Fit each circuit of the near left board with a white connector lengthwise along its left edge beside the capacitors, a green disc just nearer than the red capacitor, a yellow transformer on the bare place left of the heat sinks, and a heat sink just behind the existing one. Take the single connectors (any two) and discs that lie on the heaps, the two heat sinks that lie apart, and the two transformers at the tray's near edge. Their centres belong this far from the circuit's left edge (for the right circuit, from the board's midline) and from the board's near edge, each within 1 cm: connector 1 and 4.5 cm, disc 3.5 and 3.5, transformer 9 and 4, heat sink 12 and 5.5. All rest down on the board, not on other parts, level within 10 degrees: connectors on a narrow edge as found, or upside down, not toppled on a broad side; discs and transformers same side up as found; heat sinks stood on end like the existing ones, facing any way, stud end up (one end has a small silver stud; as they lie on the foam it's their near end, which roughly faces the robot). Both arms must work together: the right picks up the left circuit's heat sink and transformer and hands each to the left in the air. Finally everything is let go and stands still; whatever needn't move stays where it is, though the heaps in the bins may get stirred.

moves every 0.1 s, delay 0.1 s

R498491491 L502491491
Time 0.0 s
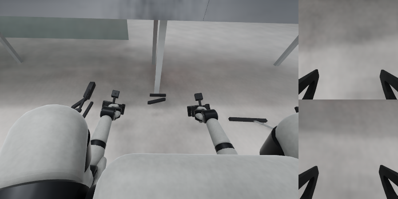C547 R586660381513566574598480501089e575606263 L448659383489566575598521495089e456605265

R495484480 L503483480
R494474466 L504471467
R494472454 L503471454
R494467450 L503466451
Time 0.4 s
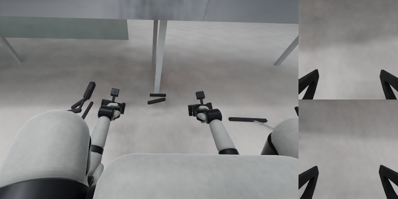C547 R584650374513565575598480501089e577608255 L451649376490565576598520495089e455607257

R494465452e497507460 L505464452e501507459
R493461457e495505468 L505459457e502505467
R494458461 L506457461
R495452469 L505452468
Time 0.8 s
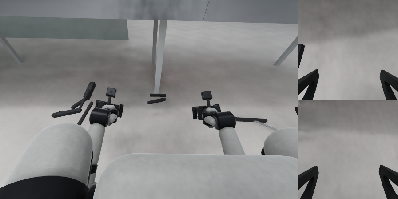C547 R582633357514565574598480500089e578609242 L452632359489565575598521496089e452608244

R496453481497498502500 L503452480497502499500
R501469487497499498500 L497468486498501503500
R503478493501500496500 L497477492501500505500
R499474497498499500500 L500473496498501501500
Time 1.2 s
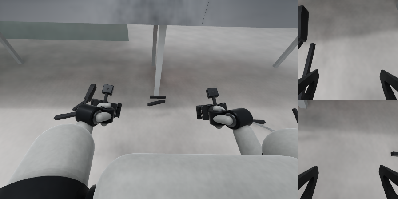C546 R579621353511566574598480503089e589602242 L451620353488566575598521497089e442600242

R497479493498499501500 L503477494498501500500
R498478495502500499500 L500476495502499502500
R499472497499499501500 L498471497500500501500
R498478493497499500500 L503478492498501500500
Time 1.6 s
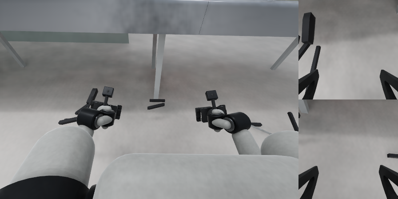C546 R578623351511566574598481502089e588601240 L451622352488566574598520497089e441600240

R499478495501501499500 L502478493501500502500
R499470499500500500500 L499468499500500501500
R497476494499500501500 L503474495499500500500
R499479497 L502478497
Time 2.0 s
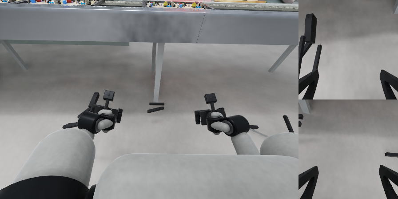C546 R576627354511567573598481502089e585603242 L449627354489567574598520496089e439602242

R500471501499499500500 L499469502500501501500
R499475497499499500500 L502475496498501501500
R499479497501500499500 L502479496501500502500
R501472500499500500500 L498469501500500501500
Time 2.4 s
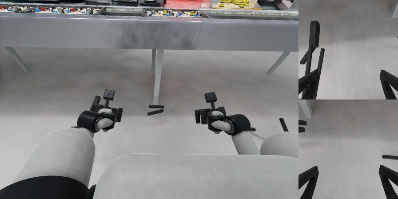C547 R578627346512566574598481501089e587603234 L451626349490566575598520495089e439602236

R498476497498500500500 L502475496499500500500
R498480498 L502478497
R500471502499500500500 L499469502500501501500
R498475498500500500500 L501475497499501501500
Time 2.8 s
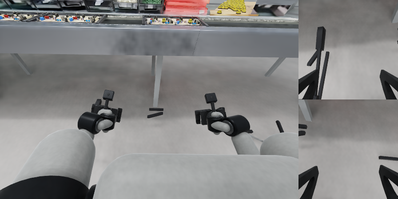C546 R577626349512567573598480502089e586602237 L451626350490566574598520496089e439601237

R498481497 L502480497
R499473501499499501500 L499470502499500501500
R498477497498499500500 L501475497499500501500
R499480497 L502479497
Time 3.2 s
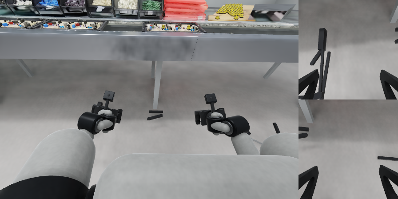C546 R576626350512567573598481502089e585602238 L449626351490567574598520495089e438601239

R501471501499500500500 L499469502500500500500
R499476498499500500500 L502475497499500500500
R499480498 L502479497
R500471501499499501500 L499469502500501501500
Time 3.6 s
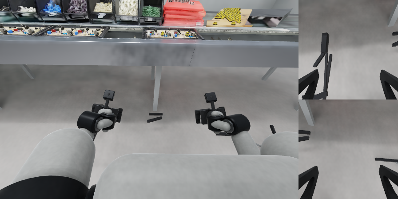C546 R582622352512567574598480502089e591598240 L455621353490566575598520496089e443597240

R498476497499500500500 L501475497499500501500
R499480497 L502479497
R500472501499500500500 L499469502499500501500
R498476497499500501500 L502475497499500500500
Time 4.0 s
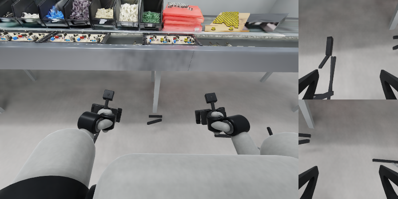C546 R577624348512567573598480502089e587600236 L450624349489566574598521496089e439599237

R498480497 L502479497
R500471501500499500500 L499470501500501501500
R500475498500500499500 L501475497499500501500
R499479498 L501479497
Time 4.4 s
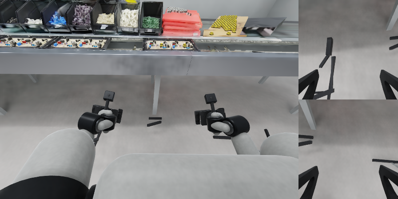C546 R577627348512567573598481502089e586603235 L451627349490566574598520495089e439602236

R501472501499500500500 L499469502500500501500
R497476497 L502475497
R499480497500500500500 L502479497501500501500
R501471501499500500500 L500469502500501500500
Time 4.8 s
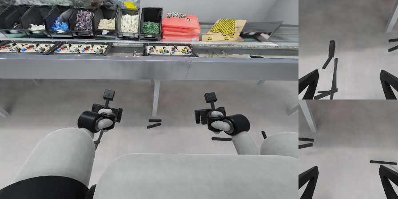C546 R578628346512567574598481502089e588605234 L452628347489566574598521496089e440604234

R500476498499500500500 L500475497499500501500
R499480497501501499500 L501479497
R500471501499500500500 L499469502500500501500
R498477497499499501500 L502476497499500500500
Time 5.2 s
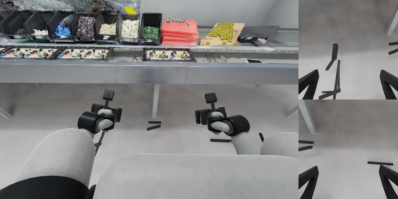C546 R581630349513567573598480501089e590606237 L454630350489566574598521496089e443605237

R498479498501500500500 L501480496
R501472501499499500500 L499470502500501501500
R499476497499500500500 L500474498499500501500
R499479498 L501479497
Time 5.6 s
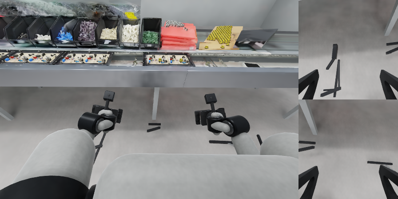C546 R579625347512567573598481502089e588601235 L453625349490566574598520495089e440600236

R500472501499500500500 L499470501499500501500
R498476498 L501475497500500500500
R498480497501500500500 L502480497
R499472501499499501500 L500470501499501501500
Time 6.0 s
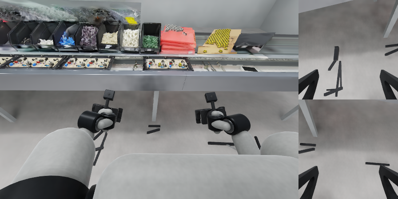C546 R581624348512566574598480502089e590601236 L454624349490566575598520496089e443600237

R499477497499500500500 L499474497499500501500
R499479498 L501479498
R501471501499500500500 L499470501500500501500
R498476497499500500500 L500475497
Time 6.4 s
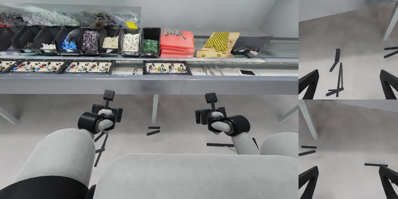C545 R575626353512567574598481502089e585602241 L449626354489566575598520496089e438601241

R498480497 L501479497501499502500
R500471501499499500500 L499469502500500501500
R497477497498499501500 L501475497499500500500
R498479498501500499500 L502479497
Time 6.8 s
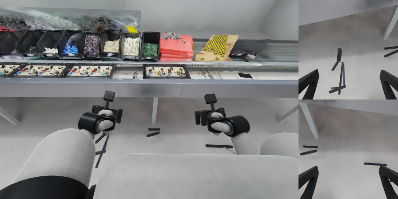C545 R576623352512567573598481502089e585599240 L450623354490567574598520495089e438598241

R501472501499500500500 L498469502500501501500
R498477497499500501500 L500475497499500501500
R499479498 L500480497
R500471501499499500500 L499470502500501501500
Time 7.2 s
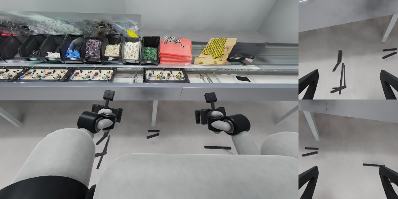C547 R576626347512567574598481502089e585602235 L449625348489566575598520496089e438601236

R499476497499500500500 L502475497499500501500
R499479497 L502481496
R501472501499500500500 L499470501499500501500
R498476498499500500500 L502475497499501500500
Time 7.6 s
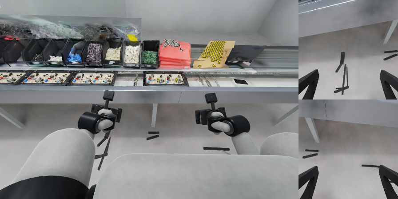C546 R577627350512567574598481502089e586602238 L449626351488566574598521496089e439601239

R498479498 L502480497
R498479497 L500475499
R497484495 L500482496e505480496
R499474500 L500474499
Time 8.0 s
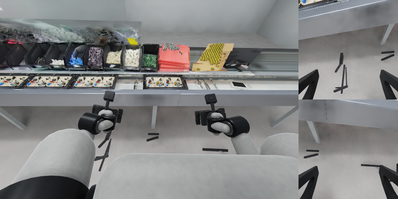C546 R581627347512567573598481501089e589603235 L454626349490566575598521496089e442601236

R498479498 L501479497
R509487493 L508485497498506501500
R520495489500499501500 L512489499497512502500
R528499485499499502500 L518490500496518501500
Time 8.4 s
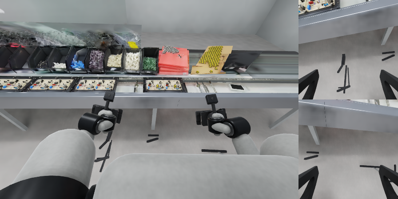C546 R582627348512566574598480501089e591602234 L454627348491566574597522493089e440600236

R527502484498498503500 L519488502496519502500
R528503484498499502500 L517488503495520503500
R528504484499499503500 L518488502495520502500
R527504484499498504500 L519489501495520502500
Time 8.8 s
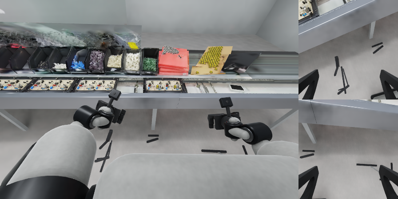C546 R596626342511566574598483501089e596596226 L461624350509571570592521466089e426588242

R528503484499499503500 L518490501496520502500
R528504484498499503500e498495483 L518490501496520502500
R528504484499499504500e498494484 L517490501495520502500
R530503485499500503500 L515490502495520502500
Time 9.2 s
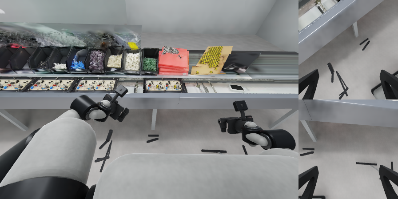C546 R608626337507566575599486502089e597593219 L470620350528575560579518441089e418576250

R530504484499500503500 L513489504497519503500
R528503485499498504500 L514489503497519503500e490463522
R530502485499499503500 L514489502496519503500e493465522
R529503485499499503500 L511487504497519503500
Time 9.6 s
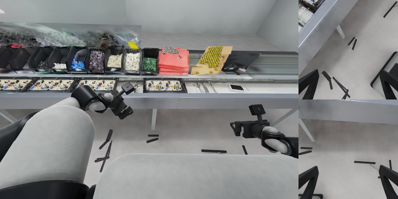C546 R621626332506566575599489502089e597591215 L478617350542579545559514420089e414564258

R528502486499499504500 L513486505497518502500
R530502485499499503500e497499496 L515489503496518502500
R529501485499499503500e495501498 L517488504496519502500e505485519
R531500485500500503500 L517487504497519501500e506485520
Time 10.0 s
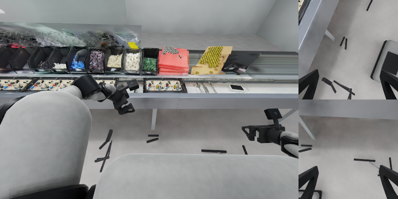C546 R633626326501567574600494504089e598589213 L483613351550582527536509407089e414557265

R533498487 L515486505497519501500
R520499492 L509490504499511501500
R516500493499499501500e496505504 L510494501498510501500
R516501492e494507506 L510496500497511501500
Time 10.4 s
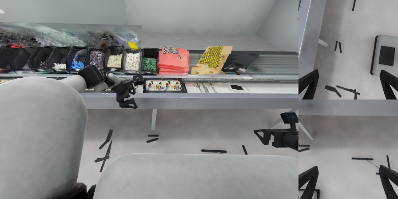C546 R643626322500567574600496503089e598588213 L488609352553584513515506401089e416554272

R521499491500501502500 L510495500497511501500
R512499495 L506494502500507501500
R509498497 L506497500499506501500
R509498497500499501500e496505506 L505499499498506501500
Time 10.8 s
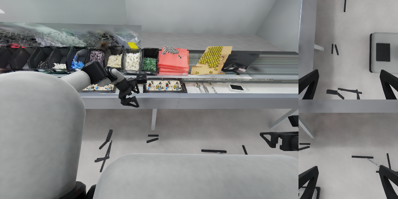C546 R649626319499567574600499503089e597590214 L492607353554584504503503400089e418554275

R511498496e495506507 L505498499499506501500
R509498497 L504497500499505501500
R507500496 L503499499499504501500
R508499496 L503499500499504501500
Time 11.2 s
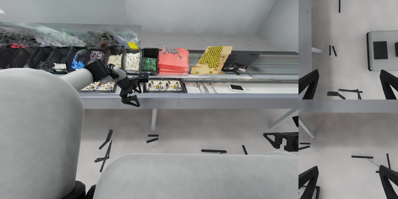C546 R652626318498567574600500504089e596591216 L494606353554584499496502400089e420554277

R508498497500499501500 L504500499499505501500
R507498497e496505506 L503500499499504501500
R503498499e495506506 L502500499
L500501499
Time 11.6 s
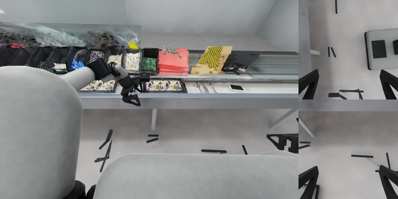C546 R655626317497567574600500504089e596592217 L495605353553584495491501400089e421554279

L499502499
L499502498
L499502498
L499501498
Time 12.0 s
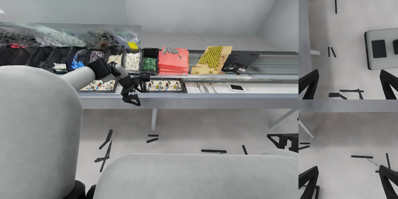C546 R655626317497567574600500504089e596592218 L495605353553585495490500400089e421554279

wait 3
B505500501
B510500501
B515500501
B518500502
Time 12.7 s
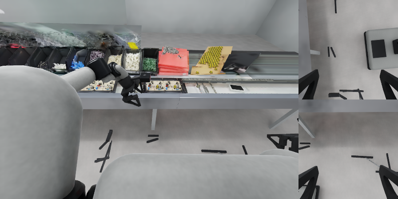C546 R652627316497567574600500503089e592593217 L493607353553585494489500401089e418555281

B519500502
B519500502
B519501502
B519501502
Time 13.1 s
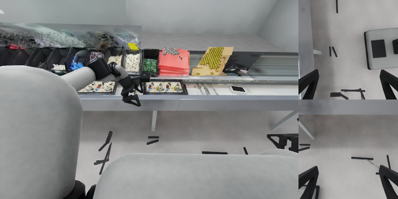C546 R656627316496567574600500506089e598594215 L496607349553585496491500400089e423555275

B519501502
B520501502
B520501502
B520501502
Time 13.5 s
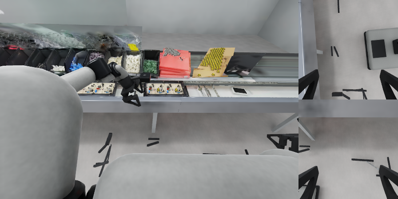C546 R654626316497567574600500504089e594593217 L494606352553585495490500401089e419555279

B519501503
B519501503
B519501502
B519501502
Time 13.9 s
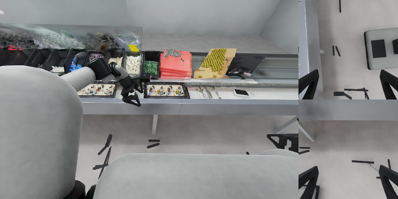C545 R650627319496567574600500505089e591594218 L489607352553585496491500400089e416555278

B519501502
B519502502
B519502502
B519502503
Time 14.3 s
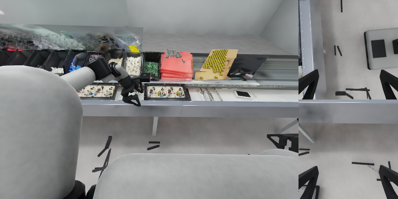C546 R652626317497567574600500503089e592593218 L493606354553585495489500401089e418555281

B519502503
B519501502
B520501502
B520501502
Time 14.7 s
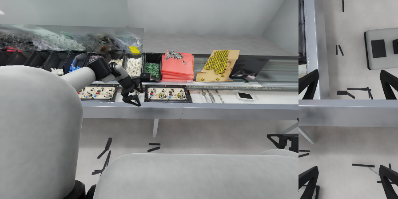C546 R651626316498567574600500503089e590593217 L492606354553585494488500401089e416554282

B520501502
B519501502
B519502502
B519502503
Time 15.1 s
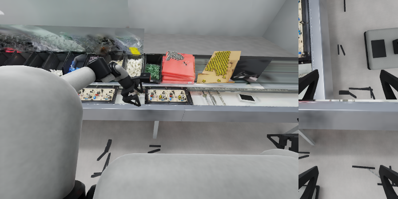C546 R653627320496567574600500505089e593593220 L492607355553585495490500400089e418555281

B519502503
B519501502
B519501502
B519501502
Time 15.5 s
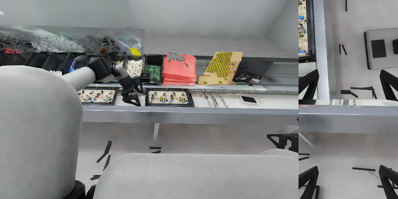C546 R652627319496567574600500505089e593594219 L492607353553585495491500400089e418555280

B519501503
B520502503
B520502502
B520502502
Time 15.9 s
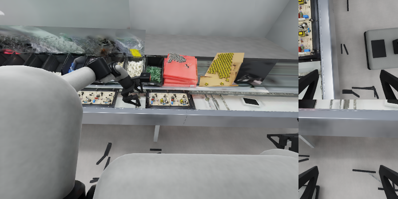C546 R651628320496567574600500505089e592595220 L491608355553585495491500400089e417556281

B519501502
B519501502
B519501502
B519501502
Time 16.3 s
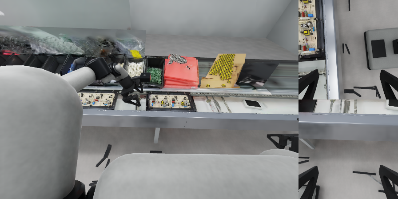C546 R654627318496567574600500505089e595594218 L494607352553585495491500400089e420555278

B519502502
B519502503
B519502503
B519501502
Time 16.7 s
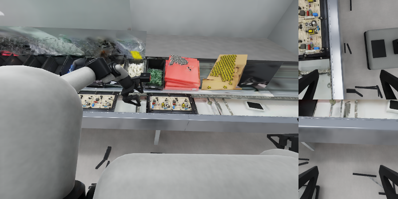C546 R652627319497567574600500503089e592593220 L493607356553585494489500401089e418555283

B520501502
B520501502
B520501502
B519502503
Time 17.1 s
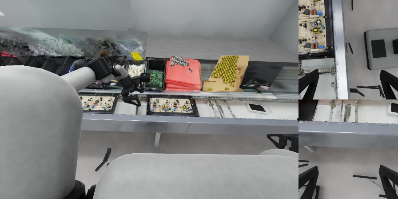C546 R655624316497567574600500504089e595591217 L495604352553585495490500401089e420553279

B519502503
B519502502
B519501502
B519501502
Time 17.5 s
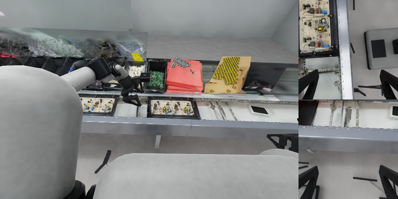C546 R654625317496567574600500504089e595592218 L494605353553585495490500400089e420553279

B519501502
B519501502
B520502502
B520502503
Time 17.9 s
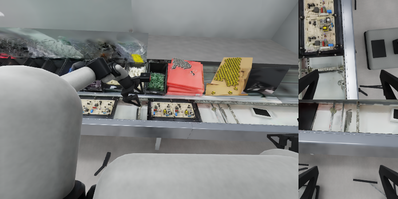C546 R653626319497567574600500504089e593592220 L493606355553585495490500401089e419554282

B520502503
B519502502
B519501502
B519501502
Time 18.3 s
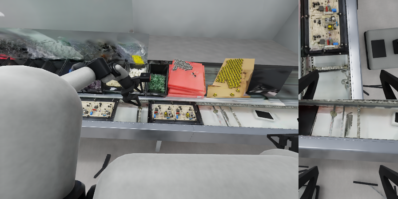C546 R651628318496567574600500505089e591595218 L490608353553585495491500400089e416556279

B519501502
B519501503
B519501503
B519502502
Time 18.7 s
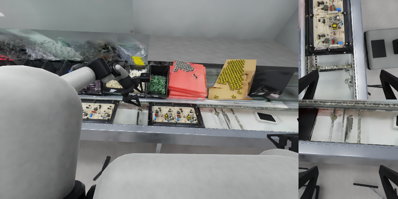C545 R653625320497567574600500504089e593592220 L493605356553585495490500400089e419553282

B520502502
B520502502
B520501502
B519501502
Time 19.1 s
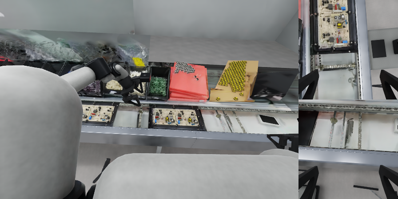C546 R653626320496567574600500505089e594593220 L493606355553585495491500400089e419554281

B519501502
B519501503
B519502503
B520502503
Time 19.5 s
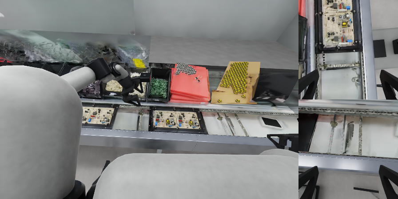C546 R653624321496567574600500505089e594591221 L493604356553585495491500400089e419552281

B520502502
B520501502
B519501502
B519501502
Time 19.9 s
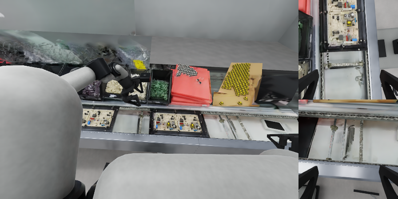C546 R655627321496567574600500505089e596594221 L494607355553585495491500400089e421556281

B519501502
B519501502
B519501502
B519502502
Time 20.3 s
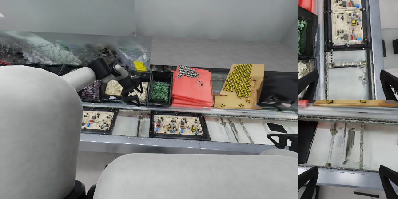C546 R652628319497567574600500504089e592594220 L493608356553585495490500401089e418556282

B519502503
B519502503
B520501502
B520501502
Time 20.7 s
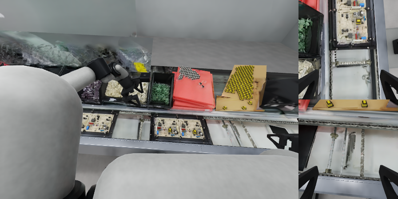C546 R654626318497567574600500504089e594592219 L494606354553585495490500400089e420554281

B520501502
B519501502
B519502502
B519502503
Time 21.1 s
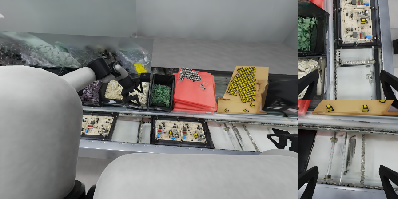C546 R656627317496567574600500505089e597594217 L495607351553585495491500400089e422555278

B519502503
B520501502
B520501502
B520501502
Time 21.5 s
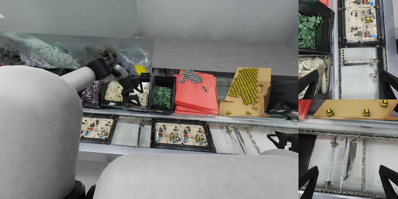C546 R654624318497567574600500504089e594591219 L494604355553585495490500401089e419553281

B519501502
B519502502
B519502502
B519502502
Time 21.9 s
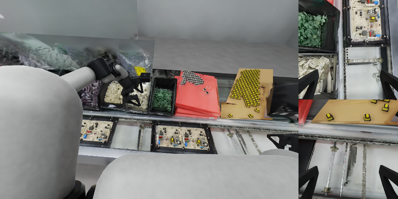C546 R651628317497567574600500503089e591595218 L492608354553585494489500401089e417556281

B519501503
B519501503
B519501502
B520501502
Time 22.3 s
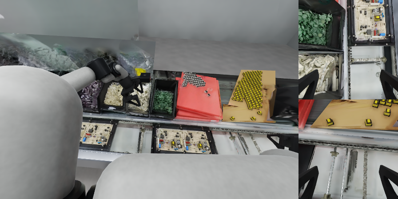C546 R654627314497567574600500504089e593594215 L494607350553585495489500401089e419555278

B520501502
B520501502
B519502502
B519502503
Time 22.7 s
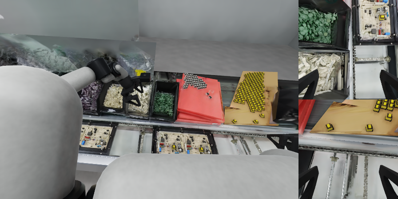C546 R654625321496567574600500505089e595592221 L494605355553585496491500400089e420553280

B519502503
B519501502
B520501502
B520501502
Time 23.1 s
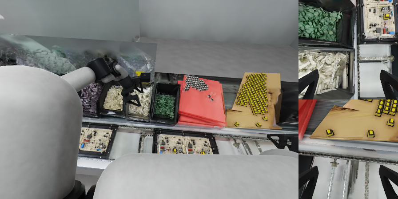C546 R654628320496567574600500505089e594594220 L493608355553585495491500400089e419556281

B520501502
B519501502
B514501502
B509501501
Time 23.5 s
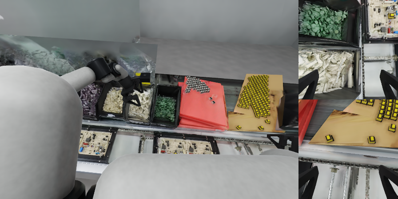C546 R656627315497567574600500503089e596594216 L497607352553585494489500401089e422556279

hold
hold
hold
hold
R508504506499500499460 L498511504501505502460
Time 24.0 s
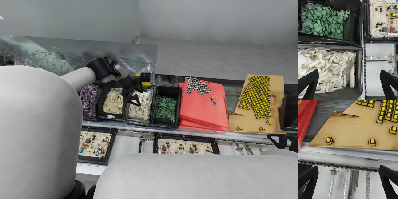C546 R651627318496567574600500505089e593593219 L491607353553585495490500400089e418556279

R517509512497500499460 L496522507502510504460
R523513518495499499460 L495531508501514505460
R525511521495498499480 L497531508501516505466
R526511522496498499500 L497532509501516506482
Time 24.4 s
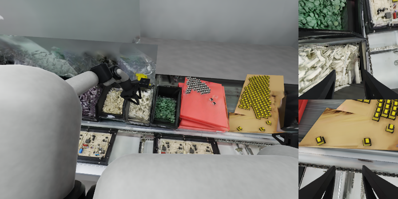C546 R659632323496571570600501504034e598591226 L488618356545589489473502404027e421559282

R525511521496498499500 L497531509502516506494
R514506514497498499500 L501517505501510503500
R511505513498498499500 L502515503501509503500
R511509513497498499500 L501517504502510504500e512499512
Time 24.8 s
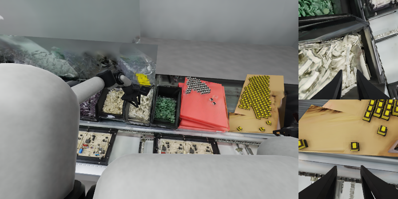C546 R666636328496574567600500506034e605587234 L487627359538591485459501409020e426563286

R512511512496499500500 L500520503501510504500e513498512
R508503510 L501511503501506502500
R504502510 L504506504
R500507508 L505506502
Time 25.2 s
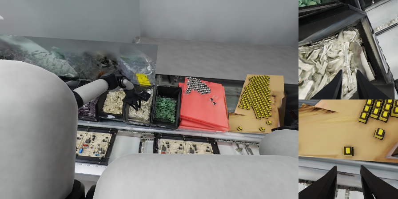C546 R670639333496576565600500507034e607585241 L487634359532593481450500414020e430563289

R499510505 L504508500
R501507504 L503508500
R501507505 L503509499e504497504
R500508505 L504509498e504497504
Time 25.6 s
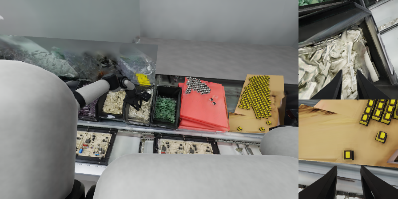C546 R670641335495576565600500508034e608584244 L487636360532593482450501414020e431564290

R500508505 L504507498500501500500
R500506504 L505501502
R500503502 L503501502
R500502500
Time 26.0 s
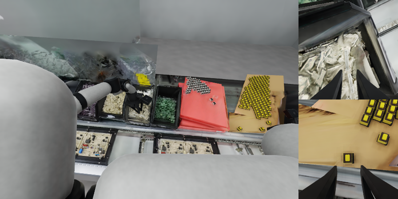C546 R670643337495576565600501507034e608584246 L489639358531593481449499414020e432564291

R500503499
R500503499
R500503499
R500502499
hold
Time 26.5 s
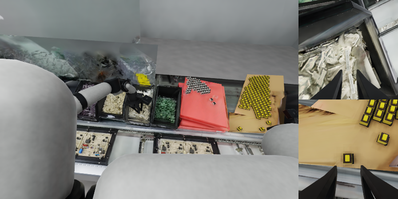C546 R670643337495576565600500507034e608584246 L489640358532593481449500414020e432564291

hold
hold
R500502502 L501502500
R499505503 L502504499500498500500
R499505505 L504506499
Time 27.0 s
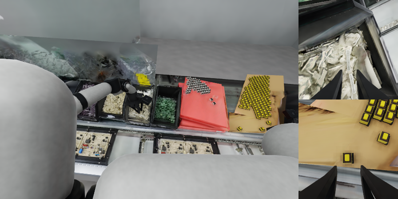C546 R670645337495576564600500507034e608584247 L489640359532593482449501414020e432564291

R500504505500499500500 L504506499500497500500
R501504506 L505507498499497500500
R500503506 L503509496499497500500
R499503506 L505508496
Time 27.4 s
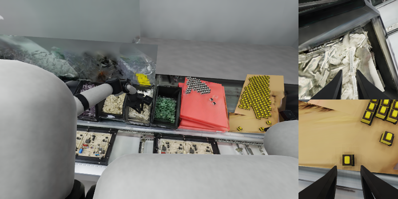C546 R670647338495577564600500508034e608583250 L490641359532593484452501412020e433565291

R500503506 L503509496
R500502503 L502506497
R500501504 L502506497
R500502505 L502508497
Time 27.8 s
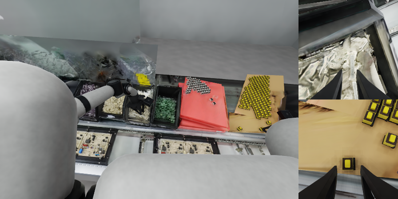C546 R669649340495577564600500508034e608583252 L491643359533593484453502412020e434567291

R499504507 L503509496
R499504507 L503510495
R500501504 L502508496
R500498502 L502506497
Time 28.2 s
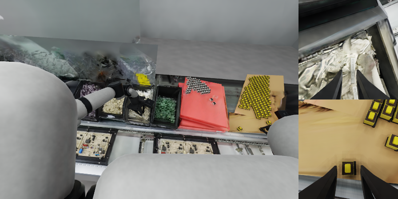C546 R669651342495577564600500508034e607583255 L492646359533593484453501412020e435568291

R501497501 L502505497
R501498501 L502505497
R501498501 L501504496
R501498501 L501503497
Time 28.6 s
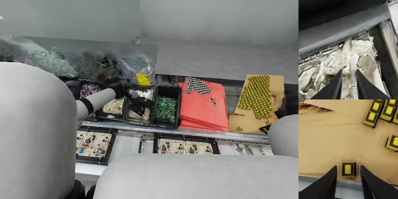C546 R669651342495577564600500508034e607583255 L492648359533593484453501412020e435569291

L501502497
L501501498
L501501497
L500501498
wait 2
L499500498
L498499497
L498500497
L498500497
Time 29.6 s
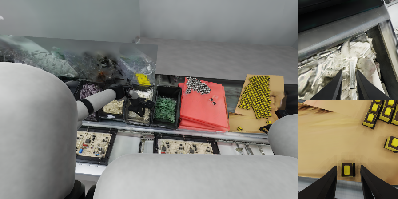C546 R669651342495576564600500508034e607583255 L492648358533593484453501412020e435569291

L498500498
L498500499
L498500499
L498499499
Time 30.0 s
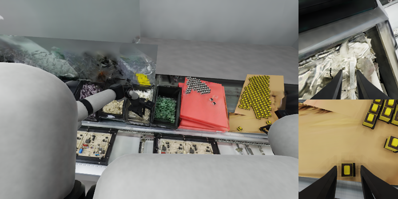C546 R669651342495576564600500508034e607583255 L492648357533593484453501412020e435569290

L498500499
hold
hold
hold
L500499500500499500480
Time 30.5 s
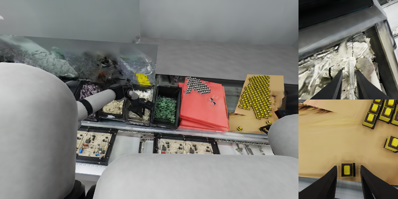C546 R669651342495576564600500508034e607583255 L492648357533593484453501412020e435569290

L500499500500499500480
L500499501500500500491
hold
hold
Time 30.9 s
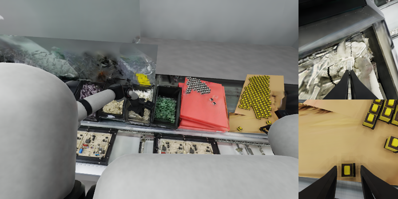C546 R669651342495576564600500508034e607583255 L492648357533593484453501412004e434569290

hold
hold
hold
hold
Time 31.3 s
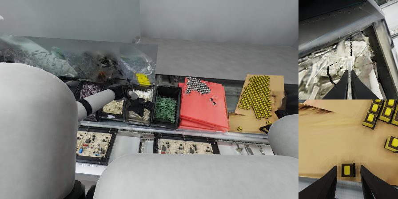C546 R669651342495576564600500508034e607583255 L492648357533593483453501412004e434569290

hold
hold
hold
hold
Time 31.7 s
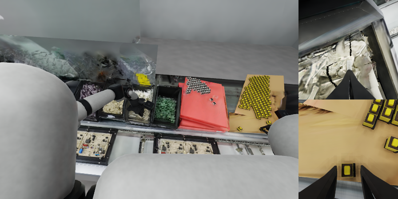C546 R669651342495576564600500508034e607583255 L492648357533593483453500412002e434569290

hold
hold
hold
hold
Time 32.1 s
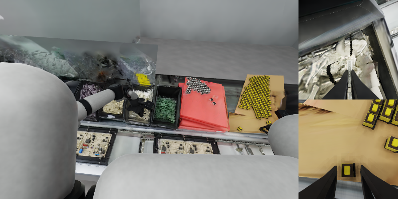C546 R669651342495576564600500508034e607583255 L491648357533593483453500412005e434569290

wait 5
R500499500500500500466
R500499500500500500466
R500499500500500500479
R500499500500500500479
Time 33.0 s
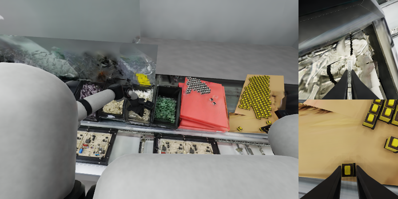C546 R669651342495576564600500508021e607583255 L491648357533593483453500412005e434568290

R500499500500500500479
R500489499 L499489501
R500479499 L497479502
R496473504500499499490 L495479499500498501496
R490474508500497500490 L490485497500495502496
R483474512500496501490 L490489491499493501496
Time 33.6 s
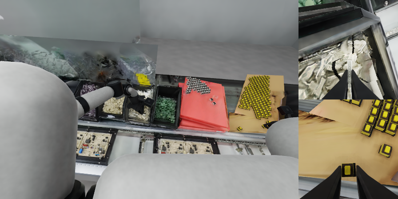C546 R668643344495576564599498510021e608582252 L491643357533593485455502411005e432566289

R483473511500496501490 L490488490499492500496
R480471512501495501490 L488487491499492500496
R478473511500495501490 L487488491499492500496
R475477509500496501490 L486489490499492500496
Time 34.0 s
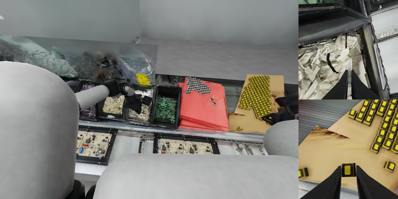C546 R661633349491576564599498516021e609581249 L488638355534593488464501407005e426562286

R472479509500496501490 L486489490499492500496
R470482507500496501490 L485491490499492501496
R469484506500496501490 L484493489499492501496
R468485505500496501490 L484494489499492500496
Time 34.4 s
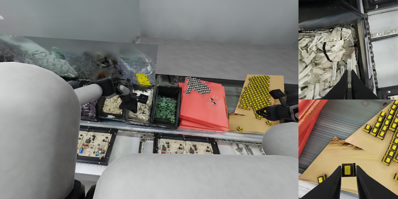C546 R649625353487576563597498522021e610582247 L483633352535593492475502403005e421557281

R467487504500496501490 L483495490499492500496
R467488503500496501490 L483495491499491500496
R467490503500496501490 L483495491499491500496
R466491503500497501490 L483495491499492500496
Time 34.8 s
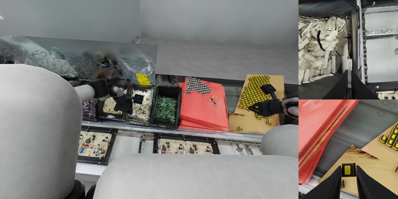C546 R636620355482576562596498529021e609582245 L477632348536593496485501401005e416553277

R466492502500497500490 L481496492499492500496
R464493502500496501490 L481495493500492500496
R464494501499496501490 L481496493500491500496
R463496500499496501490 L482496492499491500496
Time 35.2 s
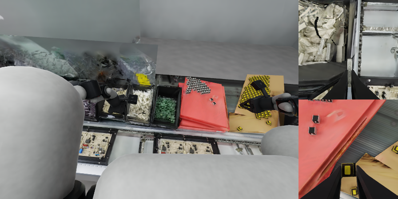C546 R623616356479576561594498534021e608584245 L471630345536593500496501400005e413549272

R463495501500496501490 L482497492499492500496
R463496501500496501490 L482497493499492500496
R462497500500496501490 L481497493499491501496
R463495500500496501490 L481497493500491501496
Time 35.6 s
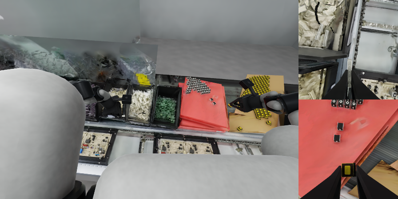C546 R609615356476577559592498540021e607585245 L464629343536593503507501400005e410544268

R464494501500496501490 L482497494500492500496
R463494501500496501490 L481498493499492500496
R462494501500496501490 L482498494499492500496
R463495500500496501490 L483498494500492500496
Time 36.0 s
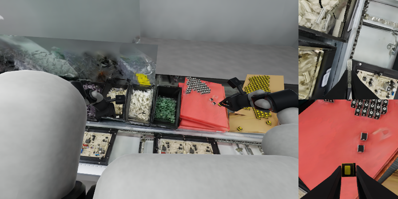C546 R594614356472577558589498545021e606587246 L457629341536593507518501402005e409539265

R463495500500496501490 L482498493500492500496
R463495500500496501490 L482498493499492500496
R463495500500496501490e500498509 L482499493499492500496
R465495500501496500490e501497509 L483500493500492499496
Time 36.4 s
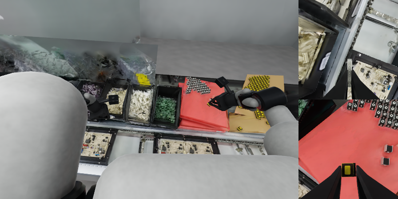C546 R580614356468577556586499550021e604588249 L450628339534593511529501404005e408535262

R465496498500495500490 L482500493500492500496
R464497497500496500490 L482500493499492500496
R464496498500496500490 L483501492499492500496
R463495499501496500490e497499513 L482501492499492499496
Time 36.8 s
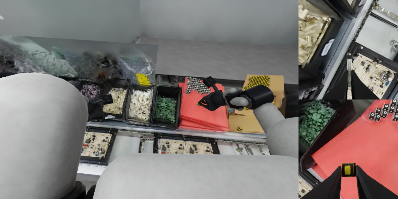C546 R565614355464577553583500556021e603588253 L444628337533593516539502408005e407531260

R467495500501496499490e498496514 L480502492499491499496
R465496498500495500490 L480502493499491500496
R465497498500496500490 L481502493499492500496
R464496498501496500490 L482501493499492500496
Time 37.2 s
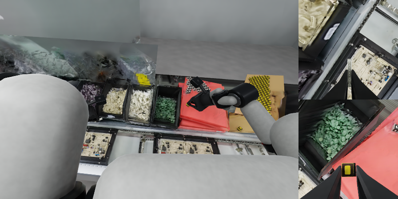C546 R551614354461577551579500561021e601588258 L437629335532593519549501413005e407528258

R465496498501496500490e495497515 L481501493499491500496
R467497498501496500490e496494516 L481502493499491500496
R466498498500496500490 L481502494500492500496
R466498499501496500490 L481502493500492500496
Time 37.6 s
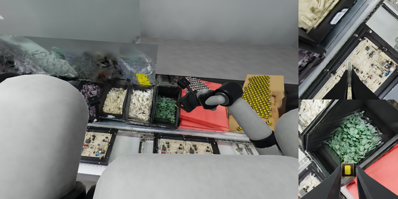C546 R536614352458577548575500566021e598589264 L430629333529593522558501418005e407526256

R464497499501496501490 L481502493499491499496
R468499498501497500490e490497517 L481502493499491499496
R467501497500497499490e490496517 L481502494500492500496
R465499497500496500490 L481502493500492500496
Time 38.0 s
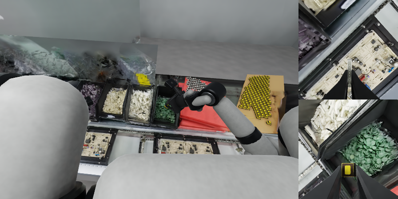C546 R523615351456577546572499570021e593590269 L423630332527593525566501425005e408524255

R464498498501496501490 L481502494500491500496
R464499496501496501490 L481502494499491500496
R467501497501496500490 L482502494499492499496
R466500496501496500490 L482502494500492499496
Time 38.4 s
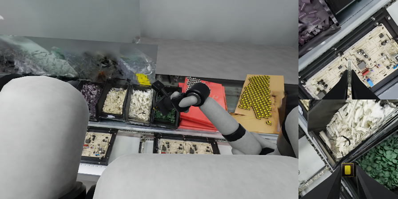C546 R508616348452577543567500574021e586591275 L417631330524593528574501433005e408523254

R466500496501496500490 L480503493500491500496
R465501495500496500490 L481503493500491500496
R466501495500496500490 L482503494500491500496
R465501495501496500490 L481503494499492500496
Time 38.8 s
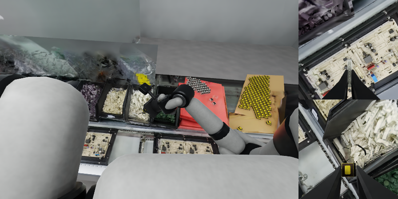C546 R494618345450577539562501578021e578592278 L410632328521593531581501442005e408522254

R465502494501496500490e473507504 L482503494499492500496
R465502494501496500490e472507502 L482502494500491499496
R463503490500496501490 L482503494500491499496
R464508486498495500490 L480503493500491500496
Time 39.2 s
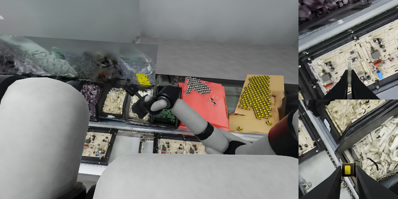C546 R481618344448576539558498581021e569594281 L403634326518593533587500451005e408522254

R466507488499496500490 L481503494500492500496
R467505490500496500490 L482504494500492500496
R466503489501496501490 L481504494500491500496
R467505489501496501490e476504497 L483504495500491499496
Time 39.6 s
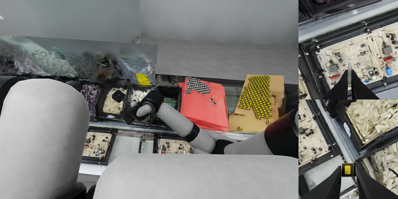C546 R468623338446577533552500585021e560595282 L395635325514593534592501461005e408523254

R467506488501496501490e475505495 L483505494500492499496
R465508483499495502490 L483505495500492500496
R466508481499495501490 L485506496500492499496
R469508482499496501490 L485507496500491499496
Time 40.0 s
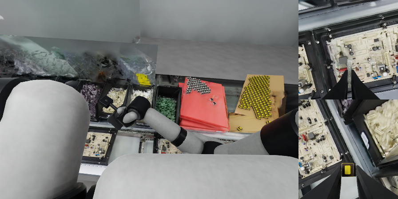C546 R456626333444577531547498588021e551596281 L388636322510593536596501471005e408524254

R470509481500496501490 L484506496500491499496
R473511478500496501490 L485507496500492499496
R475512477500496501490 L486508496500492499496
R477513477500496501490e485506486 L487510497500493500496
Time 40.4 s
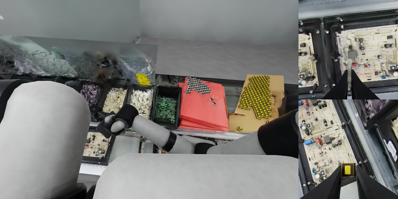C546 R444631325442577527541499591021e545596280 L382640320506593536598500482005e407526255

R480514476500496500490e485507484 L489511500501493500496
R486508481498497501490 L494507501501496499496
R488509485499498501490 L497508501501498499496
R490511489500498501490 L497508502501498499496
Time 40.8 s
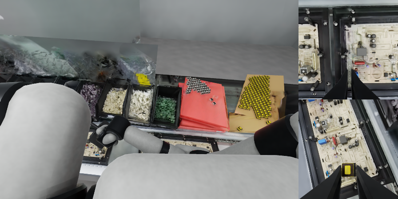C546 R438636317441577525537499593021e541598275 L378644319503593536599501489005e407530256

R490512486 L498509502
R493508489 L500506501
R495507495500499501490 L501504502
R496507499 L499503503
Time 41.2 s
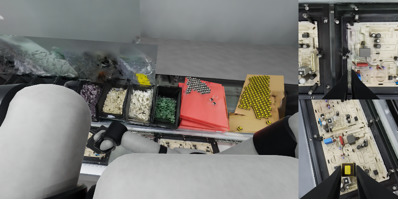C546 R435641313440577523536499593021e539599274 L377647318503593536600500490005e407533256

R499509498e497503493 L500503502
R499508497e497503492 L501503502
R498508495 L500503502
R498507498 L500503502
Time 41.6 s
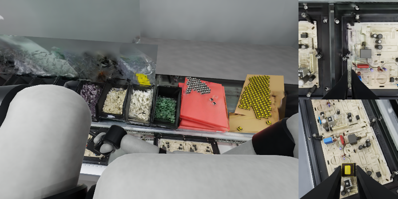C546 R435644312440576524535498594021e539600272 L377648319503593536600500491005e407534257

R499508498 L500502502
R499506499 L500501502
R498502499 L500500502
hold
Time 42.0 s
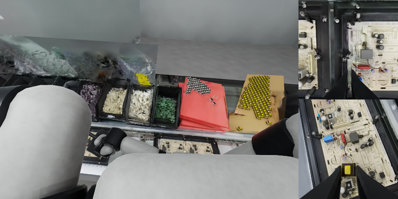C546 R435646312440577524535498594021e539600271 L377650319503593536600500491005e407535257

hold
L500499502
L500499502
hold
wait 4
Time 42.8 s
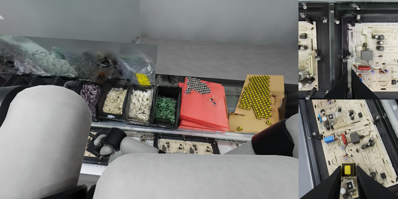C546 R434646312440576523535499594021e539600271 L377650319504593537600500491005e407535257

hold
R501503500499499500490 L501503499
R502505501 L503506498
R503507501 L504508496
R503508501 L504508496
R504510500 L501509496
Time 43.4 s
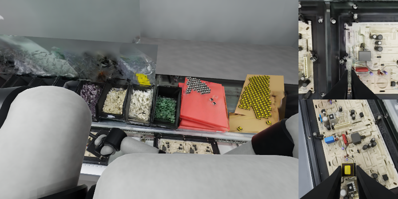C546 R434648312439576522534501594021e539600271 L378652319505593537600499491005e407537257

R504510500 L499510498
R502506500 L498508497
R502505501 L499506499
R502505501 L498504501
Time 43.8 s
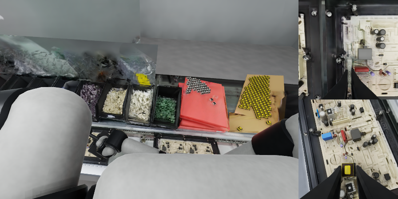C546 R434650312439576522534500594021e539600271 L379655318505593536600498491005e407539258

R502506500 L498505501
R501507500 L499504499
R501508500
R502506500
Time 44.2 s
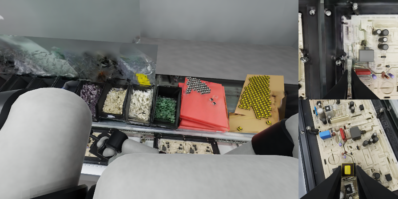C546 R435653312439576522534500594021e539600271 L379657318505593537600499491005e407541258

L498499500
hold
hold
hold
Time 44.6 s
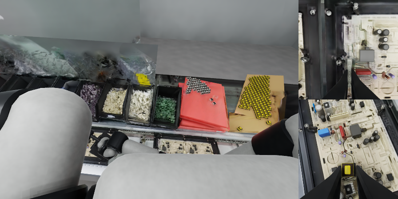C546 R435654312439576522534500594021e539600271 L378657318504593537600499491005e407541258

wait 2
R500500500500499499514 L500499500500499501514
R500500500500499499506 L500499500500499500506
R500500499500500499505
hold
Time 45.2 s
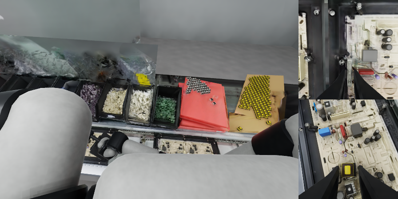C546 R435654312439577521534500594028e539600271 L378657318502593537600501491012e407541258

L502500500
hold
hold
R501498500 L501497500
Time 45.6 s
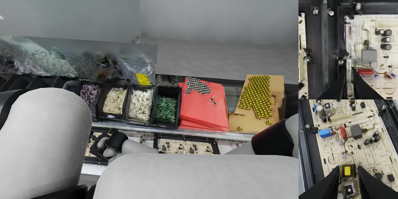C546 R434654312439576522534500594027e539600271 L378657318503593537600500491011e407541258

R502496499 L501494500
R502495499 L500493500
R501493499 L500492500
R502487498 L499484499
R502478499 L500477499
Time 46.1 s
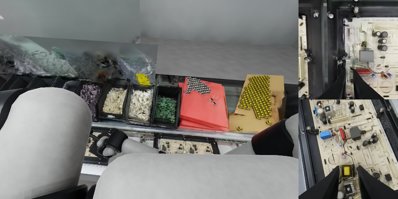C546 R435651312440577522534500594027e539600271 L379655318504593537600499491011e407539257

R506480507 L505477508500503501500
R511487514 L512483515500507502500
R518493519498500499500 L522487519499510502500
R521493522497501499500 L527487520499510501500
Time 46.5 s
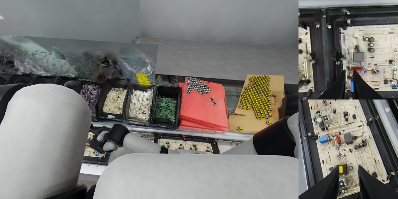C546 R437644316439576523534499594027e541599274 L382648321505593536599500486011e407533257

R522489523 L528486519500510501500
R522489520498501499500 L528486516500510501500
R525491518 L530487512500510502500
R526491516498500499500 L530487510500510502500
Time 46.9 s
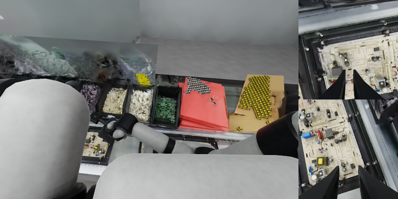C546 R446640326441577522536500593027e548597278 L395642328510593534595500470011e407531257

R529492513497500499500 L531488507500510502513
R530493511497501499500 L529488505500509502513
R531493509 L530488505500509502509
R531493508498501499500 L529488504500509502500
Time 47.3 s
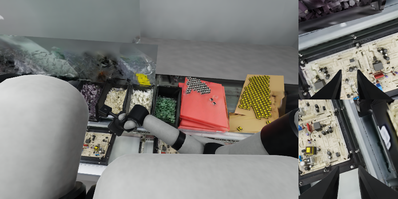C546 R455637331441578522537502593027e554596281 L408639330515594532591500459022e407529257

R533493508498501498508 L530489504500510502500
R532492507498501499508 L530489504500510502500
R532493505498501499506 L530490503500510502500
R533494504 L532490504500509502500
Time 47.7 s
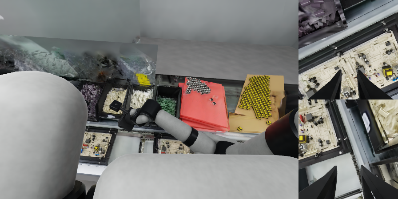C546 R467633334442579522538503592034e563595281 L420635331517594529585501447023e408527257

R533494503498501499500 L534491504500509502500
R533493504 L534490504501510502500
R534494502498501499500 L533490504501510501500
R534495501498501499500 L533491504500510501500
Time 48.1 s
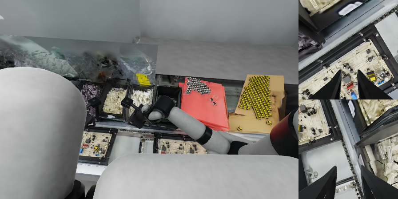C546 R479630336443579522540503592035e573593280 L433632332519595526577502436023e408528258

R533495501498502499500 L534491504500510501500
R533495501 L536491503500510501500
R533495499499501500500 L536492502500510501500
R533495499499501500500 L536492502500511501500
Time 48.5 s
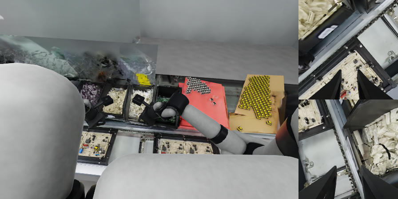C546 R492628338445580523542503591035e582590278 L446629333521595523568503427023e408530261

R533495498499502500500 L536493502499511500500
R531495497e528484492 L536493503500510500500e502516512
R530496496498501501500e529481491 L536493504500510501500e504517513
R534496500500502500500 L537493503500510500500
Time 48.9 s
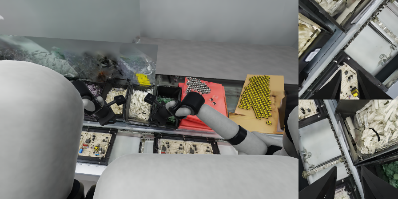C546 R505626337445580522544505590035e593586274 L460626334523595520557503418023e410535265

R534492504502503500500 L537494502499510500500
R531494498 L537492504500511501500
R530498494498502501500 L537493505501511501500
R531496495 L538494505500511500500
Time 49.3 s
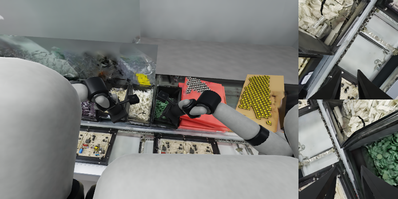C546 R518623339446580527548503588035e602579269 L473625335524596515545503411023e412541272

R530497494499502501500e526470488 L537495505500510500500
R530498494500502500500e527464489 L536495507500510500500
R535497498501503499500 L534496507500510501500
R534494500501503500500 L535496508500510501500
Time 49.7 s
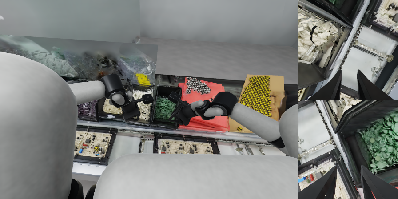C546 R532621339446579529551503586035e612568263 L489623336526596510530501405023e419546281

R532498495500502501500 L536497509501510501500
R531500492500502501500e518455489 L535498509501510501500
R532499493500503500500e516447493 L534499510500510501500
R534499495500504499500 L534499511500510501500
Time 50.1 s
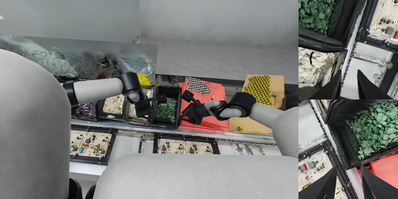C546 R542620338445577532553503585035e618556259 L502623338527596506518501402023e426548289

R536497499501504499500 L534501514501510501500
R536497499501504500500 L535502514501510500500
R536500496500504500500 L533504516500510500500
R536500496501504500500 L532506517500511501500
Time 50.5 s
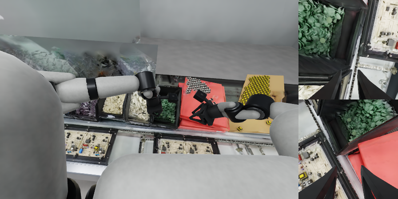C546 R554618337446576536556501583035e621537258 L514624343526597502506500400023e437549297

R534500494501504500500 L529509519501511501500
R534499496501504500500 L527510520501511500500
R521499497500503500500 L516506513500506500500
R519497499500503501500 L511508511500505501500
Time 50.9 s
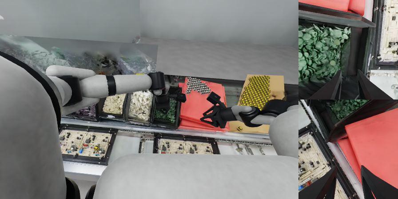C546 R567619336448575540560500580035e620524257 L524628350526597498492500400023e447550303

R516497498501502502500e498491494 L512510512500506501500
R521498497500503501500e498491494 L511512513501505501500
R511495502 L509507506500504500500
R506492504 L507507502
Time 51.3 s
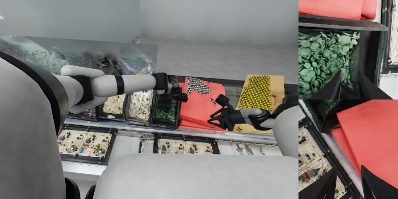C546 R575619335449575542564501577035e619520256 L528632355524597497486500401023e453551305

R507497500501501501500 L504510502
R510499499 L504511501
R509499499 L504509500500501500500
R508498499501501501500 L504507501
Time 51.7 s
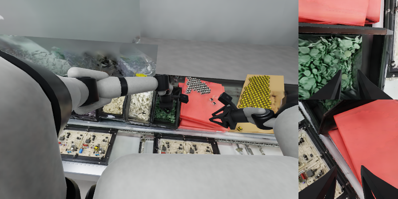C546 R577618335448574543564500577035e618519255 L529635356524597496485500401023e456552305

R507499498 L503508501
R508499497 L503509501501502500500
R506499498 L503507501
R503499498 L501504500
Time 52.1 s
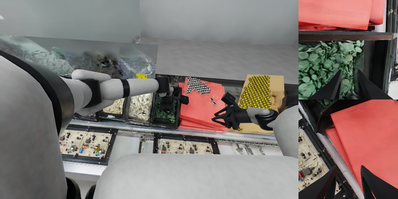C546 R580618335448573544564499577035e618518255 L530638356524597496483500401023e457554306

hold
hold
hold
hold
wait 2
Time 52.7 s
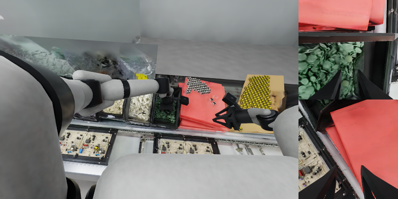C546 R580618335448573544564499577035e618517255 L530638356524597496483500401023e458554305

hold
hold
L502502500500500499500
L503505501499500498500
L502506501499499497500
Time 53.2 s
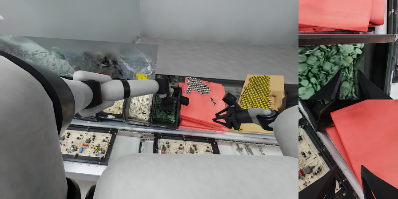C546 R580618335448573544564499577035e618517255 L531639356525597496482500402023e458555305

L501506501
L502504502500499497500
L501503503
L502504502
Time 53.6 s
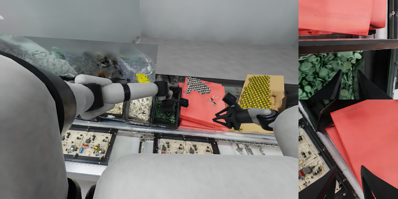C546 R580618335448573544564499577035e618517255 L532642355528596495482500402023e458557305

L500505503
L502504502
L503504502
L503504502
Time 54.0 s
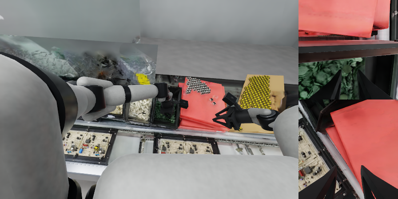C546 R580618335448573544564499577035e618517255 L532645355528596495483500402023e459559305

L502503502
L501502502
L499502503
L499500503
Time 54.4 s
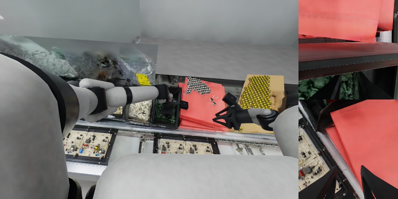C546 R580618335448573544564499577035e618517255 L533646355528596495483500402023e460560305

L500500500
hold
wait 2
L499500501500500500477
L500500500500500500477
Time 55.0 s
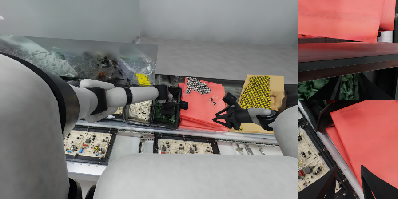C546 R580618335448573544564499577035e618517255 L533647355528596495483500402017e460560305

L500500500499500500489
L499499500499500500489
L499499500500500500489
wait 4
R504499499501501500500 L499489500
R509498499501502501500 L497479500499500499490
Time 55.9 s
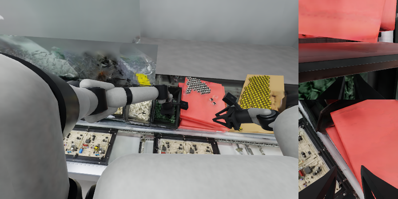C546 R580618335447573544564499577035e618517255 L533647355528596495482500402012e459560304

R515497498501503501500 L492476492
R519496498501503500500 L485479487500498501490
R519496497502503500500 L480482481501497501490
R519496498502503501500 L477484478501496501490
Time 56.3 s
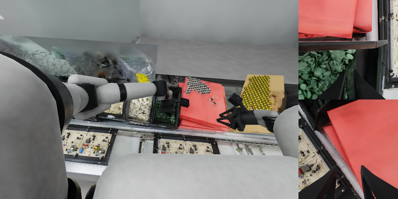C546 R586616334448570548567499574035e617515255 L531637349530595495483500401012e451555303

R519497497501503501500 L473485479501496501490
R519497498501503501500 L470486481501497501490
R518498498502503501500 L467489482500497501490
R518498497502502501500 L465491484500496502490
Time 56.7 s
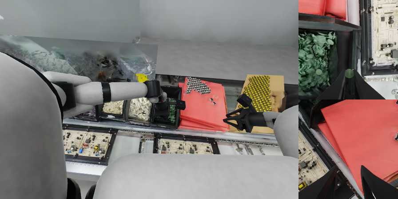C546 R592615333448569551570499572035e616513254 L523632342531595496486500401012e441551299

R518499496501502501500 L464492485501496502490
R519500496501503500500 L465493485501497501490
R519501496501503500500 L464494486500497501490
R518501496501503501500 L463495488500497501490
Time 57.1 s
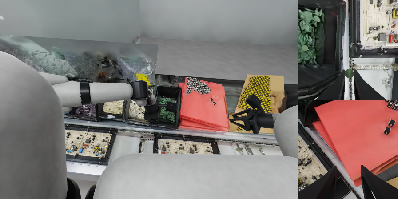C546 R598614332449566555572498570035e616512254 L510630335530595497490500400012e431546292

R519502495501503501500 L464496489501497500490
R518504494501503501500 L464497489501497500490
R518504494501503501500 L463498489500497501490
R517504495501503502500 L463498489500497501490
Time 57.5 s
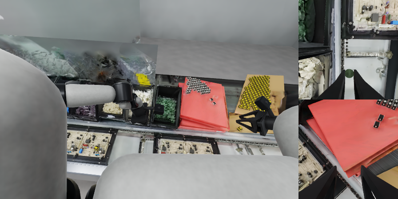C546 R606614331450564558575497567035e616513254 L496629330530595498493500400012e422540284

R517505495501503502500 L463498491501497500490
R516506495501503502500 L463498491501497500490
R515507495501502502500 L463499492501496501490
R515507495501502502500 L464500492500497501490
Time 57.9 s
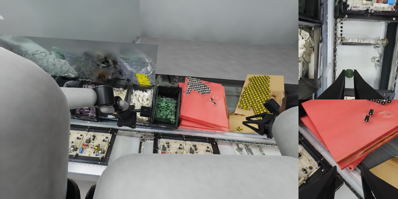C546 R613615329451562562577497564035e616515254 L482629326530595499497499400012e416533275

R516507495501503501500 L464500493501497500490
R515508495501503502500 L462501492
R515508495501503502500 L461503491500497501490
R515509495501503502500 L460504492499496501490
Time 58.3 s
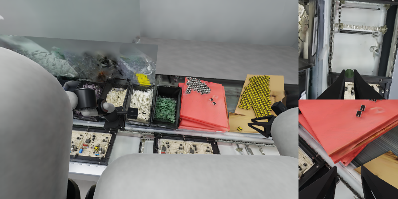C546 R620617328452559565579497561035e617518254 L470628324531595501500501400012e413528267

R514510494501503502500 L461505492499496501490
R514510495501503502500 L461505492499497501490
R514511495501502502500 L462505492500498501490
R514511495501502502500 L461505492500497501490
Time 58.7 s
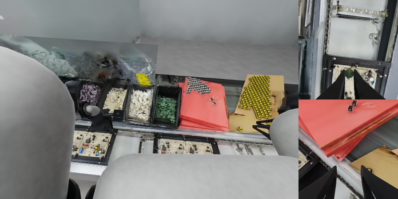C546 R626619327454557568582497558035e618522254 L455630322530595502503501400012e411524260

R514511496501503502500 L461505493499497501490
R513511497501503502500 L461505494499497501490
R513512497502503502500 L462504495500497500490
R512512498502502501500 L462505494500497500490
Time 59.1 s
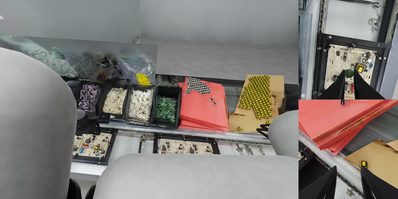C546 R633623325456555571584498554035e620528254 L440633319530595502507500400012e410522256

R511513499502502502500 L462506494500497501490
R511512499502502502500 L463505494500497501490
R511514499502503502500 L464505495500497500490
R510515499501503502500 L462506495500497500490
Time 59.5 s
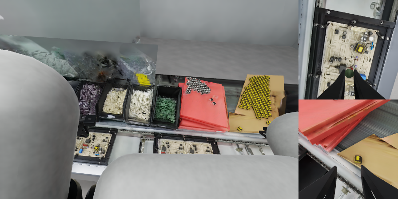C546 R638628324457552574586498551035e621535254 L425635317530595504510501401012e410522255

R508516500502503502500 L463507495499497501490
R508516500502503502500 L465507494499497500490
R506518500502503502500 L466506496499497500490
R505518500501503502500 L465508496499497500490
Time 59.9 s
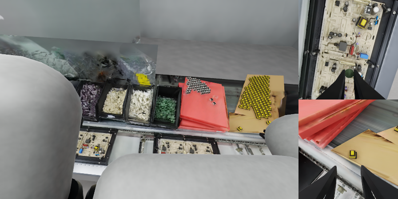C546 R642632324459550576588499548035e621542253 L412638316529596505513501401012e409524256

R504519501501502502500 L466508496500497500490
R503519502502503502500 L469510496500497499490
R501520502502503502500 L470511496499497499490
R498521502501502502500 L469512497
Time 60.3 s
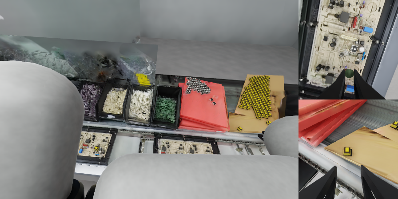C546 R644638326461546580589498545035e620550253 L397640314528596506517501401012e409528258

R498514501 L483508498
R496512502 L488511498500498499490
R496511504498501501500 L489513500
R497509507 L484514499
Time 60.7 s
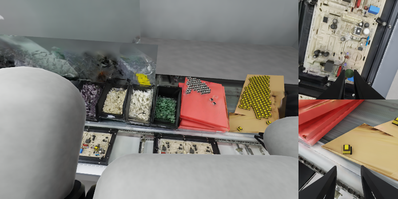C546 R643643327461544581590499544035e619556252 L389644314528596507519501402012e408533260

R496507504 L491509497
R499503506 L498509499
R500503506 L499510500
R500503506 L499510500
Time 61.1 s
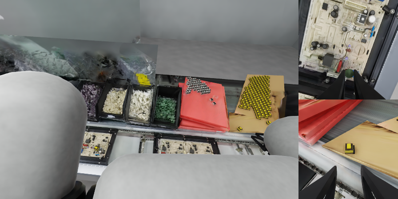C546 R642645328461545580590501544035e619558252 L385648314529596507520501402012e408539262

R500503505 L500509499
R501503504 L499507500500499500490
R501502504 L499507500
R501502504 L498507500
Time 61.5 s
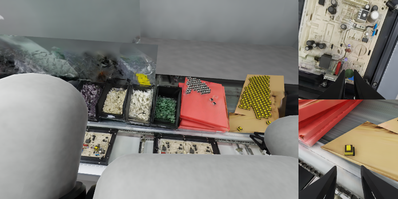C546 R641646329461545580590501544035e619559252 L385652313529596507521500402012e409542263

R500502504 L498506501
R501502503 L500503501
R502501502
R501501501
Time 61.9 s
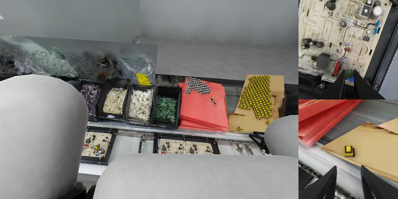C546 R641646330461545580590501544035e618560253 L384654313529596507522500402012e409544264

R501501501
R501501501
hold
hold
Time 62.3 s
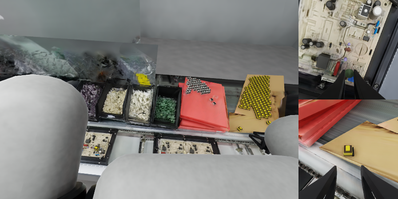C546 R641646330461545580590500543035e618560253 L384654313529596506521500402012e409544264

hold
hold
R498503506 L501500501
R495506511 L501501501
R493507514
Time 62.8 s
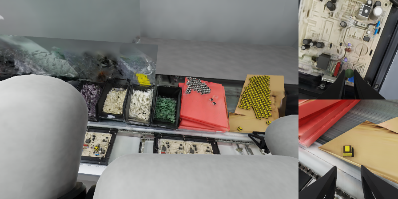C546 R641647332461546580590500543035e618561253 L384654313529596507521500402012e409544264

R493507513501500500500 L501502500500501500490
R497504508
R497503505 L499503500
R498503504 L498505500
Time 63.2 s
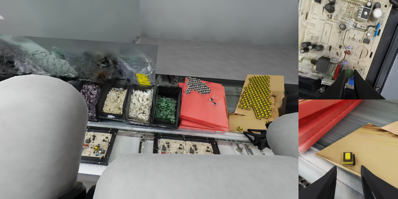C546 R638650336461545581590500543035e617565254 L385654314529595506520501402012e409545264

R498503506 L499507499
R498503507 L500508498
R498503506 L500505499
R497503506 L499502499
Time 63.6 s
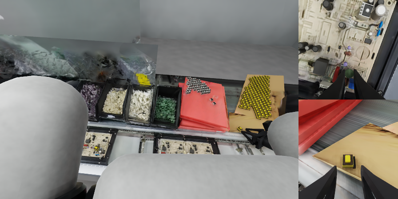C546 R637651338461545581590500543035e616566255 L385657314529595506520500402012e410547265

R499502504 L498500500
R499501505 L498499500
R498503505 L498499499
R498502504
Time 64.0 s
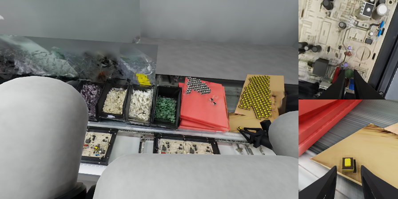C546 R636652340461545581590500543035e615568256 L385657314529595507520501402012e410548265

hold
hold
R502499499
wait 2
R500500500500500500465 L500500501500500500514
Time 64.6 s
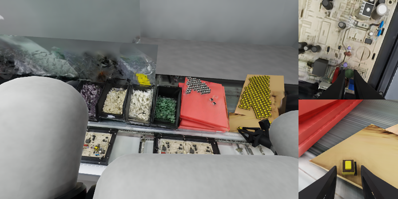C546 R636653341461545581590500543035e614569256 L385657314529595507520501402012e410548265

R500500500500500500465 L500500500500500500506
R500499500500500500479
R500499500500499500479
R500500500500500500479
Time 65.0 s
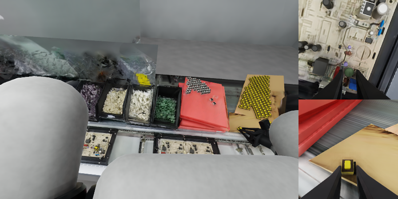C546 R636653341461545581590500543021e615569256 L385657314529596507520501402019e410548265

hold
R498489500 L500496500
R499479500 L499493500
R501472500501497497490 L500484502
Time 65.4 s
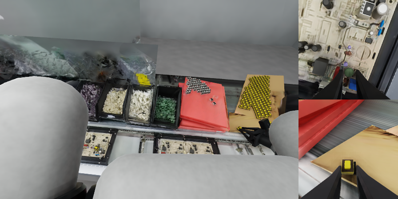C546 R635651341461545580590500544021e615566256 L385657313529596507520501402018e410547265

R503471499503496493490 L500476501
R497469501504494492490 L508473506499496497500
R493467502505493491490 L516476507498492493500
R491466503505492490490 L526480508497490490500
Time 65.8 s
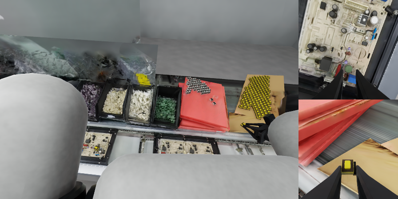C546 R634640341460546579587492548021e619556255 L387650314532595507523499403018e409541263

R489467503505492491490 L529480508497489489500
R485469504506492492490 L531480510497489488500
R483471504506492492490 L528480510497489489500
R479474504506492493490 L530481509497490489526
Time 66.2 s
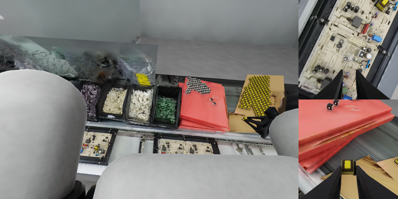C546 R630628343457545578580478556021e621545255 L399643318545589509537491408018e408535261

R478474505506492493490 L532482508497490489526
R476476506506493493490 L531482509497489489516
R475477506506493493490 L531483509497489488500
R474480506506493494490 L532483509497490488500
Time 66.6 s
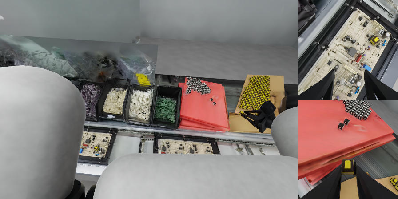C546 R620619345454544577571466562021e621537256 L411637322557581514549481415043e408531259

R474482506506493494490 L533483508496490488500
R473485505506493494490 L533483509496490488500
R472486506507493495490 L532482510497490489500
R472487507507493495490 L532483510497489489500
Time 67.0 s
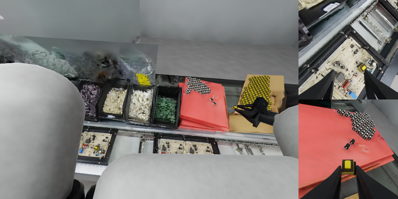C546 R609613348449541576561454565021e620533256 L424631325568571520556468423043e409528258

R471487508507494495490 L531484510497489489500
R470486509508494495490 L531484510497489489500
R469487508509494496490 L531484510497489489500
R470489508509494496490 L532484510498489489500
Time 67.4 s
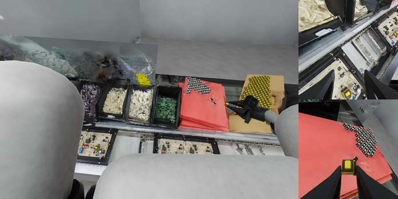C546 R598609350446538575551444565021e620532256 L437625329575560528561456434043e409527257

R468490508509494497490 L532485510497489489500
R467490509509495497490 L532485509497489489500
R467490509509495497490 L532485509497489489500
R467490508510495498490 L533484509497489488500
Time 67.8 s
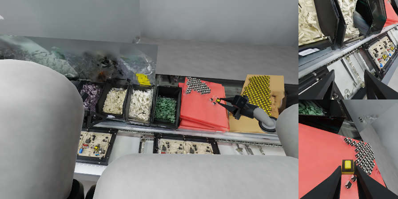C546 R586606353442533575543434562021e620534257 L450619334578549538562444445043e409526257

R468491508510495498490 L532485510497489488500
R467493507510496498490 L533485510497490489500
R466493507510496498490 L533485510497490489500
R466494507511496499490 L535484511497489488500
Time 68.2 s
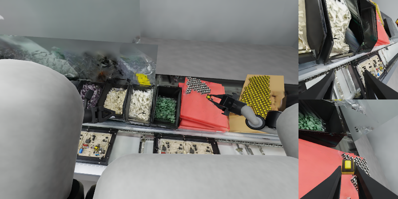C546 R574603356439525575535424554021e620539258 L461614337578540548560432458043e409527257

R467494507511496499490 L535484511497489488500
R466496505511497499490 L535485510497490488500
R465496504511497499490 L535486510498490488500
R466495505511498499490 L535487509497489488500
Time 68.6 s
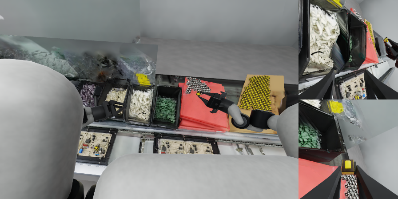C546 R561601359436516575530415543021e620548259 L474607342575529559554422469043e409529258

R466495505511498499490 L535488508496489487500
R466495505512498499490e491544494 L535487509497490487500
R466495504512498499490e488550491 L535488509497490488500
R465503500510498500490 L536488508496490488500
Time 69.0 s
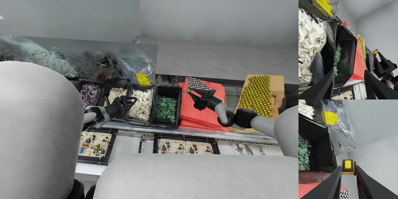C546 R548596363434503575525406525021e616562259 L487602348568518571544412480043e410537262

R464507498509498500490 L536487508496490487500
R465499502511499499490 L535487510496490487500
R467496503511500498490e474545493 L535488510496490487500
R479498501506500500490e478538488 L524492506498494492500e507526508
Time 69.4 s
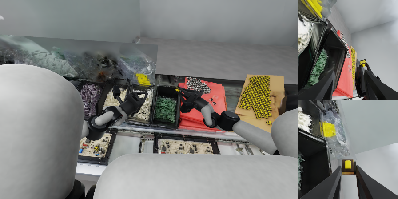C546 R536598363433495574522403513021e610576258 L498598351560512579532406489043e412546267

R481501498505500501490 L521493505498495493500e508525507
R478502495506499499490 L517494508498494493500
R478498498506499500490e477525494 L521493508498494492500
R487498499504499500490e479523491 L514494506499496495500
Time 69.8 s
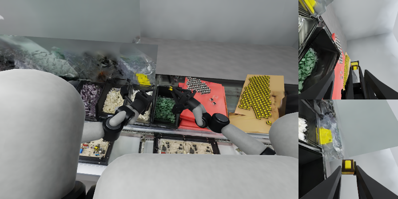C546 R528597363433489573520402503021e603587256 L506596354554508584523403494043e415556270

R490500500502500500490 L510497507499498497500
R488502499 L507499509
R489500501501499500490 L505500509
R490501500501499500490e483515496 L506498507e505512502
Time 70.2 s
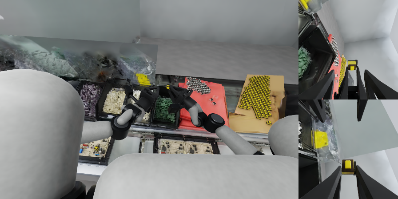C546 R525596363433486573520402499021e597593254 L510595356553506585520402495043e418561273

R492500502502499499490e481516494 L505498507499499499500e505513501
R492500501 L507500504
R490501499 L509501503499500498500
R493503499500499500490 L506501504
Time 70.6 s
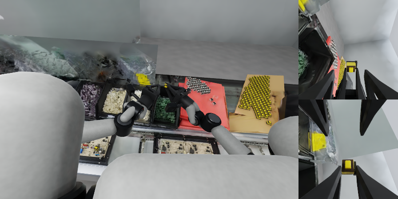C546 R522595365433484573519402496021e591598254 L512594360551506586519402496043e420564274

R494503499e489508497 L504500502
R496502498e491507496
R498501498
R498503498
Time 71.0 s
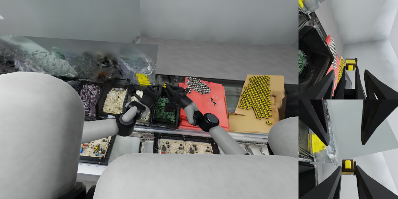C546 R521595365433483573520402496021e589599254 L513595360551506586518402496043e421565274

R498502498
R498501498
hold
hold
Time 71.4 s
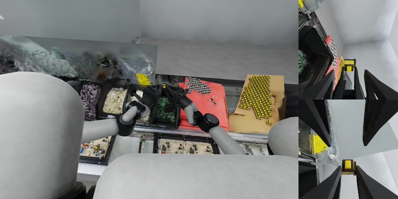C546 R521596365433484572520402496021e589599253 L513594360551506586518402496043e421565274

hold
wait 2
L502500504
L504500508500501501500
L507500509
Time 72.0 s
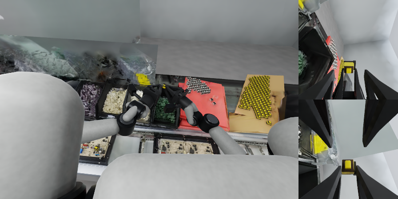C546 R521596364433484572520402496021e589599253 L513595361551506586518402496043e421566275

L507498509
L505498506
L504498504e503507500
L505500505e504508500
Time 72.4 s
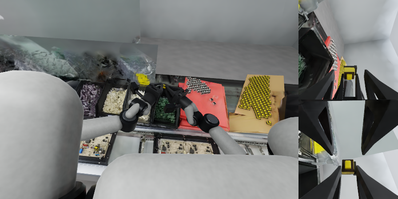C546 R521596365433484572520402496021e589599253 L515595364551507585519402496043e423567277

L505501504
L506502502
L505501503
L505501503
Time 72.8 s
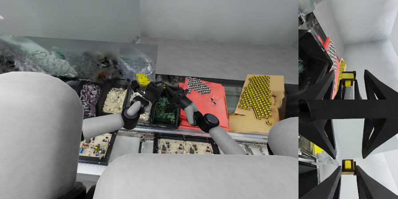C546 R521596364433484572520402496021e589599253 L516595367551507586519402496043e425569278

L503500502
hold
hold
hold
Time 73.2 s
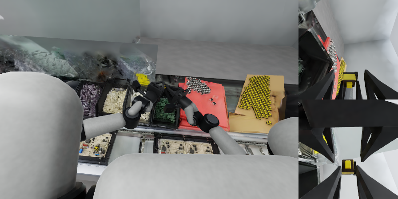C546 R521596364433484572520402496021e589599253 L517595367552507585519402497043e426570278

L501499498
L501499497
L501498496
L501498496
L502497497
L501498498
L500499498
L500499498
L500498499
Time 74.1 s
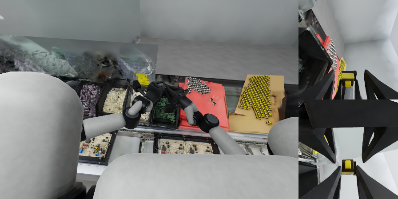C546 R521596364433484572520402496021e589599253 L518595367552507585519402496043e426570278

L501498499
hold
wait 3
L500500500500500500460
L500500500500500500460
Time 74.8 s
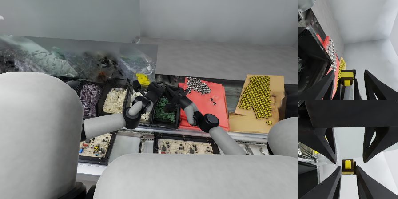C546 R521596365433484572520402496021e589599253 L518595366552507585518402496036e426570278

L500500500500500501471
L500498500500501500479
L500499500500501500479
L500498500500500500479
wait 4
R500499500500500500514
R500499500500500500513
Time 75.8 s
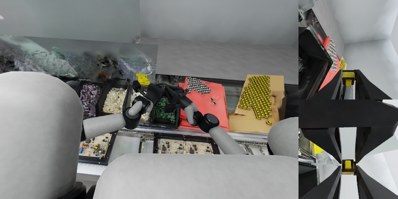C546 R521596364433484572520402496021e589599253 L518595366552507585519402497021e426570278

R500499500500500500511
hold
L499502500
L499502500
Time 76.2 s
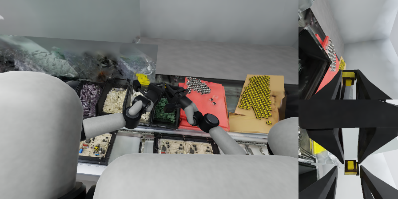C546 R521596364433484572520402496032e589599253 L518594366552506585519402496021e425569278

L499502500
R504501496 L492502493499501501490
R509502491 L484502485498502502490
R510504488497501499500 L474505488496505506490
R507504487493501499500e501502480 L469509495494507509490
R498503494489501499500e497504486 L464509499494507511490
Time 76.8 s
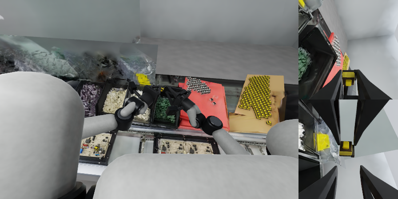C546 R523597361433489573517401500032e591599249 L510598361557517581526403502021e419562274

R492504501488502500500 L463505501496506511490e482470487
R486502505488502500500 L465508496495507510490e485473486
R485501506488502500500 L467511491493507510490
R485501506487501500480 L467513489493507510490
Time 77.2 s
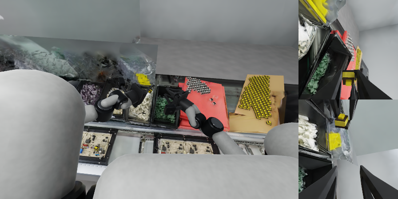C546 R520601362435504576514403518032e589600247 L497601360561530573539408505021e413550269

R485499506488501500480 L466510491494507511490
R485500506489502500489 L464510492494506511490
R484502505488502500500 L465509492494506510490
R484503504488502500500 L466510491494506510490
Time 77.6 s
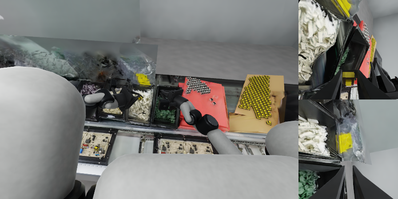C546 R515603364437517575513406532011e587601249 L487605355563544564551414508021e410541266

R485502504488501499500 L465510491494506511490
R485503503488501499500e496499512 L466510491494507511490
R486503503489502499500 L466509491495507511490
R485503502489502500500 L466510490495507511490
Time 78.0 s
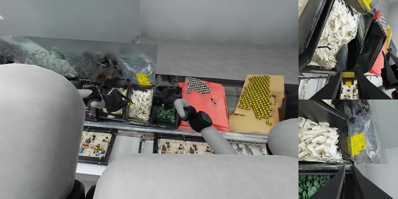C546 R510607365439532572512413549011e584602252 L475610351562558553563423510021e409535264

R485504501488502500500 L466510489494507511490
R486505501488501499500 L466510490494507511490
R487506501489501498500 L467510490495507511490
R488508501489502498500 L467510489495507510490
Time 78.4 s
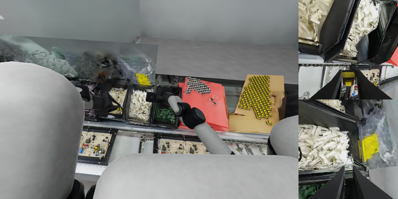C546 R504610364441545567512423563011e580603256 L462615346558571541574434509021e409532263

R487509500488502498500 L467510489494507510490
R487509500488502499500e493496517 L468510489494507510490
R488508500488502499500e493495518 L470509490495507510490
R489509499488502498500 L471510489494507509490
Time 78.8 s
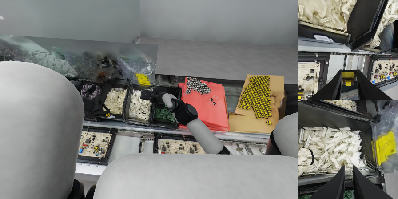C546 R500614364444558560512434575011e576602262 L449621340550582528584447507021e409531263

R487508497488501499500 L470509489494507509490
R487509497488501499500 L471510489494507509490
R489509498488502498500 L473510489494508509490
R488509497488502498500 L473511489494507509490
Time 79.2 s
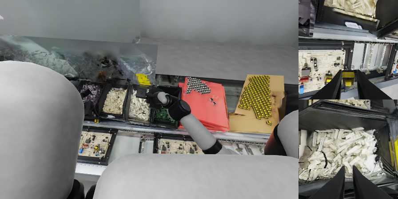C546 R496620363447569549513449585011e573601267 L436626335539591516592460502021e409531263

R488508497488501498500 L473511488494507508490
R489509497488501498500 L473512487494507508490
R489509497488502498500 L472512487494507509490
R489510496488502499500 L474514485493507509490
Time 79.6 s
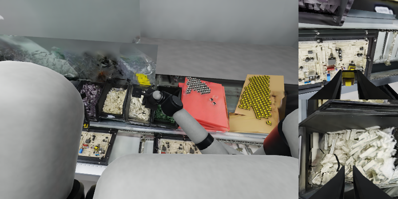C546 R492625361450578537514465593011e568600273 L424630330527596505596473495021e409533265

R489509496489502499500 L474514486493507508490
R490510495488501498500 L474514486493507508490
R489510494488501498500 L473514486493507509490
R489509495488502499500 L474516486493507509490
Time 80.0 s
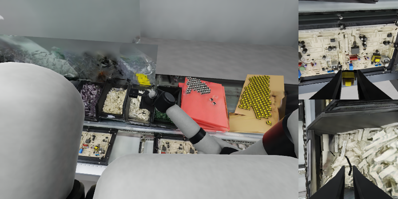C546 R489630359453585524515481597011e564598278 L412635324513599494598486487021e409536266

R489509494488501499500 L475516487494507508490
R492505495493500499500 L487511491496504504490
R492505497495500500500 L491512492496503503490
R491509497495500500500 L490515493496503504490
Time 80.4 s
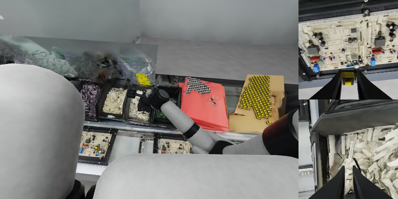C546 R487634358455588514517493598011e560596282 L403640321501599488598496479021e410539267

R491510497495501500500 L489517491496503504490
R494504498 L496512492496502502490
R495503500 L499510495
R495504500 L500511497
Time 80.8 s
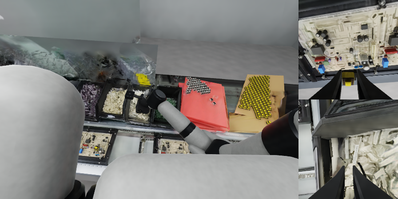C546 R484637357455589510518498598011e557596282 L399644319496599484597500476021e410542269

R495505500499500500500 L500512496
R495504500 L501511497
R496504500 L501509499
R496503501 L501509499
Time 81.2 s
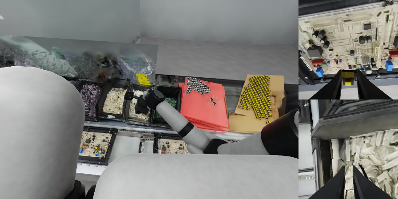C546 R484639357456589509518499598011e556596283 L399648318495598482597500476021e411544269

R496503501 L501509499499500500490
R496502501 L501507499
R497501501 L502504499
R498500501 L501502499
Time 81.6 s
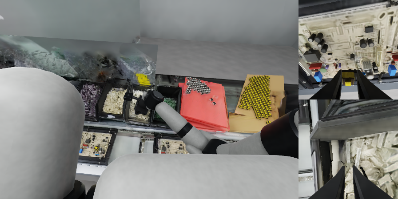C546 R483640357456589509518499598011e555596283 L399651318495598482597500476021e411546270

L500502499
L500501499
L501501499
hold
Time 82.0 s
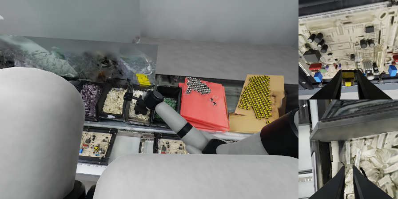C546 R483640357456589509518499598011e555596283 L399651318495598482597500476022e412546270

hold
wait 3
R499503500 L500501501
R498507499 L500503502501501500490
R497509498499499500500 L501505502
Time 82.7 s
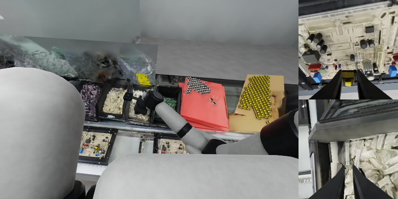C546 R482641357456589509518499598011e554596282 L399652318495598481597500476022e412547270

R497508498 L501505502
R498504500 L501503502
R497503500 L501504502
R497505500 L500505502
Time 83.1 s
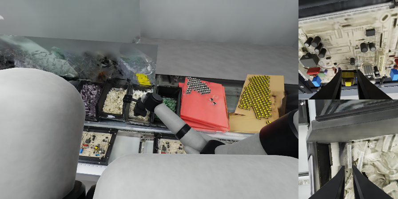C546 R481644356456589508517499599011e553597282 L399653318495598482597500475022e412548271

R498504500 L501504500
R498504500 L501504500
R497504501 L501505501
R497503500 L500504502
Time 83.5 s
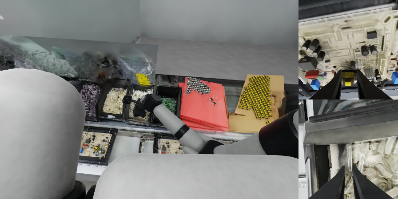C546 R480646357456589508517499599011e552597282 L399655318495598482597500475022e412549271

L501502501
hold
L500499502
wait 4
R500499501
hold
hold
R500499502
R500500502
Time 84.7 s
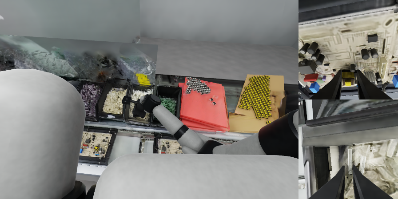C546 R480647357456589508517500599011e551597282 L399656318495598482597500475022e413550271

R499502501
R498503500
R498503500
R498503501
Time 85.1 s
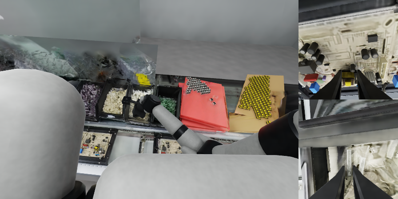C546 R479648357456589508517499599011e551597282 L399656318495598482597500475022e413550271

R498503500
R498504499
R497503499
R498503499
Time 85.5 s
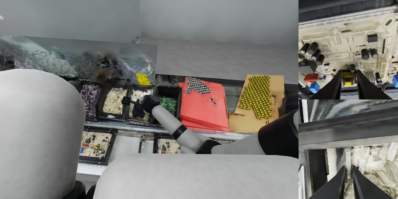C546 R479649357456589509517499599011e550597282 L399656318495598482597500475022e413550271

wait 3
R502501499
R502501498
R503501497
R503501497
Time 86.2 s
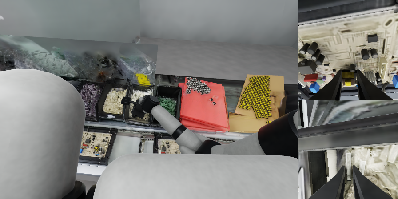C546 R478649357455589509517499599011e550597282 L399656318495598482597500475022e413550271

R503502497
R502502498
R502502498
R502501498
R502501498
R502502498
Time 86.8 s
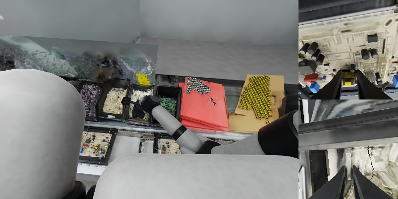C546 R479649357455589509517499599011e550597282 L399656318495598482597500475022e413550271

R501501498
hold
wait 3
R500500500500499500488
R500499500500499500488
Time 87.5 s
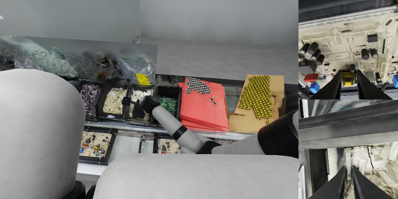C546 R479649357455589509517499599007e550597281 L399656318495598482597500475022e413550271

hold
hold
hold
hold
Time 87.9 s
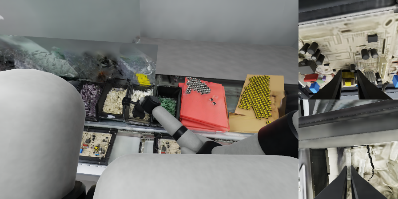C546 R479649357455589508517499599004e551597281 L399656318495598482597500475022e413550271

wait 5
L500499500501500500514
L500499500501500500506
L500499499500500500505
hold
hold
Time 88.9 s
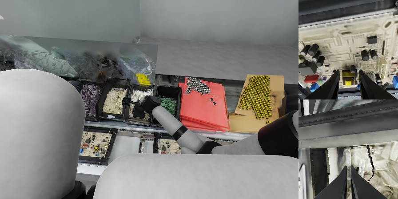C546 R479649357455589508517499599004e551597281 L399656319496598483597500475028e413550271

hold
R502490499 L500497498
R505479499 L499494498
R504477498498497502496 L498493499
R501478499495494505496 L498492500
R501481496492492507496 L500484500
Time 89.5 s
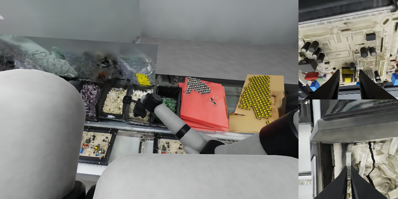C546 R480645355454589503513504599004e554596282 L399655318496598483597500475028e412548271

R504480497491492507496 L499475501
R503478497491491507496 L506476502502497495500
R502477496490491507496 L515481502504494490500
R503478495489492507496e514480519 L524484502506493486500
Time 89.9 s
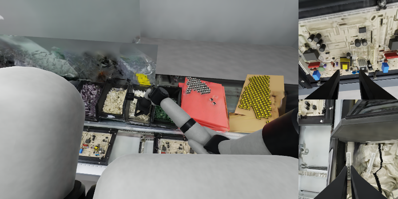C546 R482639352447583484500519598004e557593286 L401647319501599485597495478028e411543269

R505480494488493506496e515477521 L528484504507492484500
R509479496488494504496 L528485503506492483500
R506478493487495504496 L529487503506492483500
R506478493486497504500 L531488503506492483500
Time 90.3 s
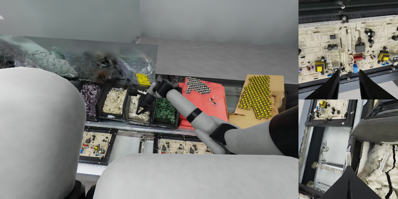C546 R485633348444574463489537592002e562587292 L413641321524597496596476487028e409537265

R506478492486499504500e511479514 L533490500505492483500
R507479492486503503500e515479513 L532491500505492483500
R511482494487505501500 L532491501506492483500
R510485493487507501500 L531491501506492483500
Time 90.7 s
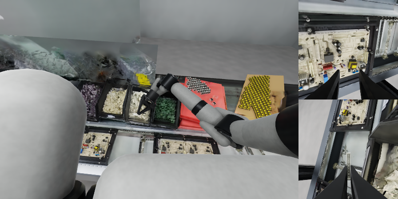C546 R488625344440562449486555582004e565581296 L426637323546588508589454494028e408533261

R508484491486508502500 L531491500505492483500
R509486492487510502500 L532490502506492483500
R508485494489511502496 L533490502506492483500
R507487493490511503496e518497495 L532491501506492483500
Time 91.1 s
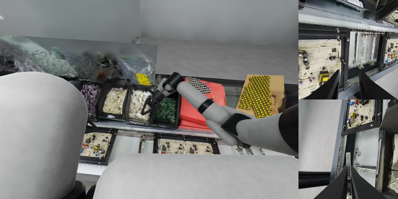C546 R492621340433551446494569572004e570580296 L439633325563574522576435498028e408531259

R507492490489512503496e519498494 L532491501506492483500
R511495494490513500496 L532490502506492483500
R509492495491513501496 L532490502506492482500
R507493494491513503496 L532491503506492482500
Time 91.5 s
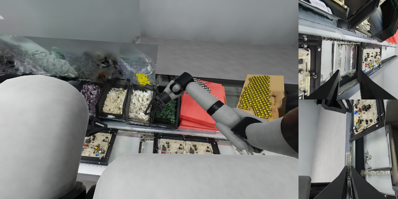C546 R496616338421539452504580560004e577582291 L453628327577552538557418499028e407532257

R507496492491513503496e511514482 L532491502505492483500
R508498493491514502496e510515480 L533490502506492483500
R509497494492514502496 L534490503506492482500
R508497495492514503496 L535491503506493482500
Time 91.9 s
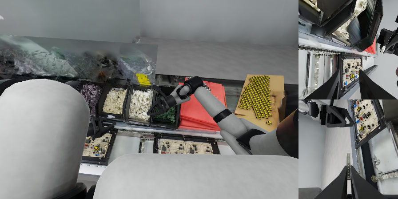C546 R500615336412531464511587548004e580588284 L464625328581531551537407497028e407536257

R507499494492513503496 L536491503506493482500
R505499495492513504496 L535490504507492482500
R504496497493514505496 L535490503506492481500
R503497500493514505496 L535490503506492481500
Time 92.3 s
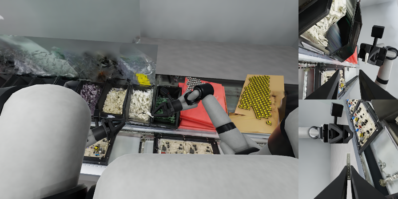C546 R504615335406524477514592537004e578596275 L475622330580510560518402491028e408543257

R504499502493514504496 L535490504506492482500
R501498501496508502496 L522494502504496489500
R500500501496507502496 L519494503503497490500
R500500504496508503496e489508491 L517493505504496490500e505525496
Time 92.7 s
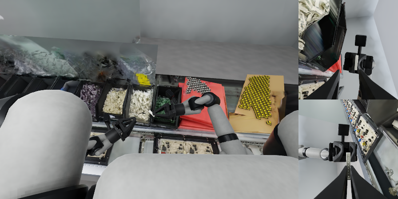C546 R505614336402518491515595528004e575601268 L486619332574490566500401486028e409554258

R500499504496508504496 L520493506504495489500e506529495
R499501502497505502496 L515497500502497492500
R496498503499503501496 L511496502501499496500
R495497502499502501496e501500498 L508495505
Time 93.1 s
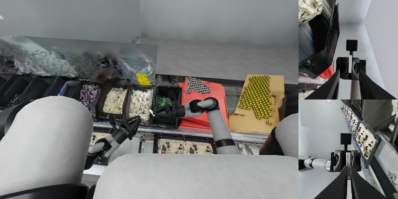C546 R505615338401515499514596523004e571604265 L491618333569481569490402483028e411562257

R496498501499503501496e505499498 L508495507502499498500
R497501501 L508495507
R496500501499502500496 L507496507
R495500501 L506497506
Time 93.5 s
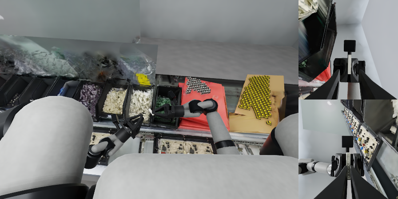C546 R504615338401514502514597521004e572604265 L494617335568478570488402482028e412564257

R495498501499502501496e512496498 L506496507
R497498501e520492500 L504496506501499499500
L502497504e501506497
R501500502 L500498502e500504497
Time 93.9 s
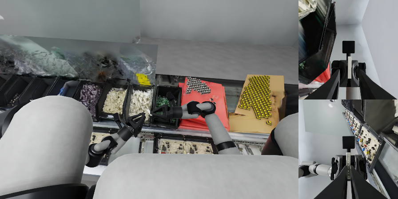C546 R503615338401513504514597518004e575603264 L496615337567477570487403481028e413566257

R499497500
R498497500 L502501498
R499497500 L503501498
R499498500
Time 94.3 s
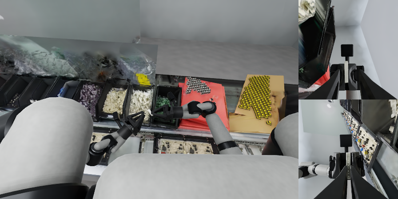C546 R503616338401514504514597518004e576603264 L495615338567477571487403480028e413567257

hold
hold
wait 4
L504500499
L508500498
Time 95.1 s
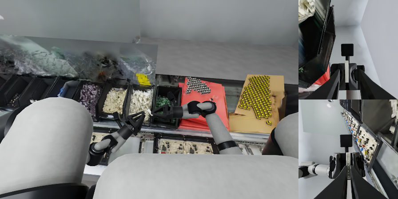C546 R503615338401514504514597518004e576603264 L496615338567477571487403480028e413567257

L510500497
L509500498500498500500
L506498499
L505497502
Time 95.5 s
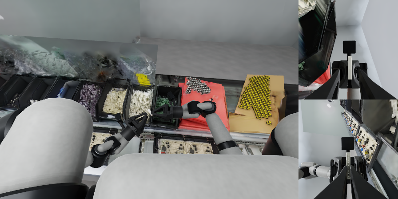C546 R503615338401514504514597519004e576603264 L499616337567477571487403481028e414569257

L504497505
L503497506
L503497507
L503496507e503507498
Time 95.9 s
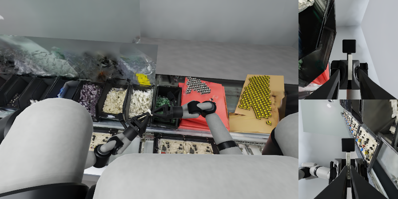C546 R503615338401514504514597519004e576603264 L502616337566477571486403482028e415571257

L502497507e502507498
L501497504
L502498500
hold
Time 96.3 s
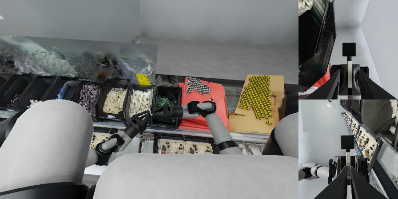C546 R503615338401514504514597519004e576603264 L502615340566477572488403481028e415572257

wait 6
L500499501
L499499502
L499499503
L499499502
hold
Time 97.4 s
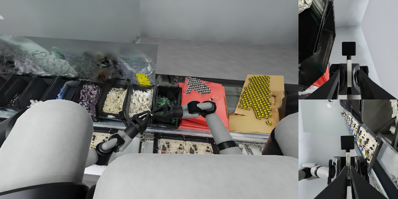C546 R503615338401514504514597519004e576603264 L502615339566477571487403481028e415572257

hold
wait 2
L499500501500500500472
L500500501500500500472
L500500501500500500486
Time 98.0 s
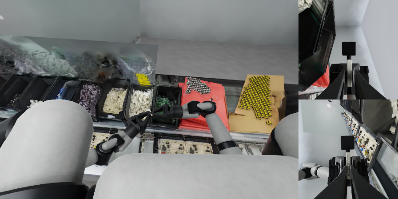C546 R503615338401514504514597519004e576603264 L502615339566477571487403481009e416572257

hold
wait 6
R500500500500500500514
R500500500500500500513
R500500500500500500511
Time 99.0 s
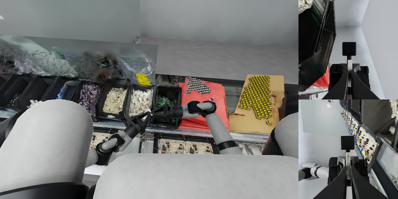C546 R503615338401514504514597519010e576603264 L503615339566477571487403481004e416572257

hold
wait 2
R511498499 L490503493
R523497499 L482506486500500503496
R535498504501501494500e532484500 L474509484498502509496
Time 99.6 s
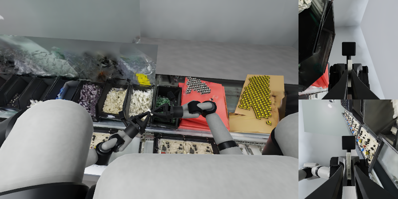C546 R505614339401513505513597519016e577602265 L501615339566477571488403481004e415571256

R538499505501501489500e539478504 L471510485496503515496
R539499510502502484500 L469510487495503518496
R537499512502502483500 L468509489496503519496
R537499514502503483515e533469510 L468510490496504519496
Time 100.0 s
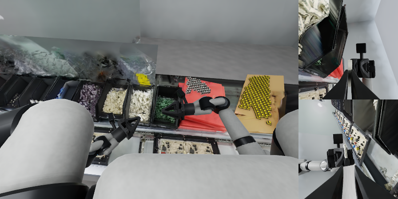C546 R518614340404526506527594520016e589595266 L489620334571495570507401486004e409558255

R538498515502502484515e536463511 L468510489495504520496
R540500515502502482509 L468509489495504519496
R538499516502503483500 L469508489496504519496
R536500515502503484500e523464509 L468509489495503519496
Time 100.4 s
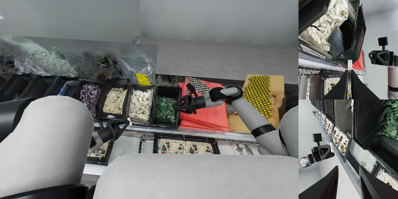C546 R533612346413548510549585522030e601582270 L474625330572521566535407491005e407543255

R537501514502502484500e524460510 L469508489495503519496
R541498516502502483500 L468508490495504519496
R540496518503503483500 L468508490495504519496
R538500516502503482500 L467508491496503519496
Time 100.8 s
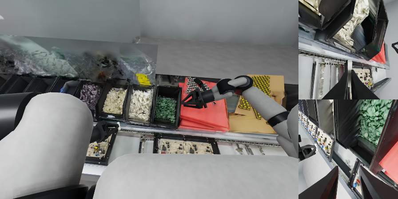C546 R544611352422561513563575522030e607571273 L463628327568542561556417495004e406534254

R538502514501502482500e511464509 L467507491496503519496
R539501514501502483500e510461509 L467507491495504519496
R542495518503503483500 L467507492495504519496
R541494520504503483500 L466507493496504519496
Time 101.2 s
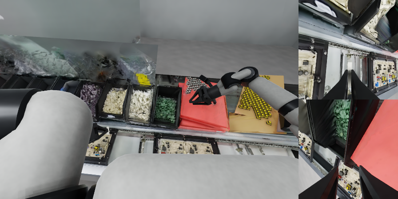C546 R558613356438577515578559522030e609561277 L450632323557562554575434497004e407527253

R537499515502502483500 L466507493496503519496
R536501513501502484500e499476509 L465509492496503519496
R536500514501502484500e499474510 L465508493496503519496
R538495518503502484500 L465509493495503519496
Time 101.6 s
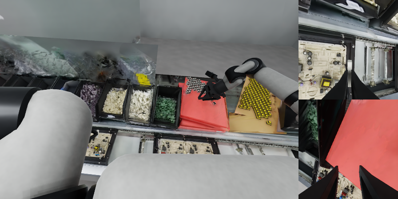C546 R571614362456588518589540521030e609554280 L437636320541578548589455496004e408523253

R539493521504503484500 L465508493495503519496
R533498517502502485500 L465510493496504519496
R532501514501502485500e493486511 L467512493496504519496
R520500508500501491500e496485507 L480508496497502512496
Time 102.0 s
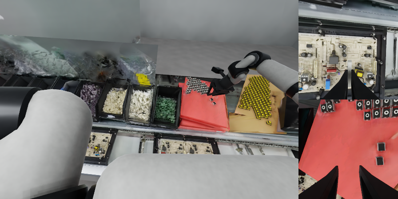C546 R586613369478595523597518519030e607549284 L423639318520589542598481494004e408523253

R517499511502501492500 L488512494497501508496
R519500514503501491500 L489515495497502508496
R519505511502501491500 L487516495497502509496
R511504506501501494500 L493511496498501506496
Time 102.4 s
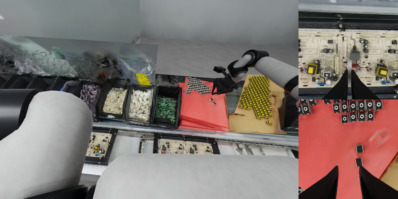C546 R593614373490596525598506518030e605546287 L416643317507592538600495492004e407526254

R506505506501501497500 L498510497
R504507506e495495505 L499511498
R505509504e495495505 L499512498
R503505504500500499500 L501510498
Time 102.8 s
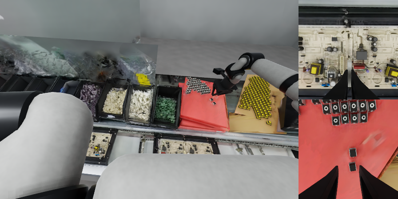C546 R595618374494597525598502517030e604547288 L414647316504593537600499492004e406530254

R504502506 L501509498500501501496
R503504505501500498500 L500509499
R503506504 L500509499
R503505502 L500507499
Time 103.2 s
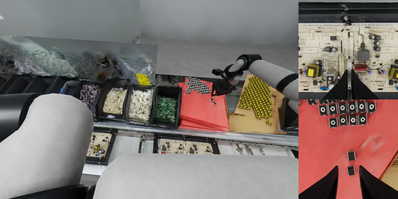C546 R596619376495597525598501517030e602547290 L414650316504593537600500491004e406532255

R502503501 L500504499
R502501501
R502501500
R502501500
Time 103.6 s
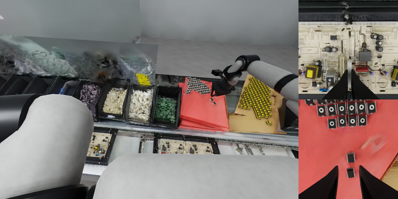C546 R596620376495597525598500517030e602547290 L414651316503593536600500491004e406534255

R502500500
R502500500
R503500500
R502499500
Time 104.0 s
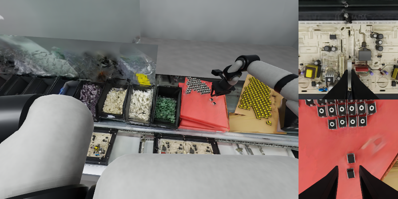C546 R596620376495597525598500517030e602547290 L414652316503593536600500491004e406534255

hold
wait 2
R500504502500497500500 L501501499
R501509505500493500500 L501503498
R501512505500491500500 L501504498
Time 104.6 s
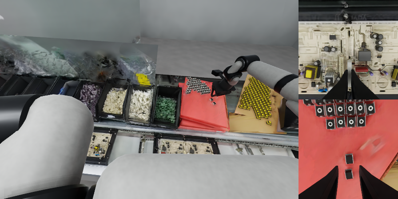C546 R597622377495597525598500520030e601547290 L414652316504593537600500491004e406534255

R498508508500491500500 L501504497
R497503507500494500500 L500502498
R497502504 L499503499
R497503503 L499504499
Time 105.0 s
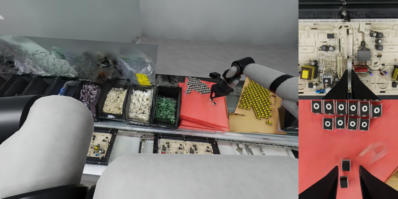C546 R597626379493597524596500529030e599547292 L414653315504593537600500491004e406535255

R498506502 L501506499
R497508502 L501506499
R496505502 L500503500
R497505502
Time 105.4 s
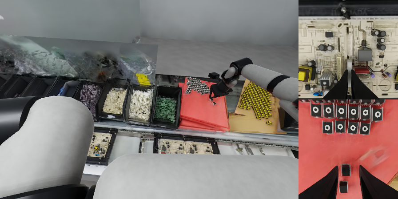C546 R597627380493597525596499529030e598547293 L415655315504593536600499491004e406537255

R498506502
R498505501
R497503500
hold
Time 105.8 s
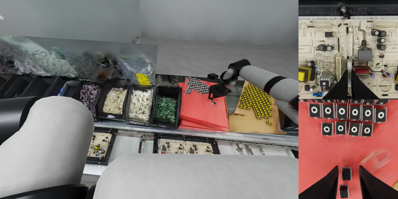C546 R597629380494597524596499529030e597548294 L415656315504593536600500491004e406537255

hold
hold
hold
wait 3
R500499500501500500469 L500500499499500501514
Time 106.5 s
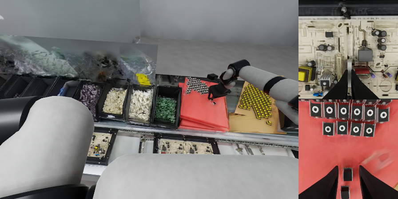C546 R596630380493597524596499530030e597549294 L414656315504593536600500491004e406537255

R500499500501500500469 L500500500499500501506
R501499500500500500483
R503499500500501500488
R501498500500501500488
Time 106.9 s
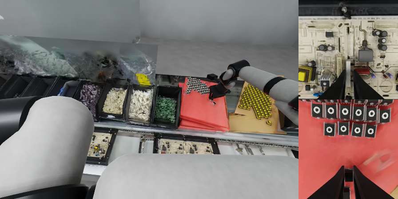C546 R596630380493597525595500530012e597549294 L414656315503593536600500491011e406538255

R500498500500500500488
hold
R501489499 L500497499
R501479497 L500494499
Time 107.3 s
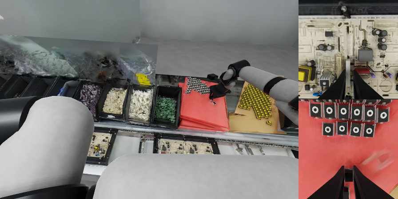C546 R596629380493597525595500530012e598548293 L414656315503593536600500491011e406537255

R492478494502503505490 L500493499
R484481493503505510490 L500491501
R477491488503506514490 L500484500
R476497484502506514490 L500477499
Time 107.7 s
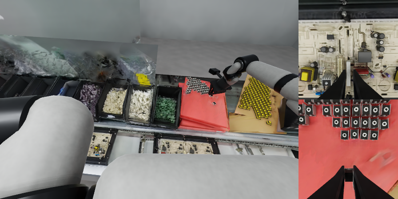C546 R591620379484594530596509526012e602547289 L415653316503593537600501490011e406535255

R474498484502506515490 L507475502502498494500
R472496488504507515490 L515478505504497489500
R472496489504507515490 L524480507505496484500
R472499488503507515490 L528479508505496483500
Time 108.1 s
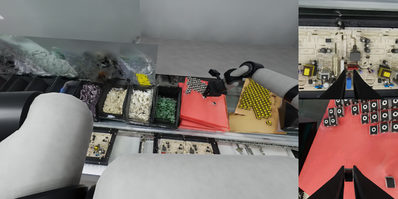C546 R579619374466587536594529519012e608550282 L418645317511591539599491493011e407528254

R473499488503507515490 L528479510505496483524
R472498488504507515490 L529480510506496482524
R472498488504507515490 L530482511506496482515
R472499488503506515490 L530483510505496483500
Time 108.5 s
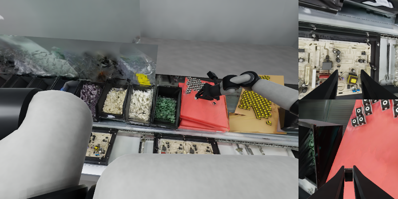C546 R566617370452576545587548512012e612552275 L429638321529583547595468497033e407524253

R472499488503506515490 L531482511506496483500
R470499489503506515490 L532482511506496482500
R469499488503506515490 L531483510506496482500
R468499487503506516490 L531482511506496482500
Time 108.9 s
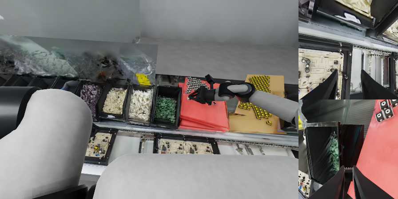C546 R555615367443562554576564508012e614555270 L441632325544571555585448499033e408524253

R467500486503506517490e501506491 L532483511506496482500
R467500486503506517490e500508492 L533483512506496482500
R467498488503506516490 L533483511506496482500
R467496490504506517490 L533484511505496482500
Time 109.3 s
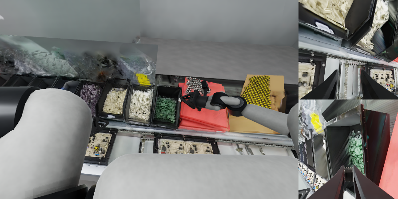C546 R543614363436545562562579506012e614559266 L452625330556555562571430498033e407526253

R465498488503506517490 L532484511505496482500
R463498487503505517490 L532484511506496481500
R464496488504505517490 L533485509505496481500
R465495489504506517490 L533486509505496481500
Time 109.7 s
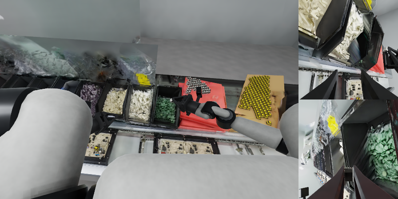C546 R531613360434527570543590506012e612568263 L463619335563535569553415495033e407531254

R464496489504506517490 L532485510505496482500
R463494490505505518490 L531486510505496482500
R464493491505505518490 L532485511506496481500
R465494492504506517490 L531485512506495481500
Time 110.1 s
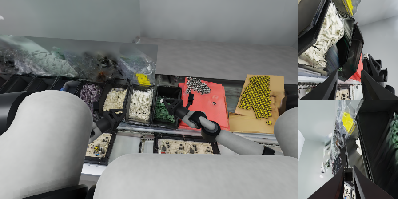C546 R518611357436508577522597509012e605580259 L475614339566515574532406491033e407540255

R478497494502504510490 L519491507503497488500
R481496495502503509490 L515492508503498491500
R483494498504504509490 L514492510503497491500
R478493497504504510490 L517492511503497489500
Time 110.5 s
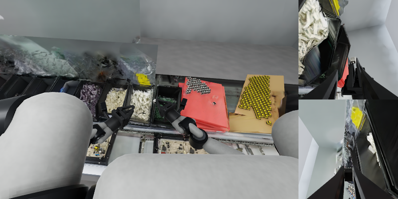C546 R509610355441496581508599511012e598590257 L484610343564500577516402487033e408549257

R484498495501502507490 L510495506502498493500
R489497499501501505490 L506498507501498497500
R491496502502501504490 L505498508
R490496502502501503490 L505498508501499498500
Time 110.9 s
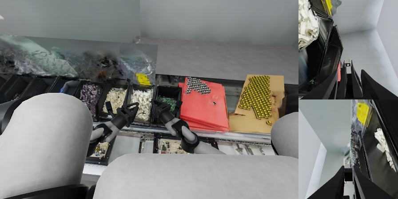C546 R504609355445489582499599513012e591595256 L489608346563493578508401485033e409556258

R491496501502501503490 L504498507
R491497500501501503490e489508497 L504499506
R491498500501501503490 L504499506
R491498500501501503490 L504499506500499499500
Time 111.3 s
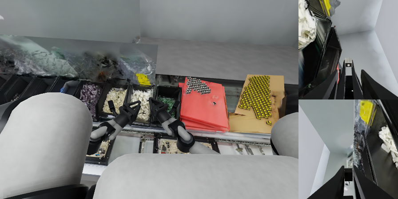C546 R501608355446486583496599514012e588597256 L491608348562492578506401484033e410558259

R495498502 L502499505
R497497500 L501499503
R499498499 L499500502
R499498499 L499500502
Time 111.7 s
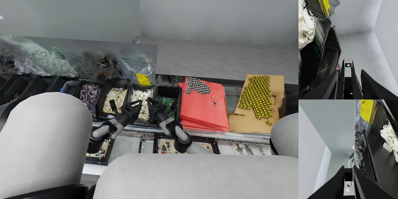C546 R500608356447485583495599514012e586599255 L492608349562491578506401484033e411560259

R499498499 L499499502
R499498499 L499499501
hold
hold
hold
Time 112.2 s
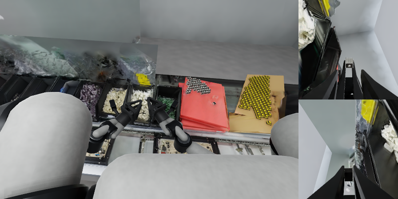C546 R500607356447484583495599515012e586599255 L492608349562491578506401484033e411560259

L501499502
L504499503
L505499504
L506499504
L505499505
L505498506
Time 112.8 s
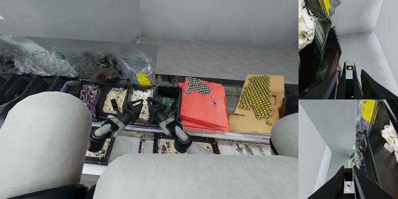C546 R500607356447484583495599515012e586599255 L493608351561491579506401485033e412562260

L505498505
L505498505e503510498
L505499505e503511497
L506501502
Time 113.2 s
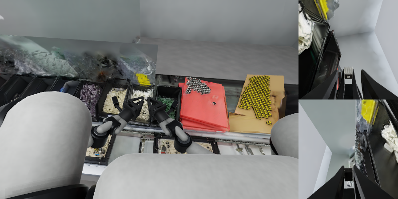C546 R500607356447484583495599515012e586599255 L494607355560491579507402483033e413564261

L508503496
L504501497
L503501497
L502501497
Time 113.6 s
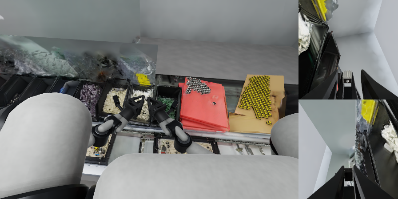C546 R500607356447484583495599515012e586599255 L495606355560491579506402483033e413566261

L503501497
L503501497
L502501498
L501501498
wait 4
L500499500500500500467
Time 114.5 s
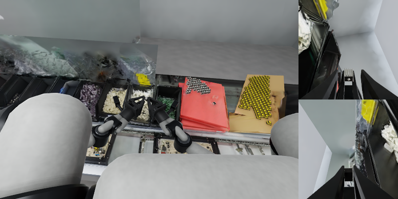C546 R500607356447484583495599515012e586599255 L495607355561491579506402484033e413566260

L500499500500500500467
L500500500500500500480
L500499500500500500488
L500499500500500500488
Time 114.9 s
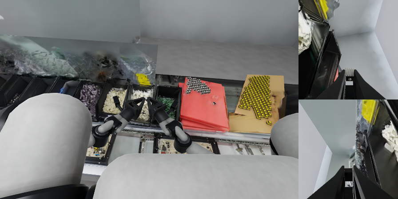C546 R500607356447484583494599516012e586599255 L495607355561491579507402484013e413566260

L500499500500500500488
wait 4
R500500500500500500514
R500500500500500500513
R500500500500500500511
hold
hold
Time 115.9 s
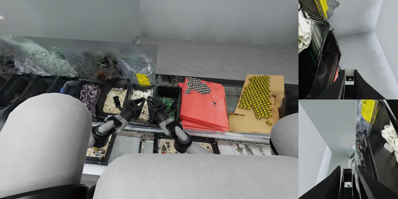C546 R500608356447484583495599515024e587598255 L495607354561491579506401484013e413565260

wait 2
R506501491 L492500493500500501490
R513503483499499499500 L485502484499501502490
R524506486498497493500 L475507481497504508490
R532510495497495487500 L470511482495505513490
R537508504496494483500 L468511485494506516490
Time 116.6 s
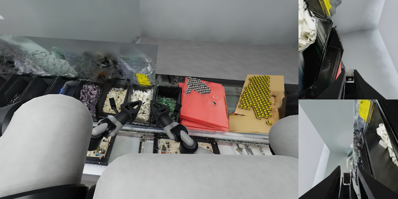C546 R505610351445489582499599513024e593595253 L490609349564497576512402486013e410558258

R535503508496492482500 L468508488494507517490
R534501508497492482507 L467510489494507517490
R535501509497492482507 L467510489494507517490
R534501507496492482500 L466510489494507518490
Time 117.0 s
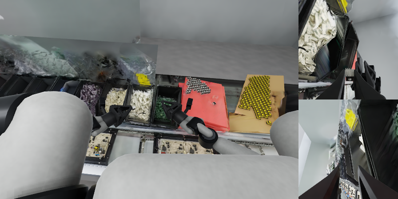C546 R519613353436507577522597509028e606581256 L479612343570517569531405492013e407543257

R535499508496492482500 L463511490495507518490
R535497508496492482500 L463511491495506518490
R536498509496492481500 L463511492495506518490
R537499509496493481500 L464510492495507518490
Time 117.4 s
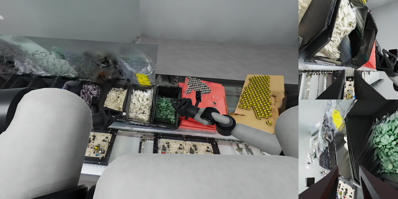C546 R531613355432527568543590507030e614567260 L467617338571539559551414496013e406533256

R538498509496493482500 L463510493495507518490
R537497508496493482500 L463510492495506517490
R538496509496493482500 L464510492495506517490
R537495509497493482500 L463510492494506518490
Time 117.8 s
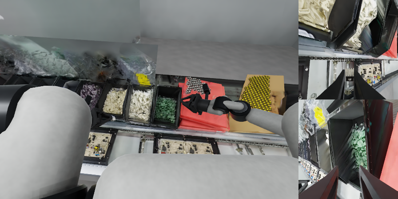C546 R545615358435548559563577507030e617555263 L455622334565558548568427496013e407527255

R537495510497493482500 L464509493494507518490
R537495509497493481500 L463509493495507518490
R537494509497493481500 L463510492495506517490
R535493510497492482500 L464511491495506517490
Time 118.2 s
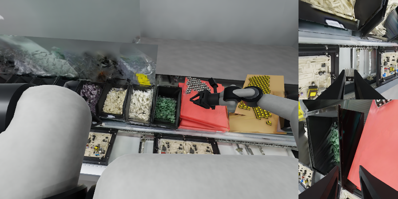C546 R559615360443566549579561510030e617548266 L442626330554576537583444493013e407525255

R535493510497492483500 L464511492495507517490
R535492510497493483500 L464511492494507517490
R533492509497493483500 L464511492495506517490
R533492510497492482500 L467513491495506517490
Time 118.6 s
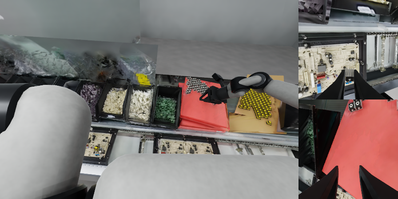C546 R574615362457581539590541516030e616546271 L428630326537589526593465487013e407525255

R533493510497492483500 L468514490494506516490
R532493511497492484500 L467515492494506516490
R532493510497493484500 L468515492494507516490
R518493507498496490500 L481511494496504510490
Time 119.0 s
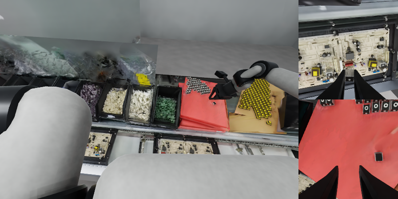C546 R588615365475592531595518524030e613545276 L415636322518597516597485480013e406528256

R513497506498496492500 L487512496498503508490
R515503505497495491500 L485514497498503508490
R518504504497495490500 L484515496497503508490
R510499504498497494500 L490510497498501505490
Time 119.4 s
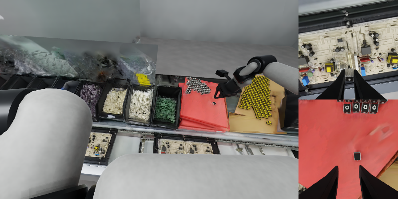C546 R596616368486595527595505530030e611544280 L409641320507599511597496475013e406532257

R504501504499499497500 L495509500
R501505503 L496509501500500502490
R500508501499499499500 L496510500
R500507501 L497509500
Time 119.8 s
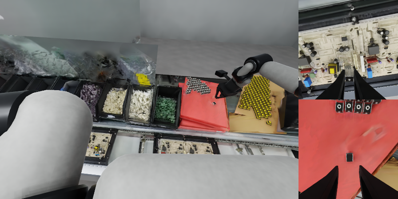C546 R598618369491596526595501531030e609545282 L408645320504599509597499474013e406536258

R501506501 L496508500
R501505503500499499500 L496508501500500502490
R501507502 L497508501
R499504502 L497506501
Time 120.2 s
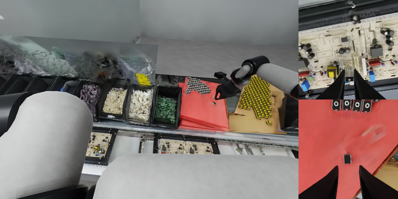C546 R599620370492596525595500532030e608546283 L408648320503600509596499474013e406539258

L497502500
L496500501
L496500500
L497499501
L497500500
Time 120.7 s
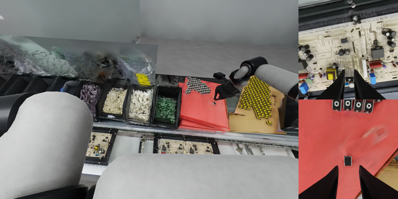C546 R598621370492596525595500532030e608546283 L408649320503600509596500474013e406540258

L497500500
hold
hold
hold
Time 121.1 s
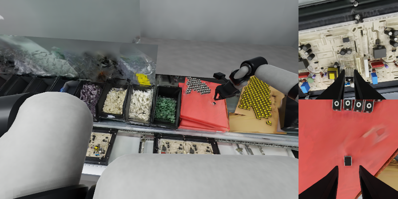C546 R598621370492597525595500532030e608547283 L407649320502600509597500474013e406540258

hold
R500504501 L500501501
R499508502500499500500 L499504501
R497511502 L500506500
R496511502499499500500 L502506499
R497510502 L502507500
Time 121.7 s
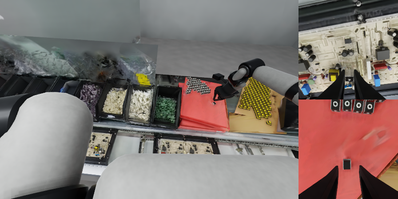C546 R598624371492597525594499533030e607548284 L407651320502600509597501474013e406542259

R497509502 L501507501
R498504502 L501505500
R498504501 L502505499
R499506500 L501506500
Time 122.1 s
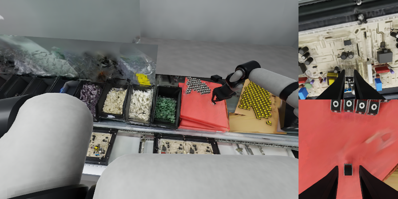C546 R598626372492597524594499533030e605549285 L406653320501600509597501474013e406544259

R499505500 L502506500
R498506500 L503503500
R499507501 L502500500
R499506500
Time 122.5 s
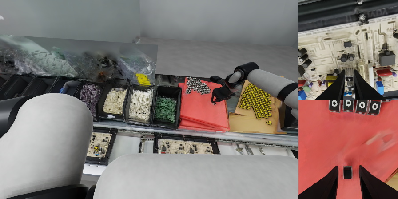C546 R598628373492597525594499533030e605550286 L406654320501600509597501474013e406545259

R498503499
hold
hold
hold
R499500500500500500470 L501500500499500499514
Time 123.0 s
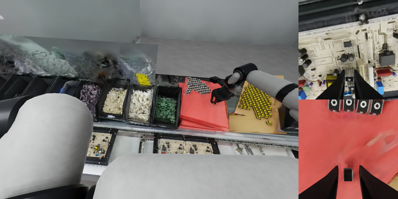C546 R597629372492597524594500533030e605550286 L406654320501600509597501474013e406545259

R499500500500500500470 L501500500499500499506
R499500500500500500483 L501500500500500500505
R500500499500500500488
R500500499500500500488
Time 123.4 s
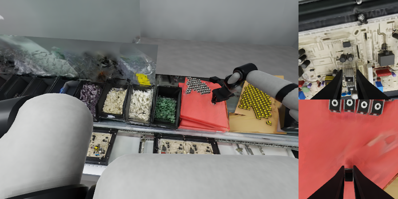C546 R597629372492597524594500533012e605550286 L407655320502600509597500474020e406545259

R501501499500500500488
R501490498 L499496500
R501479497 L499493500
R493477496502502505490 L501492500
R486480497503505509490 L500492500
R478485496504507513490 L500484501
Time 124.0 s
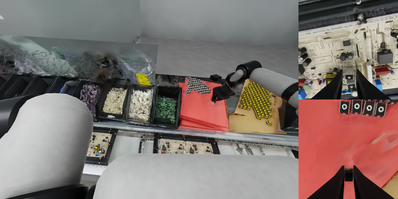C546 R594624371487596526594504533012e607549284 L407653320502600509597500474019e406544259

R475492492503507515490 L501477500
R473494492503507516490 L509475504502497494500
R474493495504508515490 L516477505504495489500
R473493496504508514490 L526480506505493484500
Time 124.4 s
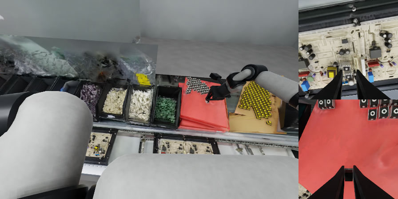C546 R582621369469589532594524524012e610551279 L409645321507599511597496477019e406537258

R472495494504507514490 L530480506506493483500
R472495494504507515490 L531481509507493483515
R473495495504507515490 L531482508506493482515
R474495495504507515490 L532483508506492482510
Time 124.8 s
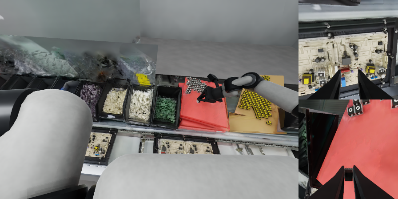C546 R569619366453579540588543517012e613554273 L420639324528594521596475485028e406530257

R473494495504507515490 L533482508507492482500
R473495495503508514490 L534482509507493482500
R472495495503508514490 L533483509507493483500
R471495494504507515490 L532483510507492483500
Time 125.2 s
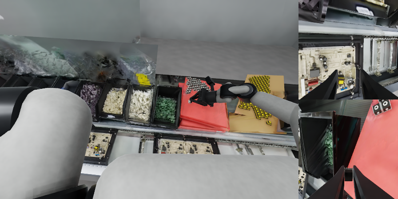C546 R557617365442565550579561512012e614558269 L433632327547582533588453492033e407527255

R471496493504507515490 L533484508506493482500
R470496493503507516490 L533483509506493482500
R468495494503506517490 L533483509507492482500
R468494494504506517490 L534483510507492482500
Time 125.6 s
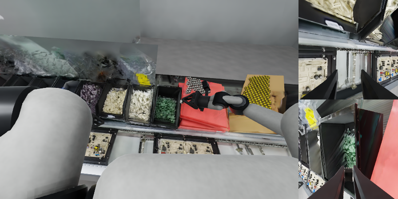C546 R544616363436547560564577508012e614564264 L448626331562563547573432496033e407526255

R466495492504506517490e494517493 L534484509507493482500
R465495492503506517490e492519493 L534485509507493482500
R467493494503506516490 L536486508506493481500
R467490495505506517490 L536487508506492481500
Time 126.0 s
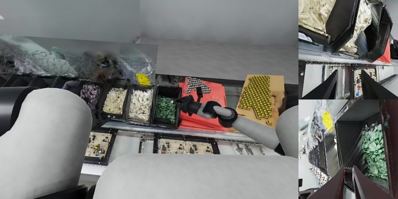C546 R533615360433532567548587506012e611571261 L458620335568545558559419495033e407529255

R466492493505506517490 L536486509506492481500
R467494492504506517490 L536486508506493481500
R466491493504506517490 L535486508506493481500
R467490494504507516490 L535486509506493481500
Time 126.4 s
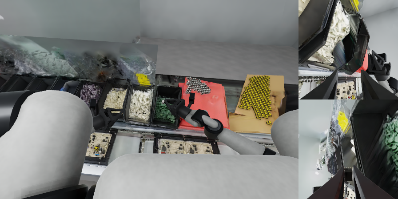C546 R520613357435513575528596508012e604583257 L470615339569523568538408492033e406537255

R467490494505507516490 L535486509506493481500
R480493497503504510490 L522491505504495487500
R484494497502503509490 L519493505503496489500
R486494498503504509490 L518493508504495489500
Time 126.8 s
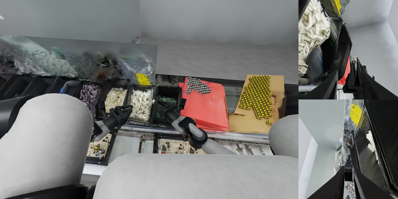C546 R509611355439498579510599510012e595594253 L481611342567504574519403488033e407548256

R481493497503504510490 L520492509504495488500
R487498497502502506490 L513495505502497492500
R492496501502502504490 L508497506501498496500
R493495503502502503490 L506498508
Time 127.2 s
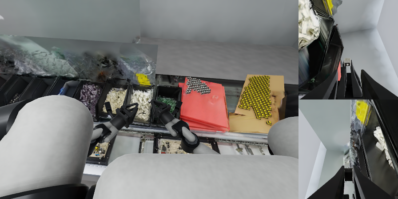C546 R504609354443490582500599513012e589598251 L488609344563494577508401485033e409555257

R491495502502501503490 L506498509
R493496502501501502490 L504498508501499499500
R495497502501501502490 L504498507
R494497502501501502490 L505498507
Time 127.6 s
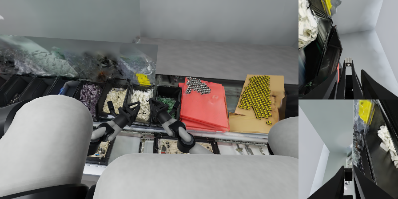C546 R501608355445487583496599514012e586600251 L490608347562492578506401485033e410559258

R494497502502501502490 L505498507500499499500
R495496502 L503498507
R498497501 L501498504
R499498501e497502498 L499499503
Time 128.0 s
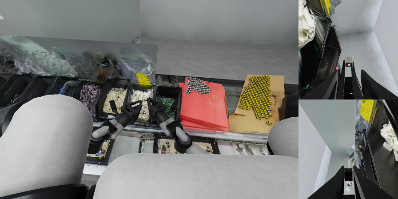C546 R500608355446485583495599515012e583601251 L492608348562491578505401485033e411561258

L498499502
L498499502
R501498502 L498499502
R501498501 L498499502
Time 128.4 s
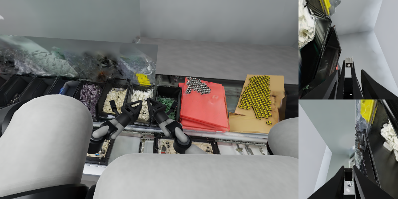C546 R499608355447484583494599515012e583602251 L492608348562491578505401485033e411561258

L499499502
hold
hold
hold
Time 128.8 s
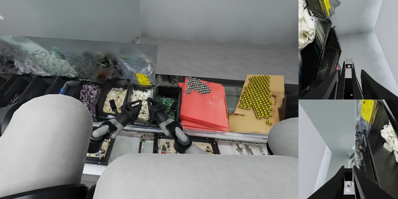C546 R500608355447484583495599515012e583602251 L492608349562491578505401485033e411561258

L502499502
L504499503
L505499504501499500500
L505499504
L506499504
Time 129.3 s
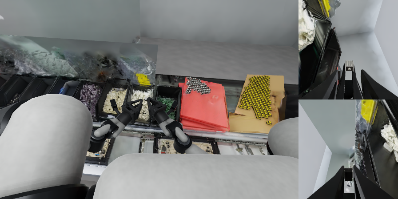C546 R500608355447484583495599515012e583602251 L493608350561491579505401484033e412563259

L506499505
L505498505
L505498505e503509498
L506498504e503510498
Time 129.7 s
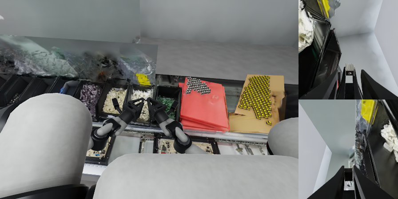C546 R500608355447484583495599515013e583602251 L494608353560491579506402484033e413565260

L507500501
L507503496
L504501496
L504501496
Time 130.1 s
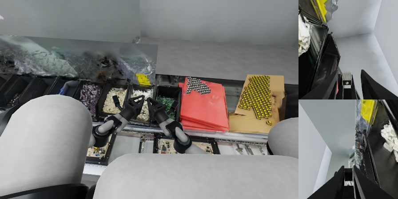C546 R500608355447484583495599515013e583602251 L494606355560490580506402483033e413567260

L503502496
L503501496
L503501497
L502501498
hold
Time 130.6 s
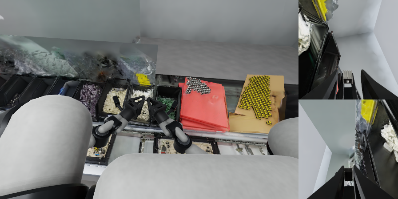C546 R500608355447484583495599515013e583602251 L495607355560490579506402483033e413567260

hold
hold
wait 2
L500499500500500500467
L500499500500500500467
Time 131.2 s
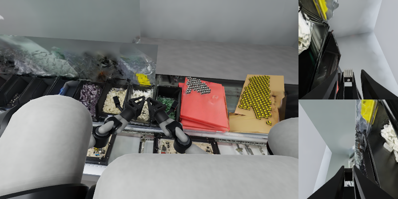C546 R500608355447484583495599515013e583602251 L495607355560490579506402483027e413567260

L500500500500500500480
L500499500500500499488
L500499500500500499488
L500499500500500499488
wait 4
R500500500499501500514
R501500500499501500513
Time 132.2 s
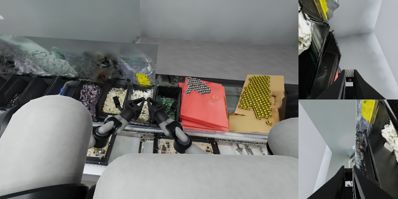C546 R499608355447484583495599516013e583602251 L495607355560490579506402483013e413567260

R500501500499500500511
L499499502
L499498502
L499499502
hold
R504500494 L492501492500501502490
R508501488 L484502483500502504490
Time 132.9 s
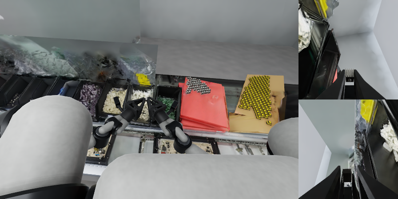C546 R500608355447485583495599515024e584601250 L495607354561490579505402483013e412565259

R514504484 L480506479499505510490
R519505485 L481512480497509516490
R523502488 L482510483497511518490
R524500491 L481507487499511519490
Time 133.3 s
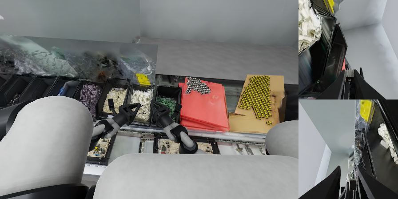C546 R505608350446485583495599515024e588600246 L489610347568500574517403485013e409557257

R525500493 L482508487499511519490
R524500493 L481511487498511519490
R523500493 L480511488498510519490
R523499493 L479511488498510519490
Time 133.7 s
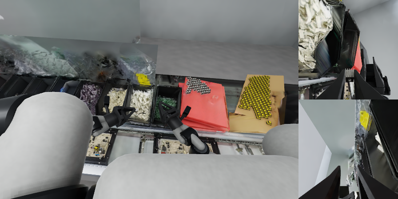C546 R515608348448485584496599515024e596595243 L483614341576519562538409482013e407545257

R523499493 L478511489498510519490
R522500493 L477511490498510519490
R522500492 L477510491499510519490
R522500492 L477511490499510519490
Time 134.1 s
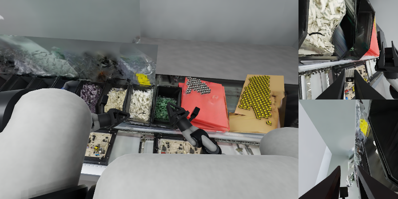C546 R524608346448485584496599515024e603589240 L477618336577540549555420478013e406538257

R522500492 L477512490499510519490
R522500492 L477511491499510519490
R521499492 L477511491498510519490
R521500492 L477510491498510519490
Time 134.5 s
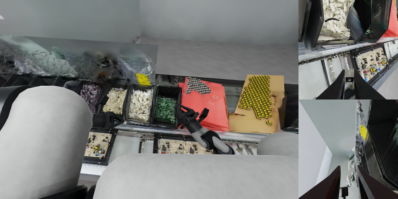C546 R534607344448484584496599516024e610581239 L470623330572559537569435470013e406533257

R521500492 L478510491499510519490
R522501492 L478510491499510519490
R522501492 L480510490499511518490
R523501492 L481509491499511518490
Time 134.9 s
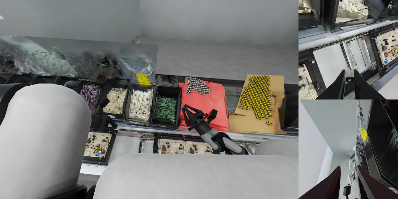C546 R543606342447484583495599516024e616569241 L461629326559577525579453461013e407532257

R522501492 L481510491499510518490
R522500493e507447531 L482510492499510518490
R526493500502500498500 L483510492499511518490
R528486506505500498500 L483510493500511518490
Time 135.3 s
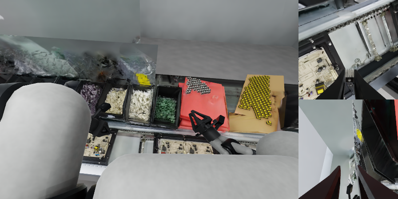C546 R553608338447486584494599513024e621550250 L452635320538592514582474448013e407533258

R525491501 L484510493500511517490
R524493499 L484512492499511517490
R522490500 L487515493499510516490
R519488503503500500500 L491517494499508513490
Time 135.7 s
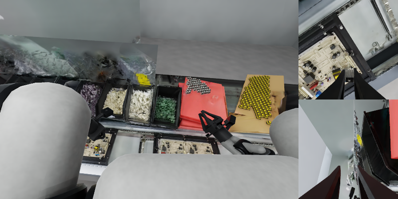C546 R561608336447487584495599513024e620541253 L446639318519598509578491438013e407536259

R515490503 L495515495499506509490
R510494499 L497511497499503505490
R507496499 L497510498500501503490
R506496498 L497509497
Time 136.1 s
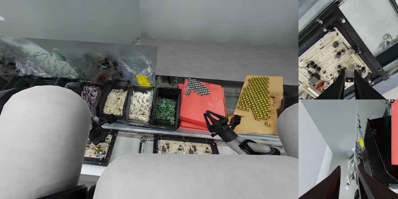C545 R567609338447485584497599516024e620540256 L445647320509599508573499432013e408545264

R505496499 L499507498e503501504
R507499499 L498508499
R507499499 L497507503500501502490
R507498499 L497504508
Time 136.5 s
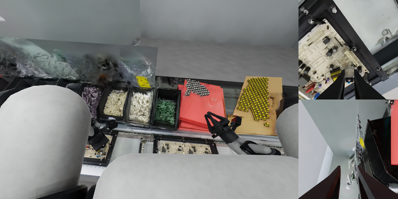C545 R569610338448485584496599516024e619540255 L444653319508600505572498430013e407548267

R504496499 L500502503
R501497499
hold
L498500499
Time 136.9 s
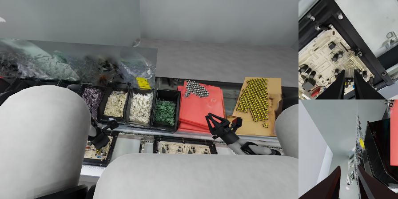C546 R573613336447485583496599515024e623542255 L447657317507600507573500431013e412552263

L498500500
L498500500
hold
hold
hold
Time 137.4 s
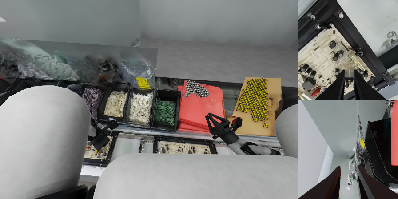C546 R573613336447484583495599516024e623542255 L447657317507600507573500431013e412553263

hold
L500501501
L500503502
L501504502
L503504502500499500490
L502505501
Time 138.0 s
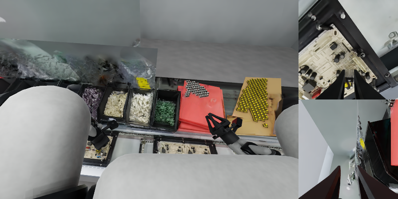C546 R573613336447484583495599516024e623542255 L447659317507600507573500432013e412554263

L501506501
L500505500
L500505501
L501505501
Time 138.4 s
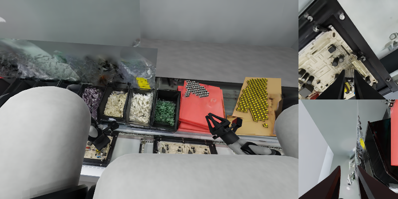C546 R573613336447484583495599516024e623542255 L447661317507600506573499432013e413556263

L500504501
L502502501
hold
hold
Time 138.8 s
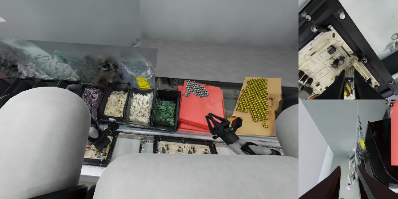C546 R573613336447484583495599516024e623542255 L447663317506600506573500432013e413557263

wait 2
L500499501500500500514
L500499500500500500506
L500499500500500500505
hold
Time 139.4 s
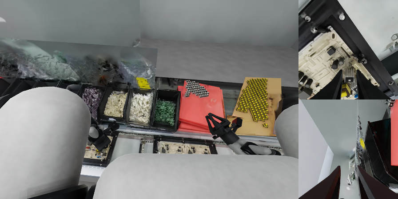C546 R573613336447484583495599516024e623542255 L447663317506600506573500432020e413557263

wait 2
L500496500
L499493500
L499492500
L500491500
L500483501
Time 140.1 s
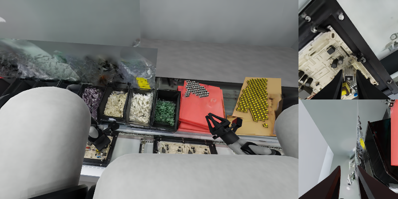C546 R573613336447484583495599516024e623542255 L447661317507600506573499432019e413555263

L500475501
L501475509501504501500
L504479518501507502500
L512479521500509501500
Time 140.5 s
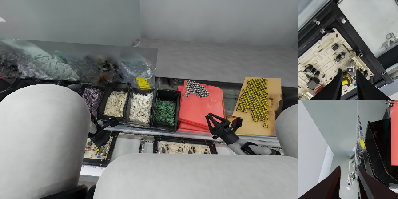C546 R573613336447484583495599516024e623542255 L447653320505600506571501429019e413551264

L521477522500509499500
L525476519500510499505
L527478514500510500505
L530479511500510499500
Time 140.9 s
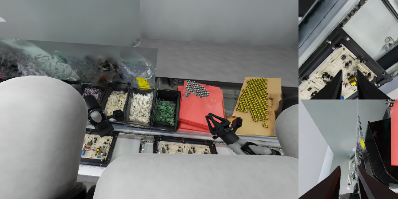C546 R573613336447484583495599516024e623542255 L453646328506600506562501422022e414551268

L532480510500510499500
L532481508500510500500
L534481507500510500500
L535482506500510499500
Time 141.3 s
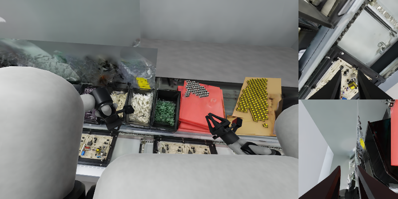C546 R573613336447484583495599516024e623542255 L465639331507600505552500414023e417551274

L534483507500510500500
L534484506500510500500
L535485506500510500500
L532487506500510500500
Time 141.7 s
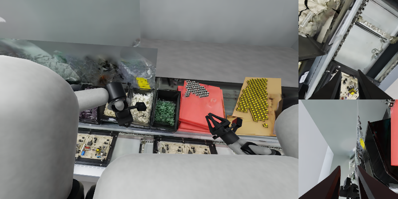C546 R573613336447484583495599516024e623542255 L479633333509600504539500408023e422551281

L533488506500510500500
L534489507500509500500
L534491507500509501500
L534493507500510501500
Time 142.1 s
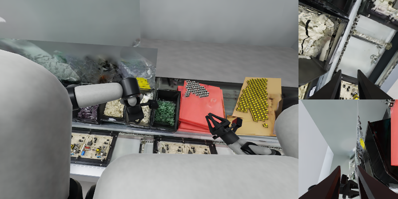C546 R573613336447484583495599516024e623542255 L493629336509600502525500403023e430550290

L534494508500510500500
L534496512501510500500
L534499513501510500500e528490520
L533503514500510500500e529491519
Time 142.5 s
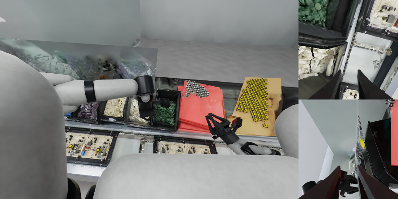C546 R573613336447484583495599516024e623542255 L504628340509600501514500401023e438549297

L532503517500510500500
L529507519500511500500
L526511519500511500500
L521514521500510500500
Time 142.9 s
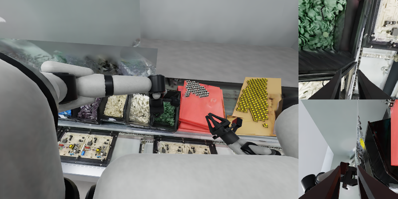C546 R573613336447484583495599516024e623542255 L516631347509600500501500400023e449547303

L518515522500510500500
L511510512500506501500
L508510509500505501500
L506513510499506500500
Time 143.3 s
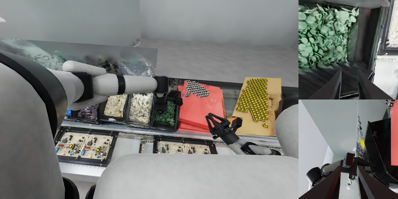C546 R573613336447484583495599516024e623542255 L522636355509600500490501400023e457549306

L505514513499506500500
L504510505499503500500
L504509500
L504510499
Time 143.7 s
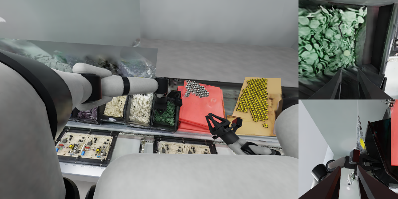C546 R573613336447484583495599516024e623542255 L522640359509600499485500401023e461550307

L502511500
L501510500500501500500
L502508501
L503507501
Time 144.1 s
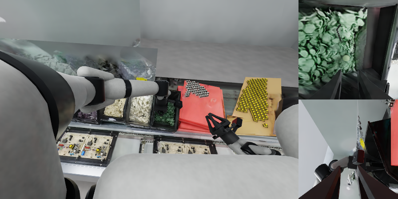C546 R573613336447484583495599516024e623542255 L523644359508600498484500401023e463552307

L503507501
L502505502
L501502502
hold
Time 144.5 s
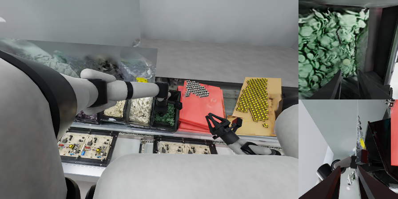C546 R573613336447484583495599516024e623542255 L524647359508600498483499401023e464554307

hold
hold
hold
hold
hold
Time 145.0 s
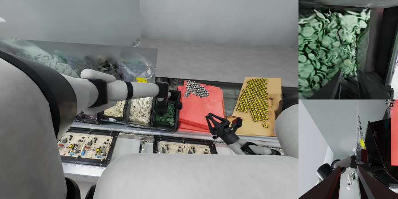C546 R573613336447484583495599516024e623542255 L524647359509600499483500401023e464554307

hold
L501503500
L501506501
L501506500
L502505500
L502505501500501500500
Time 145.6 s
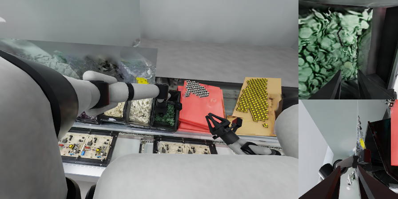C546 R573613336447484583495599516024e623542255 L524649360509600499483500401023e465555307

L502505500
L501506499
L500506499
L501505499
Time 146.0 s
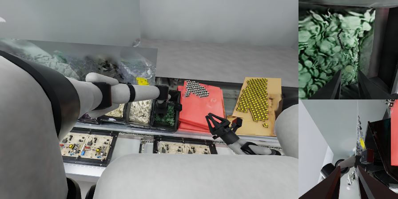C546 R573613336447484583495599516024e623542255 L524651360509600499482500402023e467557307

L501505500
L502506500
L501506500
L500504499
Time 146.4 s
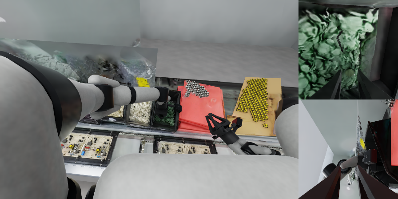C546 R573613336447484583495599516024e623542255 L525654360508600499483500402023e468558307

L499503500
hold
hold
hold
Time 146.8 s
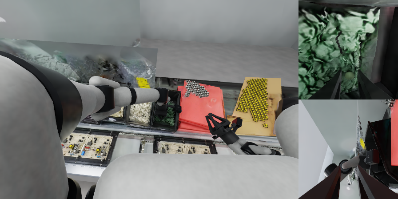C546 R573613336447484583495599516024e623542255 L525655360509600499482500402023e468559306

hold
L499500499500500500477
L499500500500500500477
L499499500500500500489
L500499500500500500488
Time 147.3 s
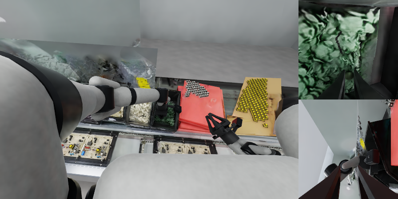C546 R573613336447484583495599516024e623542255 L525655360509600499482500402012e468558306

L500499500500500500488
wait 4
L500489500
L499478500
L496471496
L491471493499498501490
L485474487498496501490
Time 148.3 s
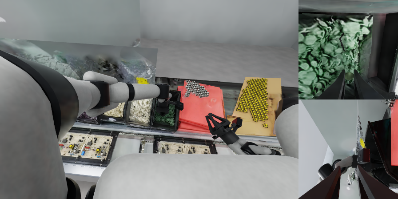C546 R573613336447484583495599516024e623542255 L526647359511599500482502402012e464555307

L484472486499496501490
L480472486500497501490
L478474486500497502490
L473479485500496502490
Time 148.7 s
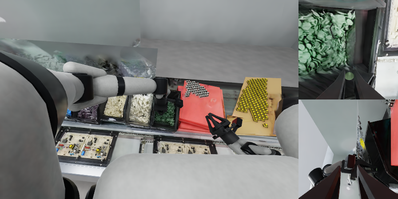C546 R573613336447484583495599516024e623542255 L521636353511599499486500401012e455548305

L471481485500496501490
L469485484500496501490
L466488484500496501490
L466491484500496501490
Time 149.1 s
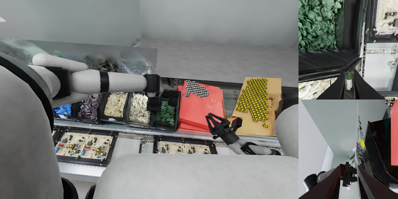C546 R573613336447484583495599516024e623542255 L511629347510599500490501401012e445542301

L465494484500496501490
L465496484500496501490
L465498483499496501490
L465499485499496501490
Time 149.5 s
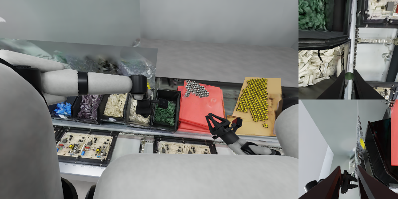C546 R573613336447484583495599516024e623542255 L499628341510600500494501400012e435538294

L467500485500496501490
L467501485500497500490
L468503484499497500490
L466505485499496500490
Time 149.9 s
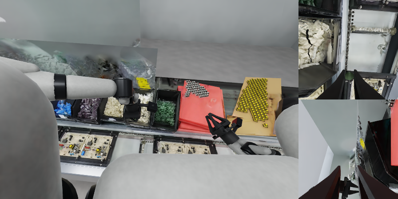C546 R573613336447484583495599516024e623542255 L486628336509600501499501400012e427534287

L468506485499496500490
L468507484499497500490
L468508483499497500490
L468509484499497500490
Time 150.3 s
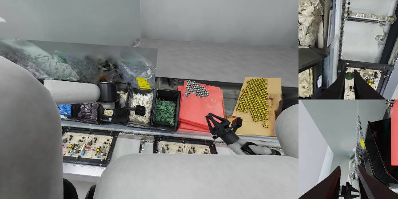C546 R573613336447484583495599516024e623542255 L474630331509600501503501400012e422530279

L467509486500497501490
L467510486500496501490
L467511485499496500490
L467512486499497500490
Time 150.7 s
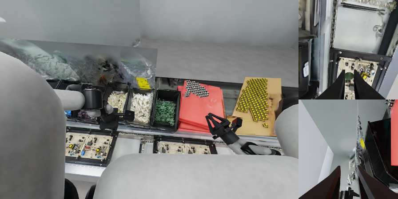C546 R573613336447484583495599516024e623542255 L462634326510600502507501400012e418528272

L465513487500496501490
L466513486500496501490
L467514486499497501490
L467514486499497501490
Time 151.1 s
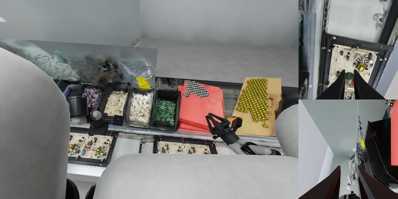C546 R573613336447484583495599516024e623542255 L450638322510599502511501401012e416527266

L467515487499496501490
L468516486499496500490
L468516486499497500490
L469517487499497501490
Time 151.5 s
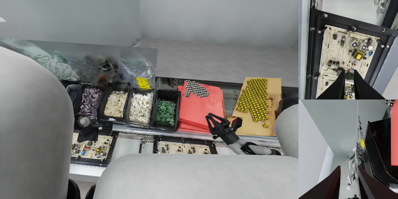C546 R573613336447484583495599516024e623542255 L438645317510599502515500401012e415527263

L470518489500497501490
L482511493
L486511495500498500490
L487513497
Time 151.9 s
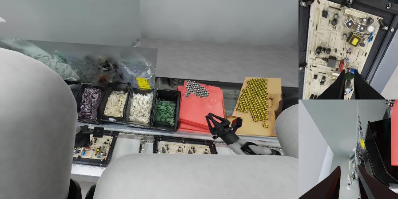C546 R573613336447484583495599516024e623542255 L429651313509600502518500402012e414529262

L485516495499498501490
L494511495
L500508501e498509499
L500508503e498509500
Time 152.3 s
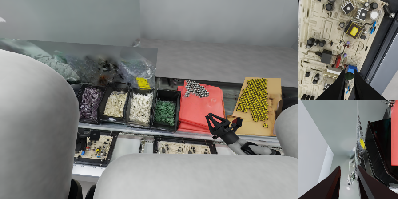C546 R573613336447484583495599516024e623542255 L424655312508600502520500402012e414532263

L501510496
L499511491
L498510495
L500508499
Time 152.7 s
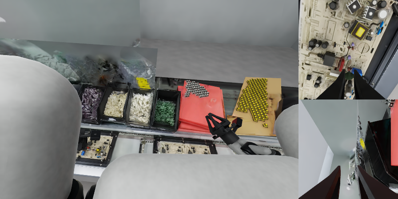C546 R573613336447484583495599516024e623542255 L424658312508600502520500402012e413535263

L501508499
L500506499
L500503500
hold
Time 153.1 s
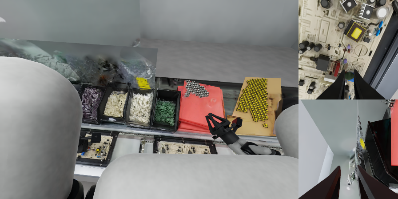C546 R573613336447484583495599516024e623542255 L424661311509600501520499402012e414537264

L499499502
L499499502
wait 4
L500501500
L500501499
L500502498
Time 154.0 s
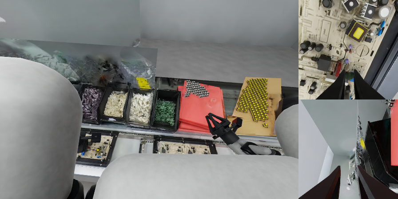C546 R573613336447484583495599516024e623542255 L424662311508600502520500402012e414537264

L501502497
L501504498
L500506498
L500508499
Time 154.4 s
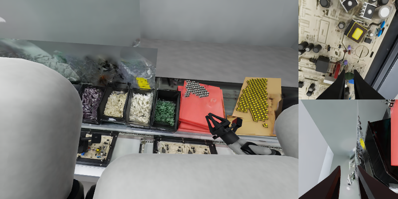C546 R573613336447484583495599516024e623542255 L424663311508600502520500402012e414538265

L500507499
L501504499
hold
hold
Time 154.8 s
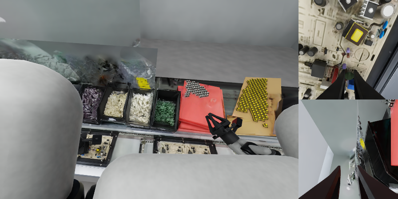C546 R573613336447484583495599516024e623542255 L424665311509600501520500402012e414540265

hold
L500500500501499500514
L500499501501499500506
hold
hold
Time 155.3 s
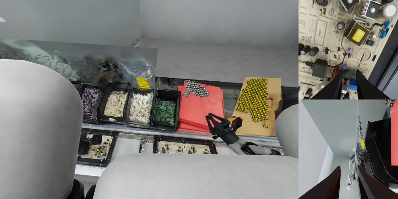C546 R573613336447484583495599516024e623542255 L424665311508600503520501402019e414540265

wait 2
L500496499
L500493498
L501485498
L499476500
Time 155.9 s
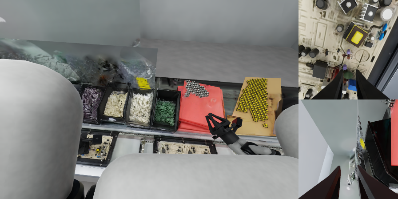C546 R573613336447484583495599516024e623542255 L425664311509600503520501402018e414539265

L494471499500494499500
L491471498501488498500
L488469496501483497500
L488466496502482496500
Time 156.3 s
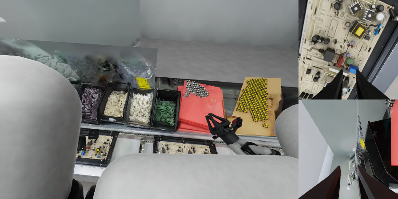C546 R573613336447484583495599516024e623542255 L423654311512599505530501405018e413531260

L487464498502482497500
L486464498502482497500
L488465498503481497500
L487465498503481497500
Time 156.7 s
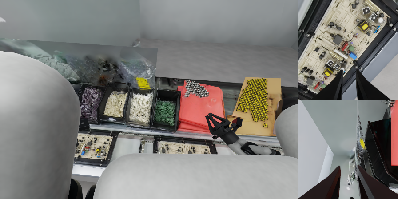C546 R573613336447484583495599516024e623542255 L419640311516598511553501415018e413521253

L487466497502482497500
L488467498502483497500
L493480498501490498500
L498492498500497500500
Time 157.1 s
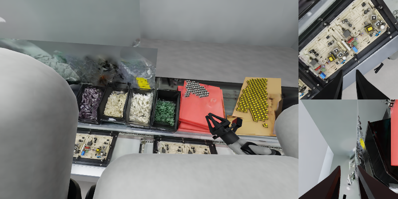C546 R573613336447484583495599516024e623542255 L415628311517597518571501430018e415513246

L500499498
L502500498
L502500498
L501500498
L501500498
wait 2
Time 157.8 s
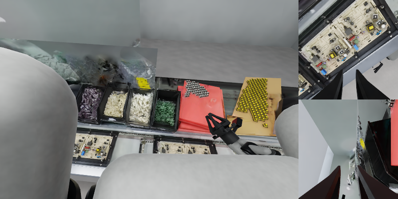C546 R573613336447484583495599516024e623542255 L414627310516597518572501431018e415512245

hold
hold
hold
hold
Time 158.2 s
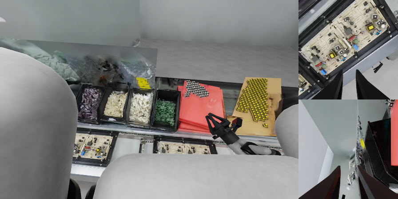C546 R573613336447484583495599516024e623542255 L414627310516597518572501431018e415512245

hold
hold
hold
hold
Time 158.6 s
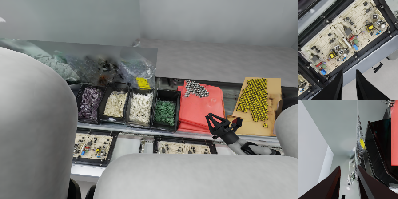C546 R573613336447484583495599516024e623542255 L414627310516597518572501431018e415512245

hold
hold
hold
hold
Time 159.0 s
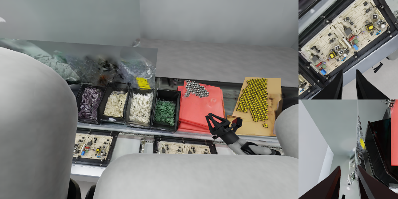C546 R573613336447484583495599516024e623542255 L414627310516597518572501431018e415512245

done
